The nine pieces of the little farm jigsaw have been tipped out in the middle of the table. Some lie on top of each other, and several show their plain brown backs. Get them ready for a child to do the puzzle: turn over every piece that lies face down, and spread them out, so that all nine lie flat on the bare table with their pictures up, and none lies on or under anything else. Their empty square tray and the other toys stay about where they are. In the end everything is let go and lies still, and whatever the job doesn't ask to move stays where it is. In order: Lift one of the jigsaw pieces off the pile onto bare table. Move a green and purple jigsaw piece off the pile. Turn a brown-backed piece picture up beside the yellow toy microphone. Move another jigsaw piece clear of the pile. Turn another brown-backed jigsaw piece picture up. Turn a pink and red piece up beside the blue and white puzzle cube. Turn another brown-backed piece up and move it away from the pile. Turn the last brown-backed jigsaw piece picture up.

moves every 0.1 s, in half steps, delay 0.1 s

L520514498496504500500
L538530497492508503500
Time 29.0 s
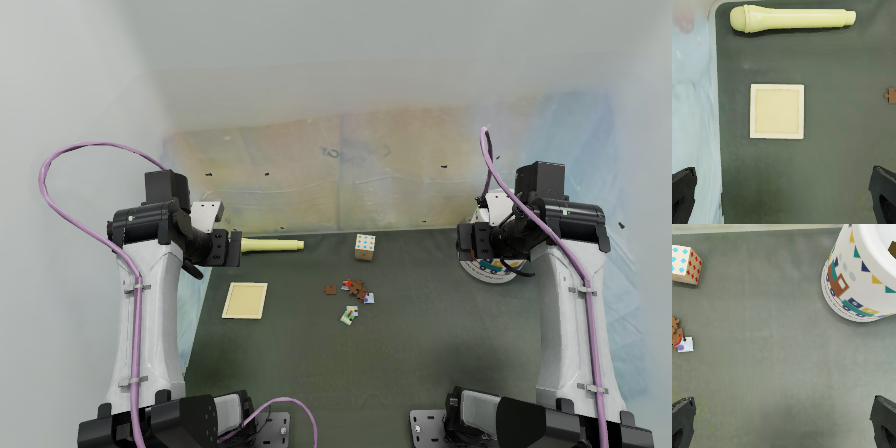C549 R571632347501587549600498502090 L434638346501589545600500499089

L556548493488512503460
L562552495490512505460
L554544496494508504468
L554540498496508504488
L554542500496506504494
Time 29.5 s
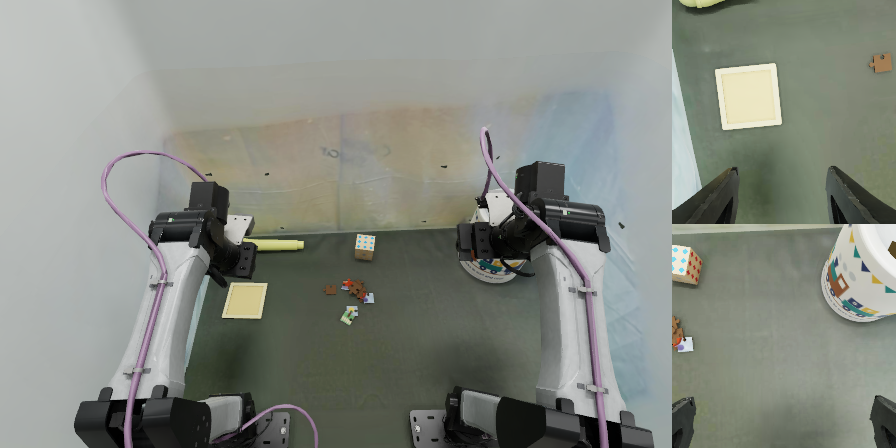C549 R571632347501587549600498502090 L446649344504594534599500487042

L552542500496506504500
L552546502494506504500
L554550504492506505500
L552552504492506505500
L554556502490506505500
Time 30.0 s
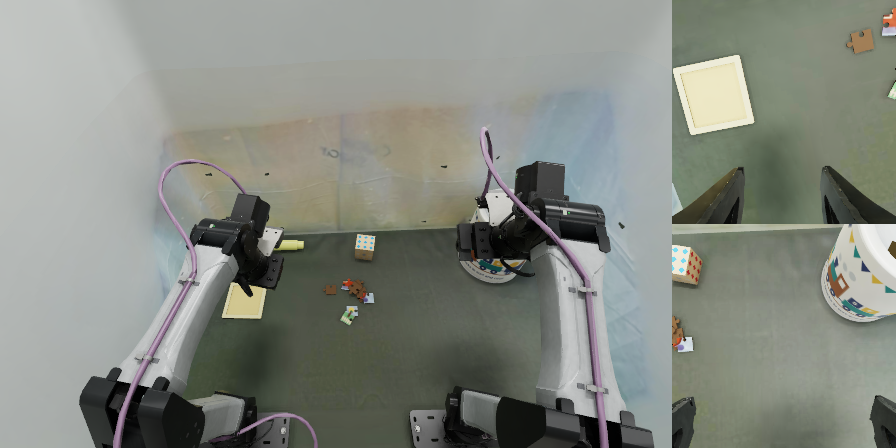C549 R571632347501587549600498502090 L459658342505596528597502477039

L556558501491506507500
L556556503492508505500
L556558501490508505500
L556560501490506505500
L556558501492508505500
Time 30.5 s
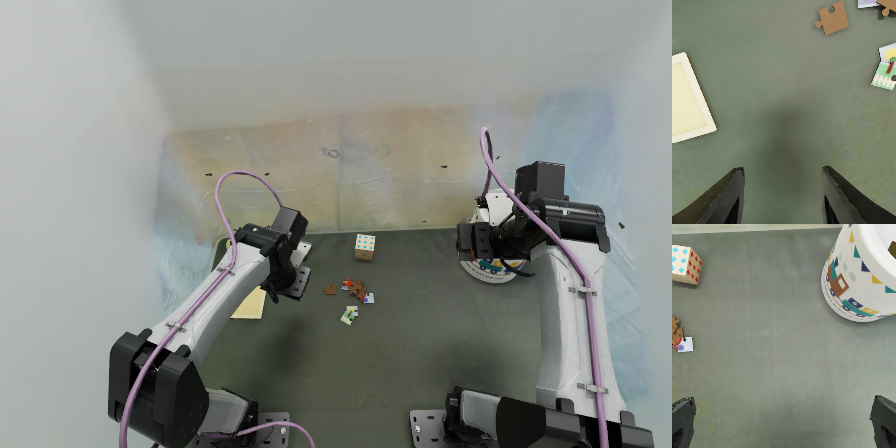C549 R571632347501587549600498502090 L471670341504598519594502467039

L558562499490508505500
L558562499490508505500
L556560499490508505500
L558562497490508505500
L558564495488508505500
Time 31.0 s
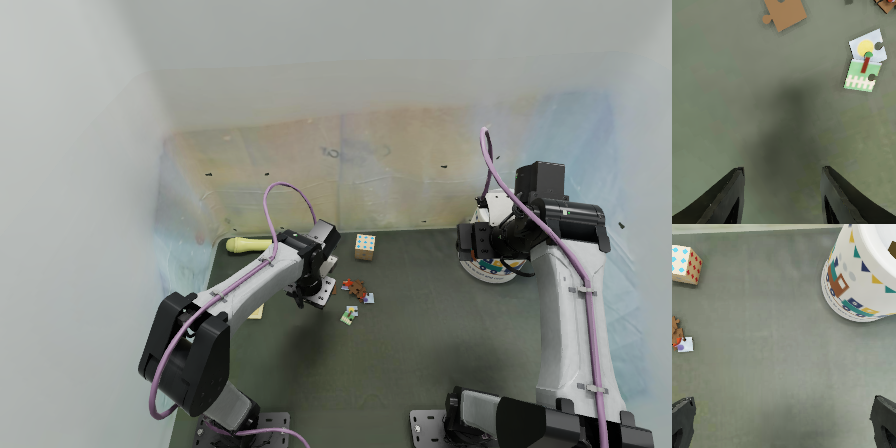C549 R571632347501587549600498502090 L483682341503599511591502458039

L560562495488510505500
L560560495488510503500
L558548499492508501500
L556536503494506498500
L549528506496504498500
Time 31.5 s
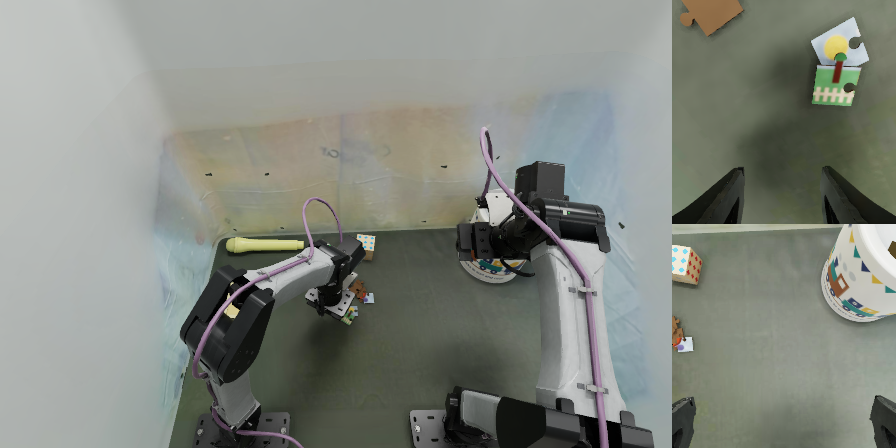C549 R571632347501587549600498502090 L492695339498600503587503450039

L539520505496504498500
L530518502
L526514500496502498500
L524514498
L524512498496502498500
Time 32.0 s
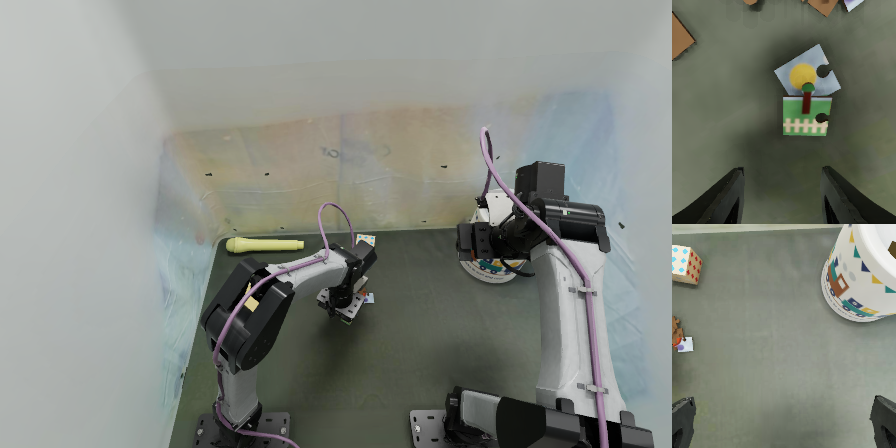C549 R571632347501587549600498502090 L498700339498600502585502447039

L522512498
L522512498496502500500
L520512498
L516508499
L512502499
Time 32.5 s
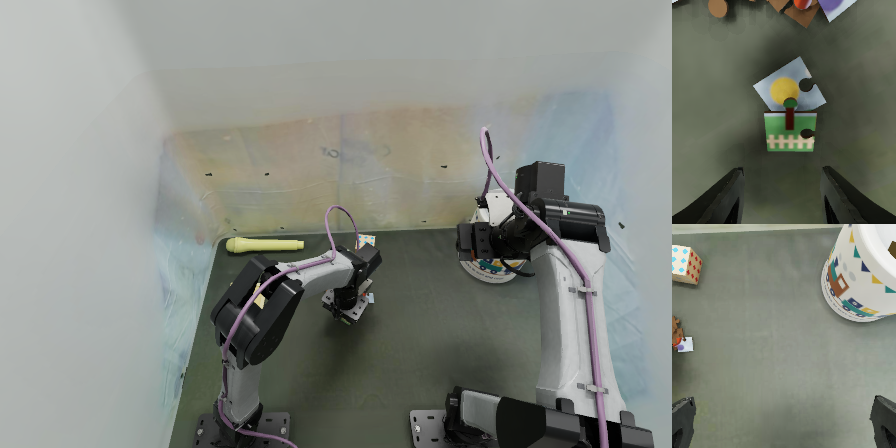C549 R571632347501587549600498502090 L501703339498600500584502446039

L510500499
L510498499
L508500497
L508500497
L504500498
L502500496
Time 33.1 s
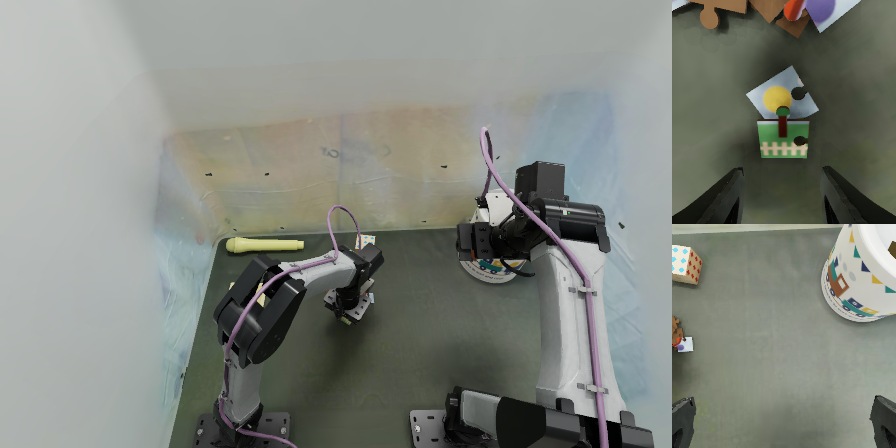C549 R571632347501587549600498502090 L502703340499600501584501446039

L498500496
L496500494
L496500496
L498500496
hold
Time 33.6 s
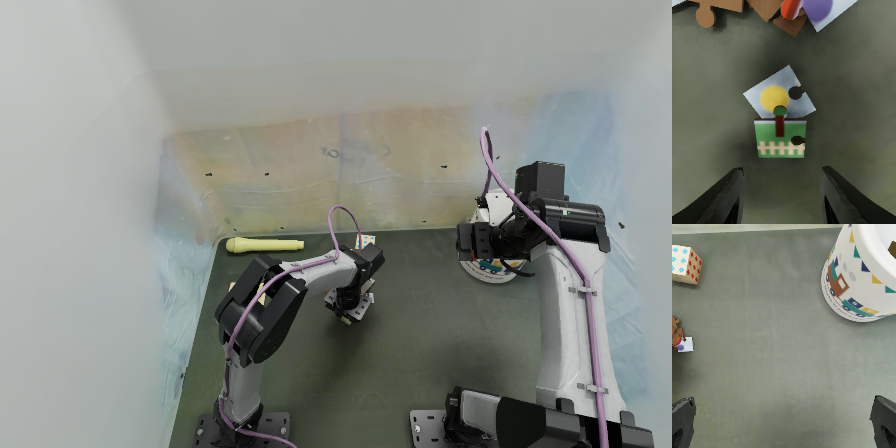C549 R571632347501587549600498502090 L502703339499600500584501446039

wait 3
L498508502
L496516502
L496520502
L496518502
L494522502
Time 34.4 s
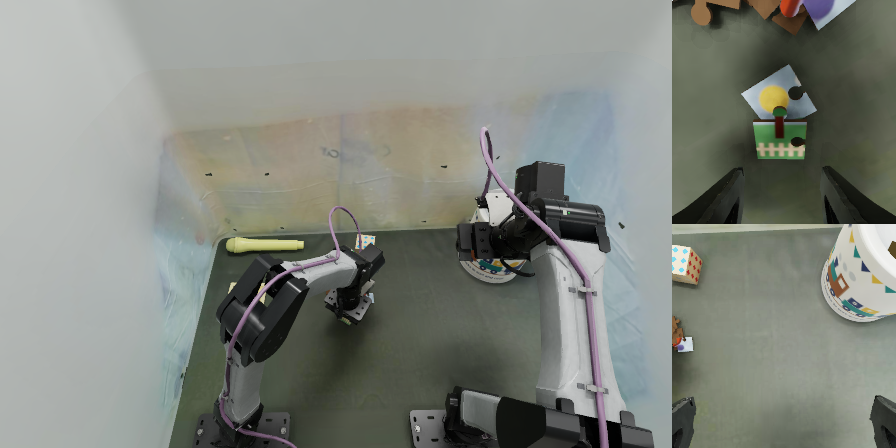C549 R571632347501587549600498502090 L503704339498600499584501446039

L492524501
L490528499498500500500
L492528499
L494522498
L494516498
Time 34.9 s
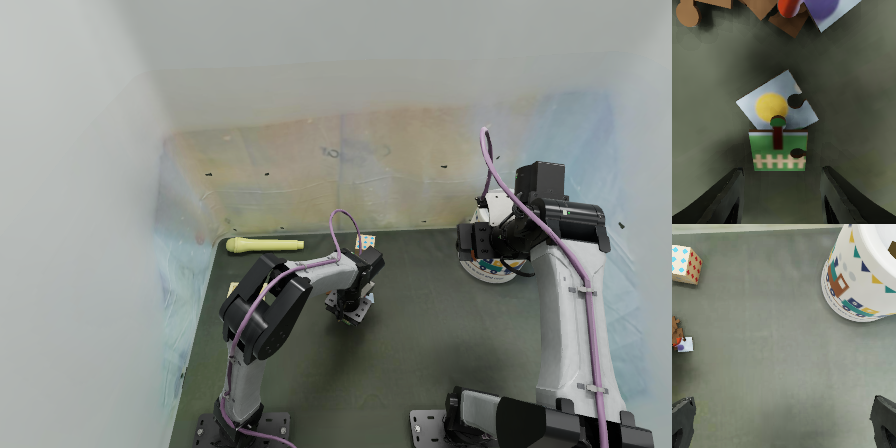C549 R571632347501587549600498502090 L503706339498600499584501446039

L492512499
L492510499
L494508498
L498502502
hold
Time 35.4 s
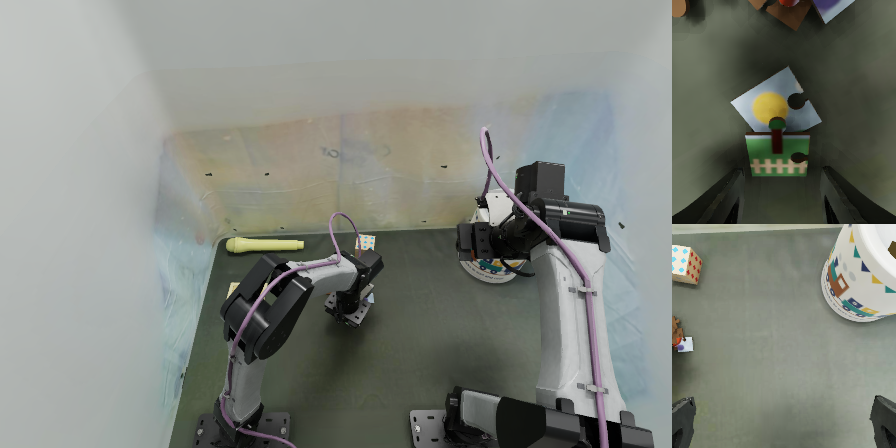C549 R571632347501587549600498502090 L502708339498600499584501446039

hold
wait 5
L498504500
L498506500
L498508500
L498510500
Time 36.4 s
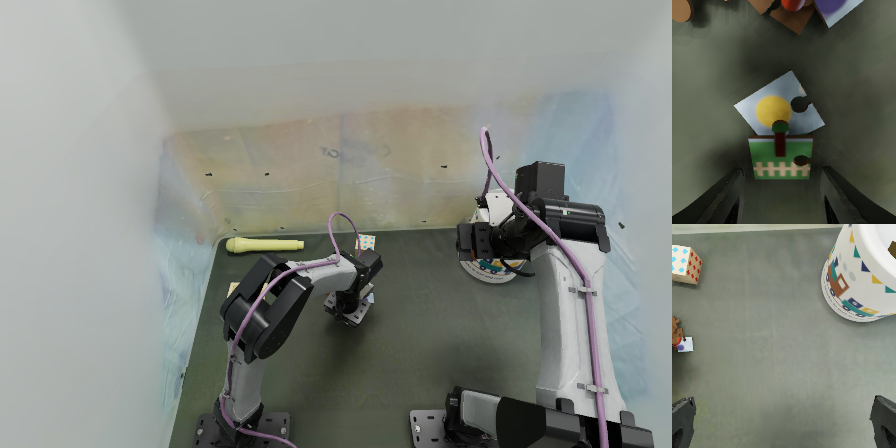C549 R571632347501587549600498502090 L502708339498600499584501446039

L500512500
L500512500
L500512500
L500510500
L500510500500500500493
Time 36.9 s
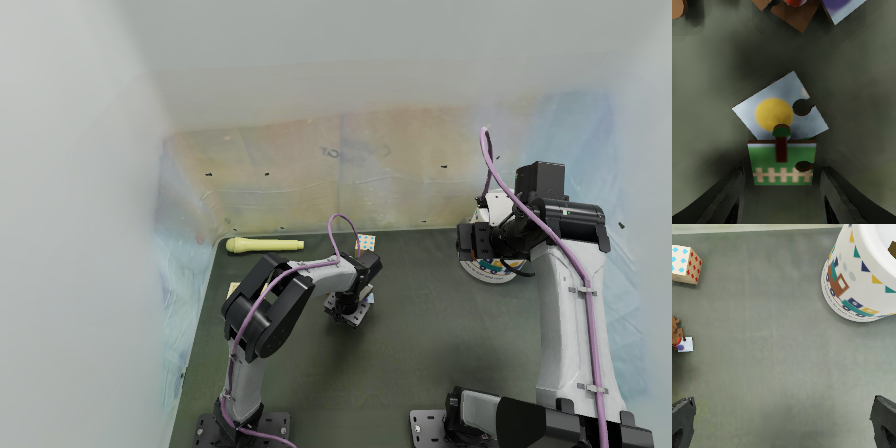C549 R571632347501587549600498502090 L502709339498600499584501446039

L498510498500500502493
L498510498498500502488
L498510498498500502491
L498510498498500502495
L498510498
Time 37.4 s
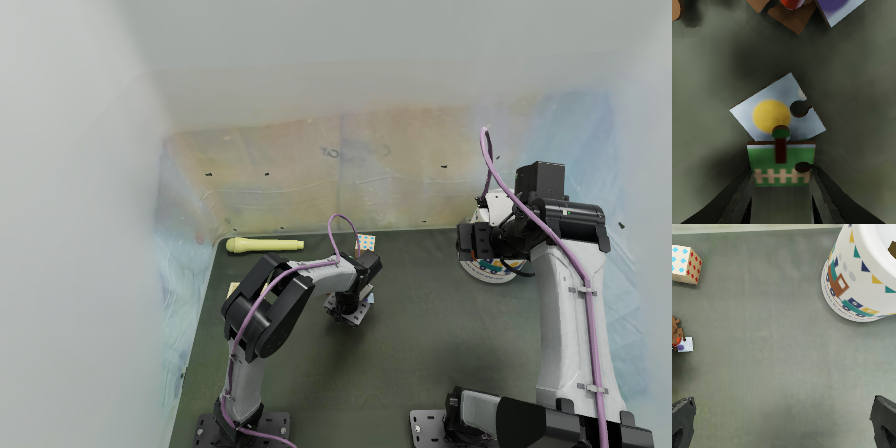C549 R571632347501587549600498502090 L502709339499600498584500446027

L498510498
L498510496
L498482496498500502507
L498454498
L500456500
L502458502
L504464506
L506466505
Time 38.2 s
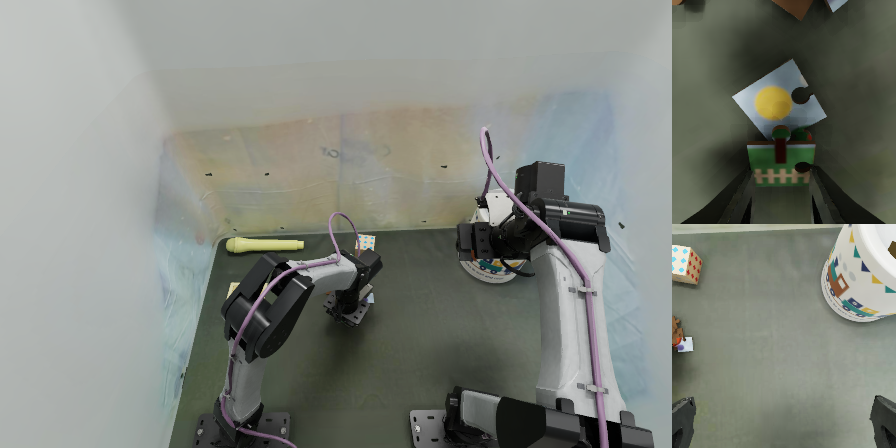C549 R571632347501587549600498502090 L501708338497600496584500446027

L509466507506500496500
L509470509506500496500
L507474507506500496500
L504480506
L502490502
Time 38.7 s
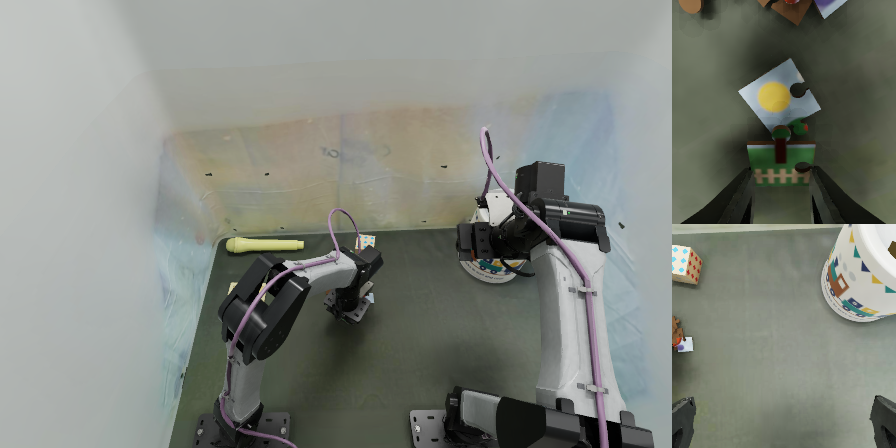C549 R571632347501587549600498502090 L502705339498600497584500446027

hold
hold
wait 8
L480510506
L465516509
L455520510
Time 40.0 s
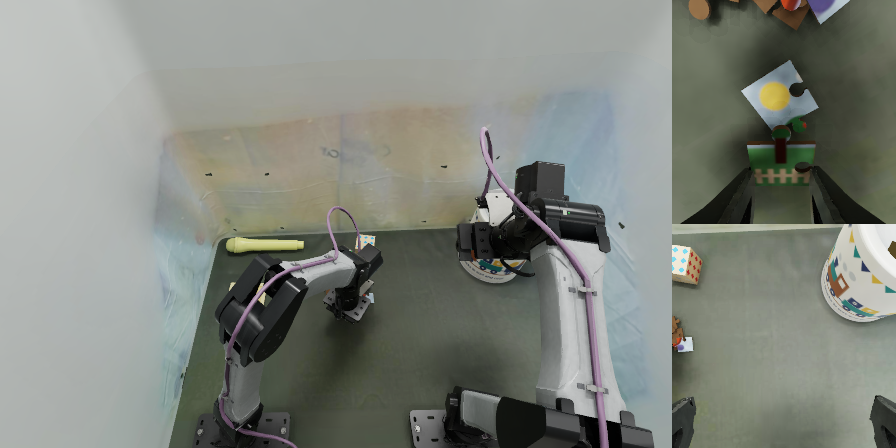C549 R571632347501587549600498502090 L501704339499600498584500446027

L459516513
L471510514
L479506512
L481506510
L483506509
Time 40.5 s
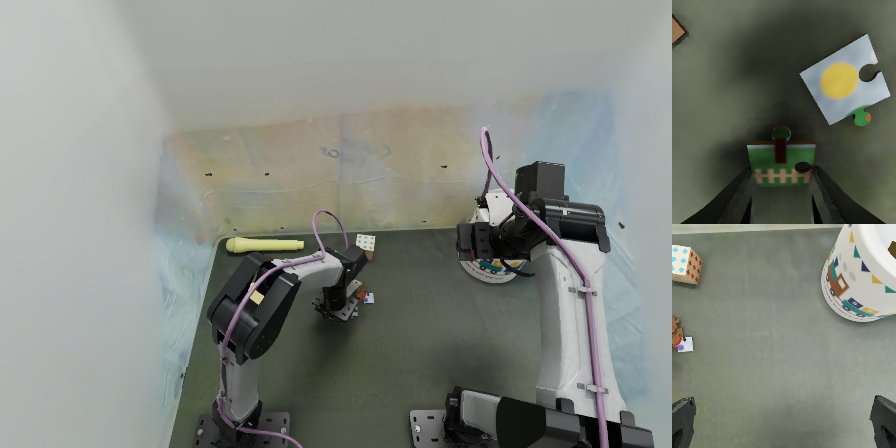C549 R571632347501587549600498502090 L494707340498600497585500447027

L487504507
L491508507
L494514504
L496514504
L496512502
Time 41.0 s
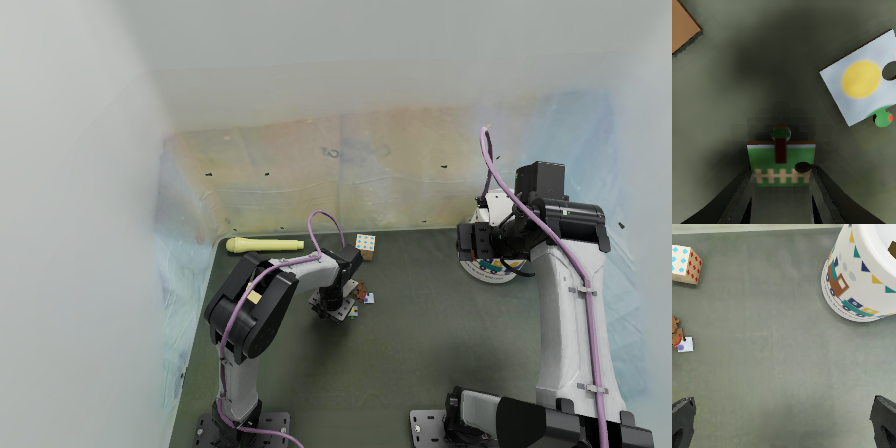C549 R571632347501587549600498502090 L492708341499600498584500446027

L496510502
L494508500
L494508500
L494508500
L494508500
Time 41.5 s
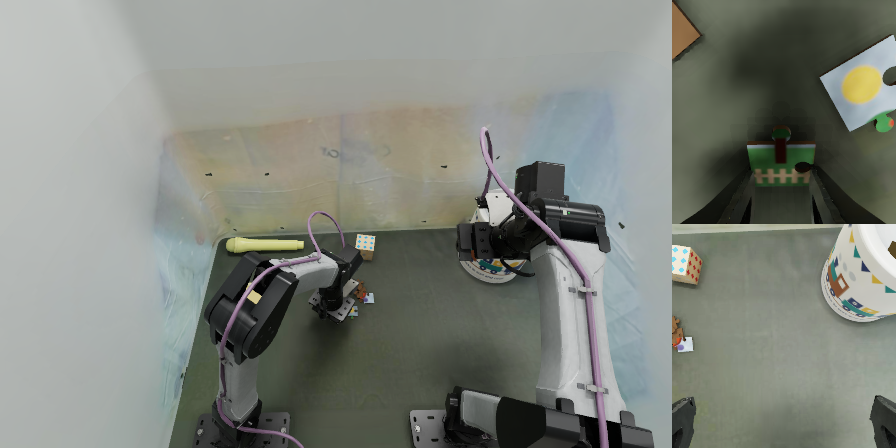C549 R571632347501587549600498502090 L492709341499600499584500446027

L496506498
L498506498
L498504498
L498504498
L500504498
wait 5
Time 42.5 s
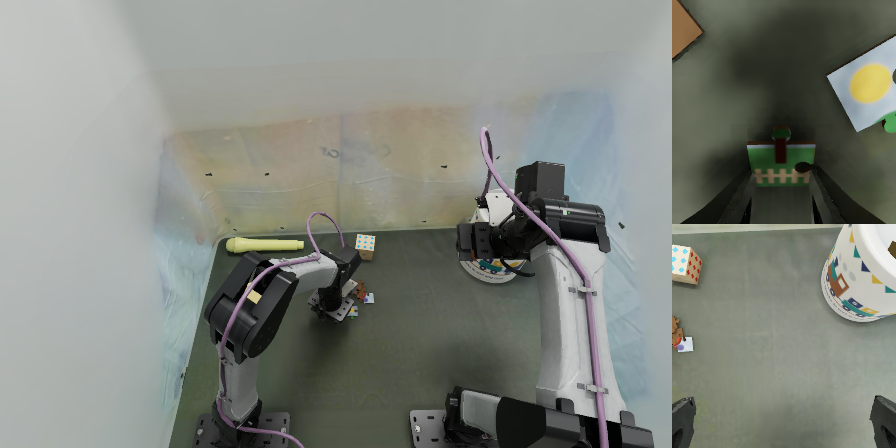C549 R571632347501587549600498502090 L492709341499600498584500446027

hold
hold
L500500500500498500514
L500500500500498500511
L500500500500500500506
hold
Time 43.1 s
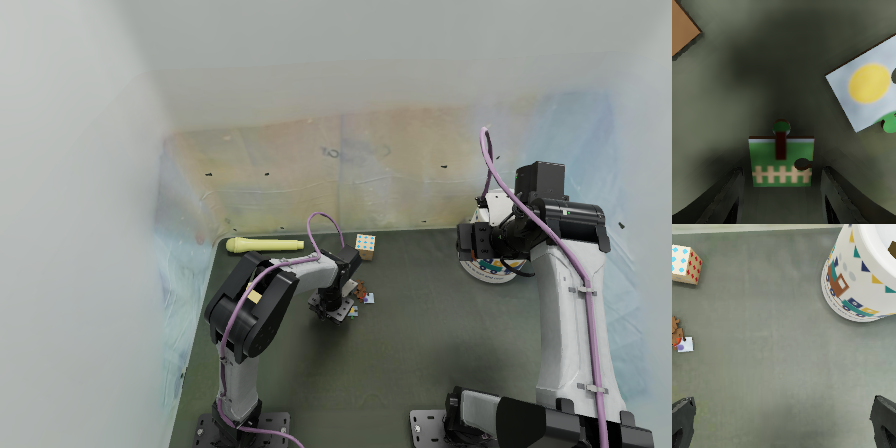C549 R571632347501587549600498502090 L492709341499600498584500446039

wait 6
L498466500
L500430500
L500432500500546500500
L505438508504594498500
L502458504504632496500
L500470502502654498500
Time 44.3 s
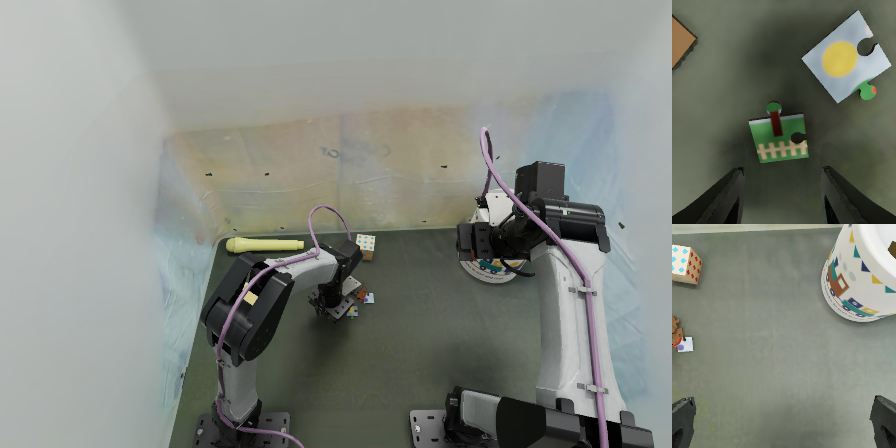C549 R571632347501587549600498502090 L491705341498600497569499428039

L523466516506620498500
L546460528510580497500
L572460542514548497500
L584474545514532499500
L571486530508520501500
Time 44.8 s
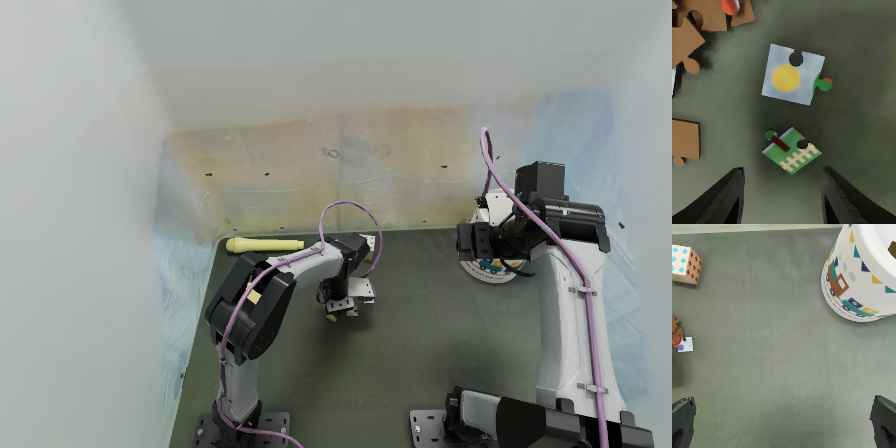C549 R571632347501587549600498502090 L497700347498600503519503402039

L562492527506514502500
L556490527508512501500
L556490527508510501500
L550490522508510499500
L542492517506508500500
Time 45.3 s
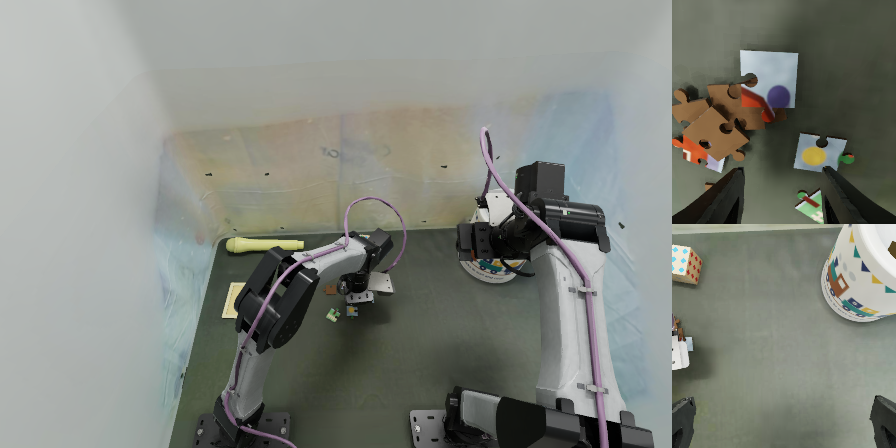C549 R571632347501587549600498502090 L509701353497600508511509401039

L533494513506506500500
L531494513504506500500
L531494511504506500500
L531492511504506498500
L523496506504504498500
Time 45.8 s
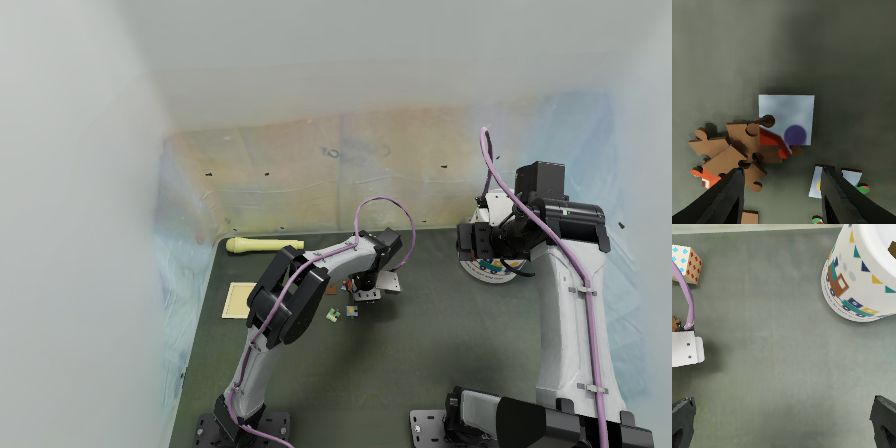C549 R571632347501587549600498502090 L513703356496599511508511401039

L518500503
L516502503
L516502501
L514500499
L514496499
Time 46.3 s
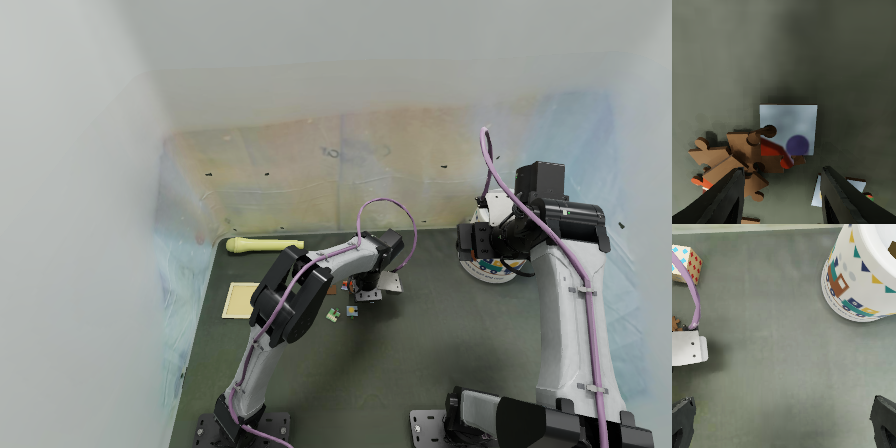C549 R571632347501587549600498502090 L514704357496599511508511401039

L514496499
L514496499
L512496499
L512496499
L508496501
L506496502
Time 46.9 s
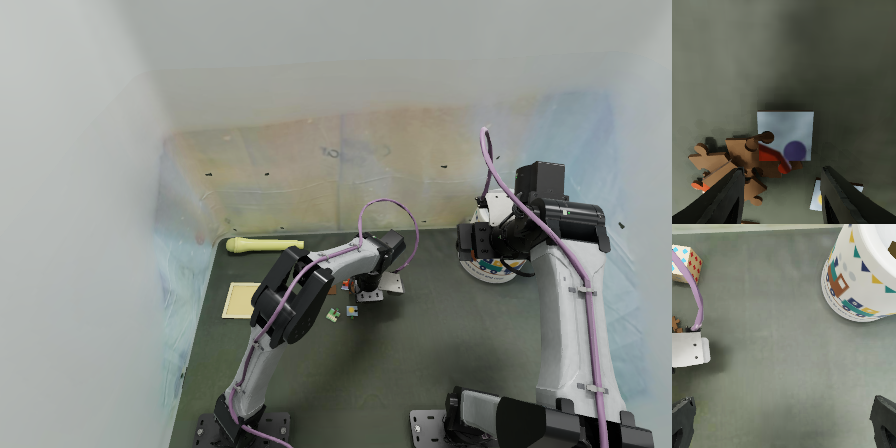C549 R571632347501587549600498502090 L515704356496599511507512401039

L504496502
L504496502
L504496502
L504496502
L504496502
L502496502
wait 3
L502506500
L502512500
L502512500
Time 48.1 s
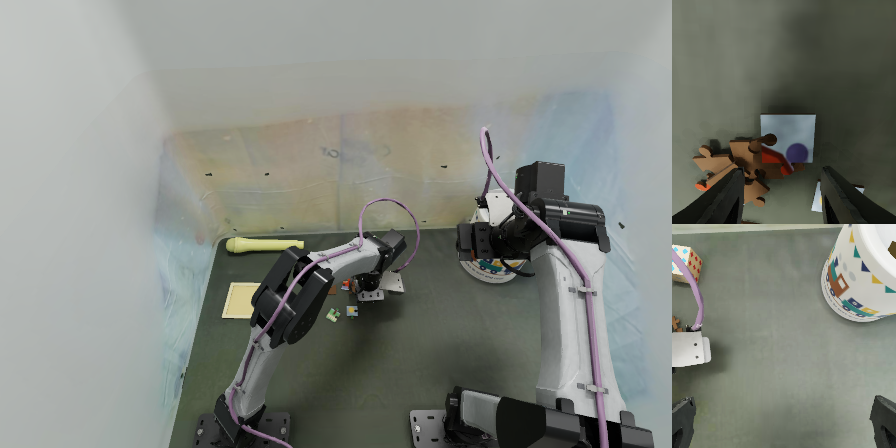C549 R571632347501587549600498502090 L516704357497599512507512401039

L502518498
L500522498
L500522496
L498518494
L496514494
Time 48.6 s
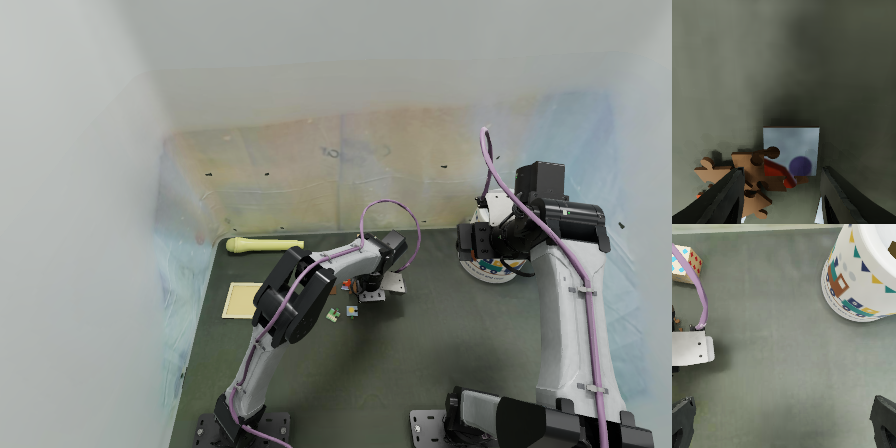C549 R571632347501587549600498502090 L517705357498599513506513401039

L494512495
L493512493
L493512493
L494512495
L491512493
L494510495
L496504496
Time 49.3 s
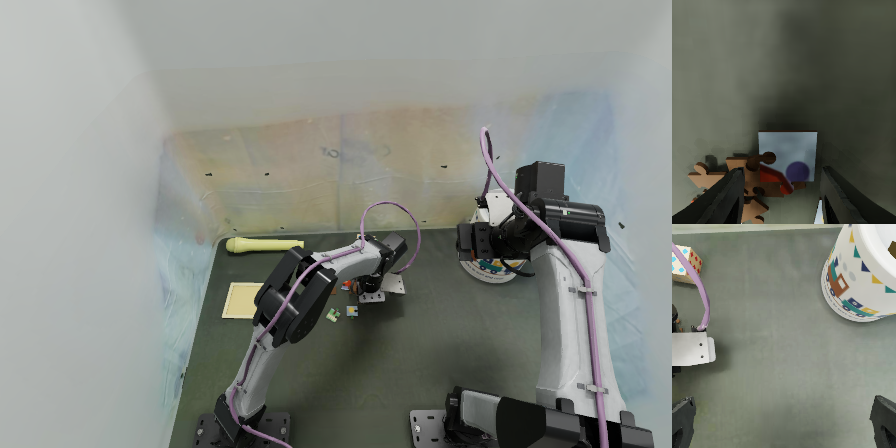C549 R571632347501587549600498502090 L516706357497599512506513401039

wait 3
L500502500
L500504500
L500506500
L500510500
L498510500
L500512500
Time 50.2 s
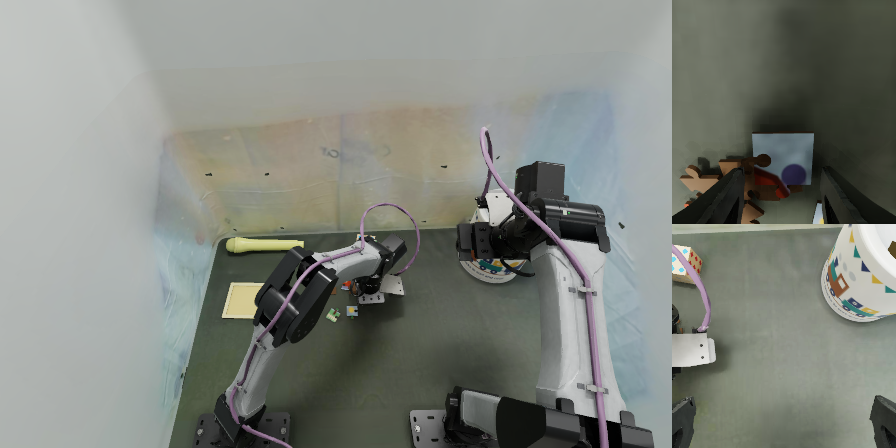C549 R571632347501587549600498502090 L516707356497599512506512401039

L500510500
L500510502
L500508500500502500493
L500508500500502500493
L500506500500502500488
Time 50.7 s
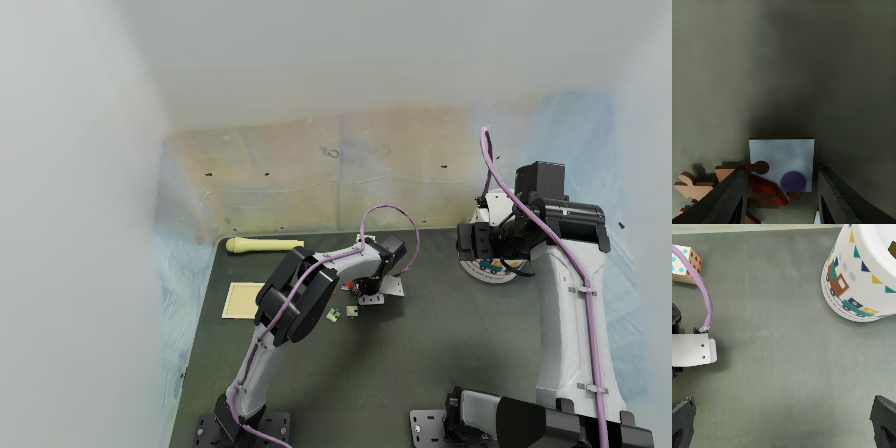C549 R571632347501587549600498502090 L516709357497599512506512401034

L498506498500500500491
L498506498500500500494
L496506500
L496506500
L496506500
L496480498500500500506
L498452498
L498454500
L500454502
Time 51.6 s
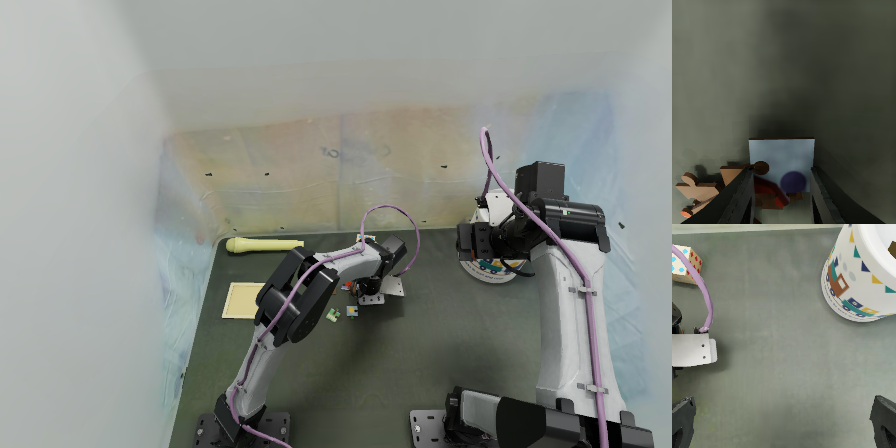C549 R571632347501587549600498502090 L516708356496599512506512401027

L502458506
L505458508
L507458509504500496500
L509458511505500494500
L509462511505500494500
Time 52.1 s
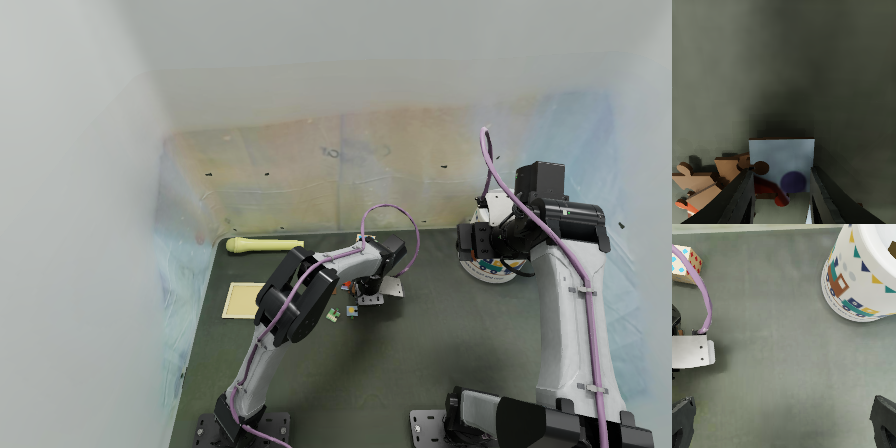C549 R571632347501587549600498502090 L515707356495599511506511401027

L507470507504500496500
L504482504
L502496500
L498504496
L498504498
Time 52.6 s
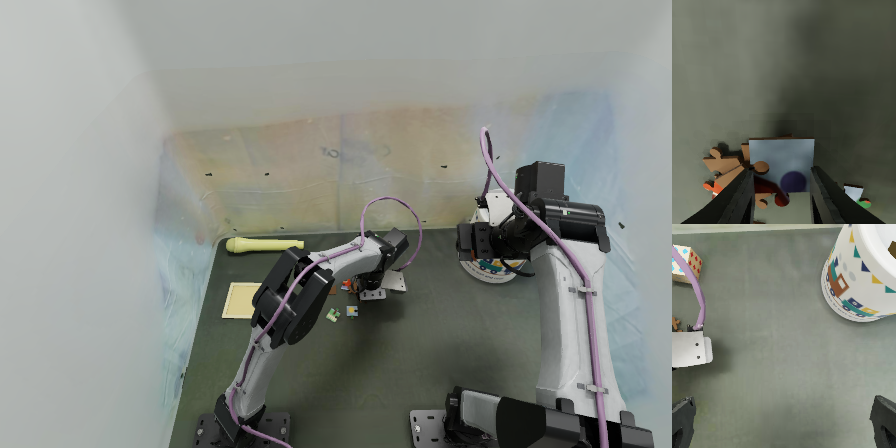C549 R571632347501587549600498502090 L517702357497599513506513401027

L498504498
L498504498
L500504498
L500504498
L498504498
L498504498
L498504498
L495508468494500500500
L493514438490500499500
L489514421486500499500
L503504442492500497500
L510504453494498495500
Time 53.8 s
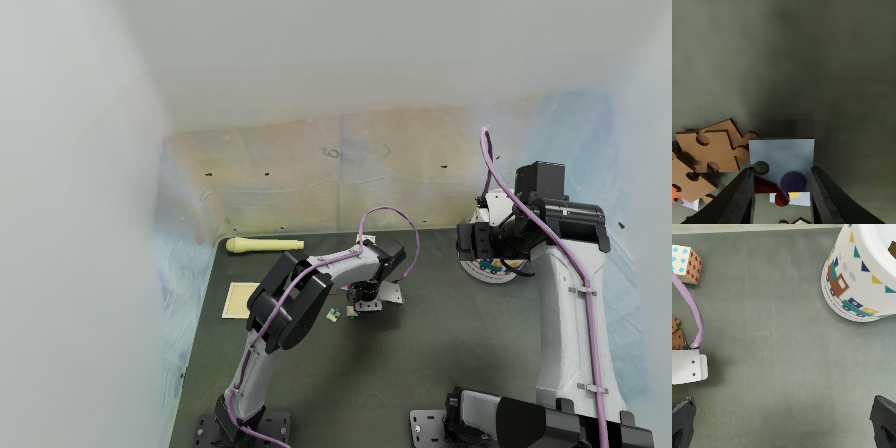C549 R571632347501587549600498502090 L513705348495600506504506400027

L507508459494496495500
L500512456494494497500
L503512460494496497500
L507508467496496494500
L508506475498496494500
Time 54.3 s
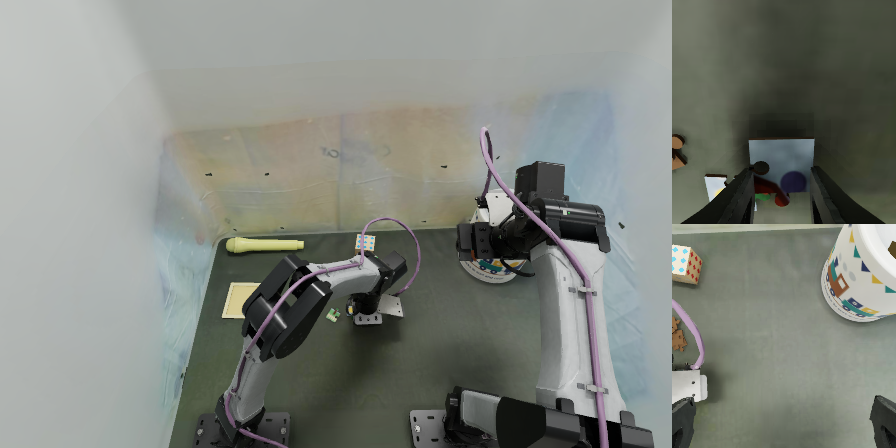C549 R571632347501587549600498502090 L513707339496600501504501400027

L506504479498496496500
L506502481
L507502485
L505508492
L506512496
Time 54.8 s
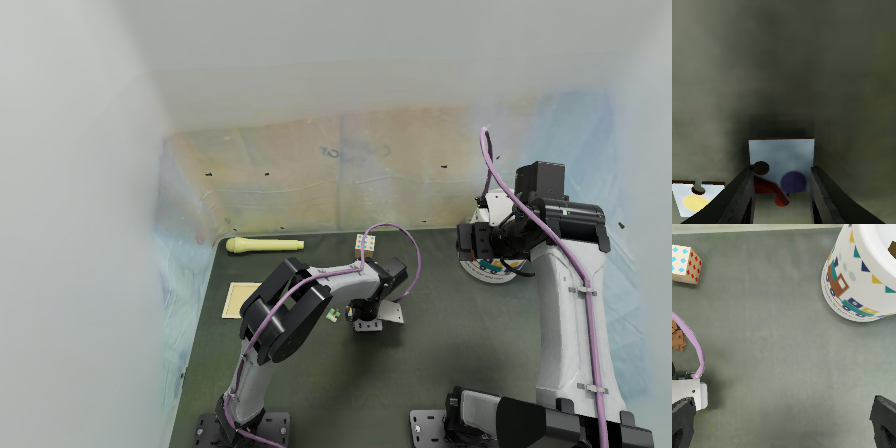C549 R571632347501587549600498502090 L513708335497600499504500400027

L506512500
L506510500
L506508500
L504508498
L504508496
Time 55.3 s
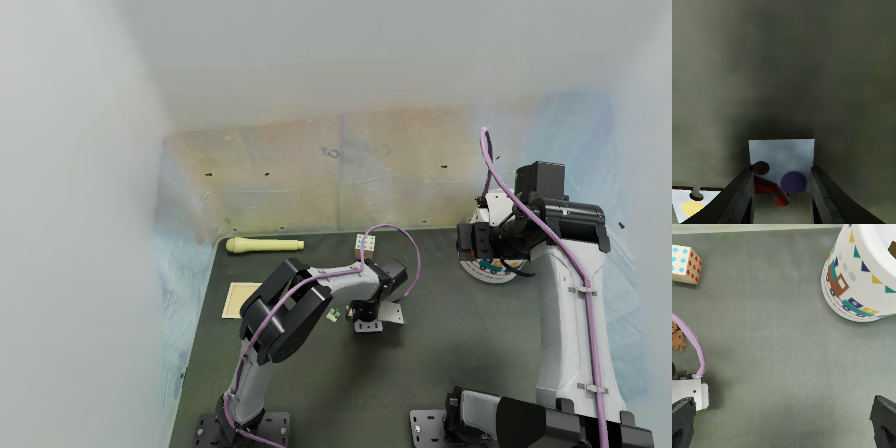C549 R571632347501587549600498502090 L513709335498600500504500400027

L502506496
L502506498
L500504498
L500504498
L498504498
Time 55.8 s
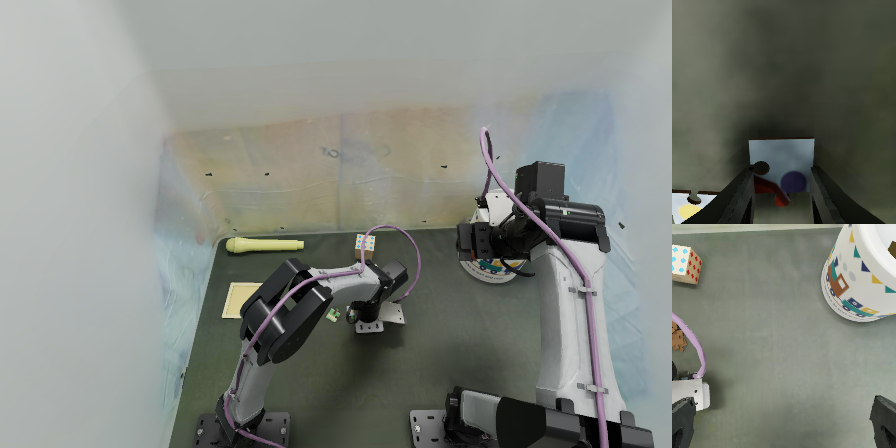C549 R571632347501587549600498502090 L514709335498600500506501400027

L498504498
L498504498
L498504500
L498504500
L500504500
L500504500
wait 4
L500502500498500500514
L500502500498500500511
L500502500498500500506
hold
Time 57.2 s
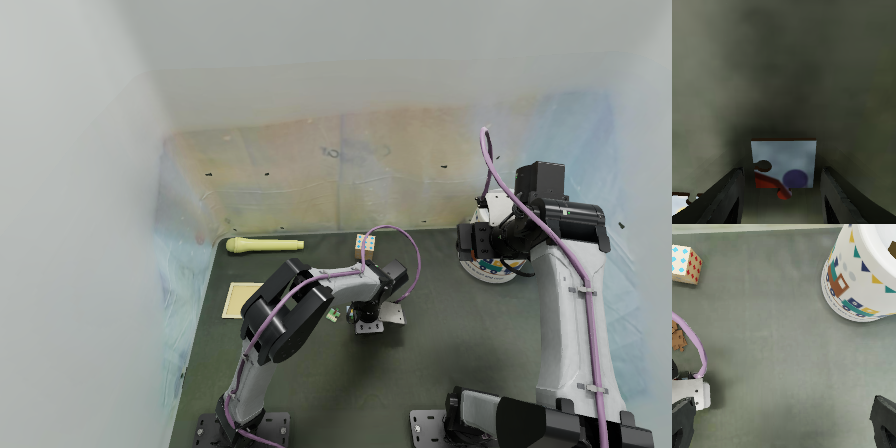C549 R571632347501587549600498502090 L514709335498600500506500400039

hold
hold
hold
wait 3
L500464498
L500426498
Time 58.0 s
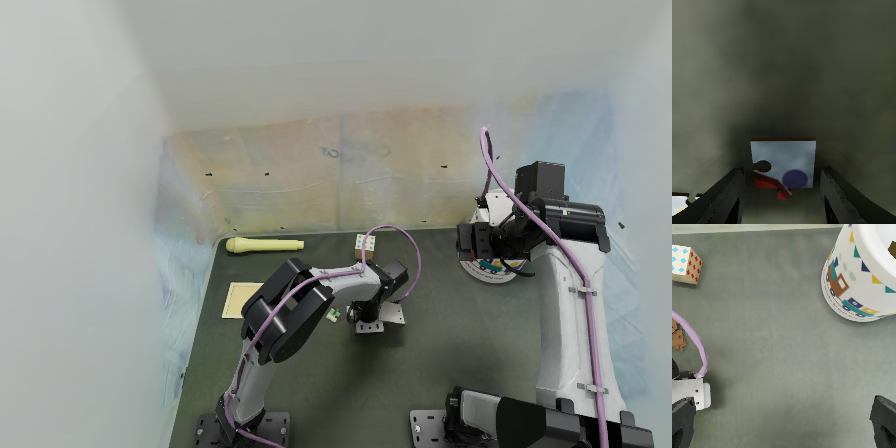C549 R571632347501587549600498502090 L514709335498600500506500400038

L497422508507492487500
L496428522516482473500
L491440533521476462500
L494448549526470456500
L503454562530468451500
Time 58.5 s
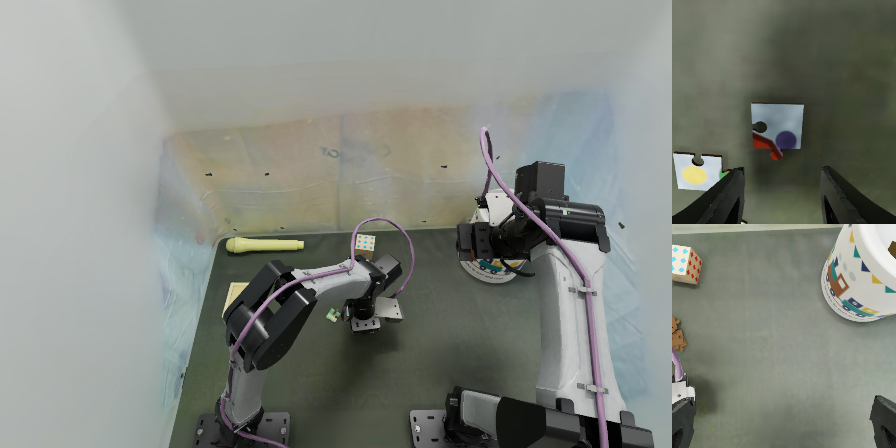C549 R571632347501587549600498502090 L511703334505600500512499401038

L512454567532468449500
L516450571534468447500
L516446575536468447500
L516446575536468447500
L516444577536468445500
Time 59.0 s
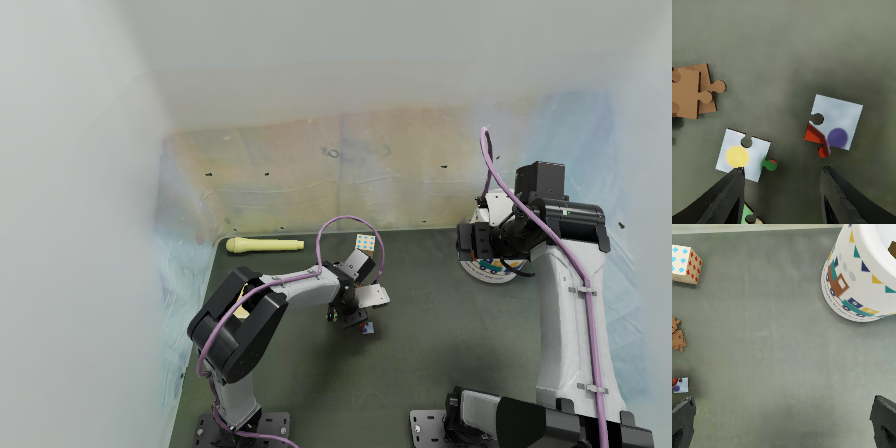C549 R571632347501587549600498502090 L509702341527595513532504405038

L516444577538468445500
L517440579540466445500
L517438581540466445500
L517432585541466442500
L515430587543466442500
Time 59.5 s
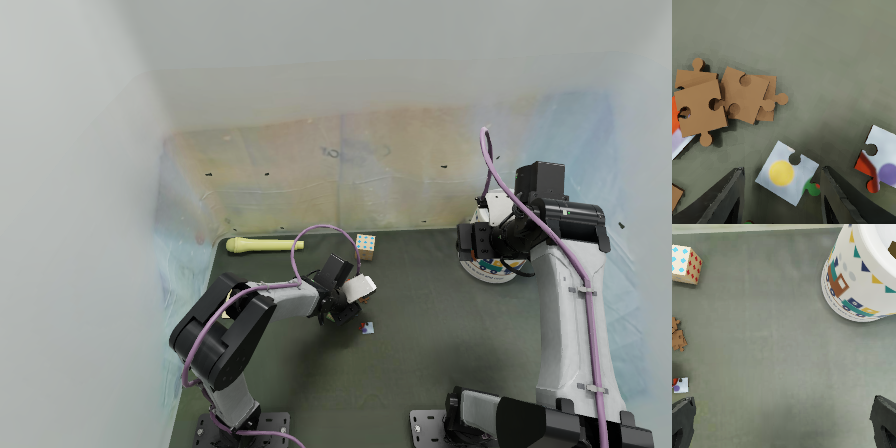C549 R571632347501587549600498502090 L507704349544585530551504414038

L515428585543466442500
L514432577543466442500
L514438571541466442500
L511454555534474455500
L512456549531482467500
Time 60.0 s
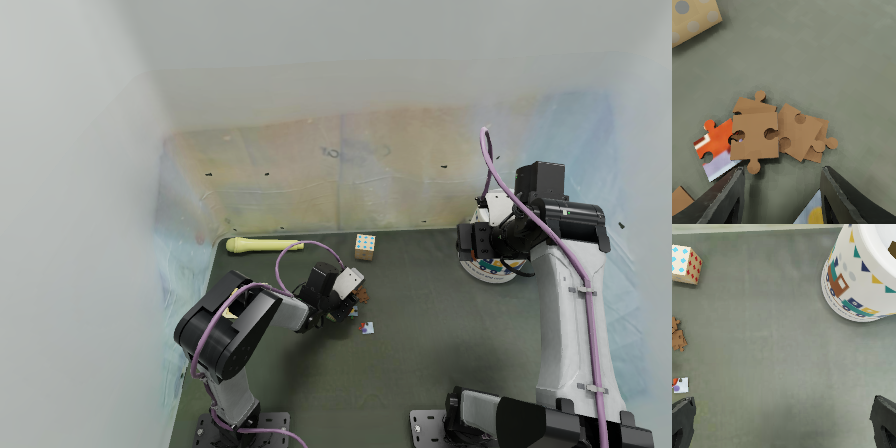C549 R571632347501587549600498502090 L508704356556567549566499425038

L510454545528486476500
L507456540527490482500
L503462532521490486500
L498468526519492488500
L498472526517492491500
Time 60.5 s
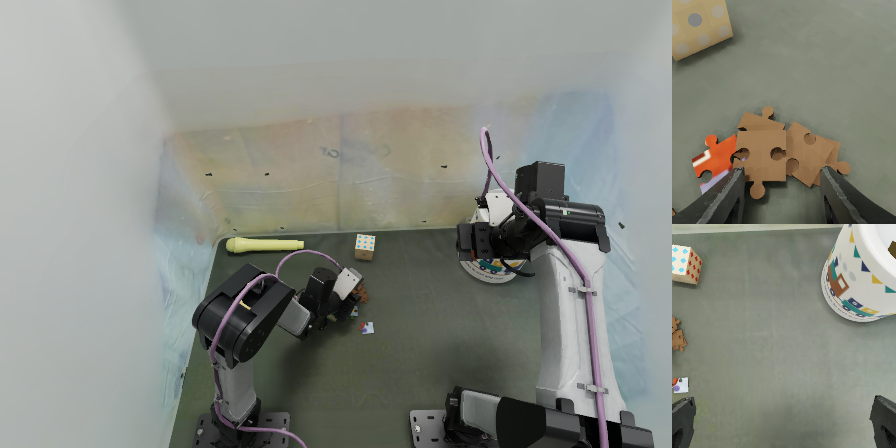C549 R571632347501587549600498502090 L509706359559559554569498428038

L498476524517492491500
L496474522517492491500
L496468522517492491500
L496462524517492491500
L498458526517492493500
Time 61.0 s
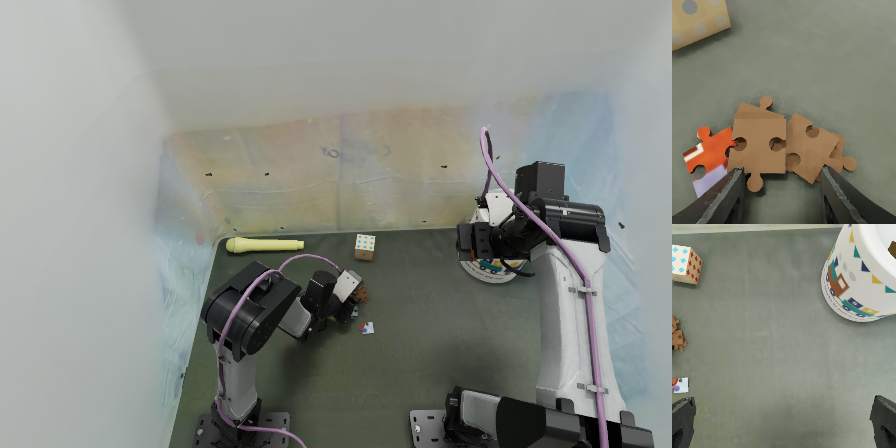C549 R571632347501587549600498502090 L509708359560559555569498428038

L498460524515492493500
L496462524515492493500
L498462524515492493500
L498464522513492493500
L497470516512494495500
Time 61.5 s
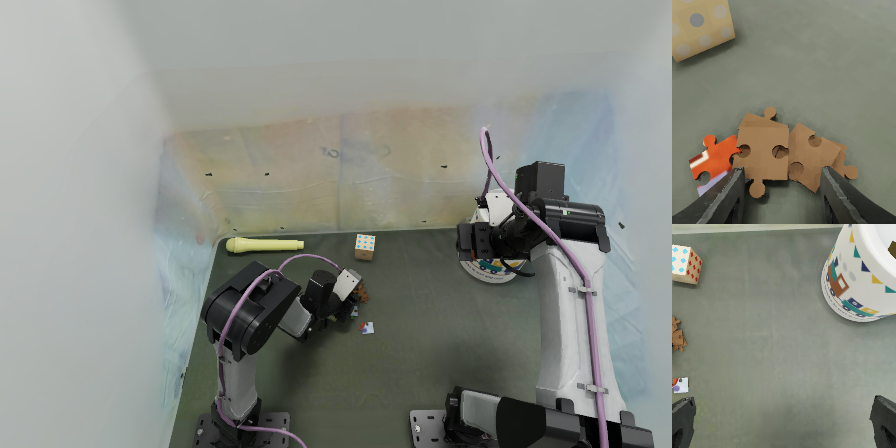C549 R571632347501587549600498502090 L510707360560556557570498428038

L499476510508496495500
L498480506506498498500
L500486504
L500494502
hold
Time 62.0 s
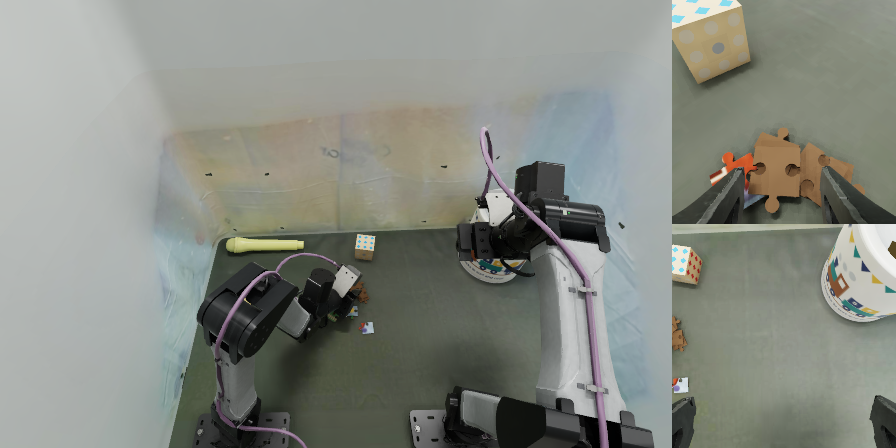C549 R571632347501587549600498502090 L509703363560552561571500430038

L500504498
L500504498
L500504498
L500504498
L500504498
L500504498
L500504498
hold
L498504500496506498500
L496506502494510497500
L496506504494514495500
L502506504494518495500
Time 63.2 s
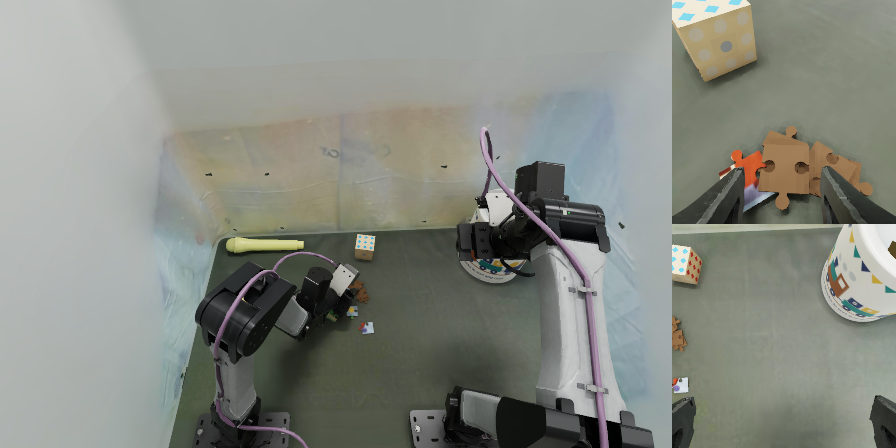C549 R571632347501587549600498502090 L508703363560552560571498430038

L510512501496518496500
L514518499496514498500
L514526495496510498500
L512520497498508500500
L512510501500506498500
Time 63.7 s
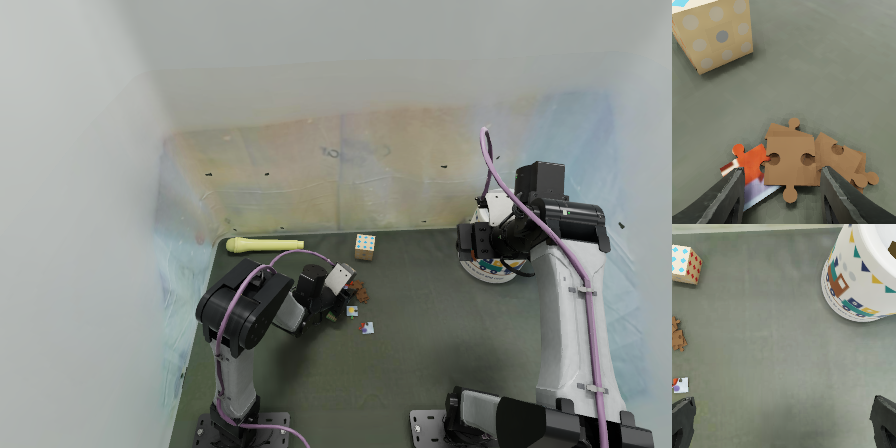C549 R571632347501587549600498502090 L507705363564553555568495427038

L512502503502506498500
L512500505502506498500
L512500505502506498500
L512500505504504498500
L510500505
L506500502
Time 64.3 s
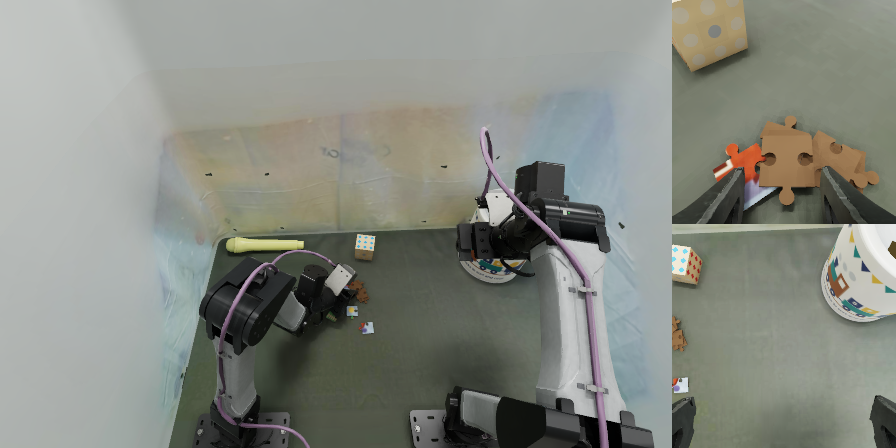C549 R571632347501587549600498502090 L508706363565553554567494426038

L506498502
L504496502
hold
hold
hold
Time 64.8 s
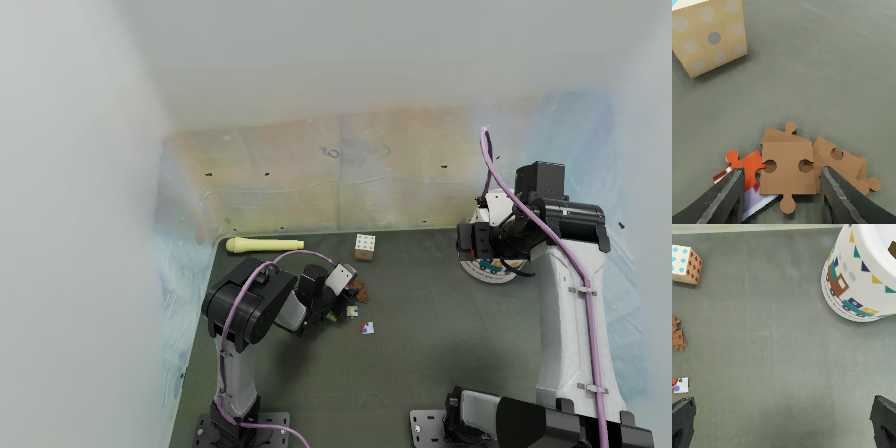C549 R571632347501587549600498502090 L508706364566552555566495425038

hold
L502504496
L506506496
L504508496
L502510496
L502510498
L500508498
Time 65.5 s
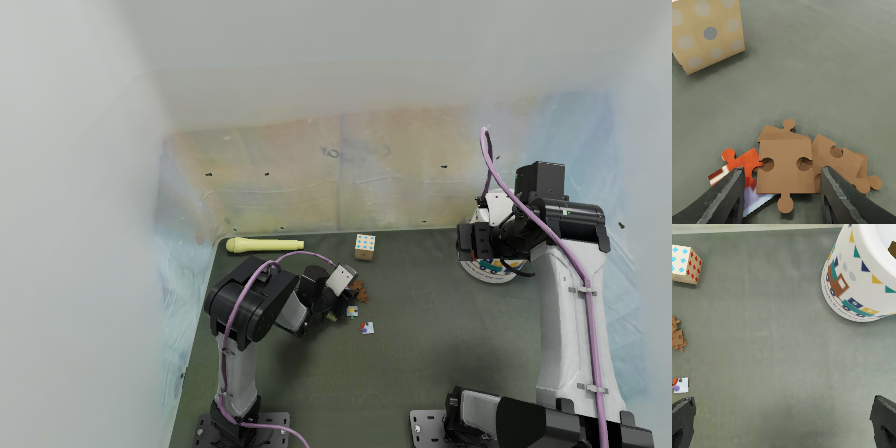C549 R571632347501587549600498502090 L509707364566552554566495425038

L500506498498500500494
L500504498498500500494
L500504496498500500488
L500504498498500500491
L500504496498500500495
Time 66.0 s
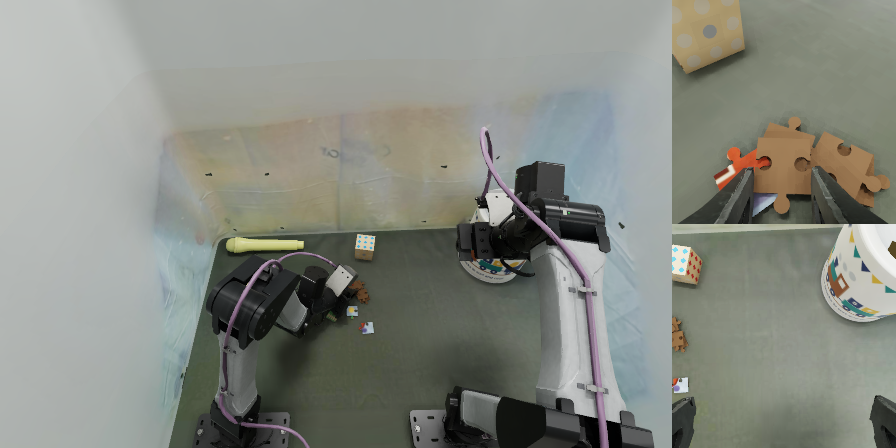C549 R571632347501587549600498502090 L509707364566552555566495425028

L500504496
L500504498
L500504498
L500478498498500500506
L500454498
L500456498
L502460500
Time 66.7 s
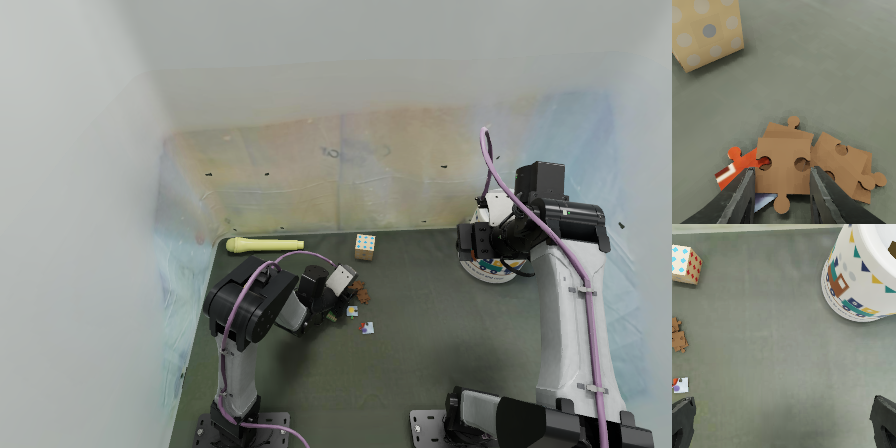C549 R571632347501587549600498502090 L508705364566552554566495425027

L500480500
L500492498
L500488498
L502486500
L502484502
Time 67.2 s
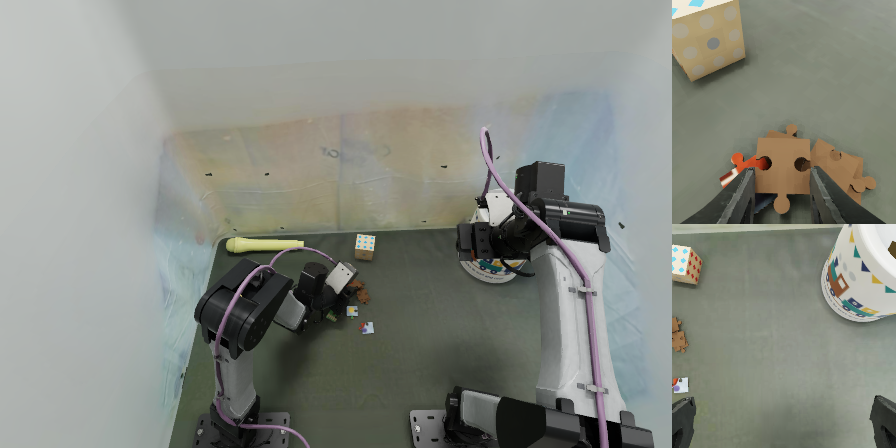C549 R571632347501587549600498502090 L508704363565553554566494425027

L502486502
L502490502
L502496502
hold
hold
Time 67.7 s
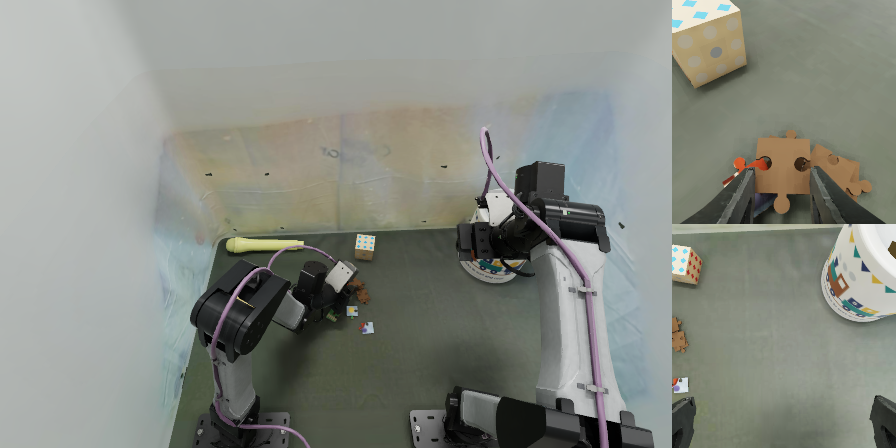C549 R571632347501587549600498502090 L508702364566553554566495425027

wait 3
L496496502488488495500
L494492504475478490500
L489490509467470485500
L481492514460466483500
L475502512457462484500
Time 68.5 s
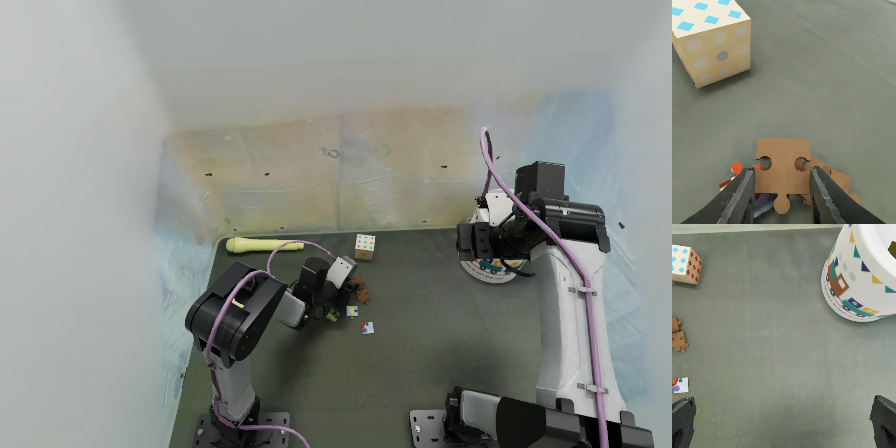C549 R571632347501587549600498502090 L509699364565554554571484431027

L471506512453460484500
L469508513453460484500
L465508515453458484500
L463508517453458484500
L465508515453458484500
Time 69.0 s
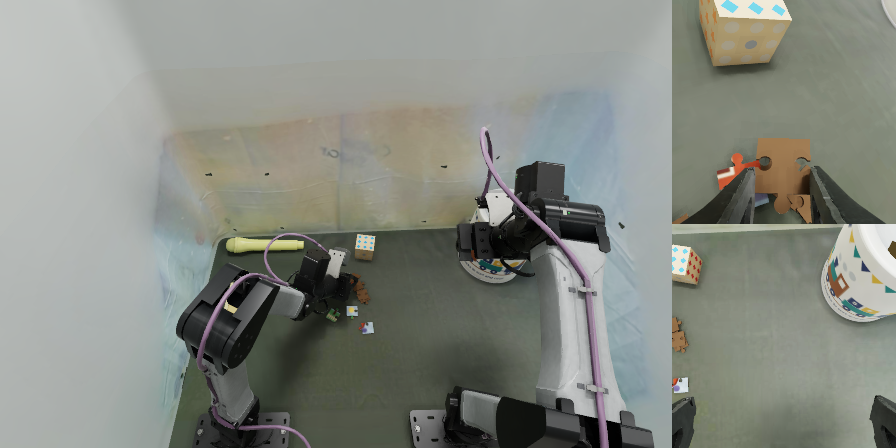C549 R571632347501587549600498502090 L508698366562560551578459453027

L465508515453458484500
L465508513453458484500
L465508513453460484500
L467508511453460484500
L469508509451460484500
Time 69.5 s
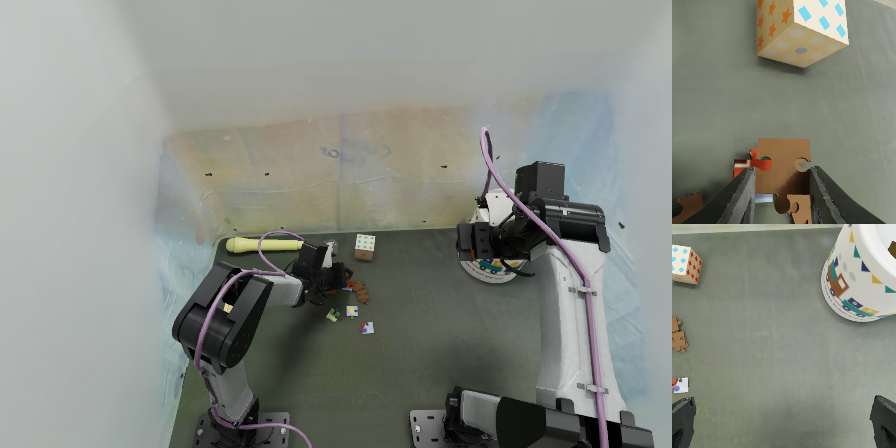C549 R571632347501587549600498502090 L504697369557566548580442485027

L470510506450462482500
L468514505450462482500
L468518505448462482500
L470524502446462482500
L472528502446464482500
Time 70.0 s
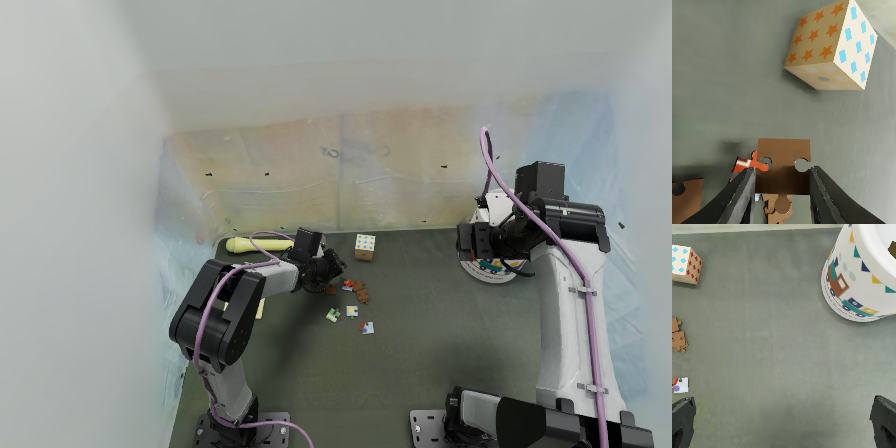C549 R571632347501587549600498502090 L501694372555571544572433518027

L470536498445464485500
L470540496443464485500
L470540496442462483500
L472538496444462483500
L472538496444464483500
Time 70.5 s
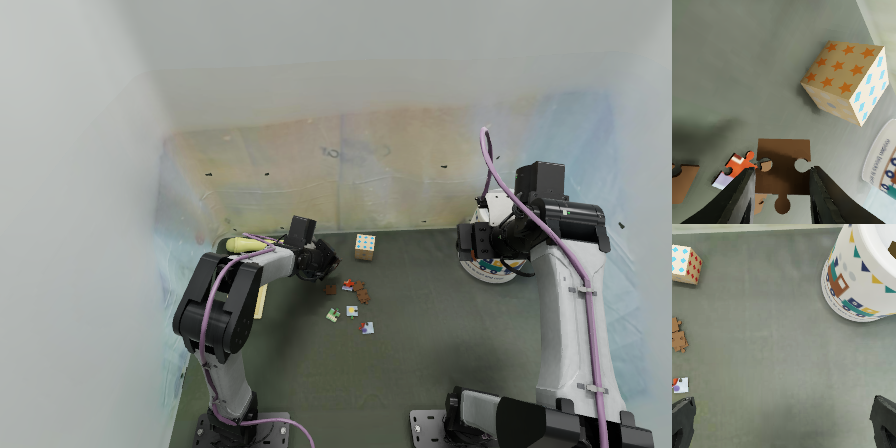C549 R571632347501587549600498502090 L498693375556574537556433549027

L472538496444464483500
L472536498444464483500
L472536496442464483500
L473538494442464481500
L473538494442464481500
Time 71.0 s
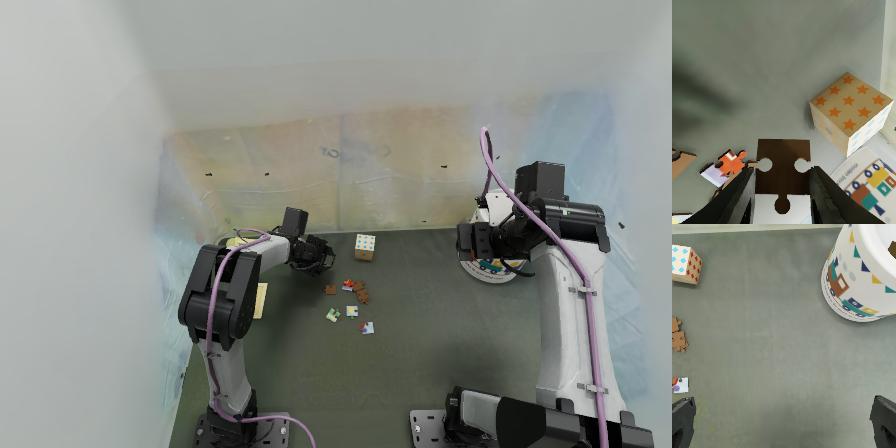C549 R571632347501587549600498502090 L495693379558576530535444575027

L473540492440464481500
L473540492440462481500
L475540492442462481500
L475540490440464481500
L475540490440464481500
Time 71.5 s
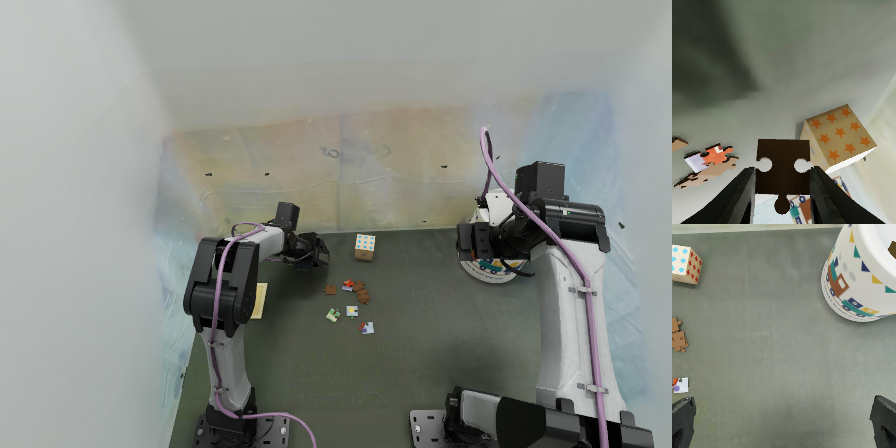C549 R571632347501587549600498502090 L492695382562575523511463592027

L475538492442466481500
L481536484453472486500
L482538481453472484500
L486540481448470482500
L487546483455476486500
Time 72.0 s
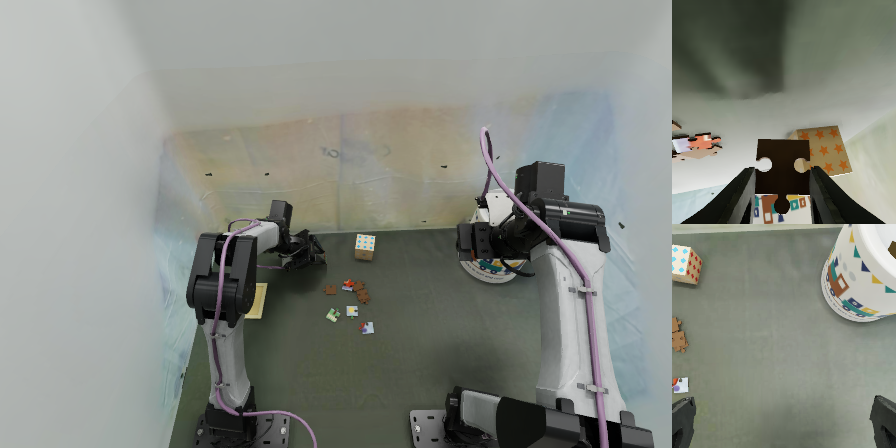C549 R571632347501587549600498502090 L489696384566573518491484598027

L487548483465484491500
L490542481476490496500
L492536481480494498500
L491534483482496497500
L491534483484496497500
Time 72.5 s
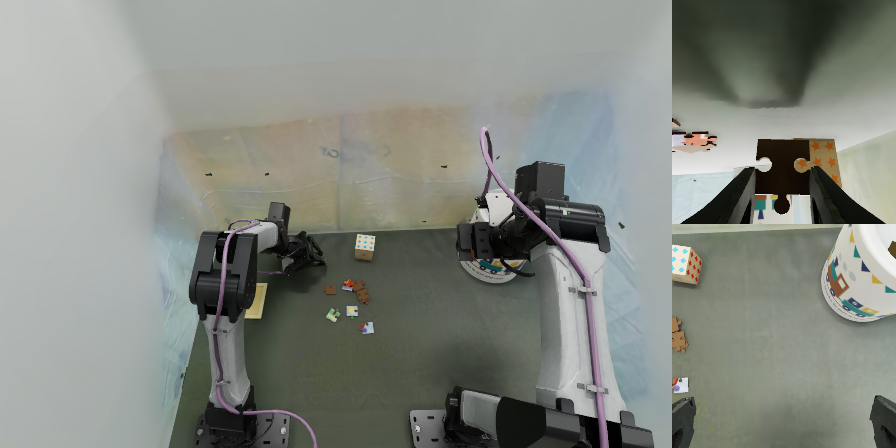C549 R571632347501587549600498502090 L489698384568571516483495598027

L493534483484498499500
L491532483484496499500
L491530485486498499500
L493518487490498499500
L497508488494500500500
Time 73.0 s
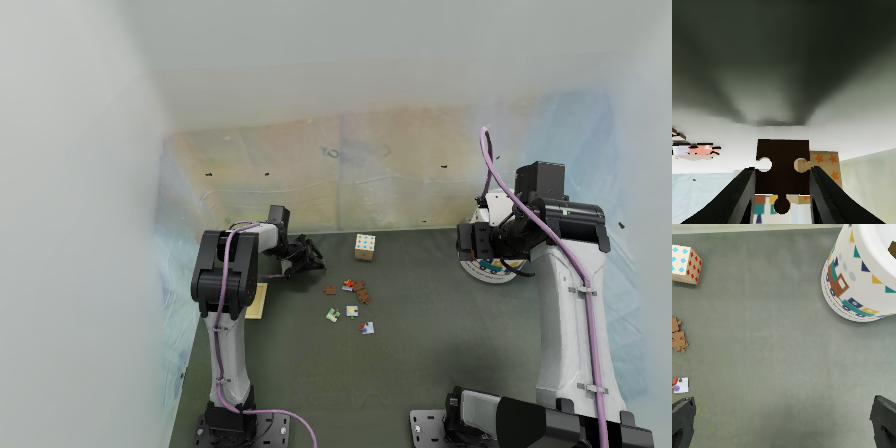C549 R571632347501587549600498502090 L488702383568572513482499598027

L499504492
L502502494
L502502496
hold
hold
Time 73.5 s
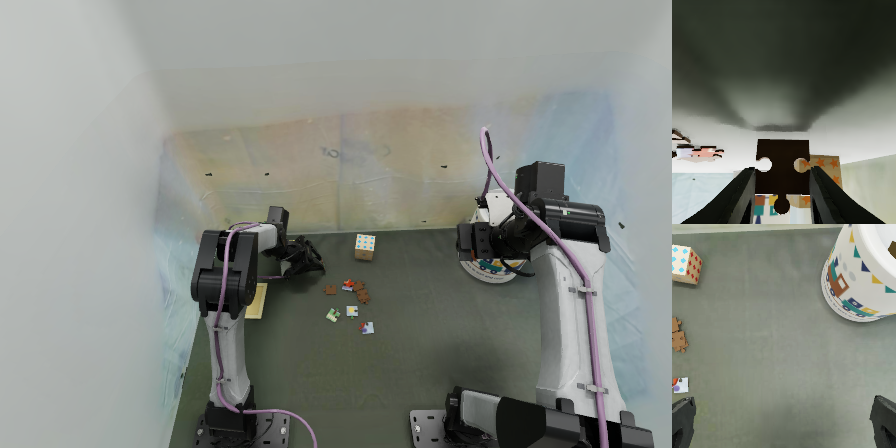C549 R571632347501587549600498502090 L488702382569572512481501598027

hold
L500502498500500500517
L500502498500500500517
L500500498500500500511
hold
hold
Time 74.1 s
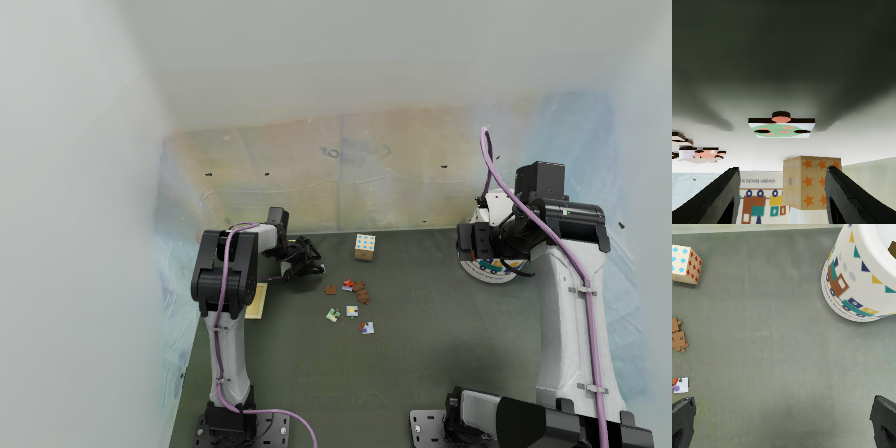C549 R571632347501587549600498502090 L487702382568572512481501598044

hold
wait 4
L500464500
L500430500
L510430497501508512500
L518432501508516525500
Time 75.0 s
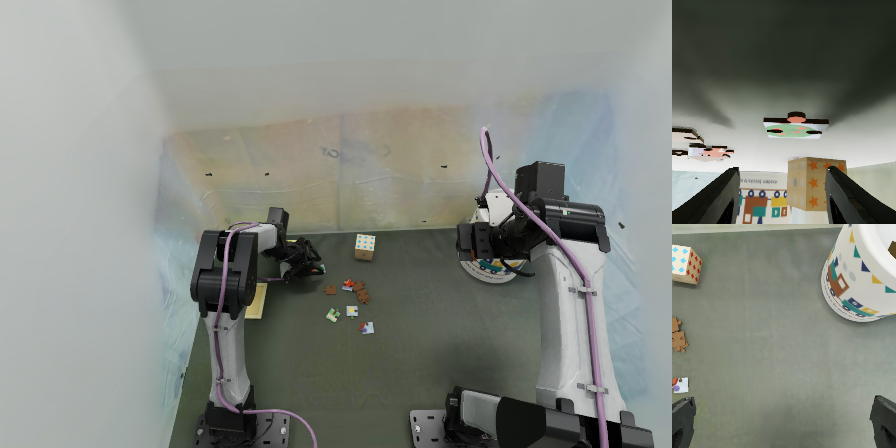C549 R571632347501587549600498502090 L487701380568573509481505598044

L528454494511520535500
L534480475508524544500
L534494469506524548500
L526494476508524550500
L523494484510524549500
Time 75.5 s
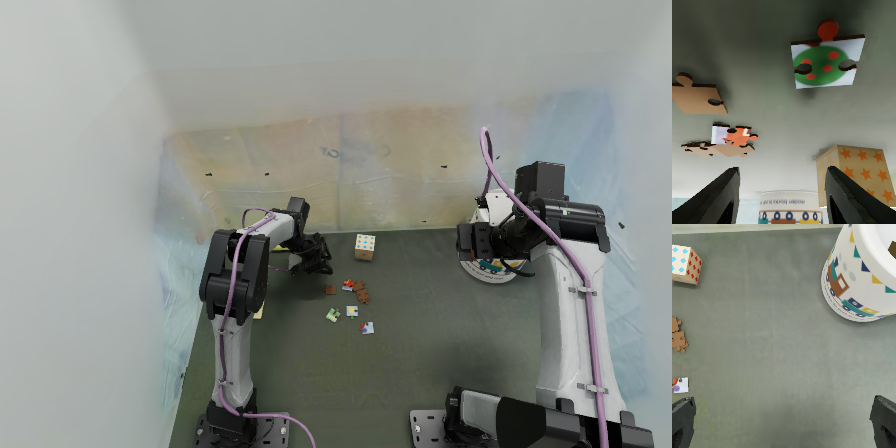C549 R571632347501587549600498502090 L495697376554584502495501600044

L521500484510524549500
L520510480508524551500
L520524476504522552500
L516530479502520550500
L511530483504518546500
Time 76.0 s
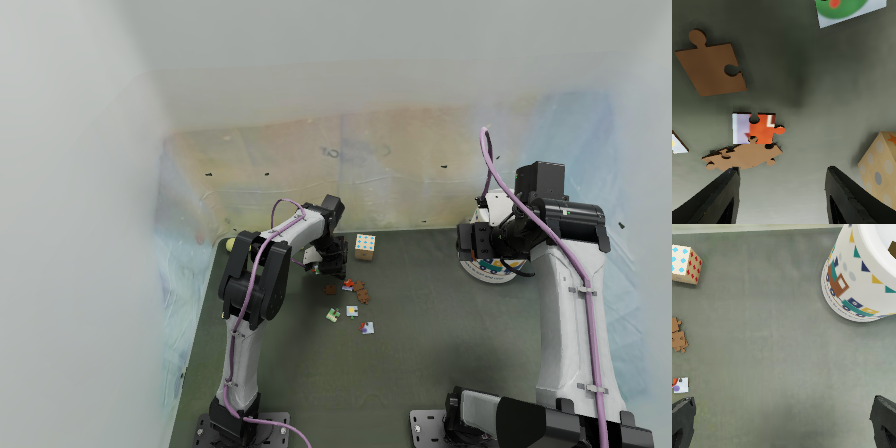C549 R571632347501587549600498502090 L504697371531595498513498599044

L503522488503514540500
L494512497504510530500
L492510501504510530500
L492510503504510530500
L498512502505514532500
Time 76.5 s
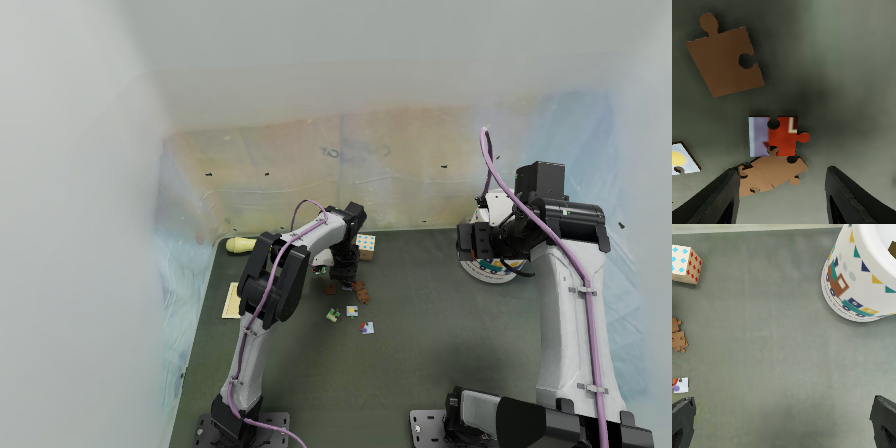C549 R571632347501587549600498502090 L507701367514599497522500598044

L498512498504514530500
L492514499504510524500
L486516503503506518500
L485514507503502514500
L487512507503502512500
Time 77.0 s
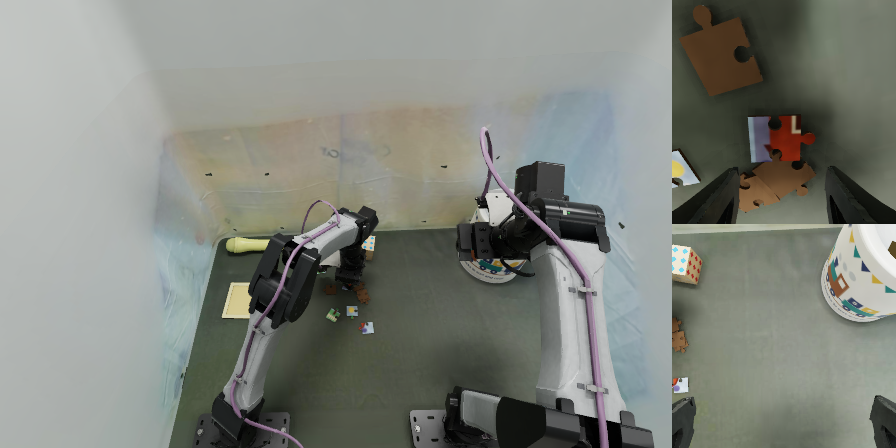C549 R571632347501587549600498502090 L509704366504600497527502596044

L489508507503502510500
L489506507503502508500
L491506507503502508500
L491506507503502508500
L490506505503502508500
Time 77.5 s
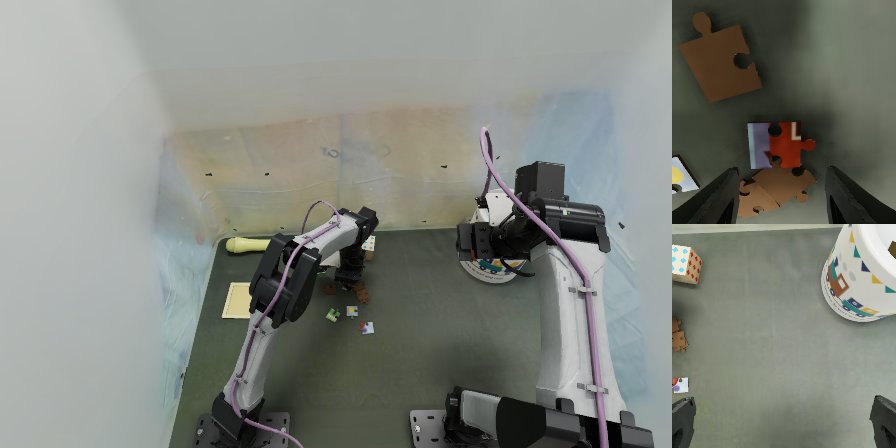C549 R571632347501587549600498502090 L508704366503600497527502596044

L494504504500502506500
L496498504
L500496502
L500496500
hold
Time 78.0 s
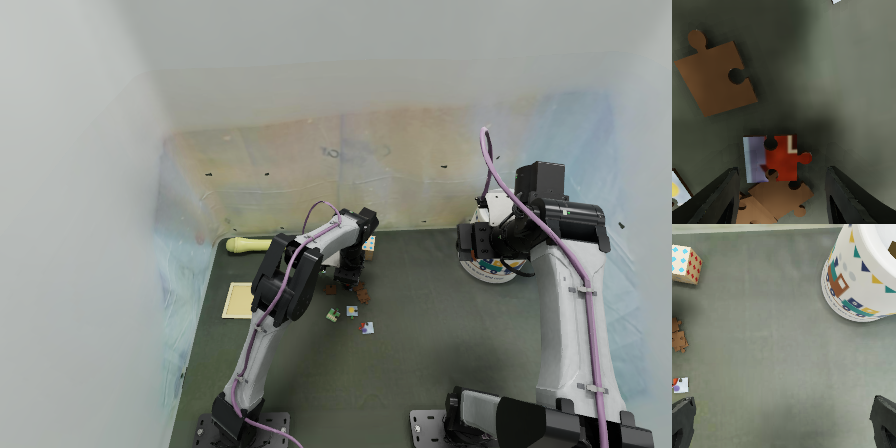C549 R571632347501587549600498502090 L507705367500600498528502596044

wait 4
L502506498
L500512498502498498500
L500518496502496500500
L500516496
L500510498
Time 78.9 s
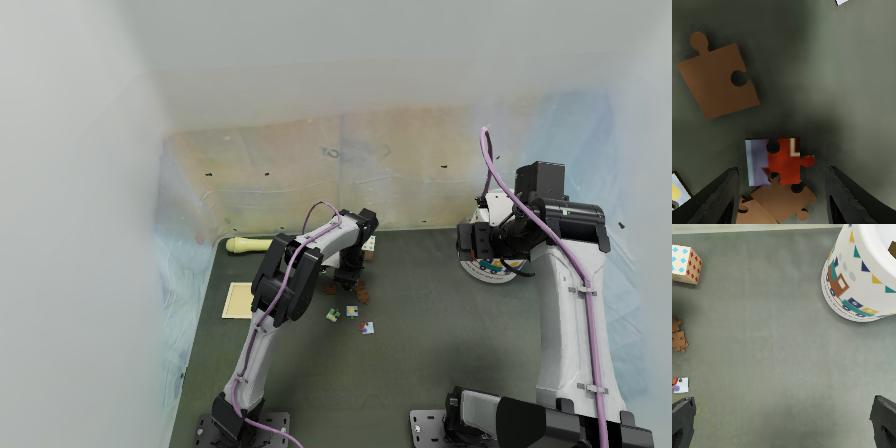C549 R571632347501587549600498502090 L507706367499600498528502596044

L502508498
L500508498
L500508498
L500504498
hold
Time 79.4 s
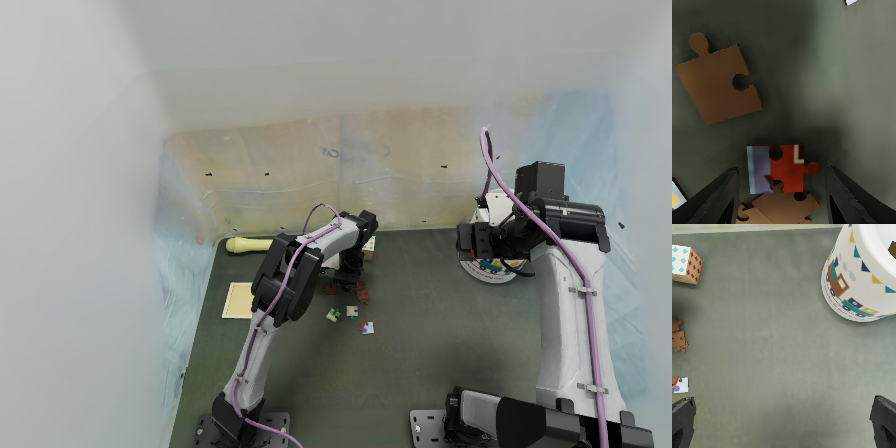C549 R571632347501587549600498502090 L507707367499600498527502596044

hold
hold
L500496500
L500496500
L500496500
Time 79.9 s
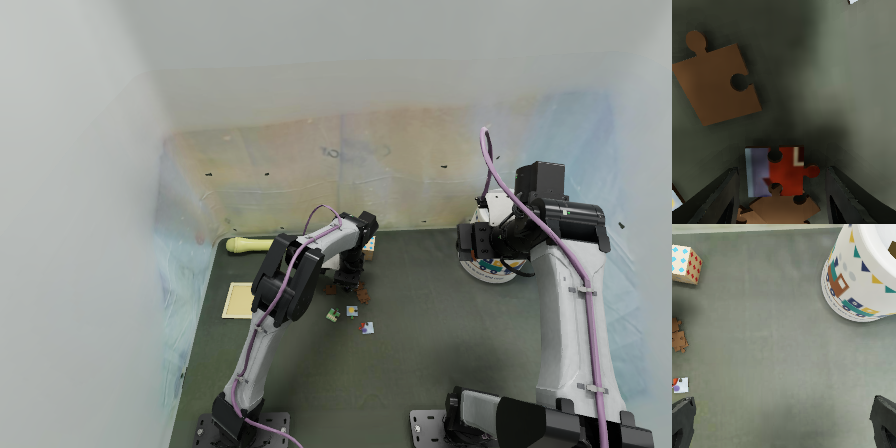C549 R571632347501587549600498502090 L507708367499600498526502596044

L502494500
L500494500
L500494500
L500498502
L500502500
L500504500
L500508502
L502508502
L502510504
L500512502
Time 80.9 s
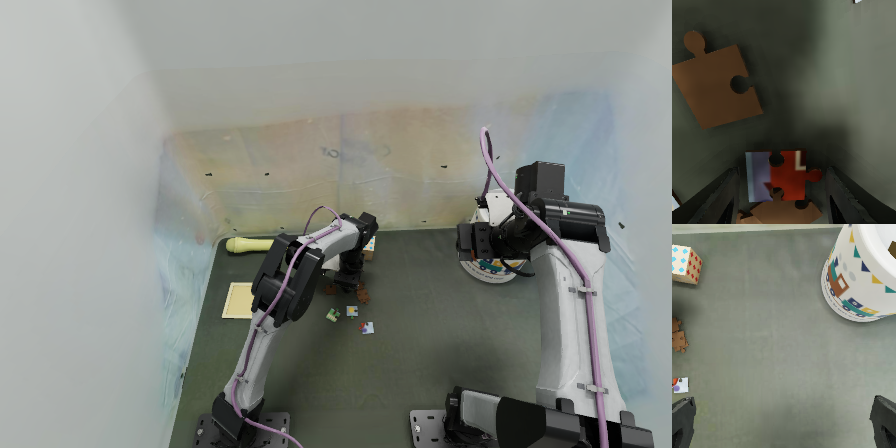C549 R571632347501587549600498502090 L507709366499600498526502596044

L500514502
L500514500
L500512500
L500510500
L500510500
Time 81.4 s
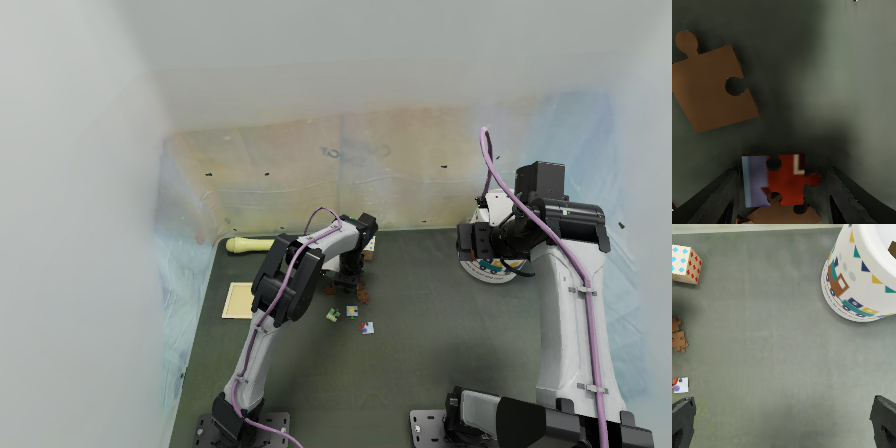C549 R571632347501587549600498502090 L507709367500600499526501596044

L500510500
L500510500
L500508500
L500508498
L498508496
L498508496
L498508496
L498508496
L498508496
L498508496496500500488
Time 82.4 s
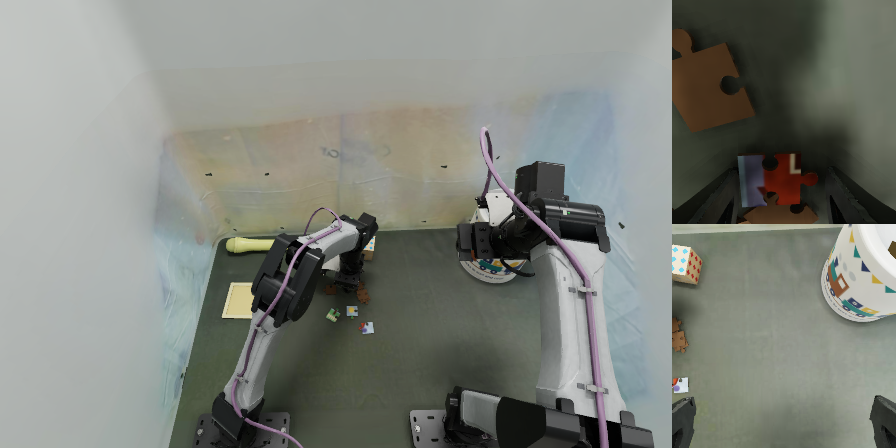C549 R571632347501587549600498502090 L507709367500600500526500596044

L498508496496500500488
L498508496496500500493
L498506496
L498506496
L498506496
L498478496498500500507
L498448496
L498450496
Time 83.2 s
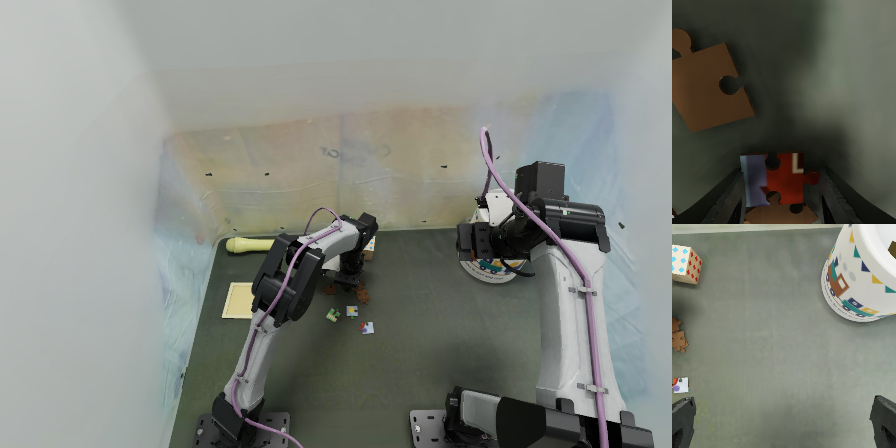C549 R571632347501587549600498502090 L507709367500600499526501596036

L500452500
L504460506
L507464507
L509464509506500496500
L507468511506500496500
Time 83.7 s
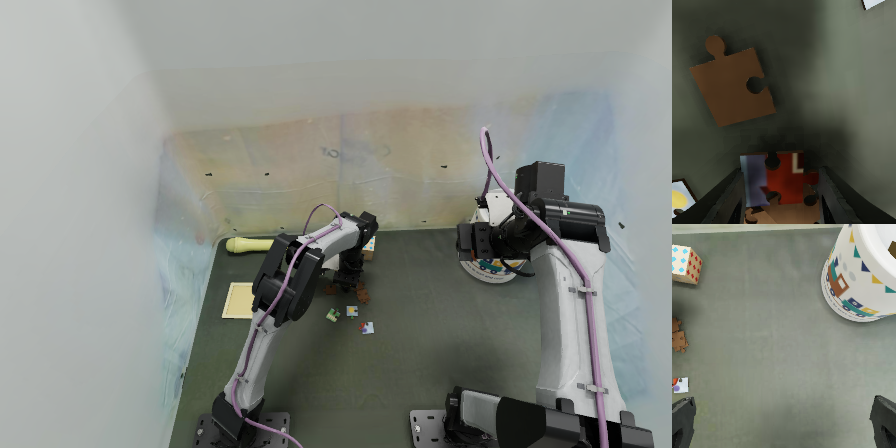C549 R571632347501587549600498502090 L506707365498600496526505596036

L505472508506500496500
L504478506
L504480504
L502482504
L502488502
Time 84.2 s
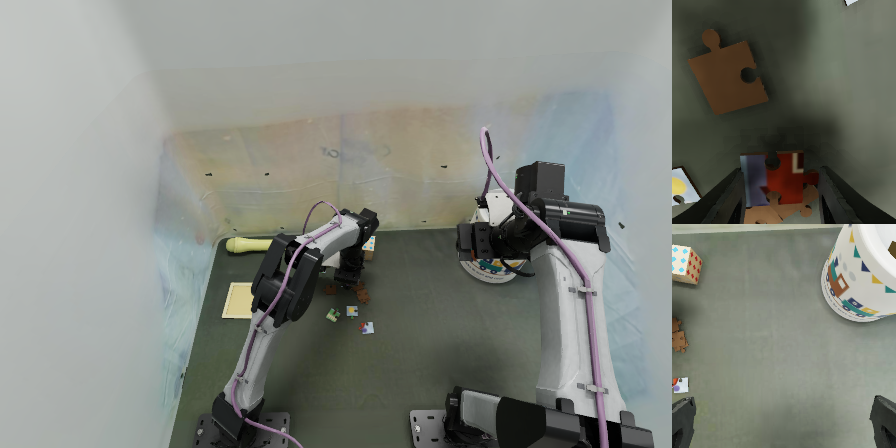C549 R571632347501587549600498502090 L507705366499600497526503596036

L500496502
hold
L498504500
L500504498
L500504498
L500504498
L498504500
L500504500
L500504498
L500504498
L498504500
L483504487498516500500
L466506475498530500500
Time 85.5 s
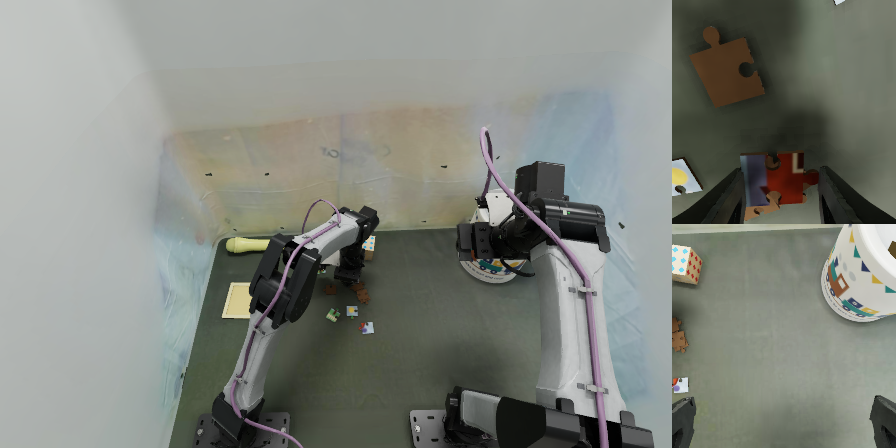C549 R571632347501587549600498502090 L507703366500600498527502596036

L448506458500540500500
L441498461504540496500
L441494471507538493500
L444498479509538493500
L450506480509536493500
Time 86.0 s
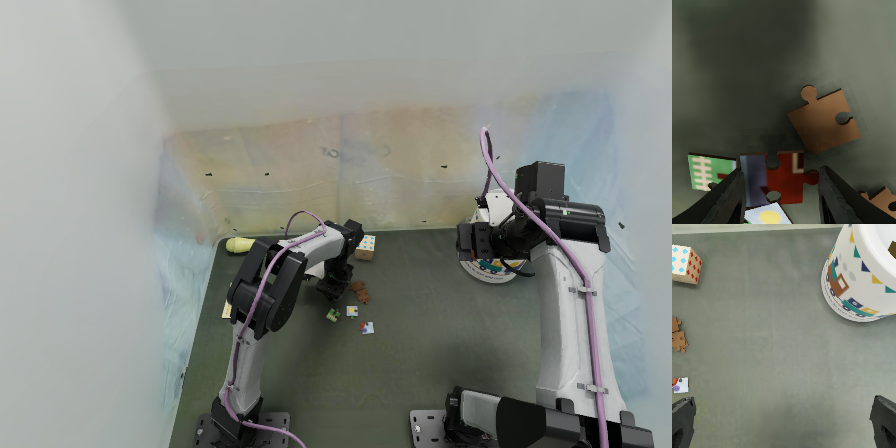C549 R571632347501587549600498502090 L495705355498600494546506589036

L456508482508534495500
L465506487508528495500
L482502501508520495500
L484502501508520495500
L486502503508522495500
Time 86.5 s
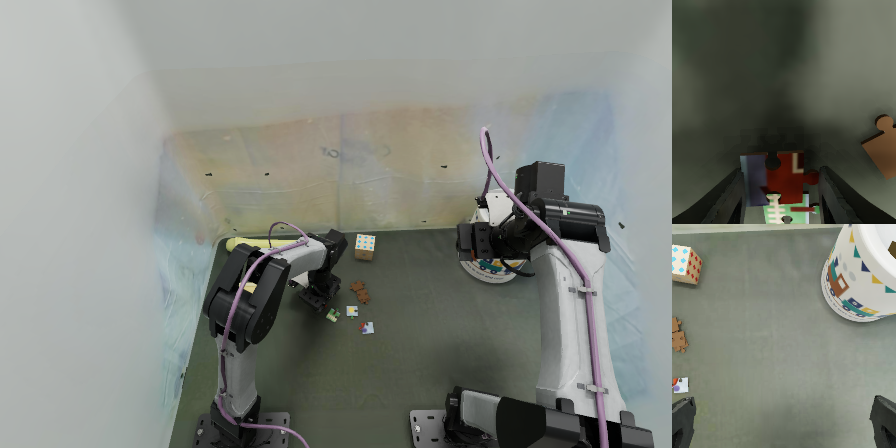C549 R571632347501587549600498502090 L486706349499600495560505580036

L482504497506522498500
L484502499506520498500
L486502501506518498500
L488500503504516498500
L493506507504510498500
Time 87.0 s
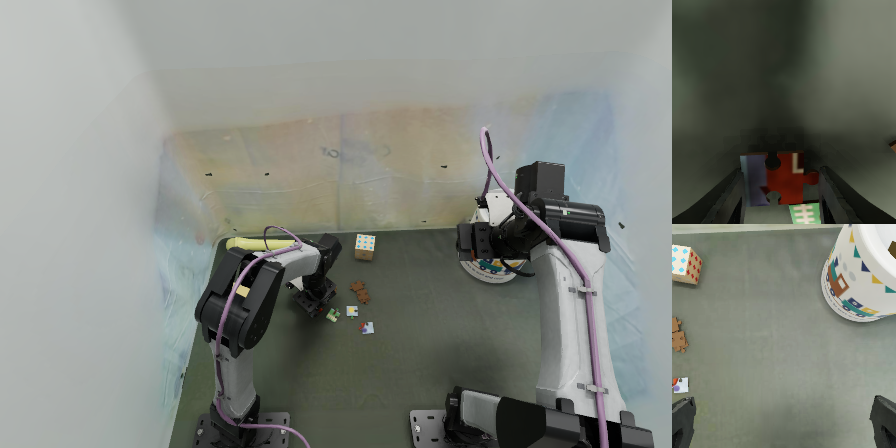C549 R571632347501587549600498502090 L483707346499600496569504573036

L497510510504506498500
L499512508504504498500
L499510508
L498508506
L498506506
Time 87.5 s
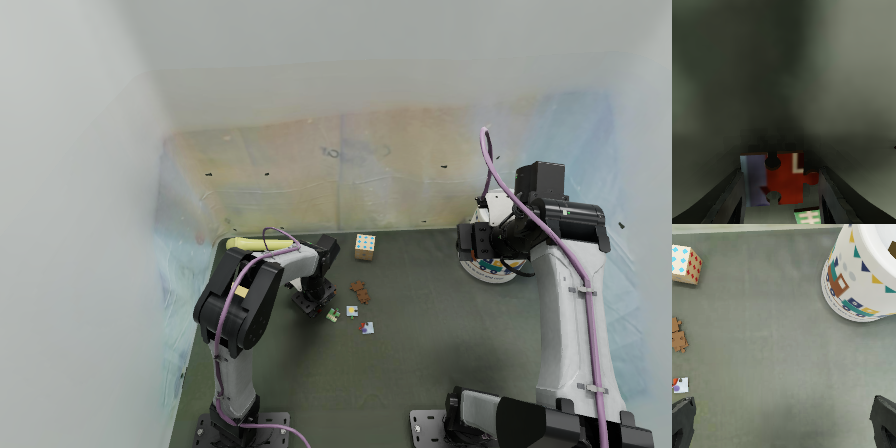C549 R571632347501587549600498502090 L483708346500600497571502570036

L498504506
L498504506
L498504506
L498504504
L498504502
L498504500
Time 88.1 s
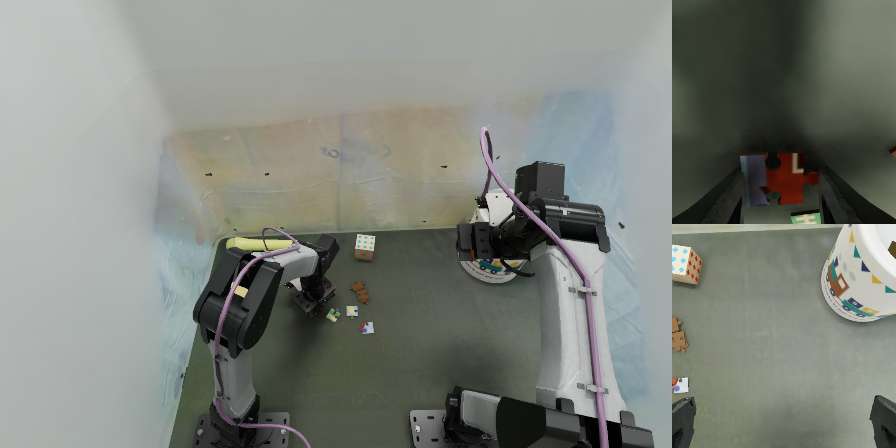C549 R571632347501587549600498502090 L483709347500600498572501570036

hold
hold
hold
hold
L500502498500500502514
L500502500500500502511
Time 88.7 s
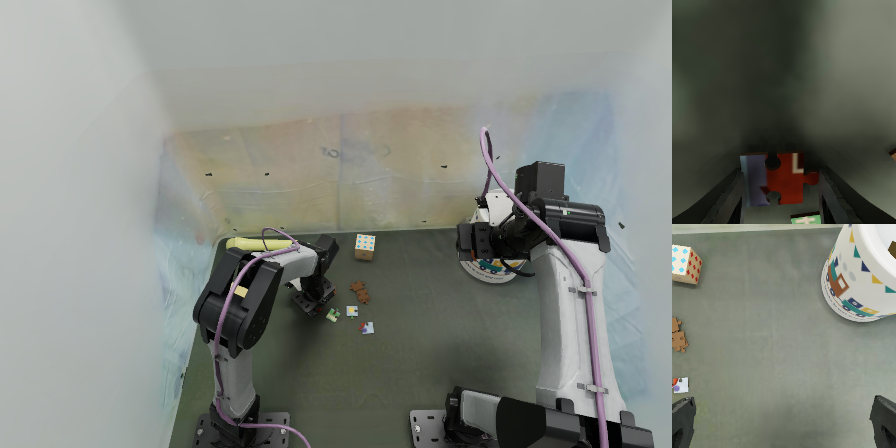C549 R571632347501587549600498502090 L482709347500600498572501570038

L500502500500500502506
hold
hold
hold
hold
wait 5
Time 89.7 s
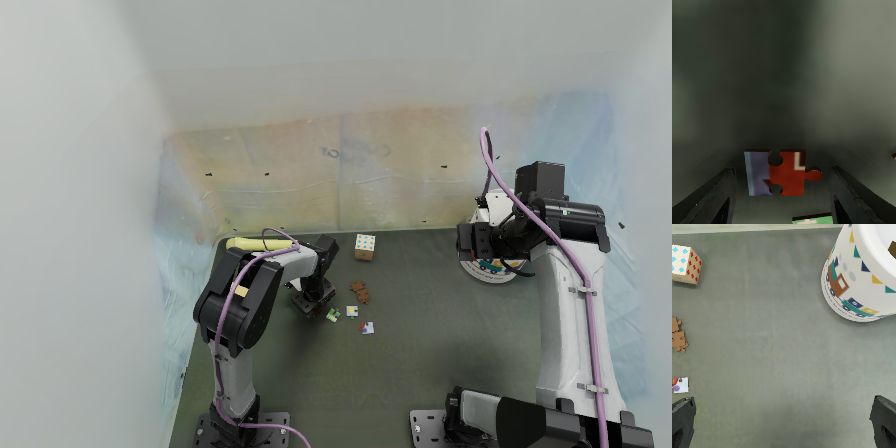C549 R571632347501587549600498502090 L482709347500600498572501570048

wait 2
L500464500
L500430502
L500432502500546498490
L502444502502594498490
L500464496500634498495
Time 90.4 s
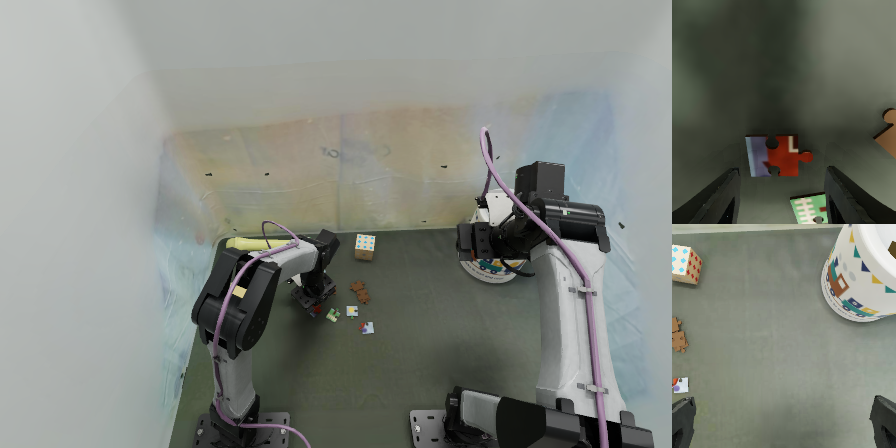C549 R571632347501587549600498502090 L482704348499600498578502563041

L500478494500656500500
L500478498502666498500
L502478502502670496500
L502478504502672496500
L502478504502674496500
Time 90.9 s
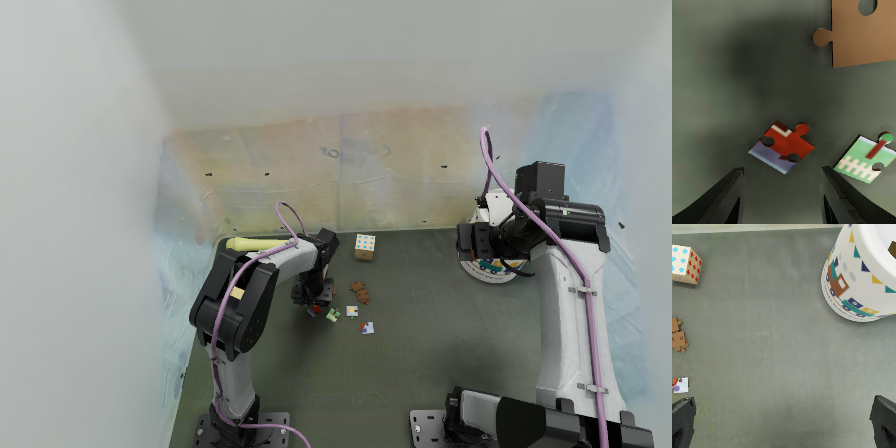C549 R571632347501587549600498502090 L481703347498600496598501478038

L504478504503674494500
L504478506503674494500
L509474511510632479500
L513470515513588465500
L518468525516550453500
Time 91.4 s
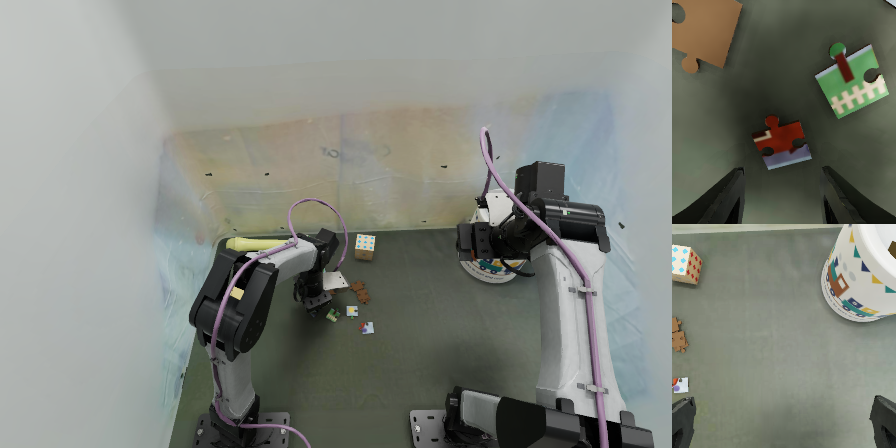C549 R571632347501587549600498502090 L479703348498600497540498408038

L526468528515532445500
L539470531515526441500
L545472530515524437500
L547470530517522434500
L547470532517520434500
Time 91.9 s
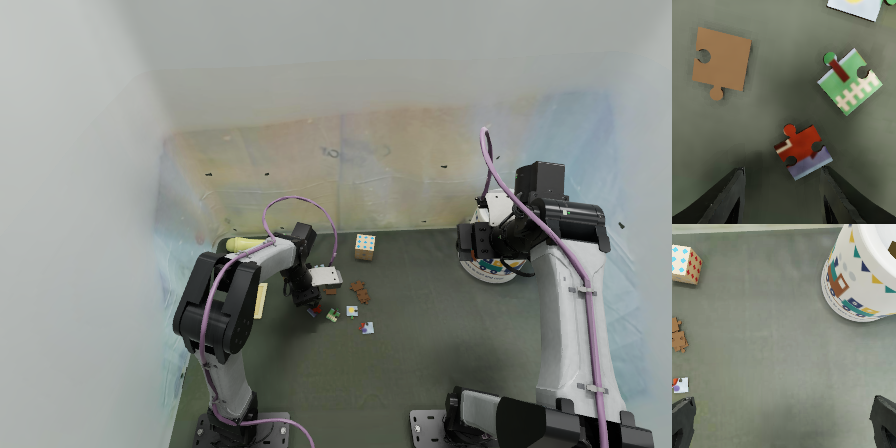C549 R571632347501587549600498502090 L480702353524597499524493403038

L547470532519520434500
L547472532517520434500
L545480530515520433500
L544484528513520433500
L544482528515518433500
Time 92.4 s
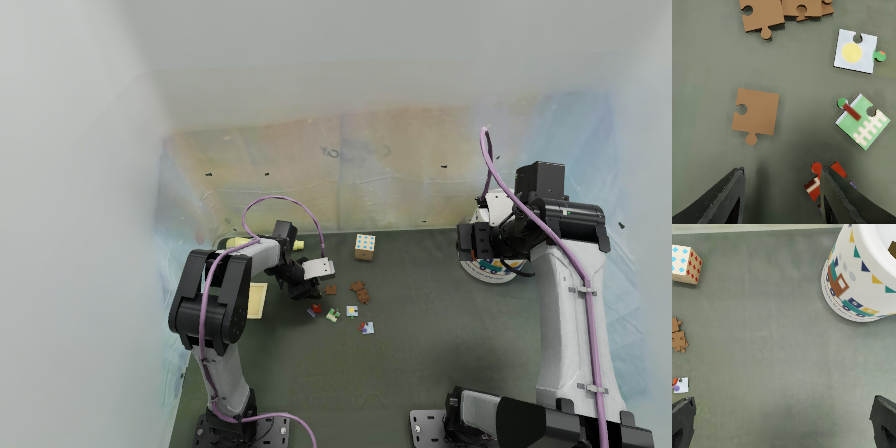C549 R571632347501587549600498502090 L484701359554584503516493401038

L544476528517518432500
L540476527519518432500
L534476521519518432500
L528480518518514446500
L523480514517510460500
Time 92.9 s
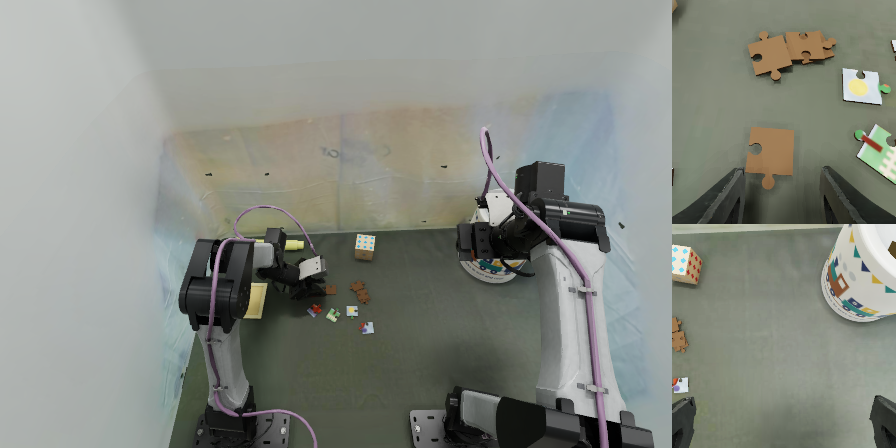C549 R571632347501587549600498502090 L488704362577563501507492401038

L521480512516508473500
L517484507512506479500
L512488503508506481500
L510492499505504484500
L510496499505504486500
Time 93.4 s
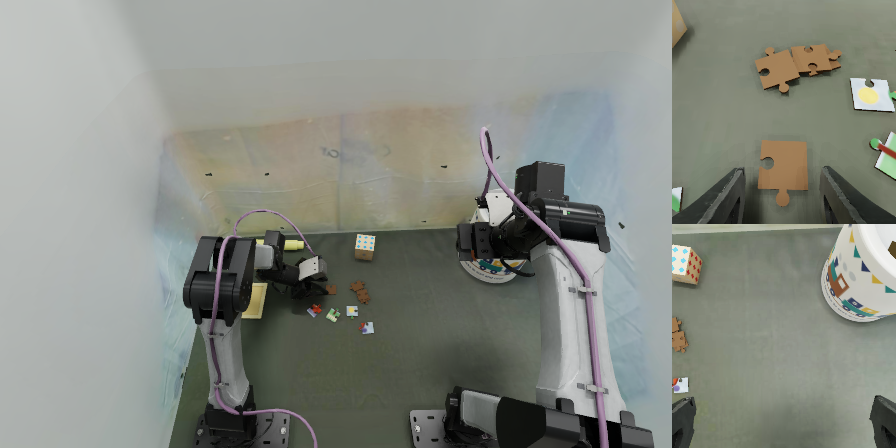C549 R571632347501587549600498502090 L490705364582557502505497400038

L510496499505504486500
L510492497505504486500
L510488495503504486500
L510486495503504486500
L510484495503502486500
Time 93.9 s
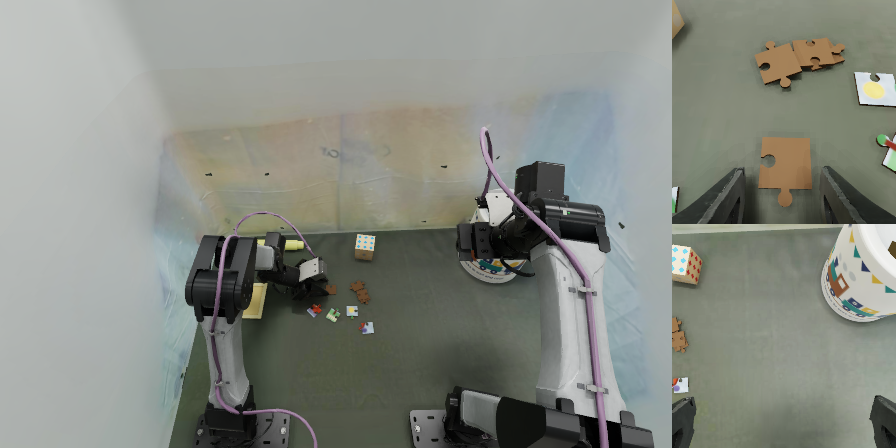C549 R571632347501587549600498502090 L490707365582557502504497400038

L510484495503502486500
L510484495503504486500
L508484497503502488500
L506486500501502490500
L502490502502502494500
L500494500
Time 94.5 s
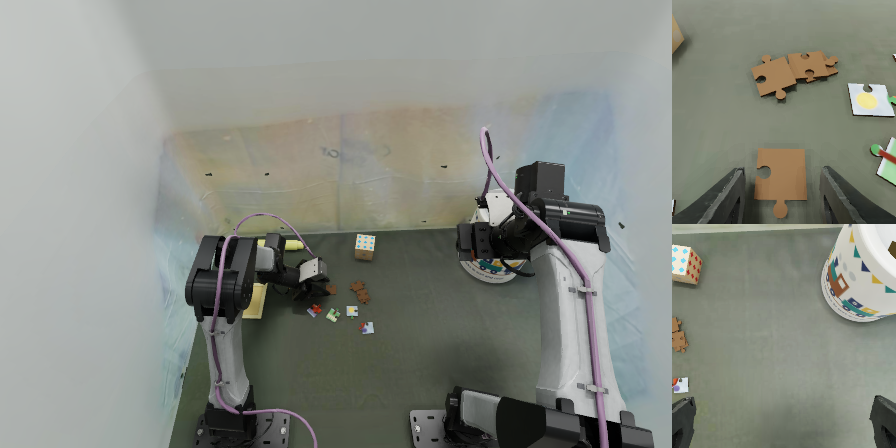C549 R571632347501587549600498502090 L491705364585552501503498400038

hold
hold
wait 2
L498506502
L498512502
L498518502
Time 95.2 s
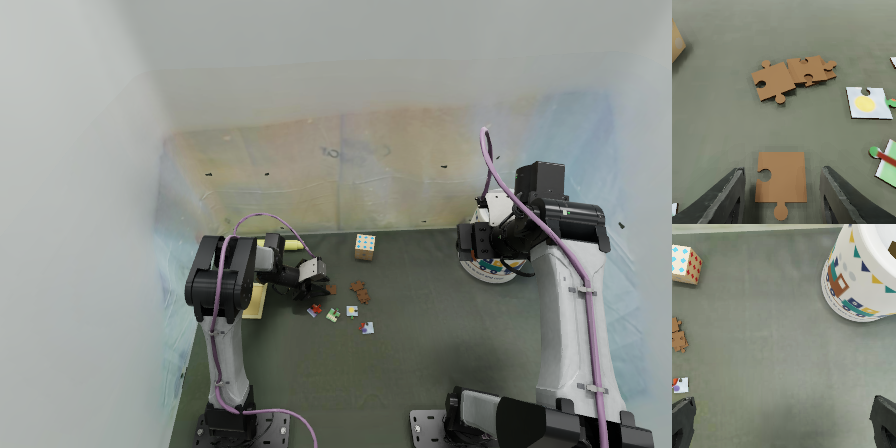C549 R571632347501587549600498502090 L491705364586551501502499400038

L498520502
L498514502
L500508504
L500504504
L500504504
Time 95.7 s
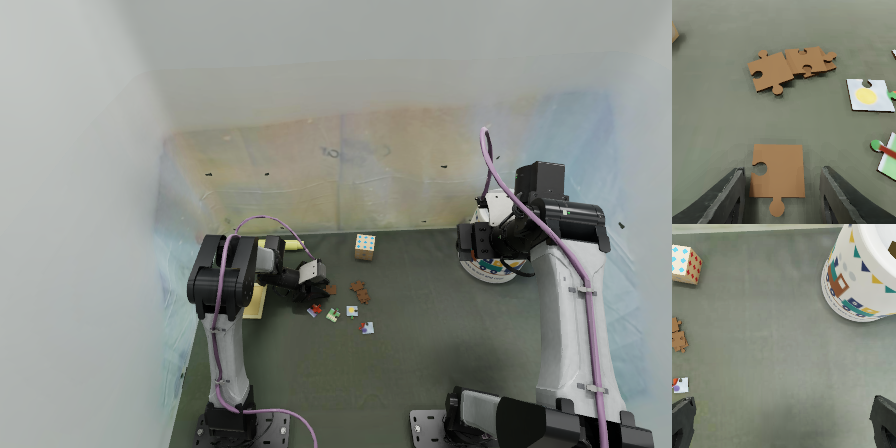C549 R571632347501587549600498502090 L491707364586551501502497400038

L500504502
L500504502
L500504502
L500504500
hold
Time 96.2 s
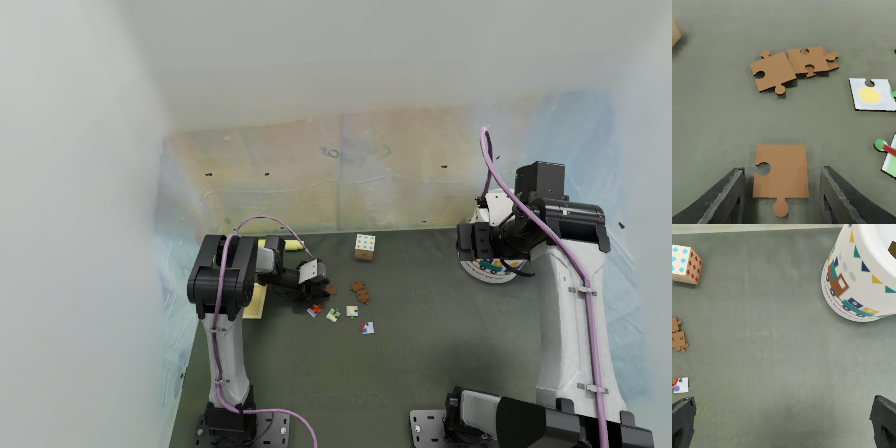C549 R571632347501587549600498502090 L491707364586551501502498400038

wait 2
L500506498
L500508498
L500512498
L500512498
L500512498
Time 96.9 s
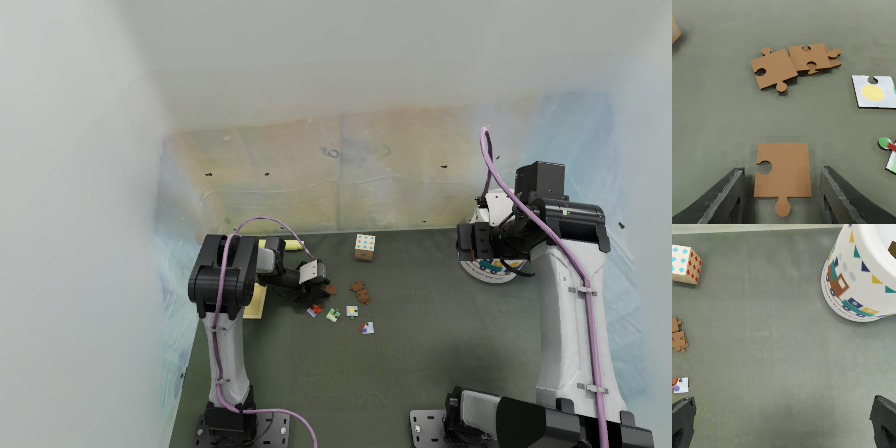C549 R571632347501587549600498502090 L491708364586551501502499400038

L500512498
L500512498498500500494
L498512496498500502494
L498510494496500502488
L498510494496500502491
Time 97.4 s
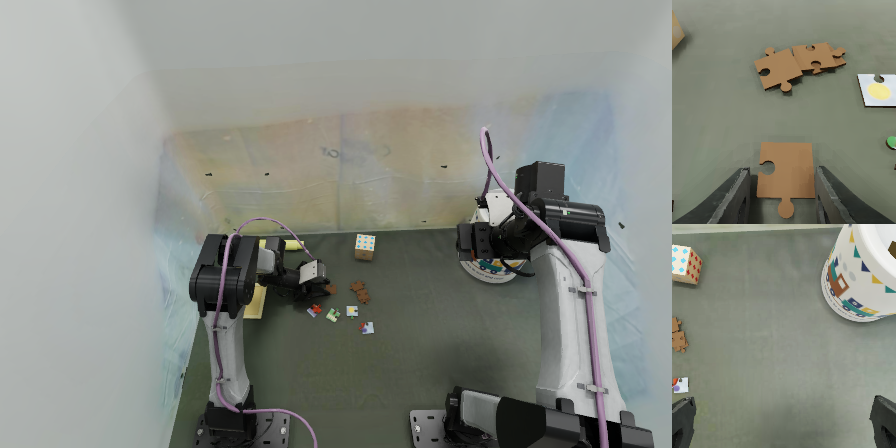C549 R571632347501587549600498502090 L492709365587550502502501400031

L498510494496500502495
L498510494
L498510494
L498510494
L498482494496500504507
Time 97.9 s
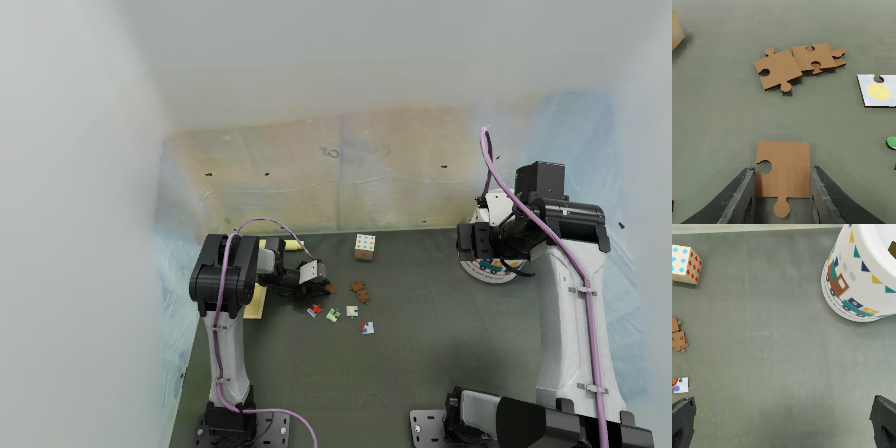C549 R571632347501587549600498502090 L492709365587549502502501400027

L498454494
L498454494
L498456498
L501460508506500500500
L503460514510500499500
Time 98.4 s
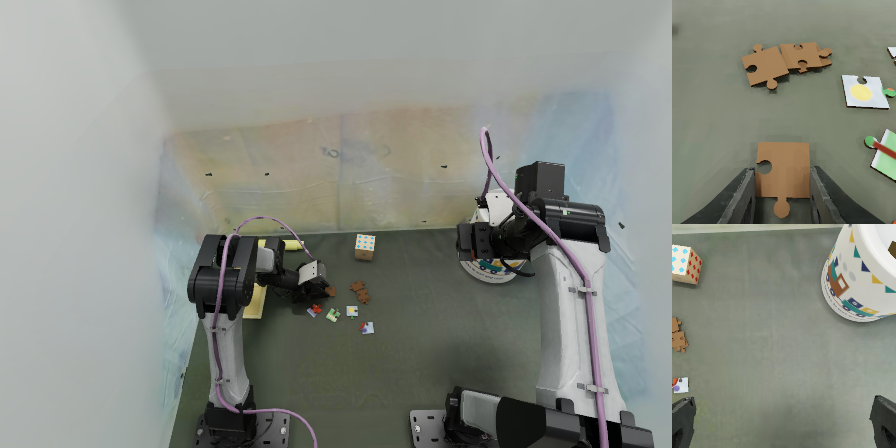C549 R571632347501587549600498502090 L491708362586552499502494400027

L503460518512500497500
L503460518514500497500
L503464516512502497500
L503474514508502497500
L503488508
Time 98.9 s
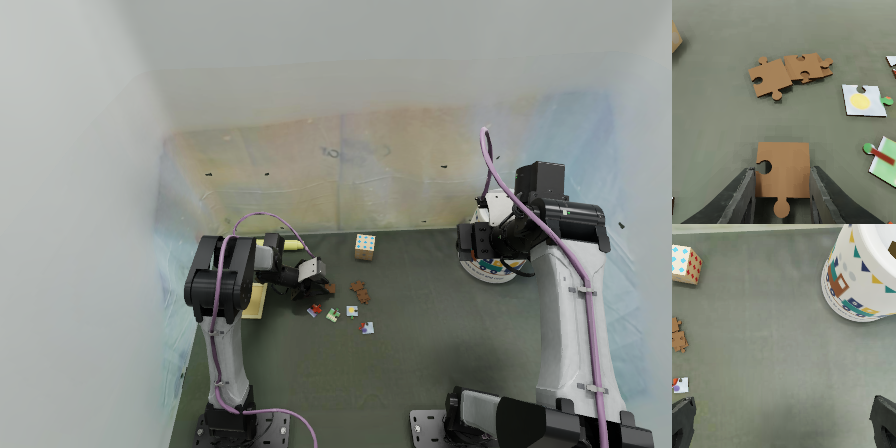C549 R571632347501587549600498502090 L491704364585552501502498400027

L502498498
L502500494
L502500496
L502500496
hold
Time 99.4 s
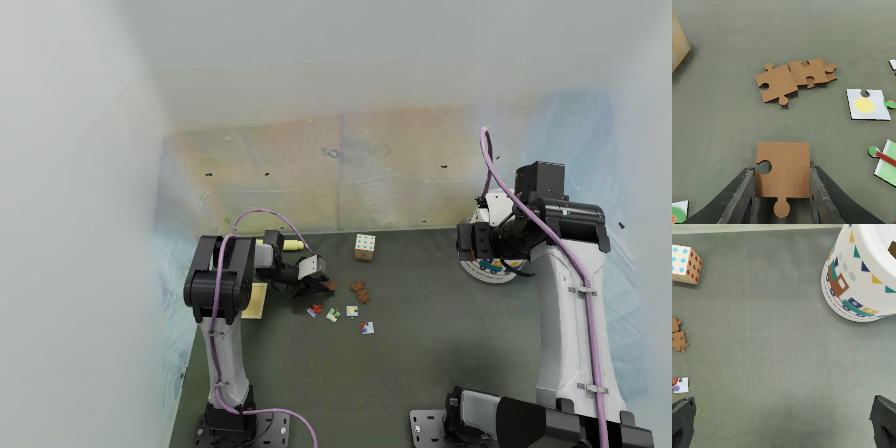C549 R571632347501587549600498502090 L491703365585552501502499400027

hold
hold
hold
hold
hold
hold
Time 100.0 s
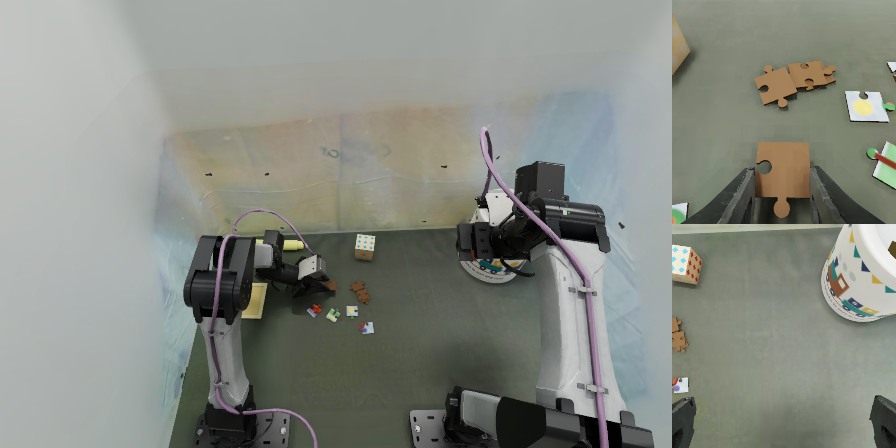C549 R571632347501587549600498502090 L491703365586551501502499400027

L496498498493500511500
L492494499486500521500
L482488501483502532500
L472486506481502540500
L474494498478504544500
L475504490474504546500
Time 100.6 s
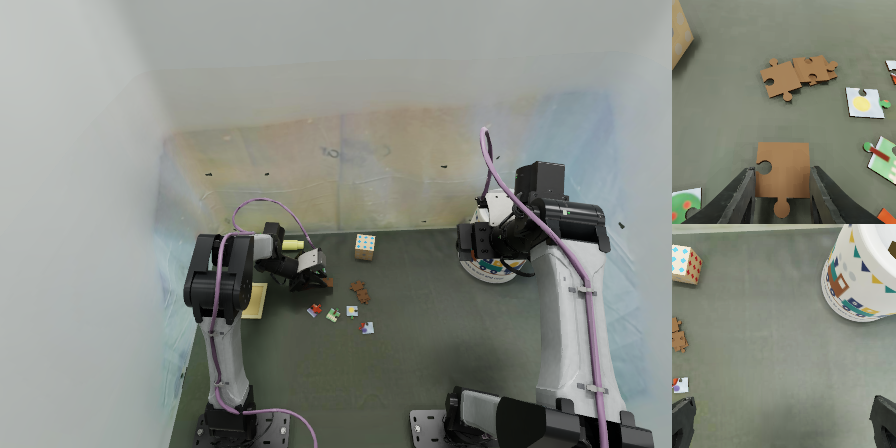C549 R571632347501587549600498502090 L489700366580560497502491400027

L481512484443472539500
L485518483414438533500
L485524483390408529500
L489520491382392528500
L492518497378384526500
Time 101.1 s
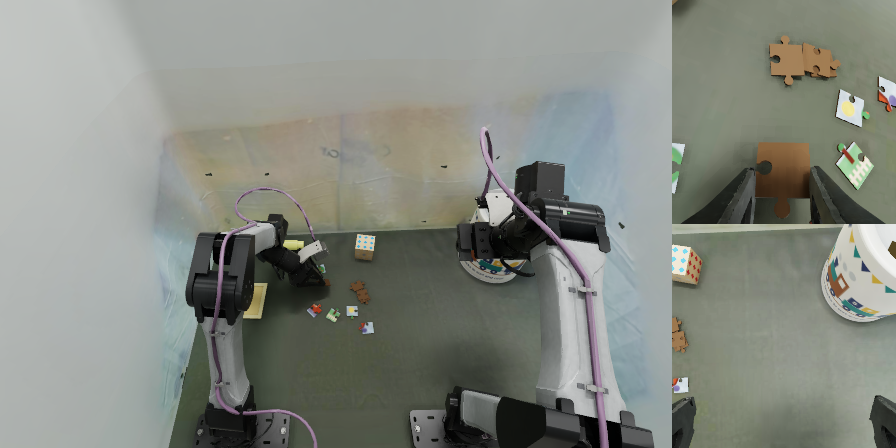C549 R571632347501587549600498502090 L487699364572569490529457415027

L494518498376382526500
L494516498376380526500
L494516500376380526500
L494516500374378526500
L494516500374378526500
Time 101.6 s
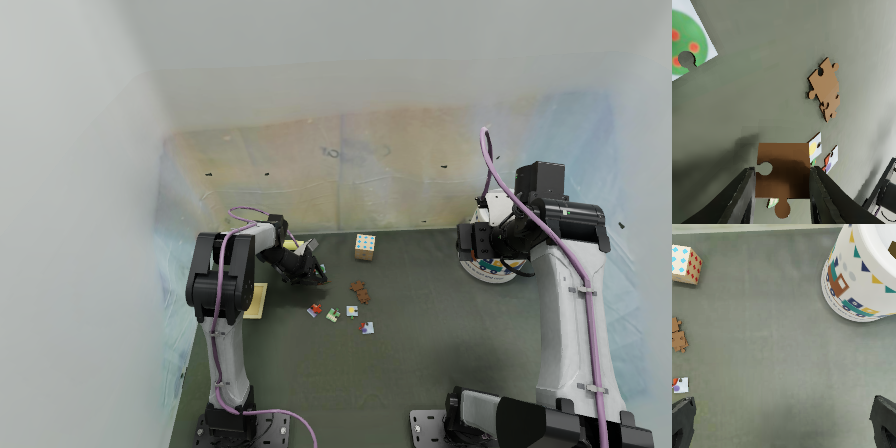C549 R571632347501587549600498502090 L487698363571569489569428498027

L494516500374378526500
L494516500374378526500
L494516500374378526500
L494516500374378526500
L494520500407410522500
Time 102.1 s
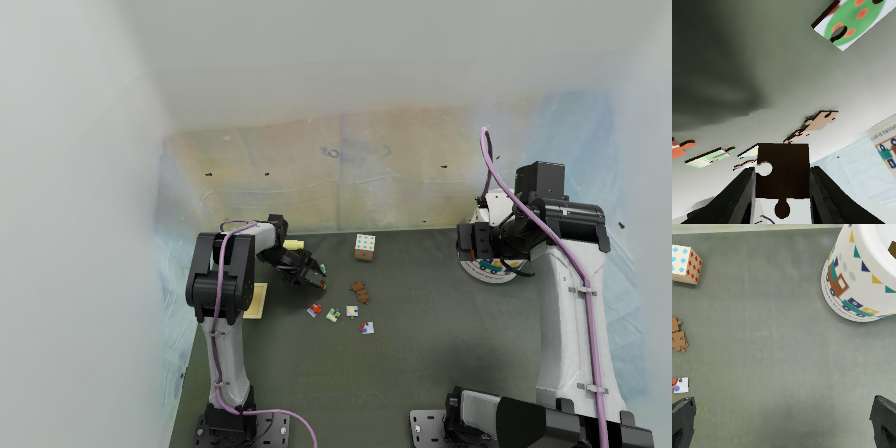C549 R571632347501587549600498502090 L488697363572569489543468584027

L494524500441444517500
L496530500467470513500
L496536500481484512500
L496538498487492511500
L496536496491494511500
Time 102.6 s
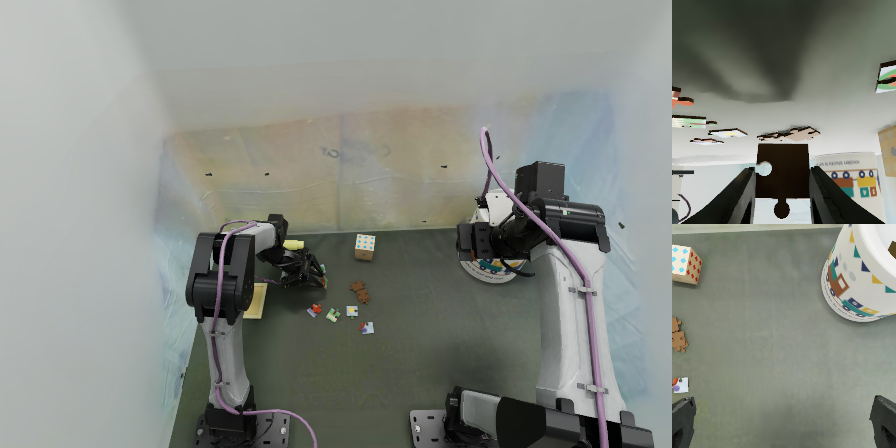C549 R571632347501587549600498502090 L488697364572569490517496599027

L496536494491496511500
L494534495493498509500
L494532495493498509500
L493532493491498509500
L493528493493498509500
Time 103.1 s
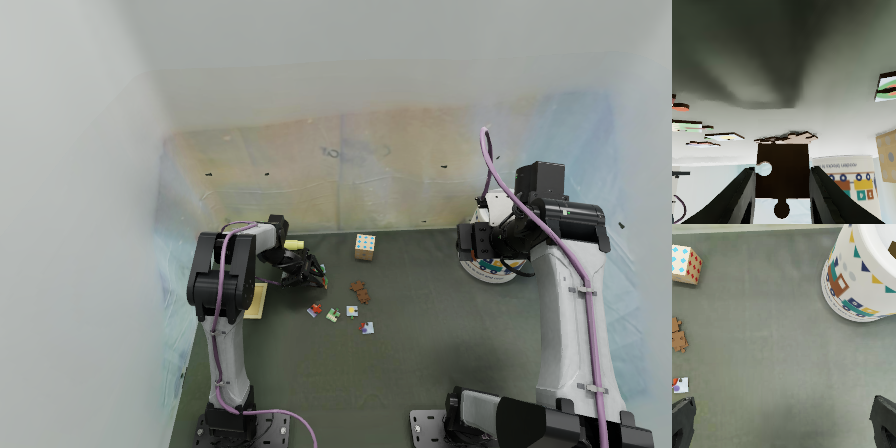C549 R571632347501587549600498502090 L488699364572569490516498599027

L496518494495498506500
L498508496
hold
hold
hold
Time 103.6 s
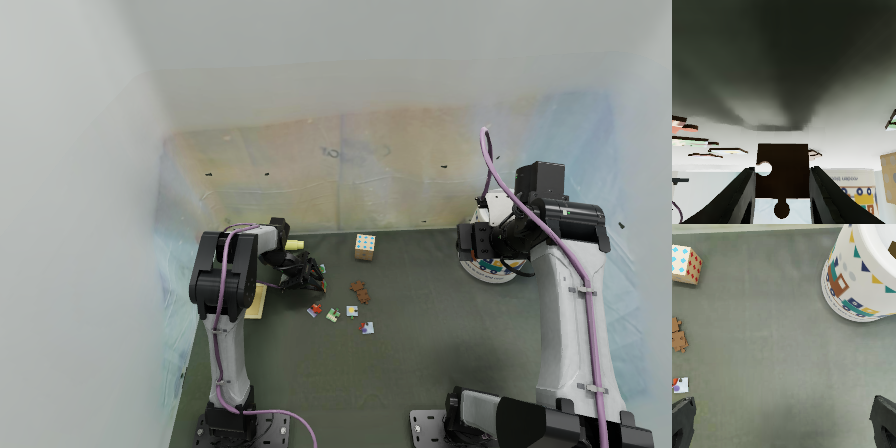C549 R571632347501587549600498502090 L488702364569571489515501599027

hold
L500500500500502500517
L500500500500502500517
L500500500500502500510
hold
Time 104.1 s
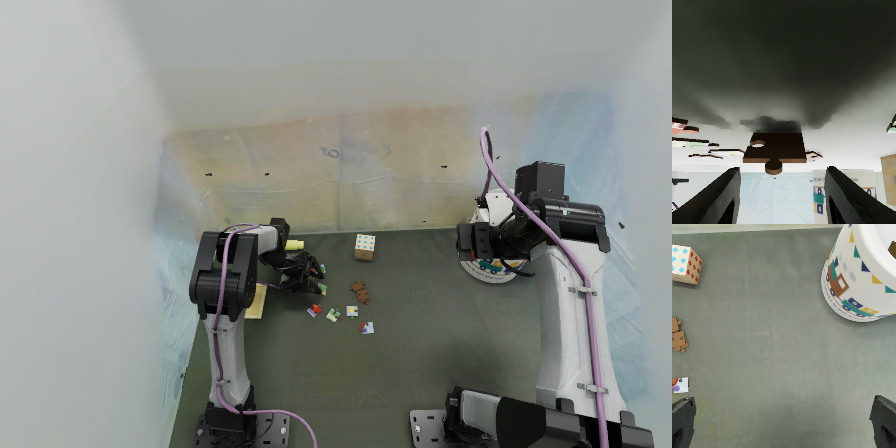C549 R571632347501587549600498502090 L488702364569571489515502599043

hold
hold
L500496502
hold
L500496502
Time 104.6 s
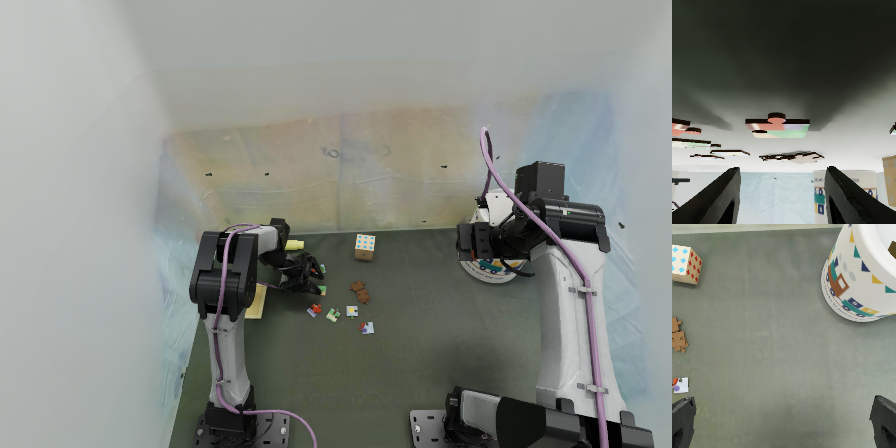C549 R571632347501587549600498502090 L488702363569571488515502599043

L500496504
hold
hold
hold
hold
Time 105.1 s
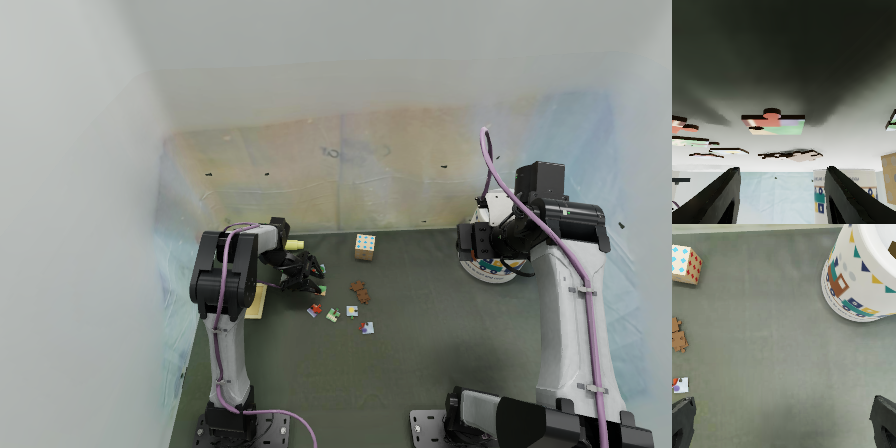C549 R571632347501587549600498502090 L488702364569571488515501599043

hold
L500468500
L500438500
L506438500511504511492
L510448499524510522492
L516462499531516532495
L518476501535516537500
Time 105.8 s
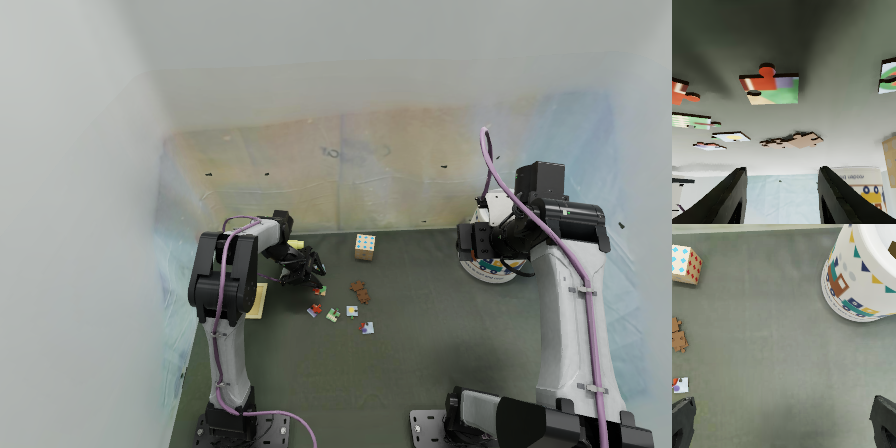C549 R571632347501587549600498502090 L489696364564576488520498598036

L512488505535514539500
L511492509539512541500
L507492513539512541500
L507490515541512541500
L507490517543510541500
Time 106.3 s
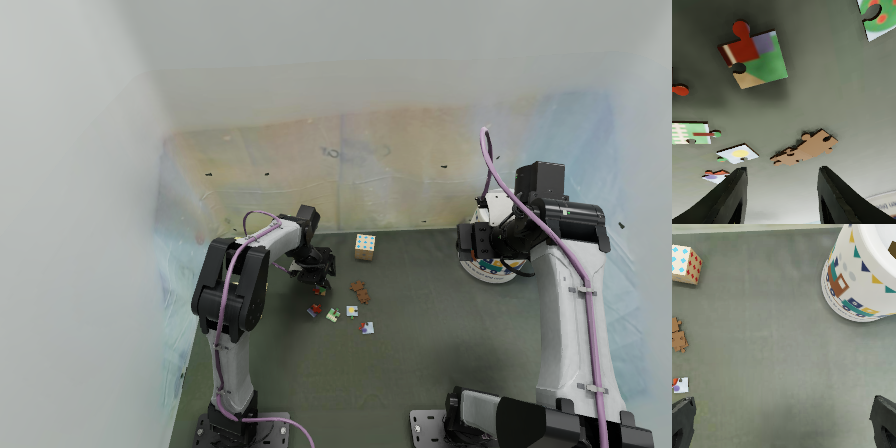C549 R571632347501587549600498502090 L495695362543590496537487592036

L507490517543510541500
L508488519545510538500
L508486523545510538500
L506486526547512538500
L506484526547512538500
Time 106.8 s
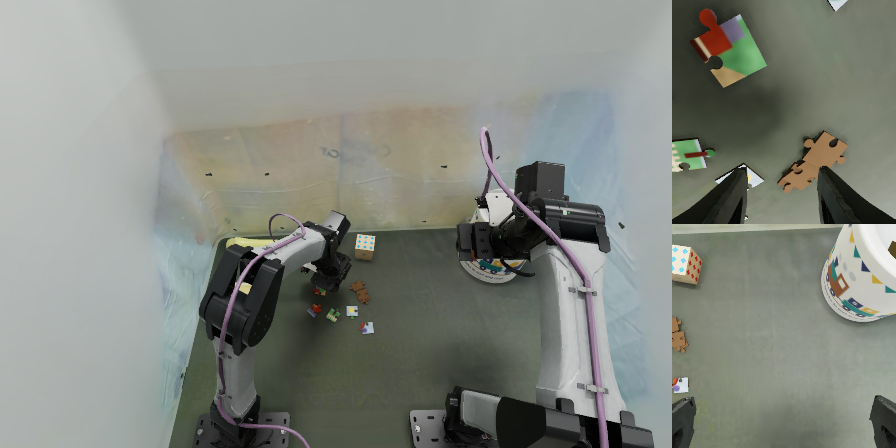C549 R571632347501587549600498502090 L500697360520598510553481583036

L506484526549512538500
L506482528549514538500
L508482527549514538500
L508482529549514536500
L506488528549514538500
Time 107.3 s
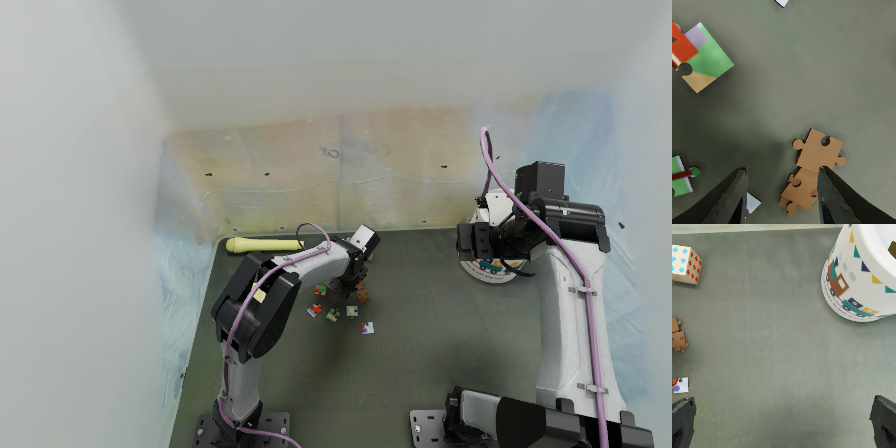C549 R571632347501587549600498502090 L504698360499595530568478570036

L504494528547514540500
L506498528547514540500
L506502526546514542500
L506502524546514542500
L506500524547514540500
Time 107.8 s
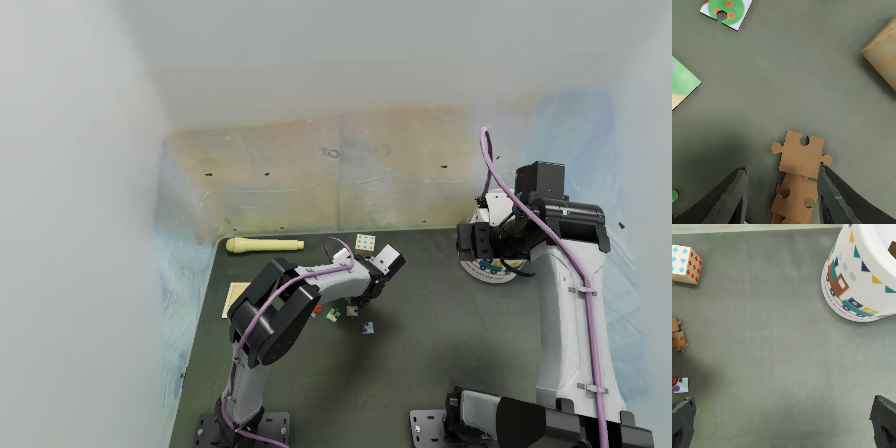C549 R571632347501587549600498502090 L509699361484584552582482554036

L508498523547514540500
L508496523547514540500
L508494523547514540500
L502492522549514540500
L496492520538508527500
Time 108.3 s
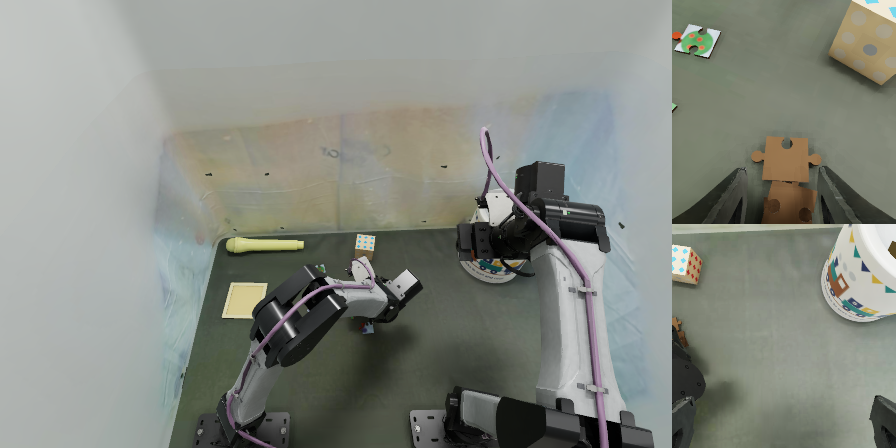C549 R571632347501587549600498502090 L512702362474565571592494539036

L494494519529502516500
L494492519521498506500
L493496515516498503500
L491504511514498501500
L491502509512496501500
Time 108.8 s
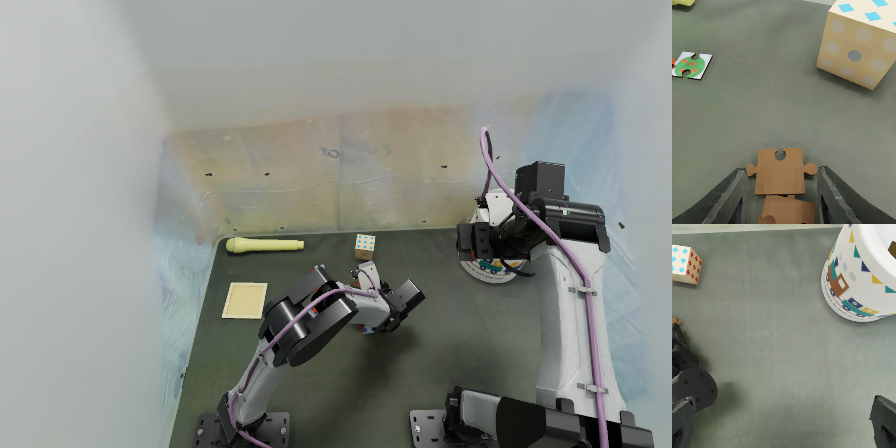C549 R571632347501587549600498502090 L513703364473555579594498534036

L491500507510496501500
L491494507510496501500
L491492509510496499500
L493492509510496499500
L493492507510496499500
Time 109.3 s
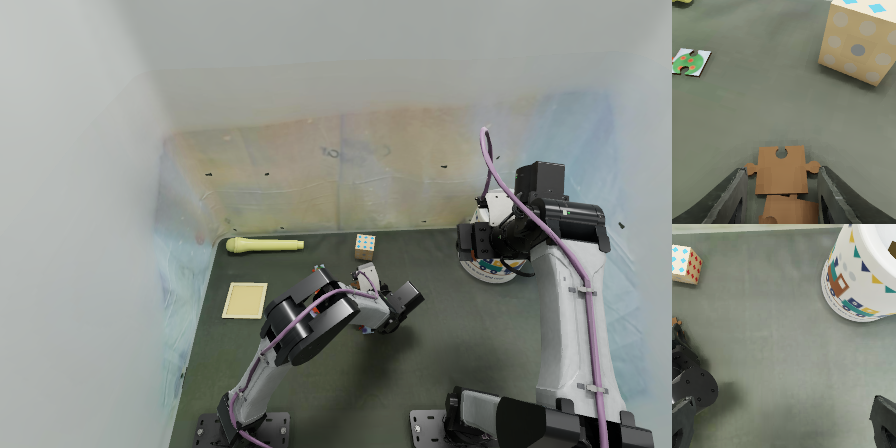C549 R571632347501587549600498502090 L513705364472555579594499534036

L491494507508496501500
L492496505506498502500
L494498502
hold
hold
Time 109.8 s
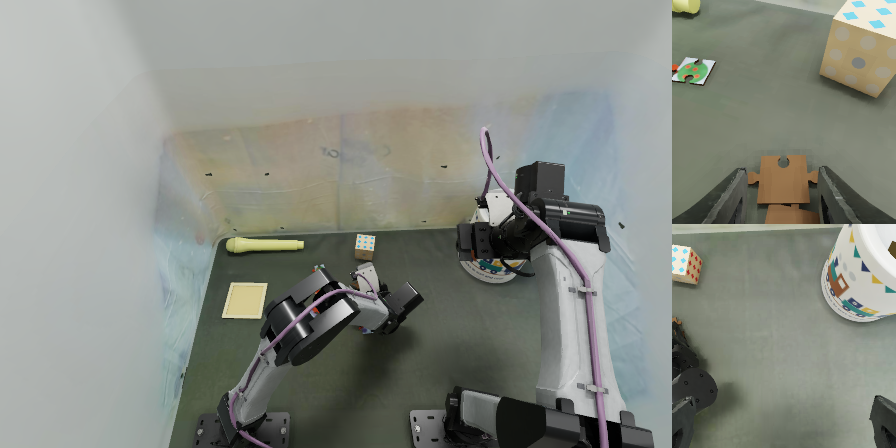C549 R571632347501587549600498502089 L512704365471551581594497535036

hold
hold
L502504498
L502510498500500498500
L502516498
L502522498
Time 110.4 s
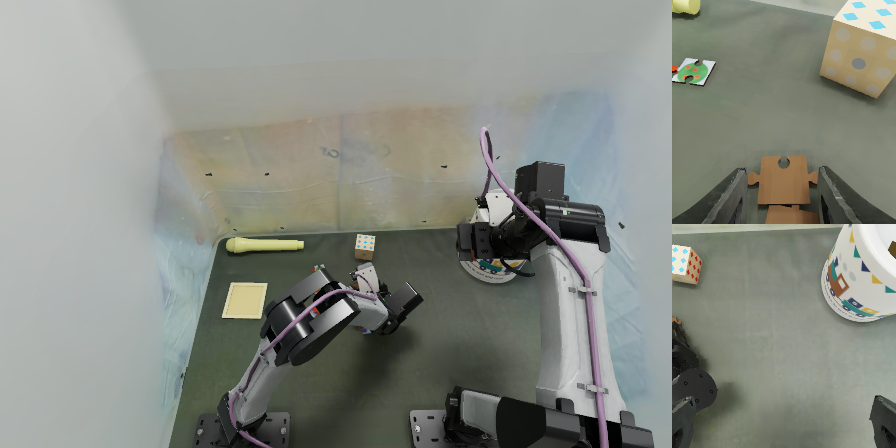C549 R571632347501587549600498502089 L512704365471551581594497535036

L500520498
L500512498
L500506498
L502504498
L500504498
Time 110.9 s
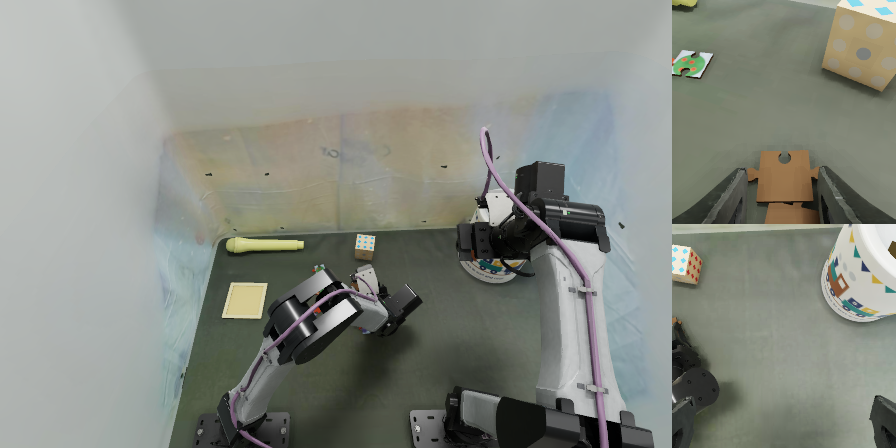C549 R571632347501587549600498502089 L512706365471551581594497535036

L500504498
L500504498
L500504498
hold
hold
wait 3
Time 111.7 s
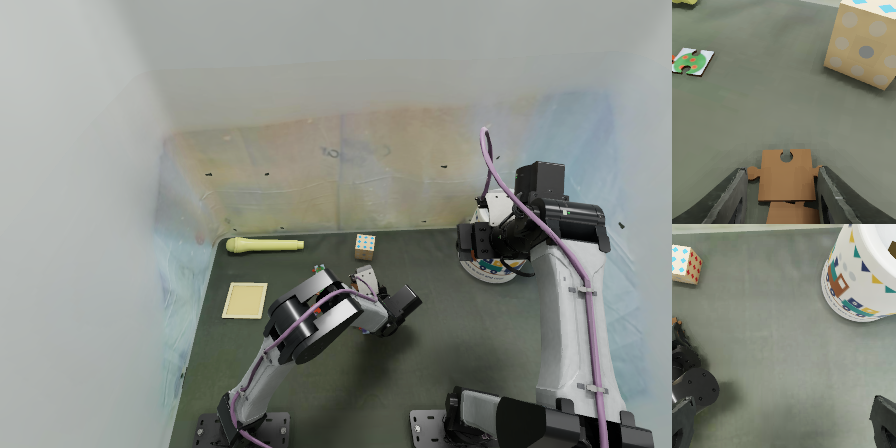C549 R571632347501587549600498502089 L511706365471551581594497535036

L504504498
L506506498500500498500
L506508498
L506508500
L504508502
L504508502
L504506500
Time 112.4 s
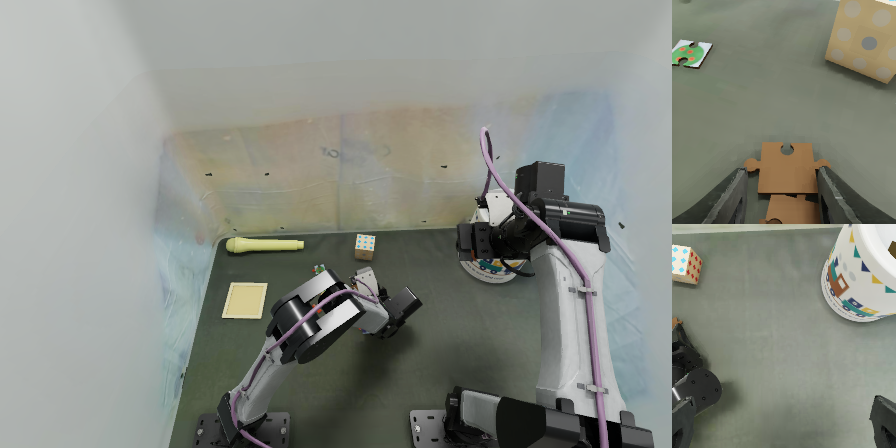C549 R571632347501587549600498502089 L512708365471551581593496535036

L502506500
L500506498498502500488
L500504498498502502488
L500506498498502502494
L498506498
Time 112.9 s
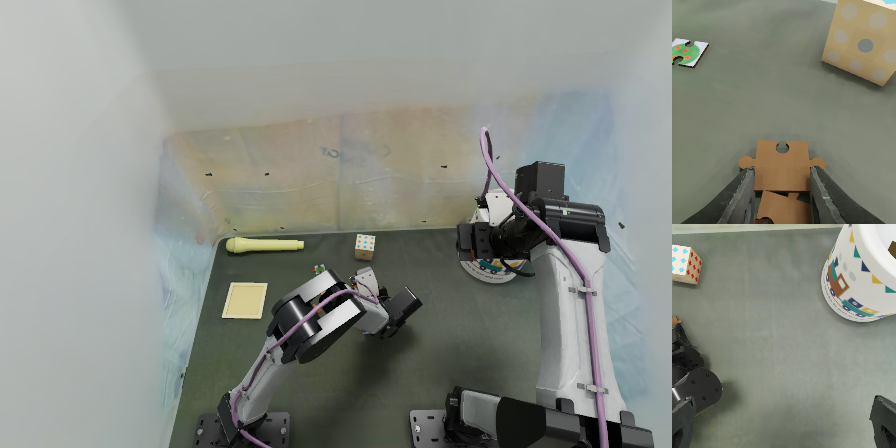C549 R571632347501587549600498502089 L512708365472551582593494536027

L498506496
L498506496
L498478498496502502507
L498452498
L498452498
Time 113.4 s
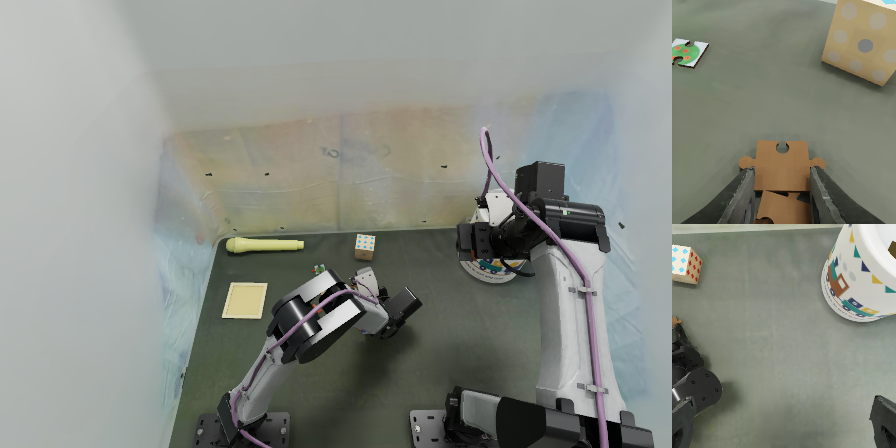C549 R571632347501587549600498502089 L512708365472550582593495535027

L502454500
L508458503
L510464505503500494500
L513464507503500492500
L515462509505500492500
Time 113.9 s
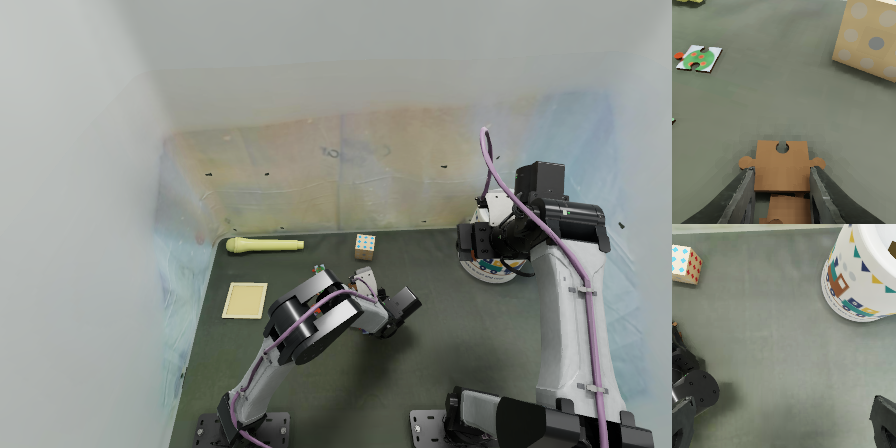C549 R571632347501587549600498502089 L510707363470552580594500535027

L515464509505500492500
L515472509503500492500
L510486505
L504498502
hold
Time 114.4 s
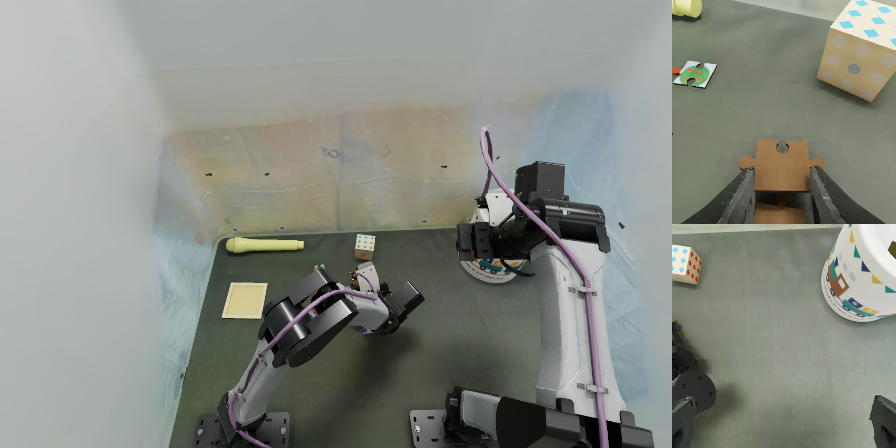C549 R571632347501587549600498502089 L512702365472551581594496535027

hold
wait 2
L498494502491494489500
L496486502482486475500
L493480507475480464500
L487476509472476458500
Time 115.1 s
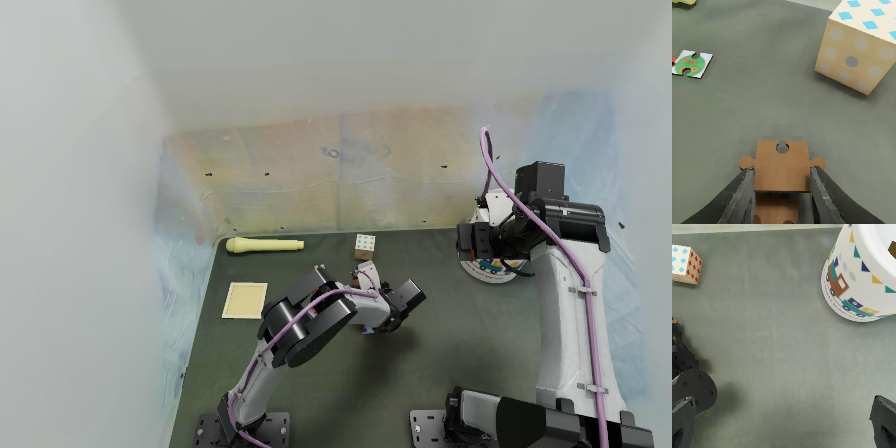C549 R571632347501587549600498502089 L514701364474557578593492537027

L477486508468476458500
L476496502467476461500
L482502497465478461500
L486500499464476459500
L488498501464476457500
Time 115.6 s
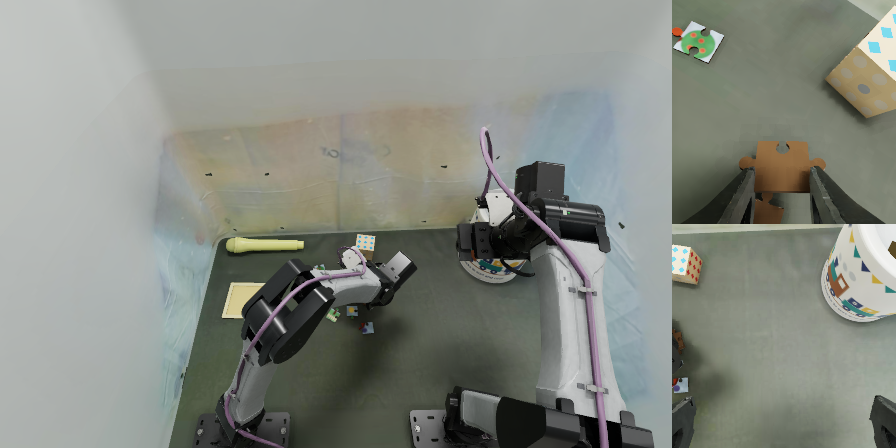C549 R571632347501587549600498502089 L511697367480575563582477553027

L486496501464476457500
L488496499464478455500
L490498497464478455500
L494498498466478455500
L496498500466478455500
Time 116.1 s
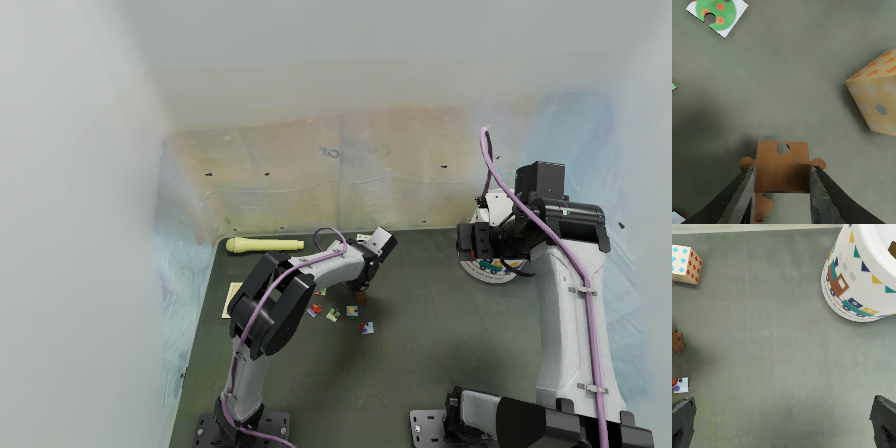C549 R571632347501587549600498502089 L509696368494590544565471570027

L498498500466478455500
L498498500466478455500
L498500500466478455500
L498502500466478453500
L498506500466478453500
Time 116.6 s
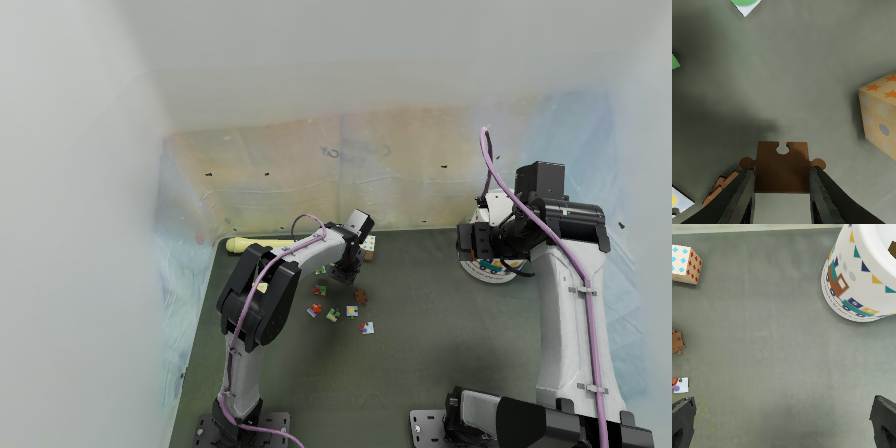C549 R571632347501587549600498502089 L507696370513596526546471584027

L500508500466478453500
L502512502464478453500
L502518502464478455500
L502524502462478453500
L502532500460478453500
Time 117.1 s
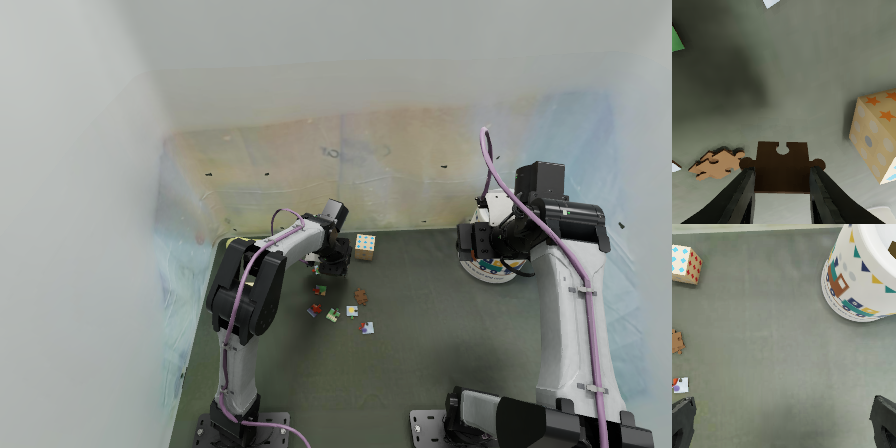C549 R571632347501587549600498502089 L505695372536592514524476594027

L502534502462480453500
L502534504464480453500
L506528500473486464500
L508528495473486466500
L507530491473488468500
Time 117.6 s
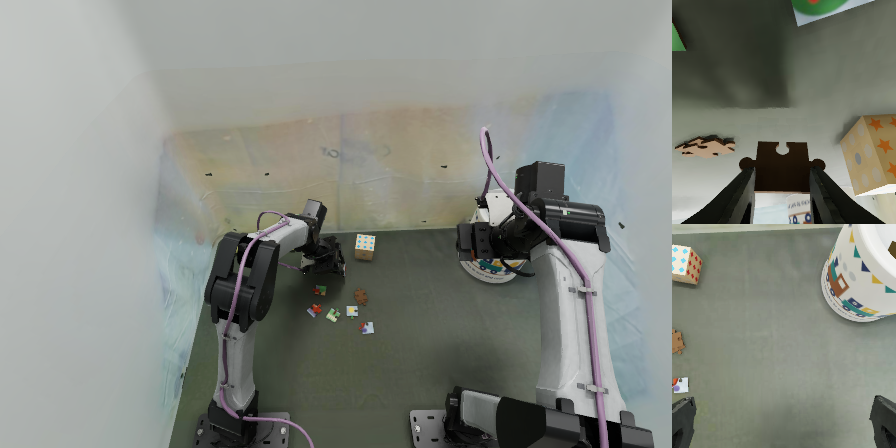C549 R571632347501587549600498502089 L504697374556583505508489599027

L503538492471486468500
L499546490474488476500
L499546488481492484500
L503540488485496489500
L503534488489498491500
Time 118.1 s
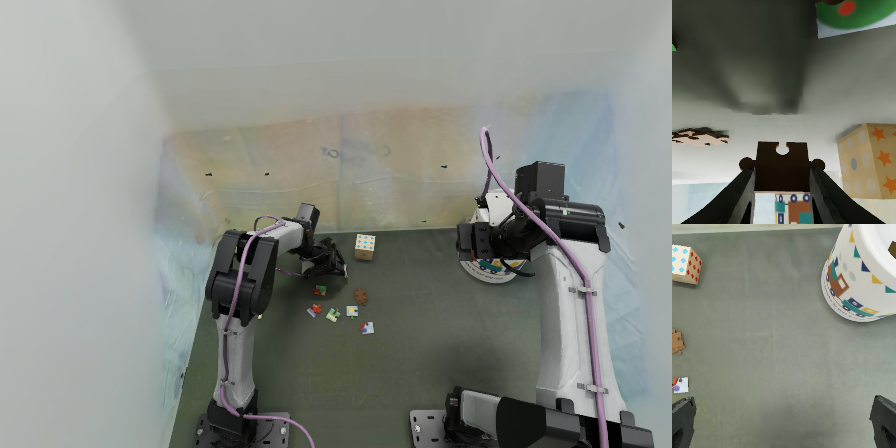C549 R571632347501587549600498502089 L504699375565576502501497600027

L501530488489498493500
L499530486490498495500
L497530486488498495500
L497530486488498495500
L497526488490498497500
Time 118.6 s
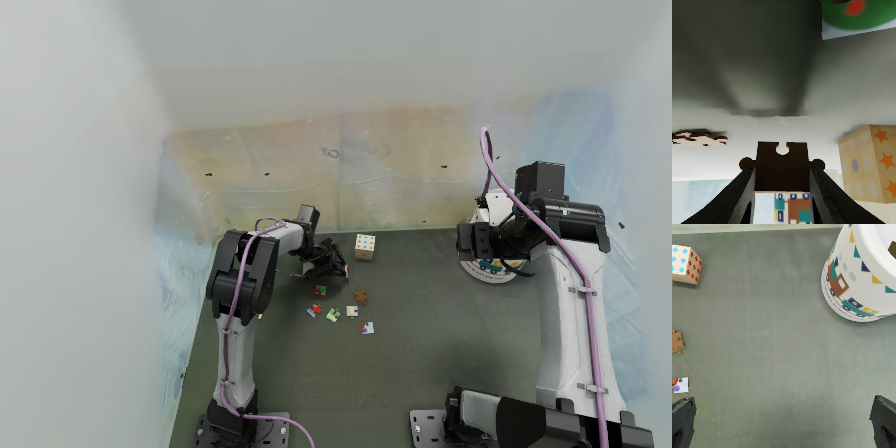C549 R571632347501587549600498502089 L505700374567574501501498600027

L497516492492498499500
L498504498
hold
hold
hold
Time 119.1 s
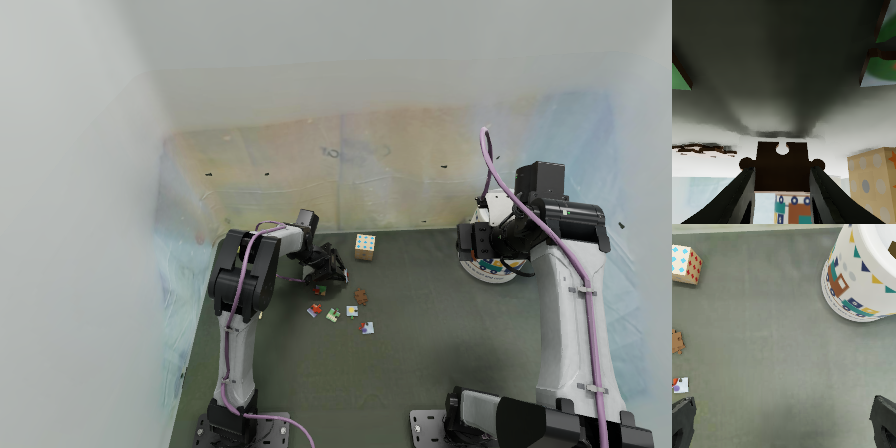C549 R571632347501587549600498502089 L504703373568574499500502600027

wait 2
L496498500
L490496501
L486492501502500500529
L482490501502502500529
L482488499502502500516
L484486497
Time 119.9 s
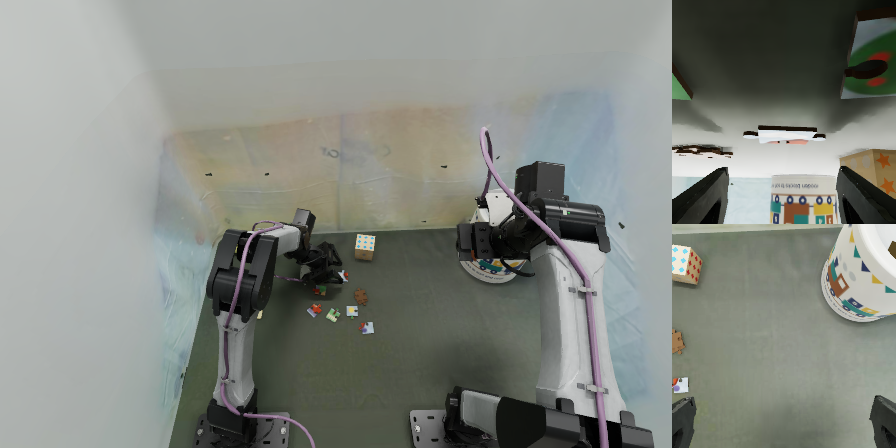C549 R571632347501587549600498502089 L502703374568574500498502600055

L490486497
L496486496
L500486498
L502486498
L502486498
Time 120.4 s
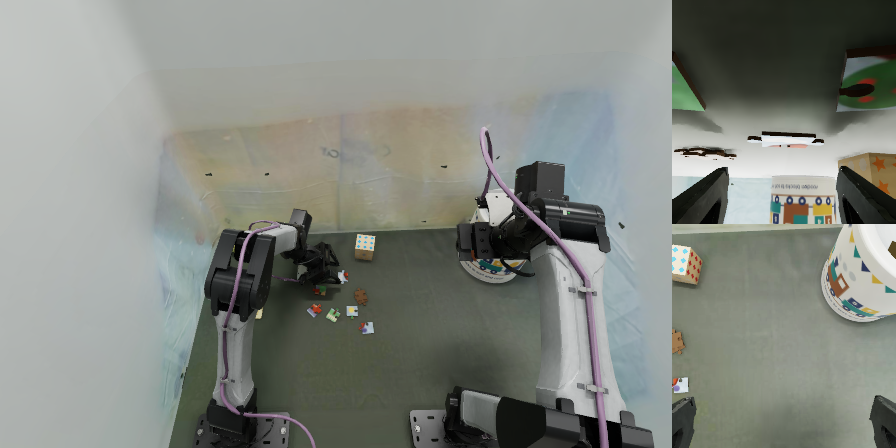C549 R571632347501587549600498502089 L500703374568574499498503600055

L502486500
L500486500
L502486502
L502486504
L502488504
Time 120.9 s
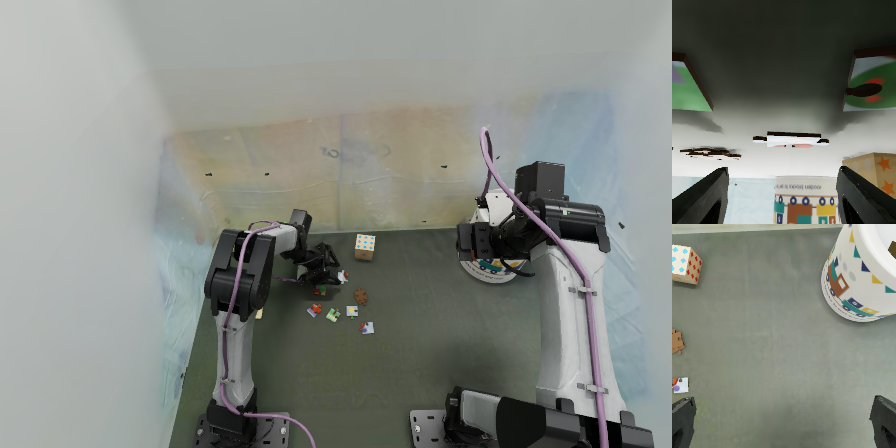C549 R571632347501587549600498502089 L500703373568574498500503600055

L502490504
L500494502
L500498502
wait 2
L500488502
L500478502
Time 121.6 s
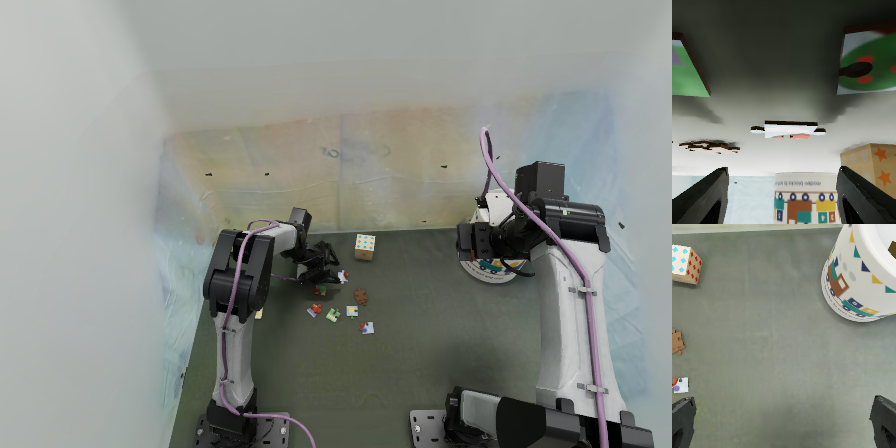C549 R571632347501587549600498502089 L500701373568574499500502600055

L500480502532536499482
L500486500564570501482
L500496498590598501491
L500502496602612502500
L500502498610618501500
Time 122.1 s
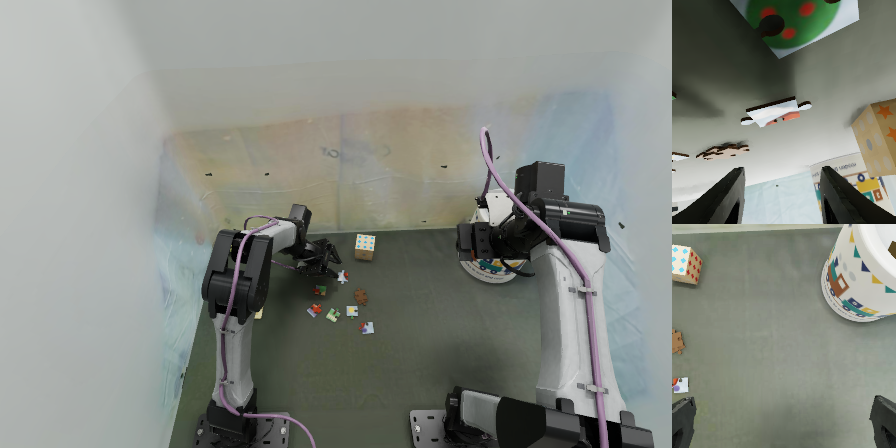C549 R571632347501587549600498502089 L500698373568573499530474592038

L500502498614622501500
L500502500616624500500
L500502498618626500500
L500502498620628500500
L500502500620628500500
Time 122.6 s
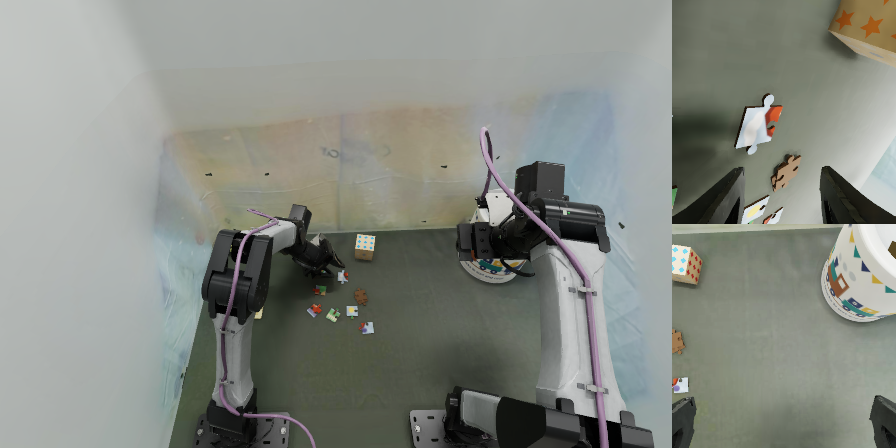C549 R571632347501587549600498502089 L499699372567574498573434518038

L500502500620628500500
L500502500620628500500
L500502500620628500500
L500502500620628500500
L516492481600588492500
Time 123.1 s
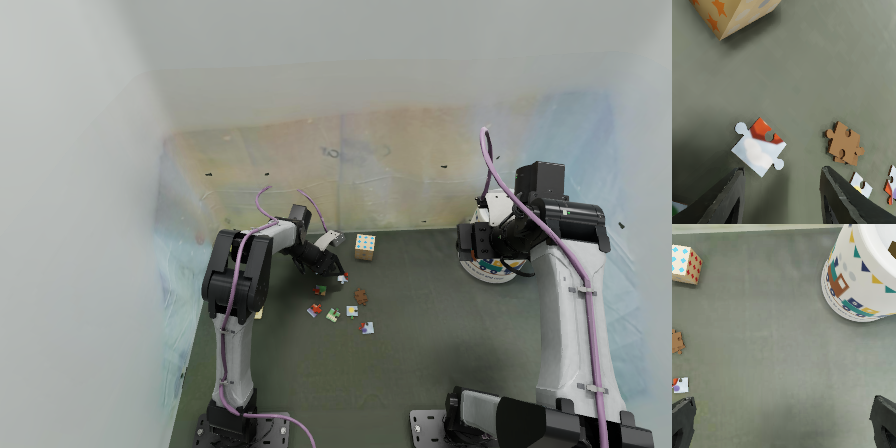C549 R571632347501587549600498502089 L498700373567574498548455425038

L533480463575550482500
L552478446554522475500
L570474452546510470500
L573478464540504471500
L564488475535496467500
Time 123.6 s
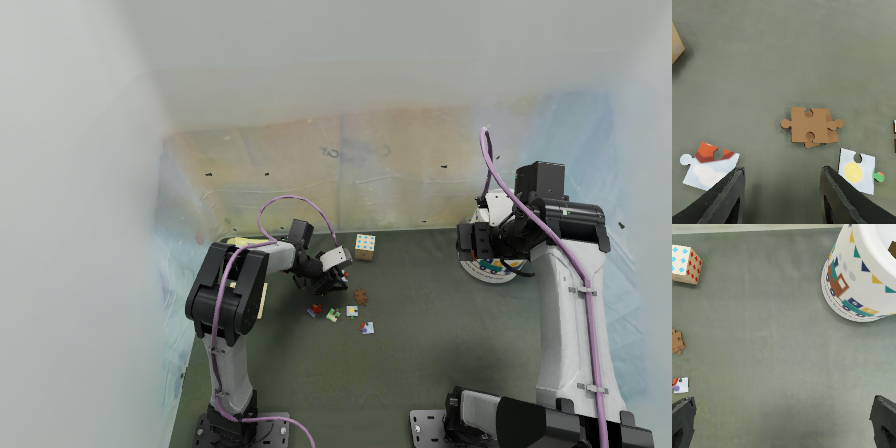C549 R571632347501587549600498502089 L504698362573568505521485403038

L553492488533492465500
L542492499530492469500
L531494511524494476500
L522496520519496482500
L515510517513498489500
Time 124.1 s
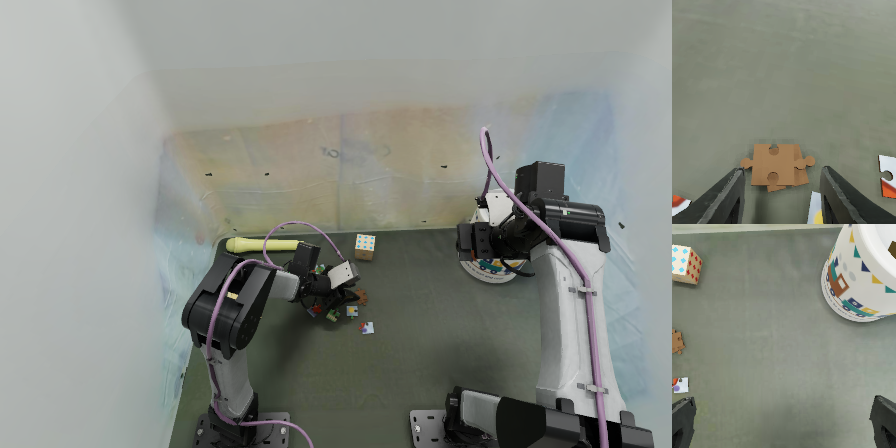C549 R571632347501587549600498502089 L511699357581556516522496403038

L508526505505500494500
L506536496
L503538492
L503538492
L503540494
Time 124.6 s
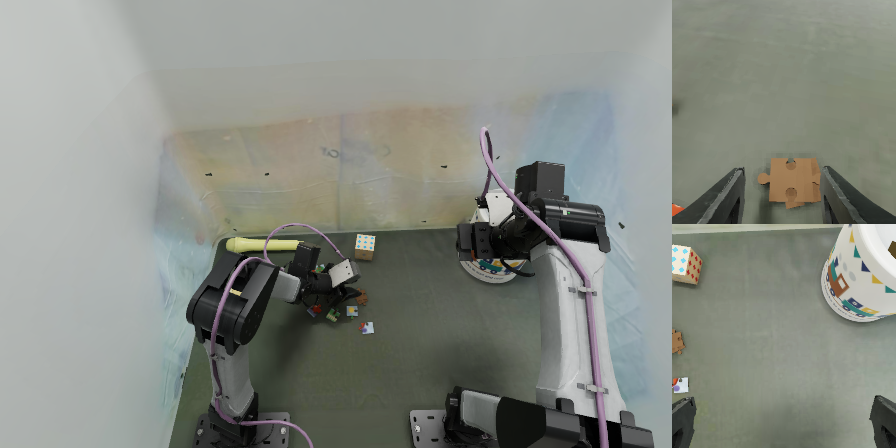C549 R571632347501587549600498502089 L512699360583552519523500403038

L503538492
L503532490
L501526490
L501524490
L501524490
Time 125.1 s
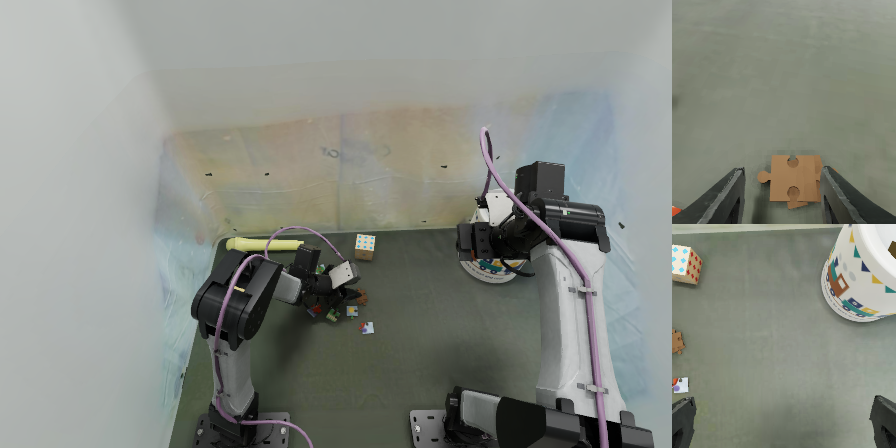C549 R571632347501587549600498502089 L512701360583552519523500403038

L501524490
L501522492
L504510496
L504500500
L504498500
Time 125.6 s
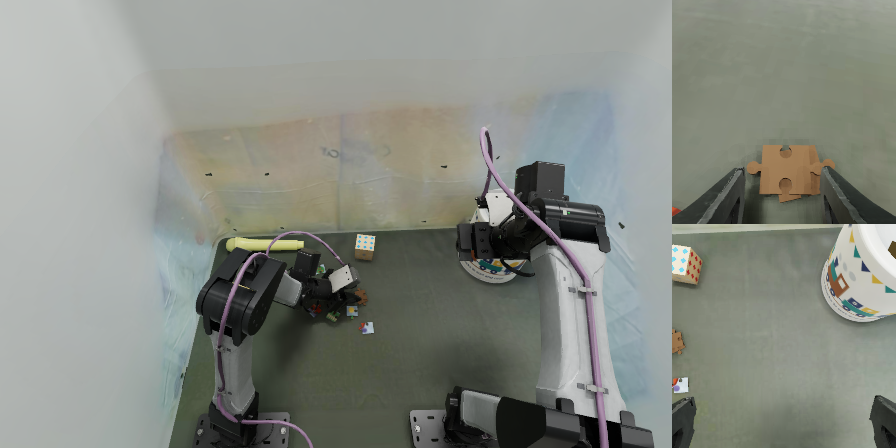C549 R571632347501587549600498502089 L512704359583552518523498403038

hold
hold
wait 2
L498508498
L498514498
L500518498
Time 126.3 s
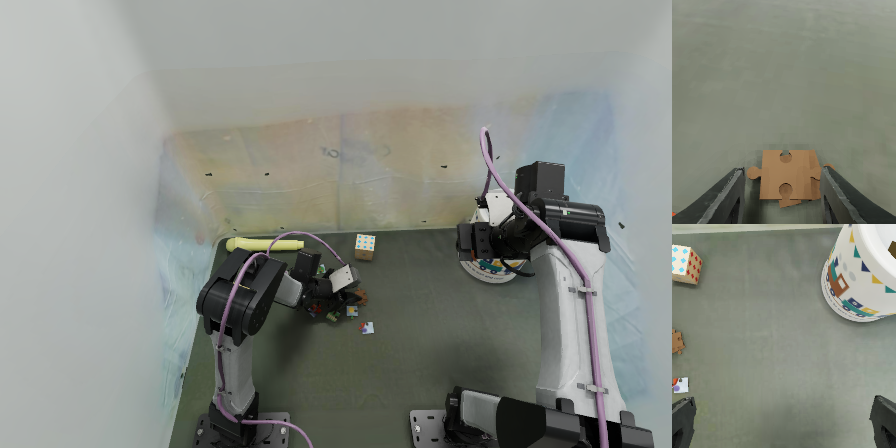C549 R571632347501587549600498502089 L512705359584552519523499403038

L500516498
L500508500
hold
L500498504
hold
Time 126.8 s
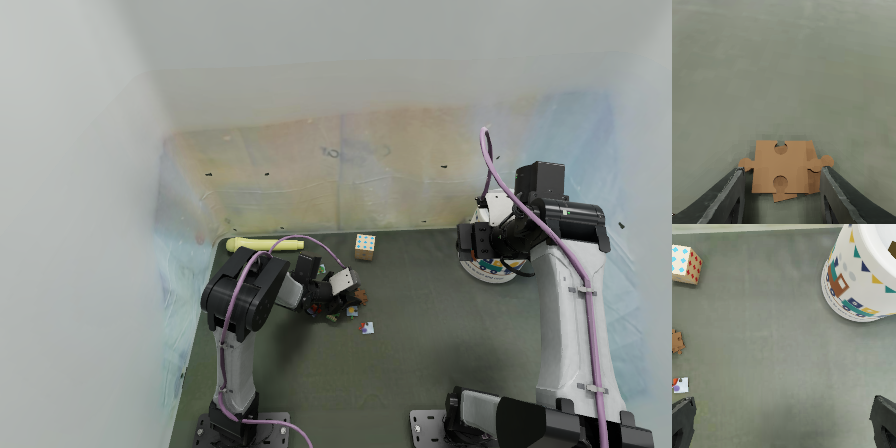C549 R571632347501587549600498502089 L512707358583552518522498403038

hold
hold
L500504502
L500506500
L500508500
L500506502
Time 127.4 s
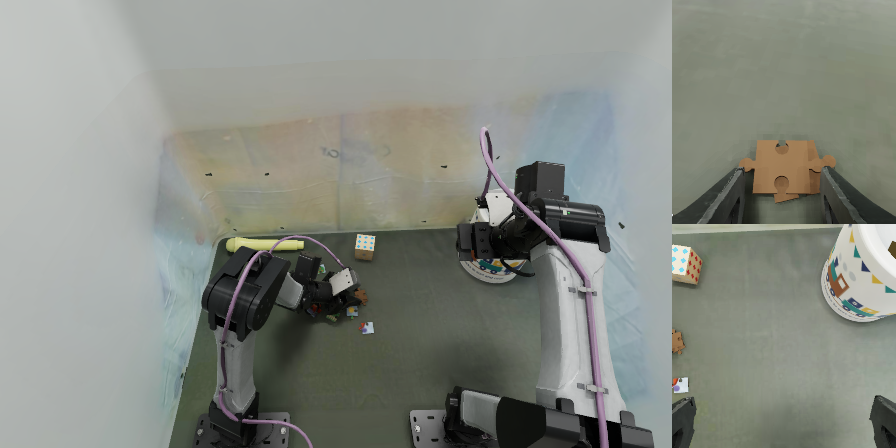C549 R571632347501587549600498502089 L512708358583552518522498403038

L500506502
L500508500
L500506500500500500494
L498506500500500500494
L498506500500498502488
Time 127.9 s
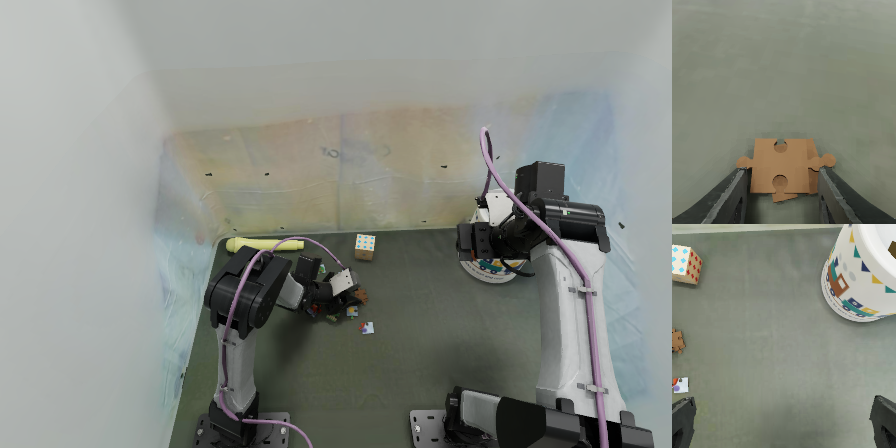C549 R571632347501587549600498502089 L513708359584551518522499402034

L498506500500498502491
L496506500498498502495
L496506500
L496506500
L496506500
L498480500498498502506
L498452500
L496454500
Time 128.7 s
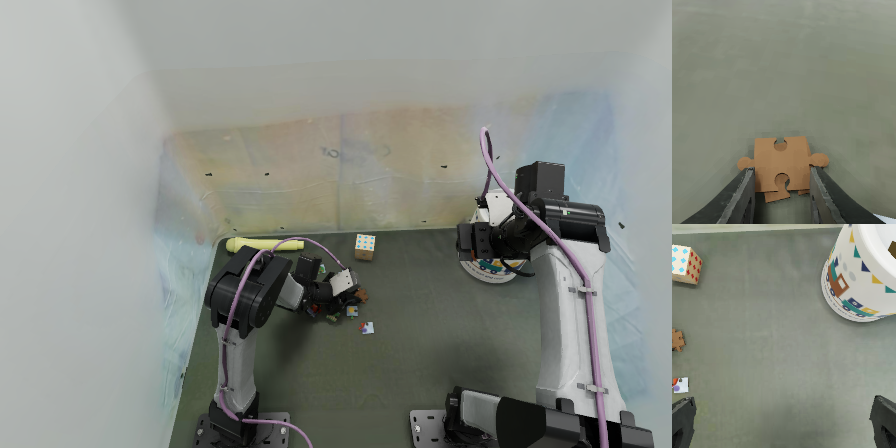C549 R571632347501587549600498502089 L513708358584551518522498402028

L498456502
L500470506
L500478506
L503476508
L503476510
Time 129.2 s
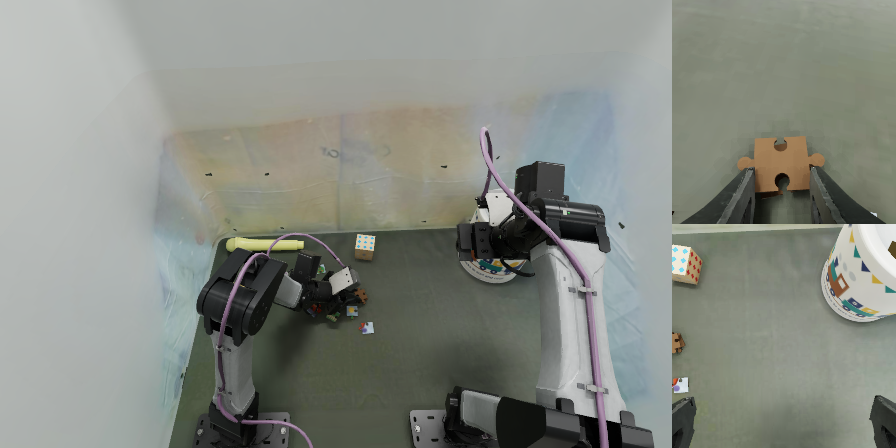C549 R571632347501587549600498502089 L512705357583553517522496403028

L503476510506500498500
L503478510506500498500
L503486508
L502492506
L502496504
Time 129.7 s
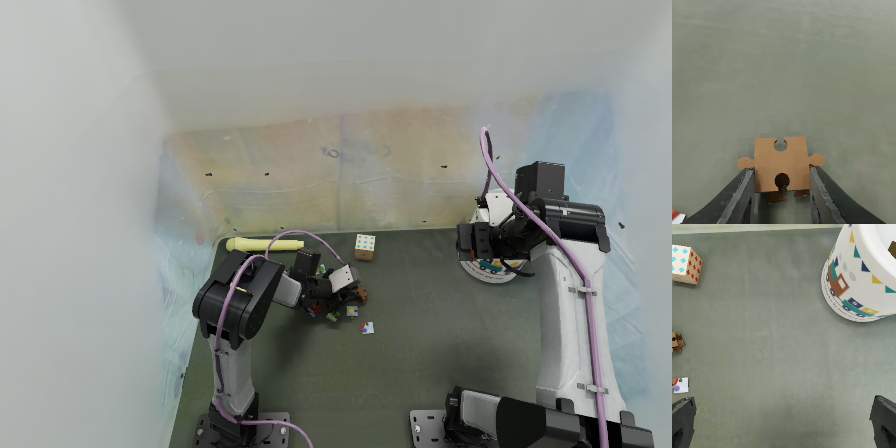C549 R571632347501587549600498502089 L512703358584552518523498403028

hold
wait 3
L490498479485498507500
L478494458471496514500
L467492435463496519500
L459498417461496519500
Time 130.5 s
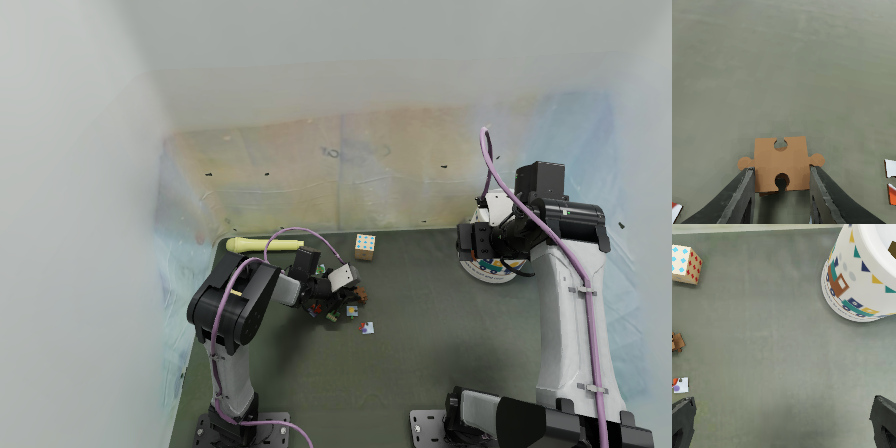C549 R571632347501587549600498502089 L511700356582555516524494403028

L452514402457494520500
L459530415461496517500
L457534411459496519500
L457528413461496519500
L452524406461496519500
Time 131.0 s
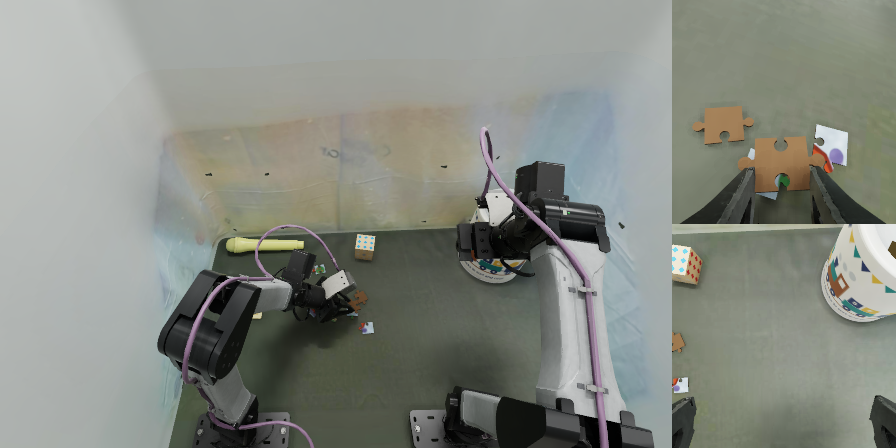C549 R571632347501587549600498502089 L505698344577564508527480406027

L457520415465496515500
L462524425463496517500
L466528431461496517500
L469528438461496517500
L473522446465496517500
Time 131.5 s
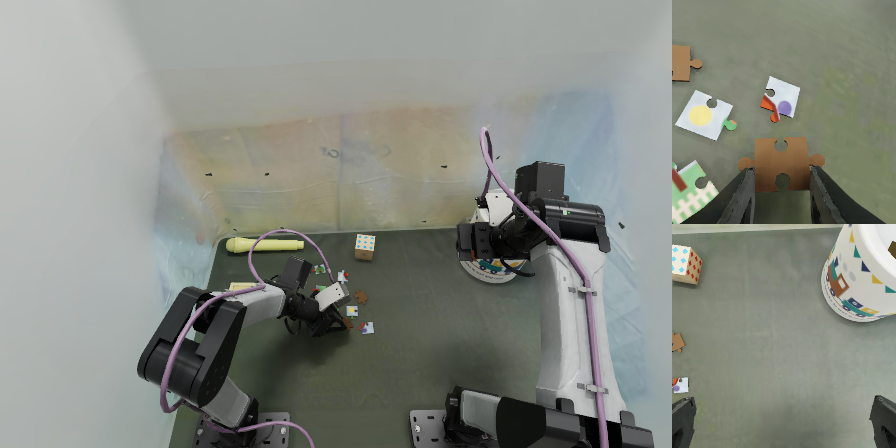C549 R571632347501587549600498502089 L500698332571570498530467411027

L479516460475496512500
L486512473451464512500
L491508485425430512500
L493508487401402514500
L493506491389388515500
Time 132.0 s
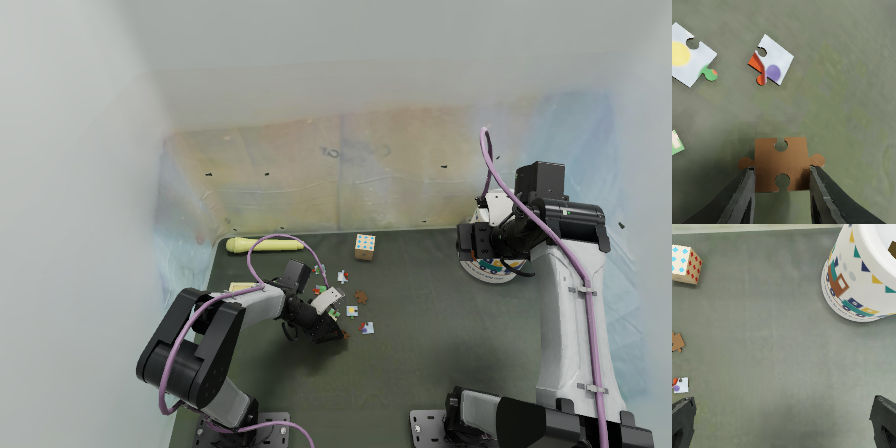C549 R571632347501587549600498502089 L498699327568573492548447430027

L493506491383382516500
L493506491379378516500
L495506492379376516500
L495506492377376516500
L495506492377374516500
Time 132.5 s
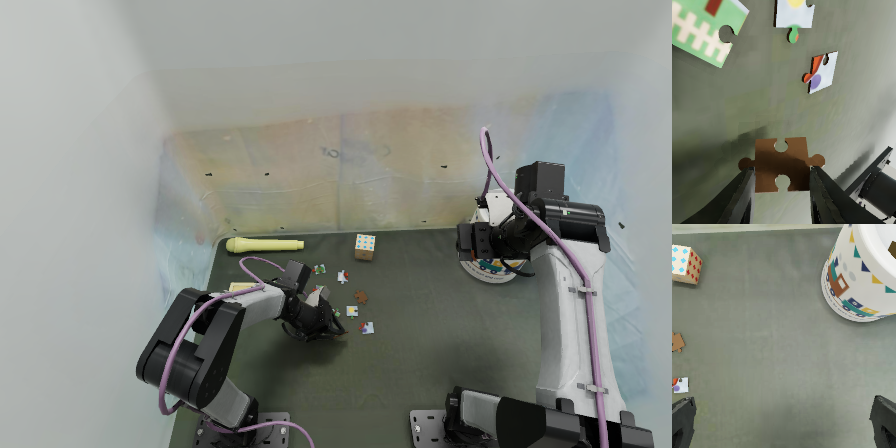C549 R571632347501587549600498502089 L498699326568573491573435520027

L495506492377374516500
L495506492377374516500
L495506492377374516500
L495512492409408512500
L496518494440442507500
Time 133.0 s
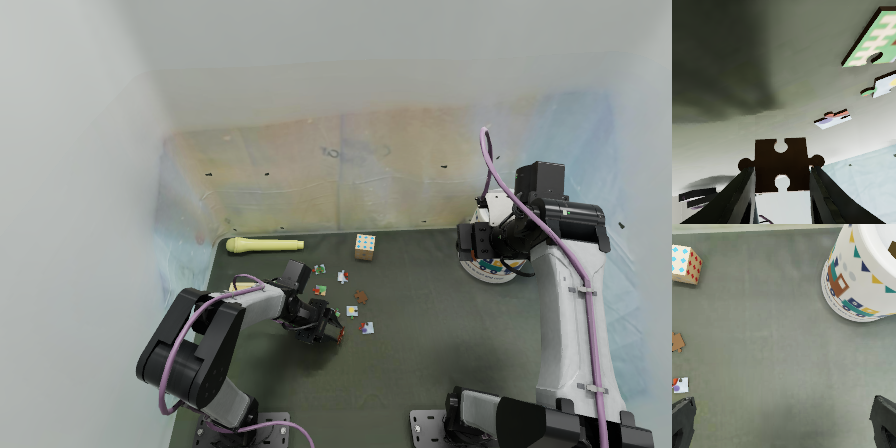C549 R571632347501587549600498502089 L499698326568573491532482593027

L495522492468470505500
L495528490480484504500
L493536487484492503500
L490538481484496505500
L490536477484498505500
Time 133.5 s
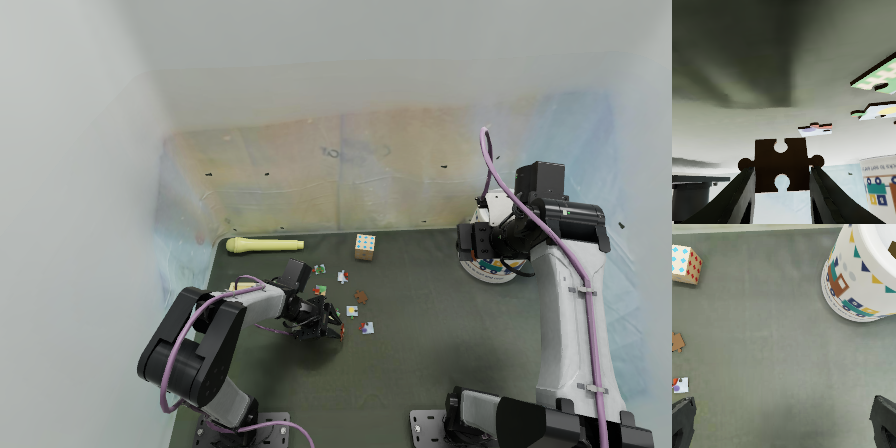C549 R571632347501587549600498502089 L500698328569572494514495599027

L490530479486498505500
L490528477486498505500
L488528477486498505500
L488528477486498505500
L490522479488498503500
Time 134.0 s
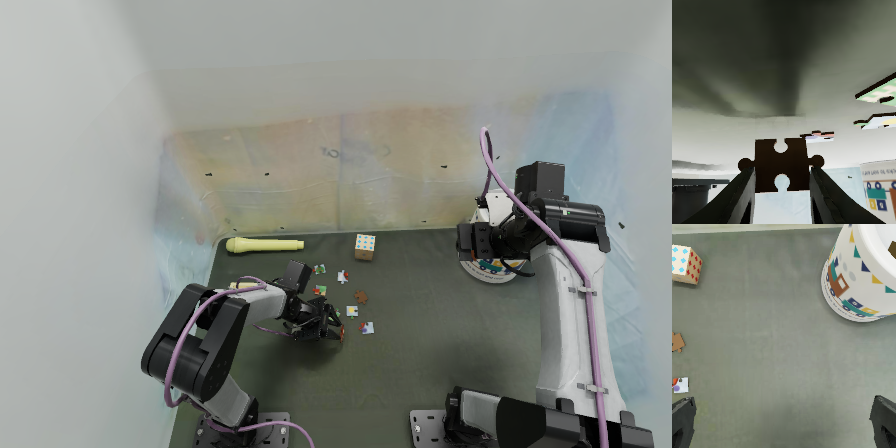C549 R571632347501587549600498502089 L500700328569572492514497599027

L493514487492498503500
L498504494
hold
hold
L494498500
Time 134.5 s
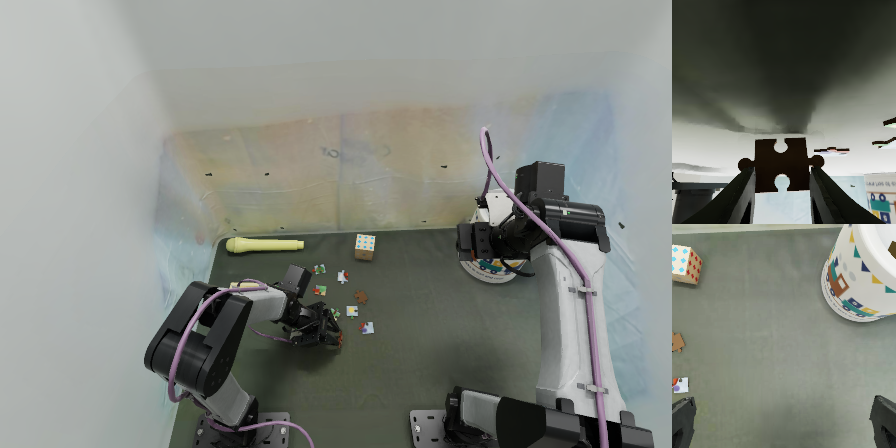C549 R571632347501587549600498502089 L499702325568573490513501599027

L488496501
L484494501500500500529
L484490501500502500529
L484488499502504500517
L486484499
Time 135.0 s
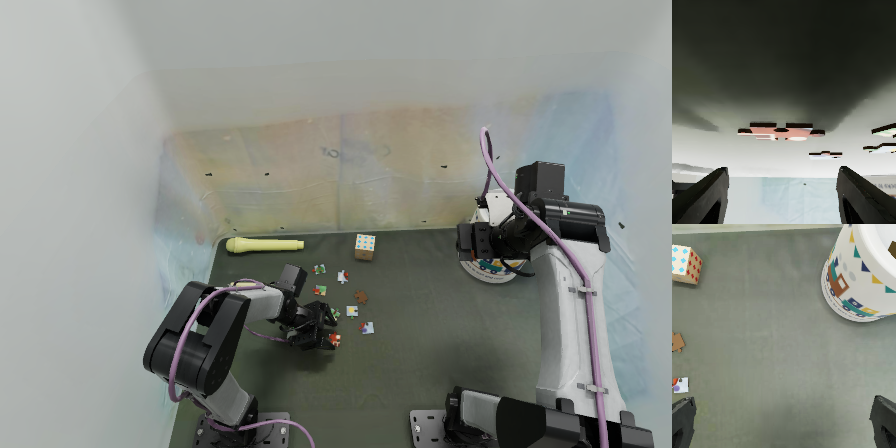C549 R571632347501587549600498502089 L496702326567573491511503599055

L492482503504506498500
L498482504504506496500
L502480506506504496500
L505480508506504496500
L507480507506504496500
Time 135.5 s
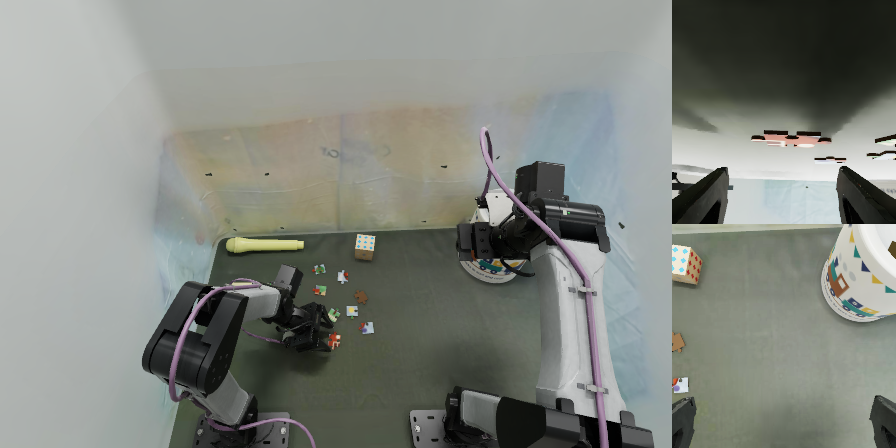C549 R571632347501587549600498502089 L494703325567574489511504599055

L507480509506504496500
L507482509506502496500
L504486506506502496500
L502494502
hold
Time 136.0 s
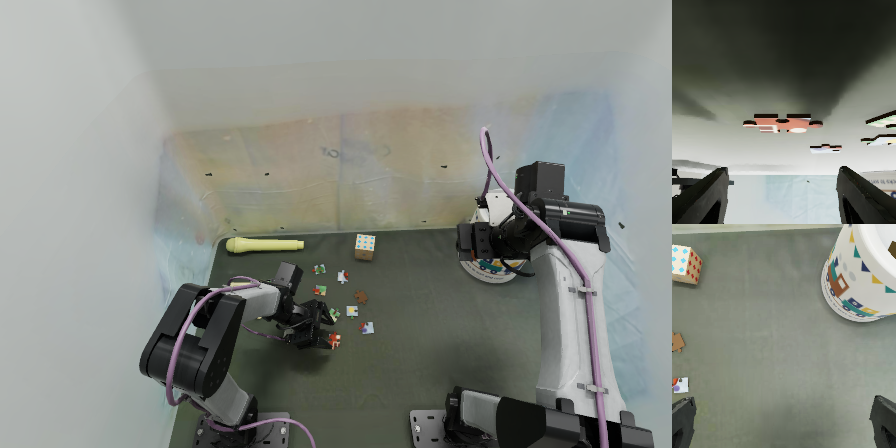C549 R571632347501587549600498502089 L495700326568573490513501599056

hold
hold
L498502500532534497500
L500502500564568493500
L500502500589596489482
L500502500603610487482
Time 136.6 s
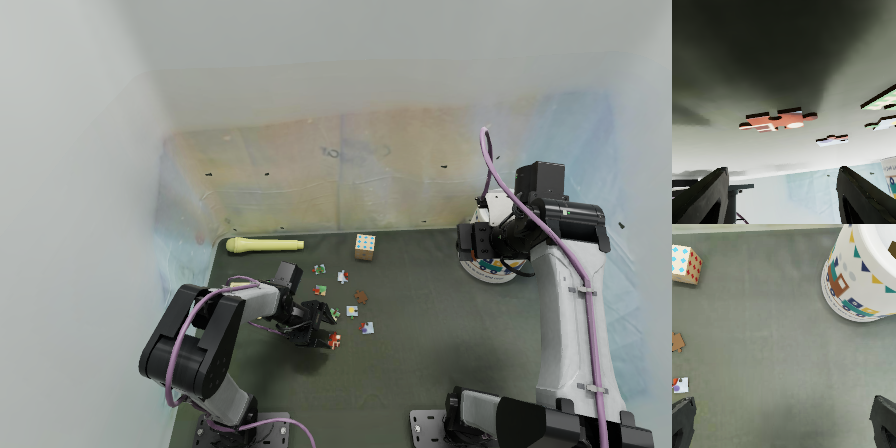C549 R571632347501587549600498502089 L495700326568573490530485594052

L500502500611618487490
L500502500615622486500
L500502502617624484500
L500502502619626484500
L500502502619626484500
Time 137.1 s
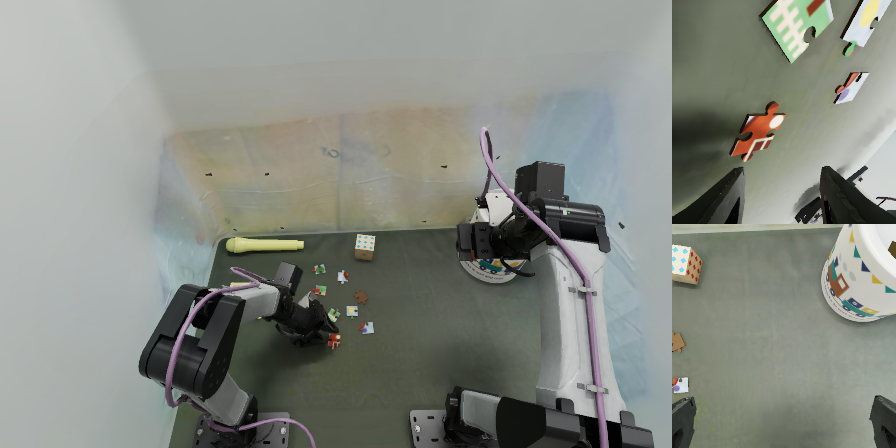C549 R571632347501587549600498502089 L494701325568573489572437527038

L500500502621626484500
L500500504621626484500
L500500504621626484500
L516490527603588487500
L532480552587550489500
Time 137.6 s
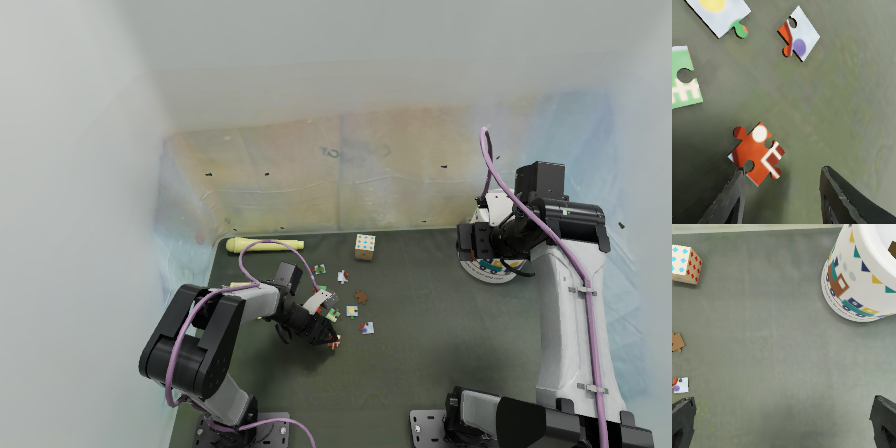C549 R571632347501587549600498502089 L493702326567573489550444434038

L548480574569520490500
L557486586559506491500
L558494592551498492500
L540500573536494495500
L543504579534492495500
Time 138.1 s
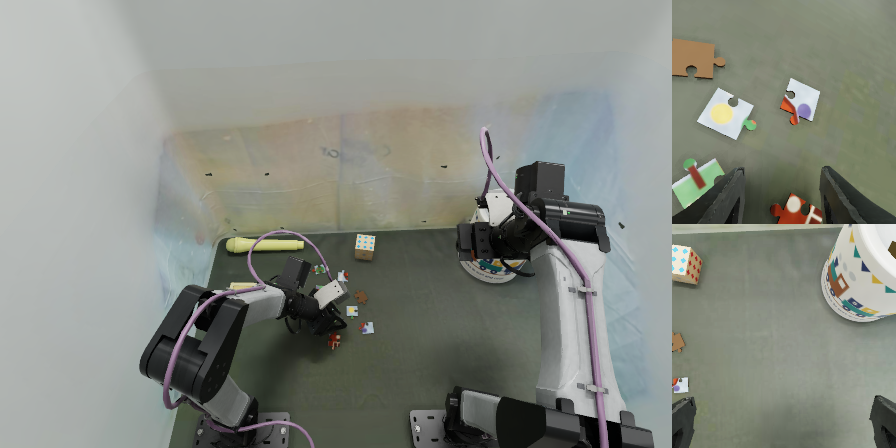C549 R571632347501587549600498502089 L500699337571570505536470412038

L545504583536490493500
L551504584536490493500
L547500580536490493500
L536490567530492494500
L531492560529492492500
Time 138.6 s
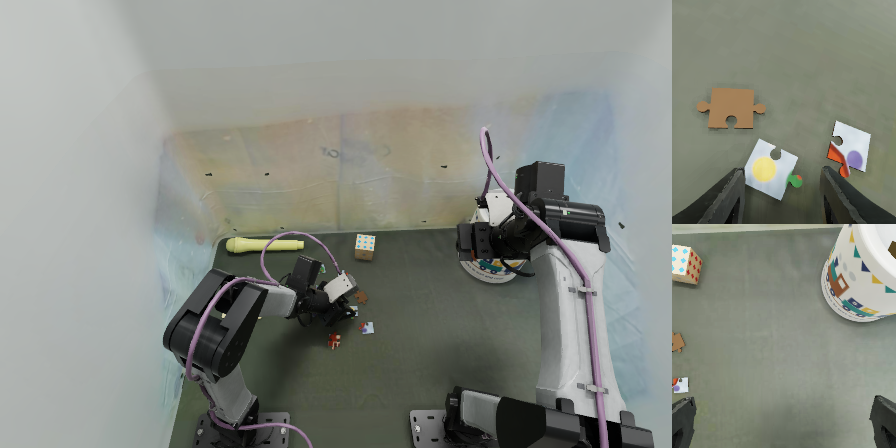C549 R571632347501587549600498502089 L507702347572567517538481410038

L528498552529492492500
L528504546530492494500
L523506538528492494500
L519506533524492494500
L516508527522492494500
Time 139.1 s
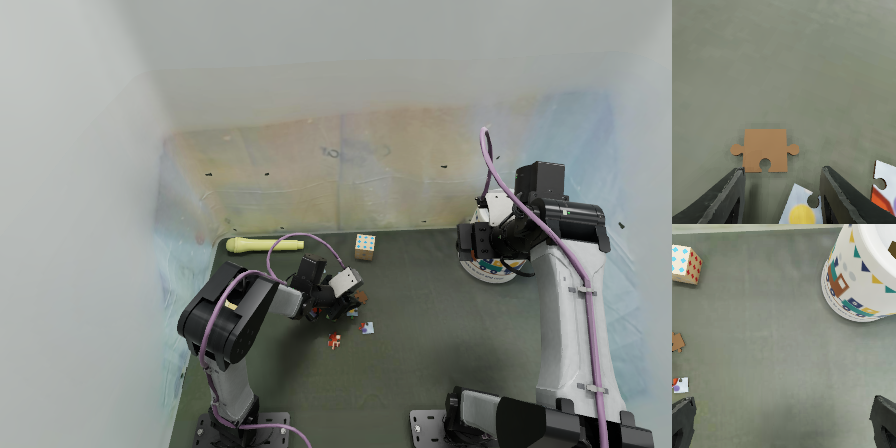C549 R571632347501587549600498502089 L510703354574562527540492409038

L514508523520494494500
L511510517516496497500
L509512513512496497500
L507510509510496499500
L506508505508496499500
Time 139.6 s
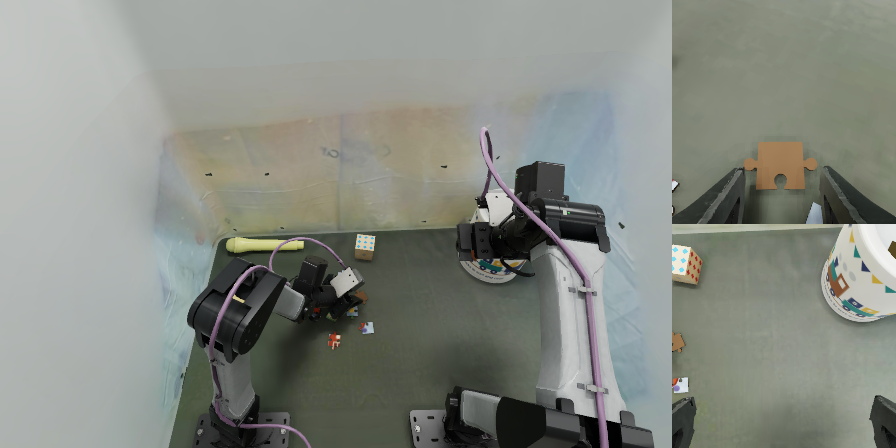C549 R571632347501587549600498502089 L512704357575559531541496409038

L506504503506496500500
L506506503506496500500
L504506504506496500500
L504506502506498500500
L504504502
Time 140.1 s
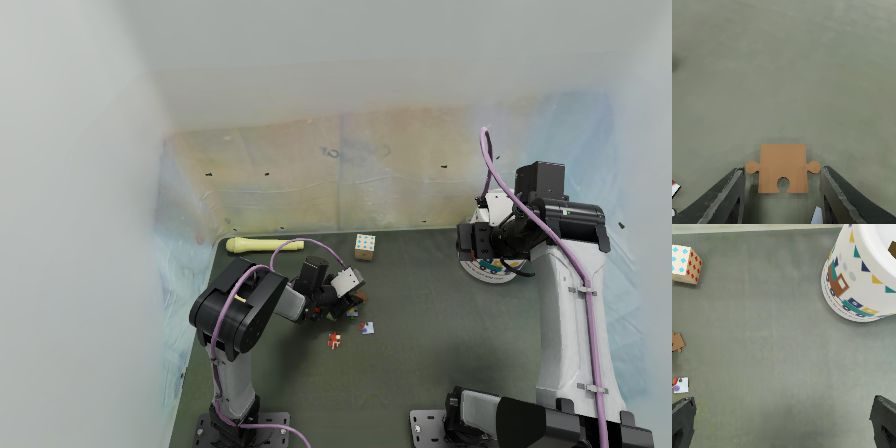C549 R571632347501587549600498502089 L512705357574558533542498409038

L502502504
L502498504
hold
hold
hold
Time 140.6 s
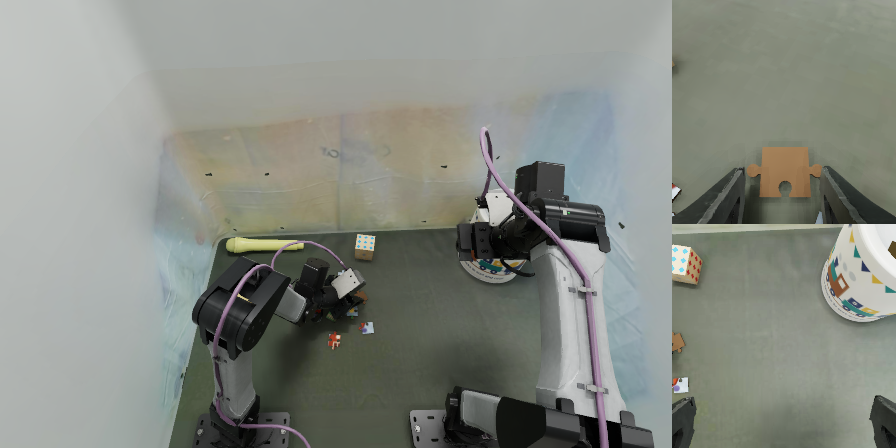C549 R571632347501587549600498502089 L512705357574557535543500409038

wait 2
L500508498
L500514498
L500518498
L500518500
L500508502
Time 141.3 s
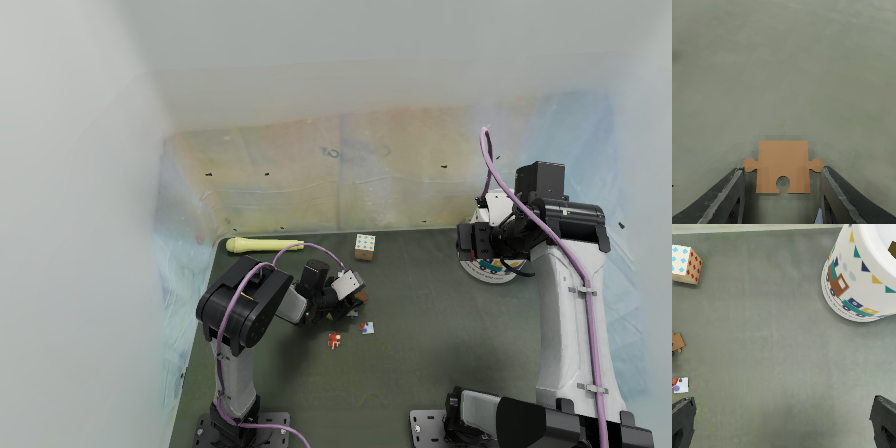C549 R571632347501587549600498502089 L512707357574558534543499410038

hold
L502496504
L502496502
hold
hold
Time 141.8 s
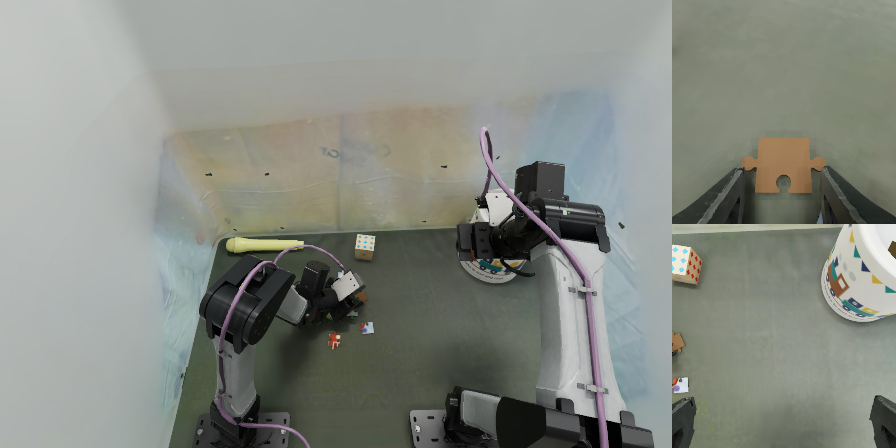C549 R571632347501587549600498502089 L512708357574558534543499410038

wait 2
L500502500
L500504500
L500508500
L500510500
L500508500
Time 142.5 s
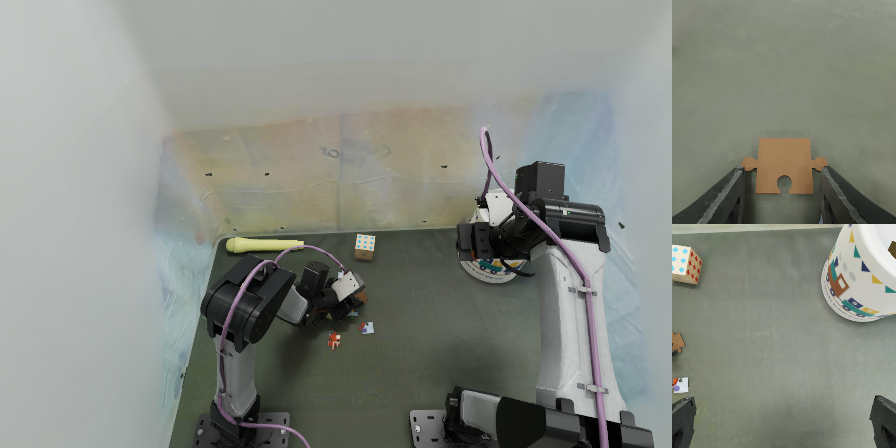C549 R571632347501587549600498502089 L512709357574557535543500409038

L500510498
L498510498498500500494
L498510496498500500494
L498510496496500502488
L496510494496500502491
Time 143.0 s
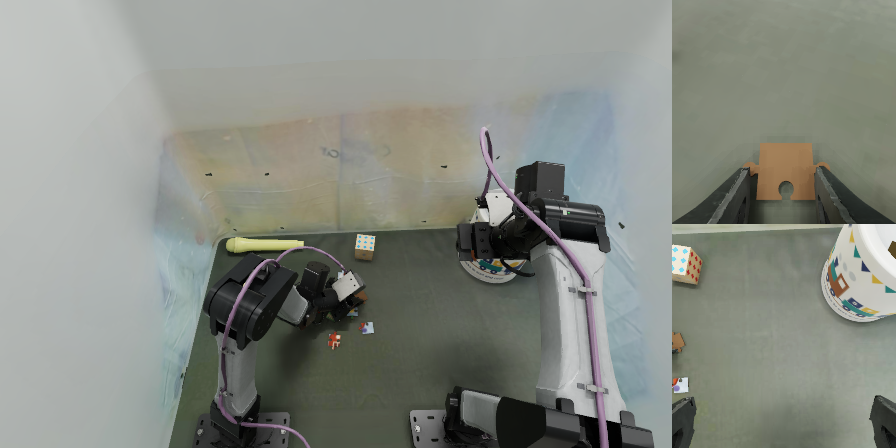C549 R571632347501587549600498502089 L513709358575556535542501409030

L496510494496500502495
L496510494
L496510494
L496510494
L496482494496500502507
L496452494
L496454494
L498458500
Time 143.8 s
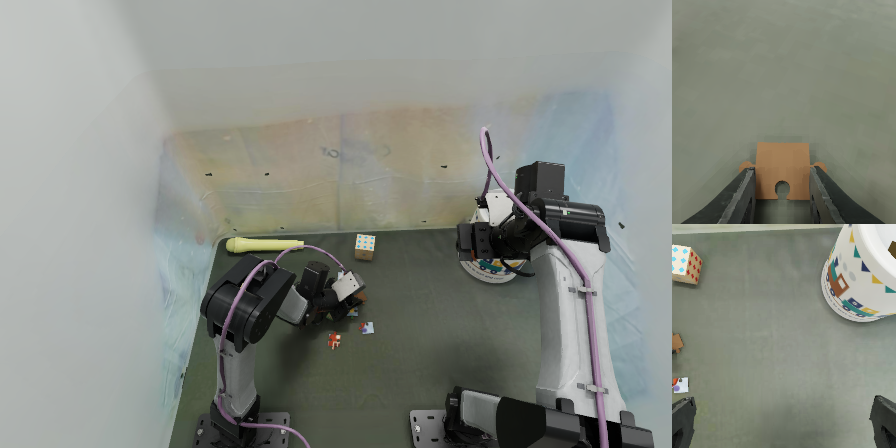C549 R571632347501587549600498502089 L512707357574558534542499409027

L502472506
L503478508
L505474512
L505472514508500495500
L507472513508500495500
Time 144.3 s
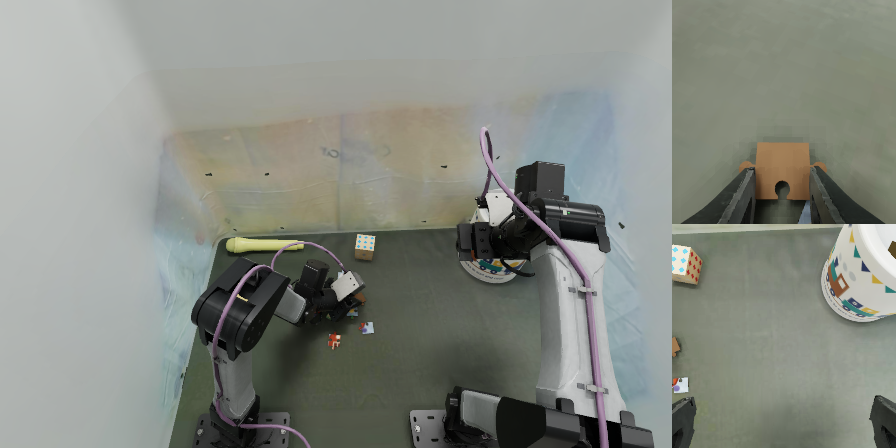C549 R571632347501587549600498502089 L512706355574560532542497409027

L507478511506500496500
L505486510
L502494504
hold
hold
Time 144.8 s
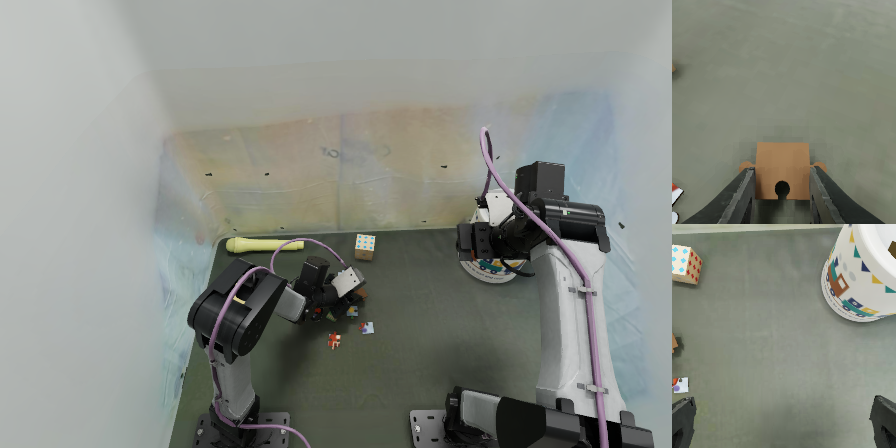C549 R571632347501587549600498502089 L513703357574558534542499409027

hold
L508496497488506503500
L515492493476512504500
L527488486466518507500
L532494469459522509500
L532506455453524512500
L533516443447524514500
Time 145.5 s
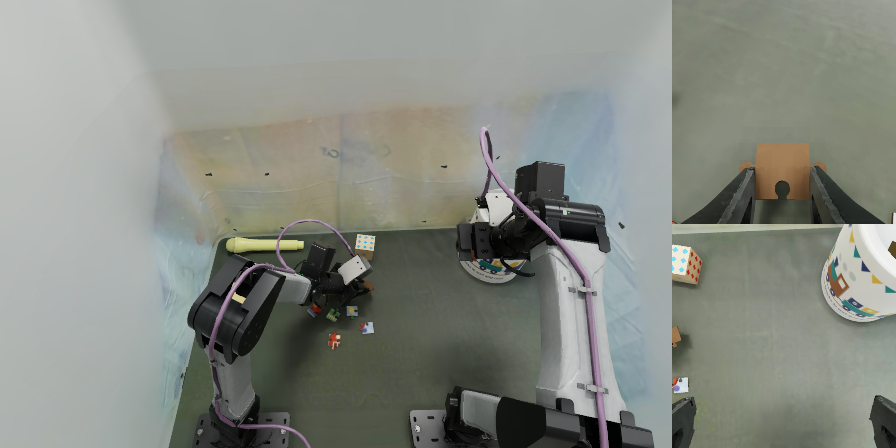C549 R571632347501587549600498502089 L518697360576561523536489407027

L533528439445524517500
L525540438445522517500
L513544441451520516500
L508542445451520516500
L506538453453520514500
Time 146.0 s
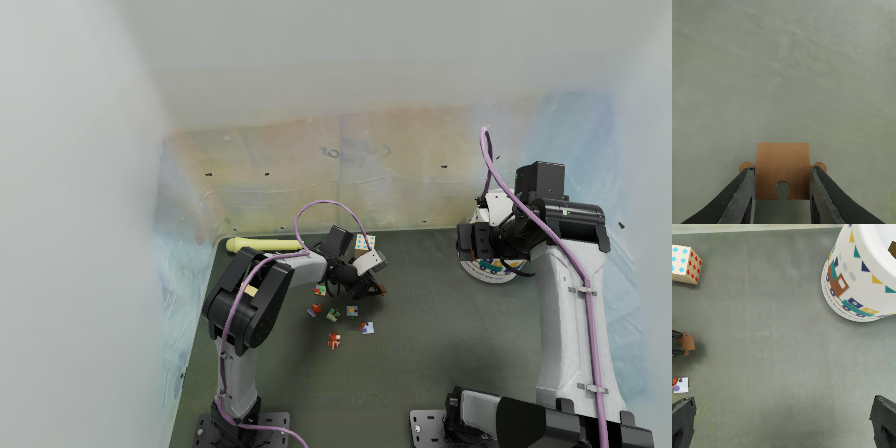C549 R571632347501587549600498502089 L525695356575567500526470408027

L505534459459518513500
L499532458433482516500
L492532456407446522500
L493530462384416528500
L496528470374402530500
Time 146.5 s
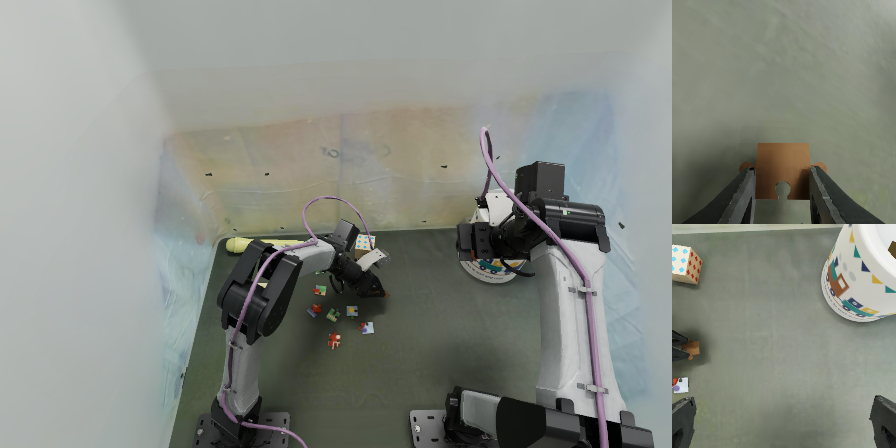C549 R571632347501587549600498502089 L527696353572568486536446424027

L496526474368394533500
L496526476364390533500
L498526478362386533500
L498526480362386535500
L498526480362386535500
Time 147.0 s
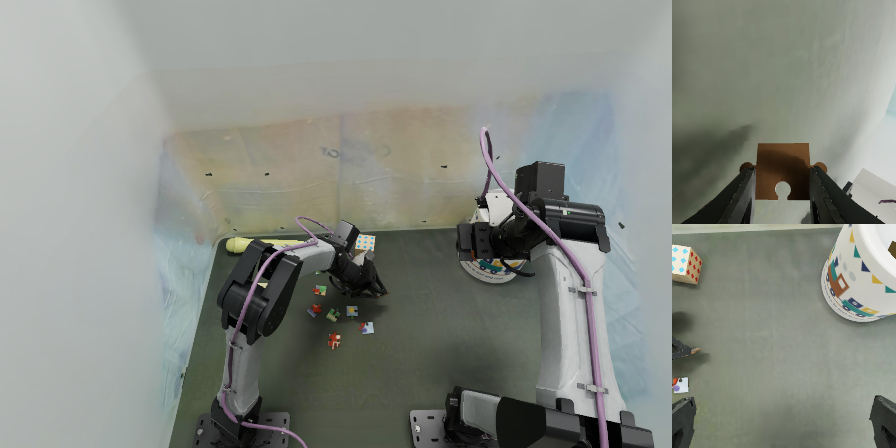C549 R571632347501587549600498502089 L527696351572568484569429509027

L497526482364386535500
L497528482362384535500
L497528482362384535500
L497532482396416529500
L497536482431448520500
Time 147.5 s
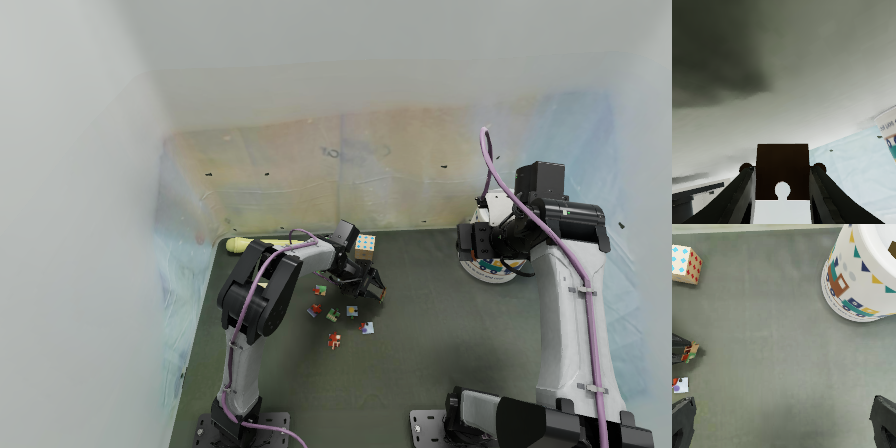C549 R571632347501587549600498502089 L528695351572567484541477588027

L497540482459474513500
L497546482473486510500
L496548480479494508500
L494544478481496508500
L494542476483498507500
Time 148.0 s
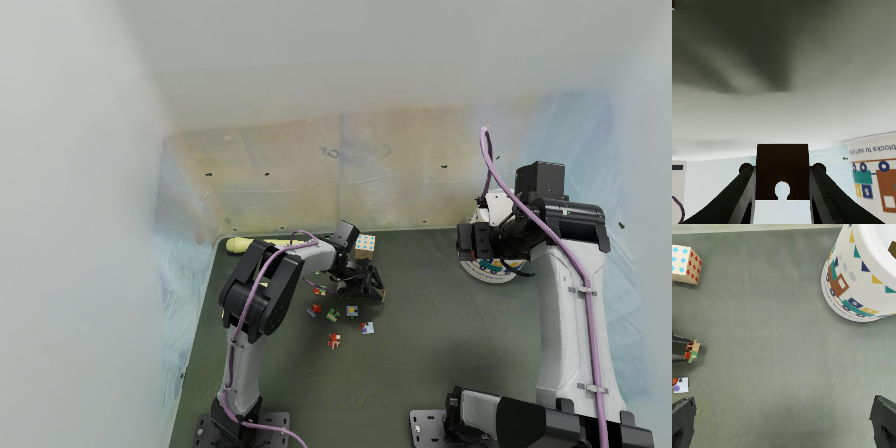C549 R571632347501587549600498502089 L529696352572567484526494596027

L494538476485500507500
L492538475485500507500
L492538475485500507500
L492534477485500507500
L494522480488500505500
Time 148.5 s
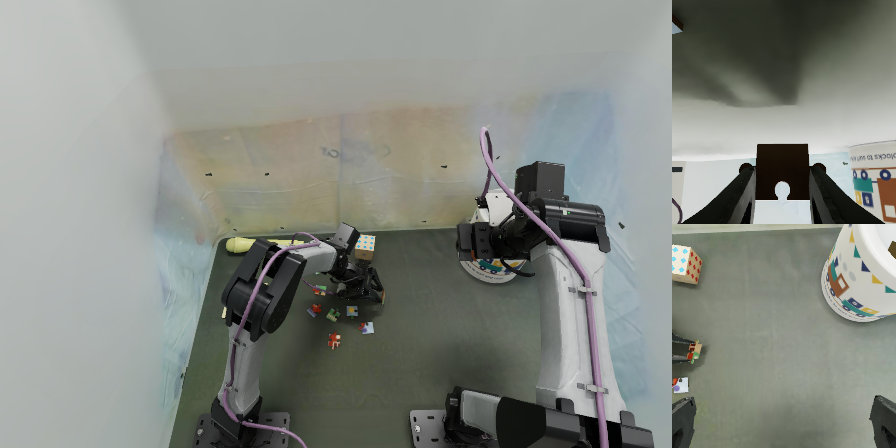C549 R571632347501587549600498502089 L529698351572567483526497597027

L495510486492500503500
L495502492
L498500496
hold
hold
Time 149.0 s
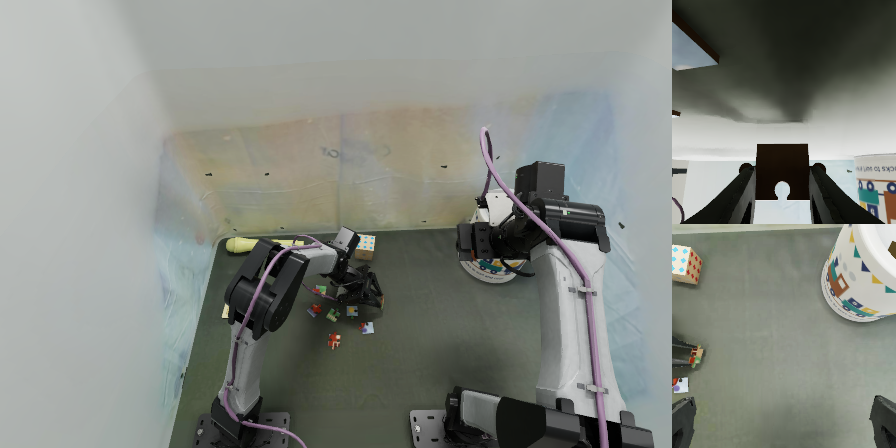C549 R571632347501587549600498502089 L528701350571568480526501597027

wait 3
L496496502
L490494505
L484492505502500500529
L483490507502502500529
L481488508504502500516
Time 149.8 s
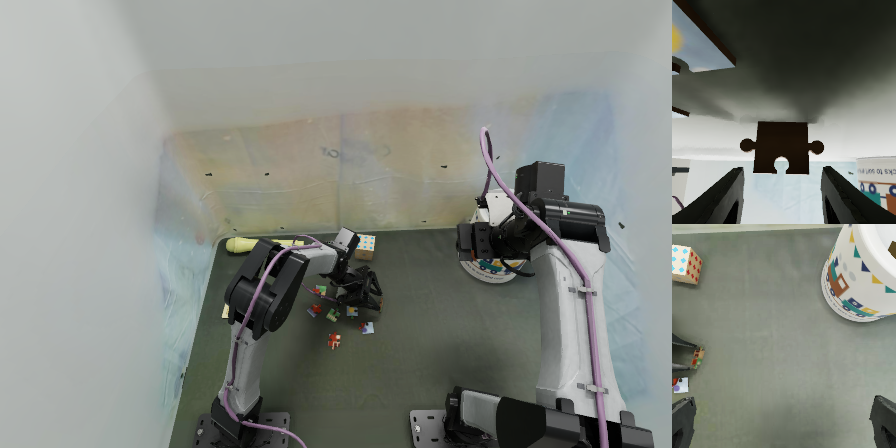C549 R571632347501587549600498502089 L528701349570568479526503596047

L479484512
L485484513506500498500
L491482511506500498500
L495482510506500498500
L497482510506502498500
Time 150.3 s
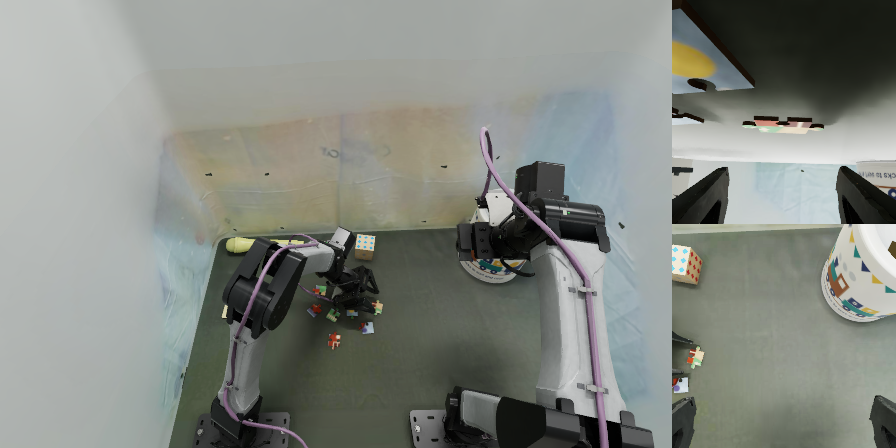C549 R571632347501587549600498502089 L525701349570568478526505596055

L497482510508502497500
L497482512508500495500
L499482512508500495500
L501482512508500495500
L503484508506500498500
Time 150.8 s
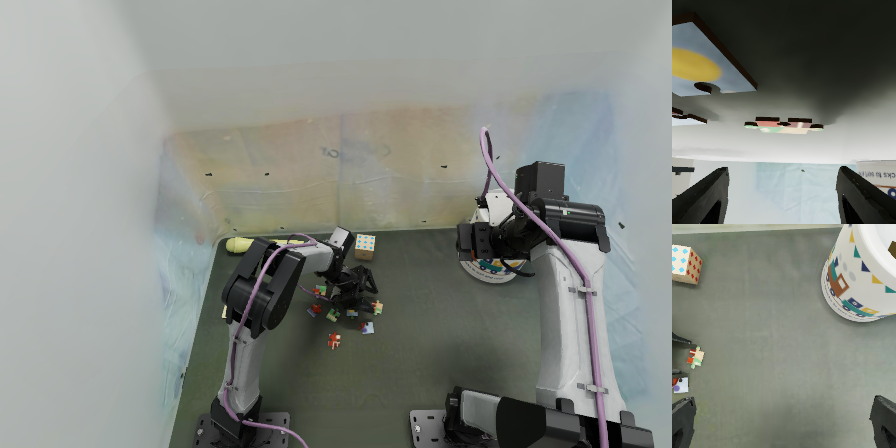C549 R571632347501587549600498502089 L524701349570568478526504596055

L504488506
L502494504
L502498504
L502498504
hold
hold
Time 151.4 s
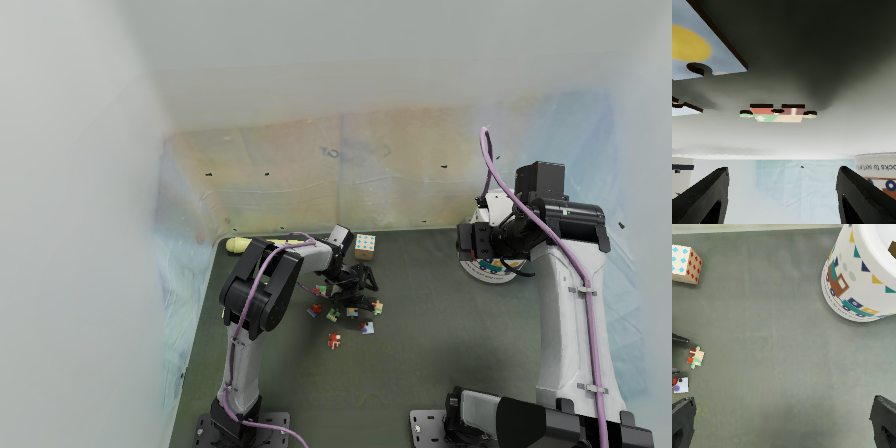C549 R571632347501587549600498502089 L525699350570568479527502596055

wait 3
L473490490
L448478482
L424470474
L411474463
L410480455494504500500
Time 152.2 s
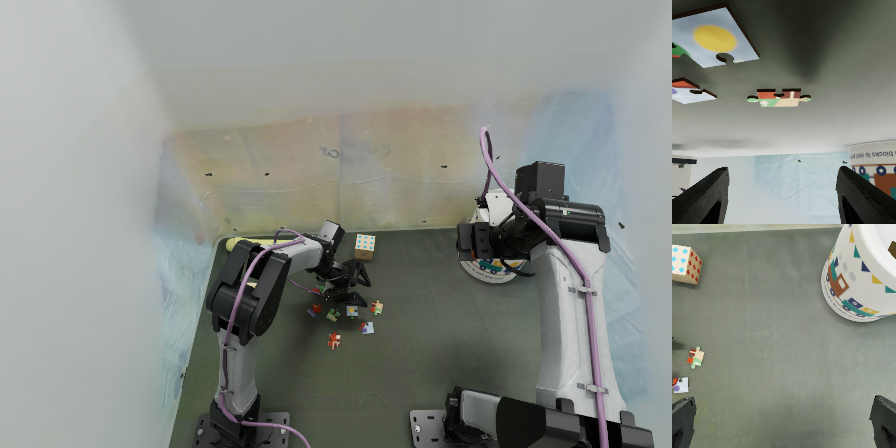C549 R571632347501587549600498502089 L518693350571568483525498597055

L436496455492506503500
L436496453492506503500
L432492451492506501500
L418486449492506501500
L436490457492504501500
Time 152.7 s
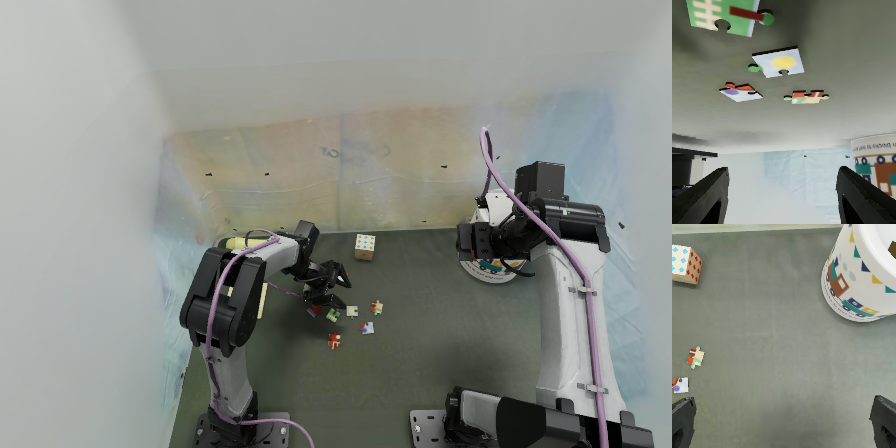C549 R571632347501587549600498502089 L504689347571568484525498597055

L438492453490506501500
L433492445490506501500
L421488440488506501500
L438492451490504501500
L446494450488506501500
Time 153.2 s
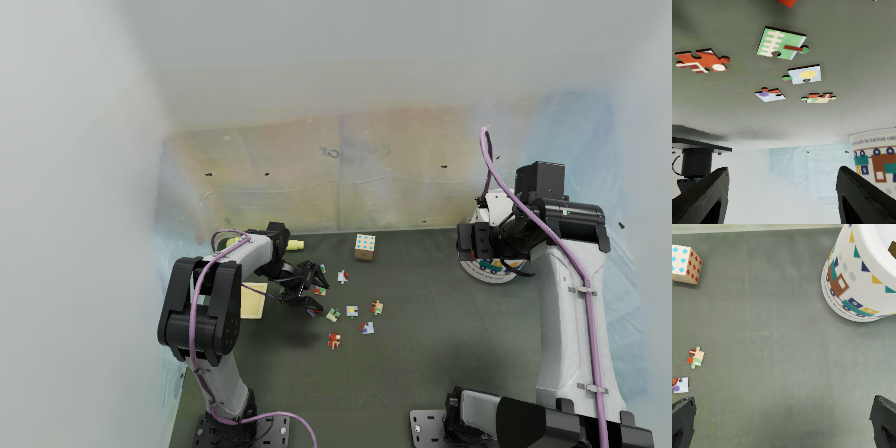C549 R571632347501587549600498502089 L489684344572568485523496597055

L452498448488508501500
L448498448488508501500
L450498454488506503500
L458500455488506503500
L468502458488506503500
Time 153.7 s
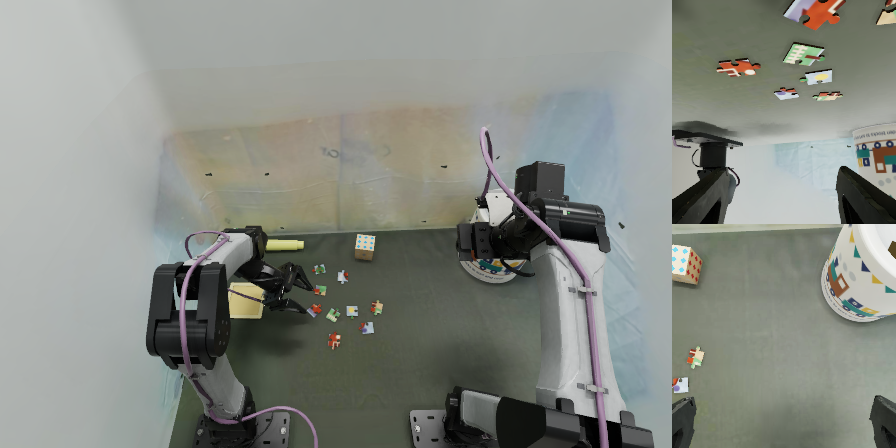C549 R571632347501587549600498502089 L480681340572567484524496597055

L477502464490506503500
L479504466490506503500
L481506467490504503500
L477506468488504505500
L477506468488504505500
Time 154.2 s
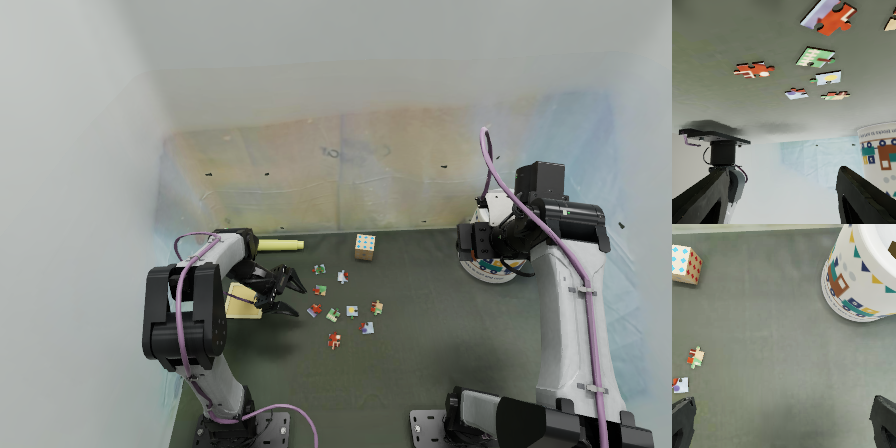C549 R571632347501587549600498502089 L476680338572567484526496597055

L477506468488504503500
L484506471488502503500
L490506473490502503500
L494506474488504503500
L496506474488504503500
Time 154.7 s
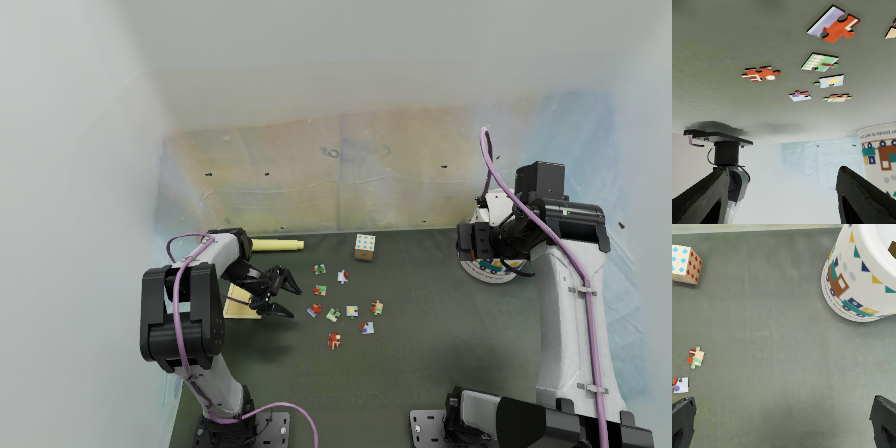C549 R571632347501587549600498502089 L474680338572567484526496597055

L496508474488502503500
L496508476488502503500
L496508478490502503500
L497506482492502503500
L499506488494500500500
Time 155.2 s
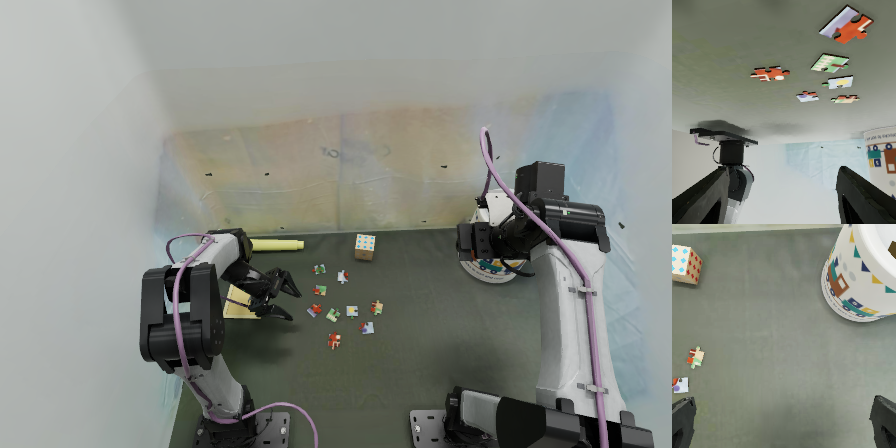C549 R571632347501587549600498502089 L473680335571567481527499596055

L500504494
hold
hold
hold
hold
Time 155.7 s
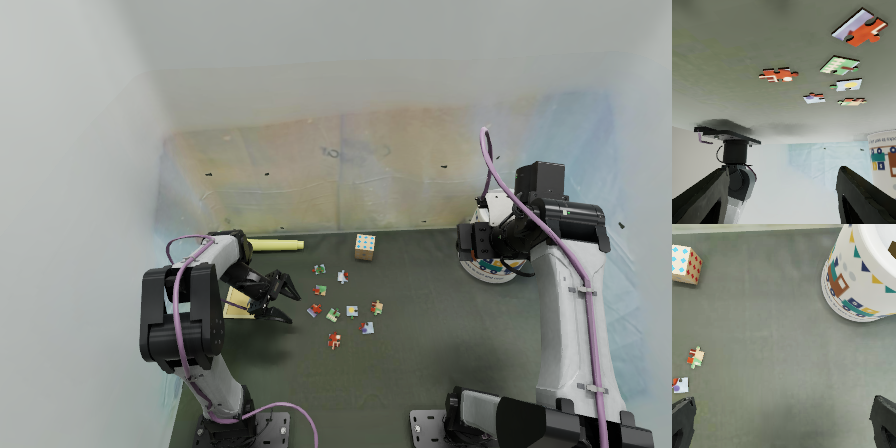C549 R571632347501587549600498502089 L473680334571567479527501596055

hold
hold
hold
hold
hold
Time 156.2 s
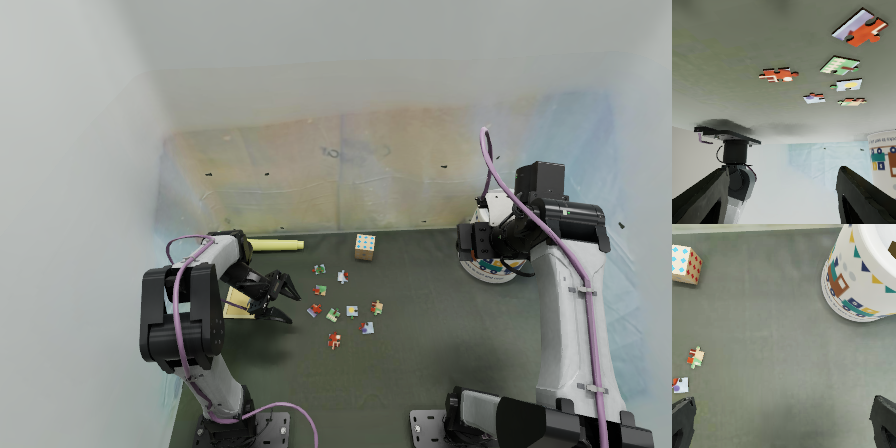C549 R571632347501587549600498502089 L473680334571567479527501596055

hold
hold
hold
hold
hold
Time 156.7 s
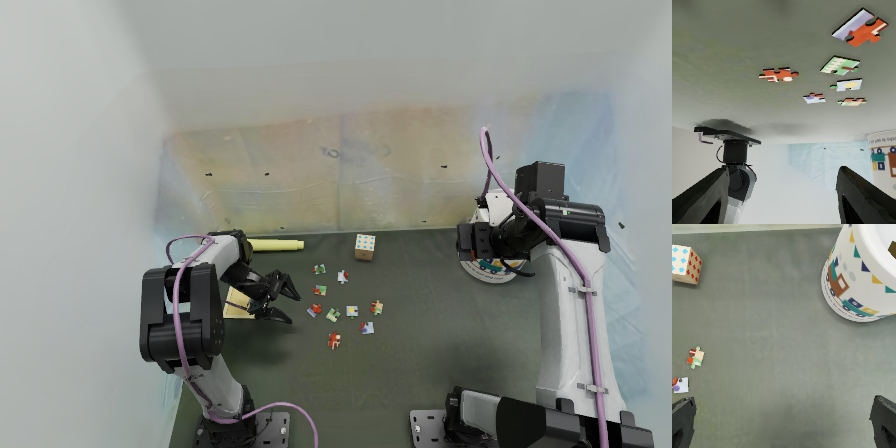C549 R571632347501587549600498502089 L473680334571567479527501596055

done
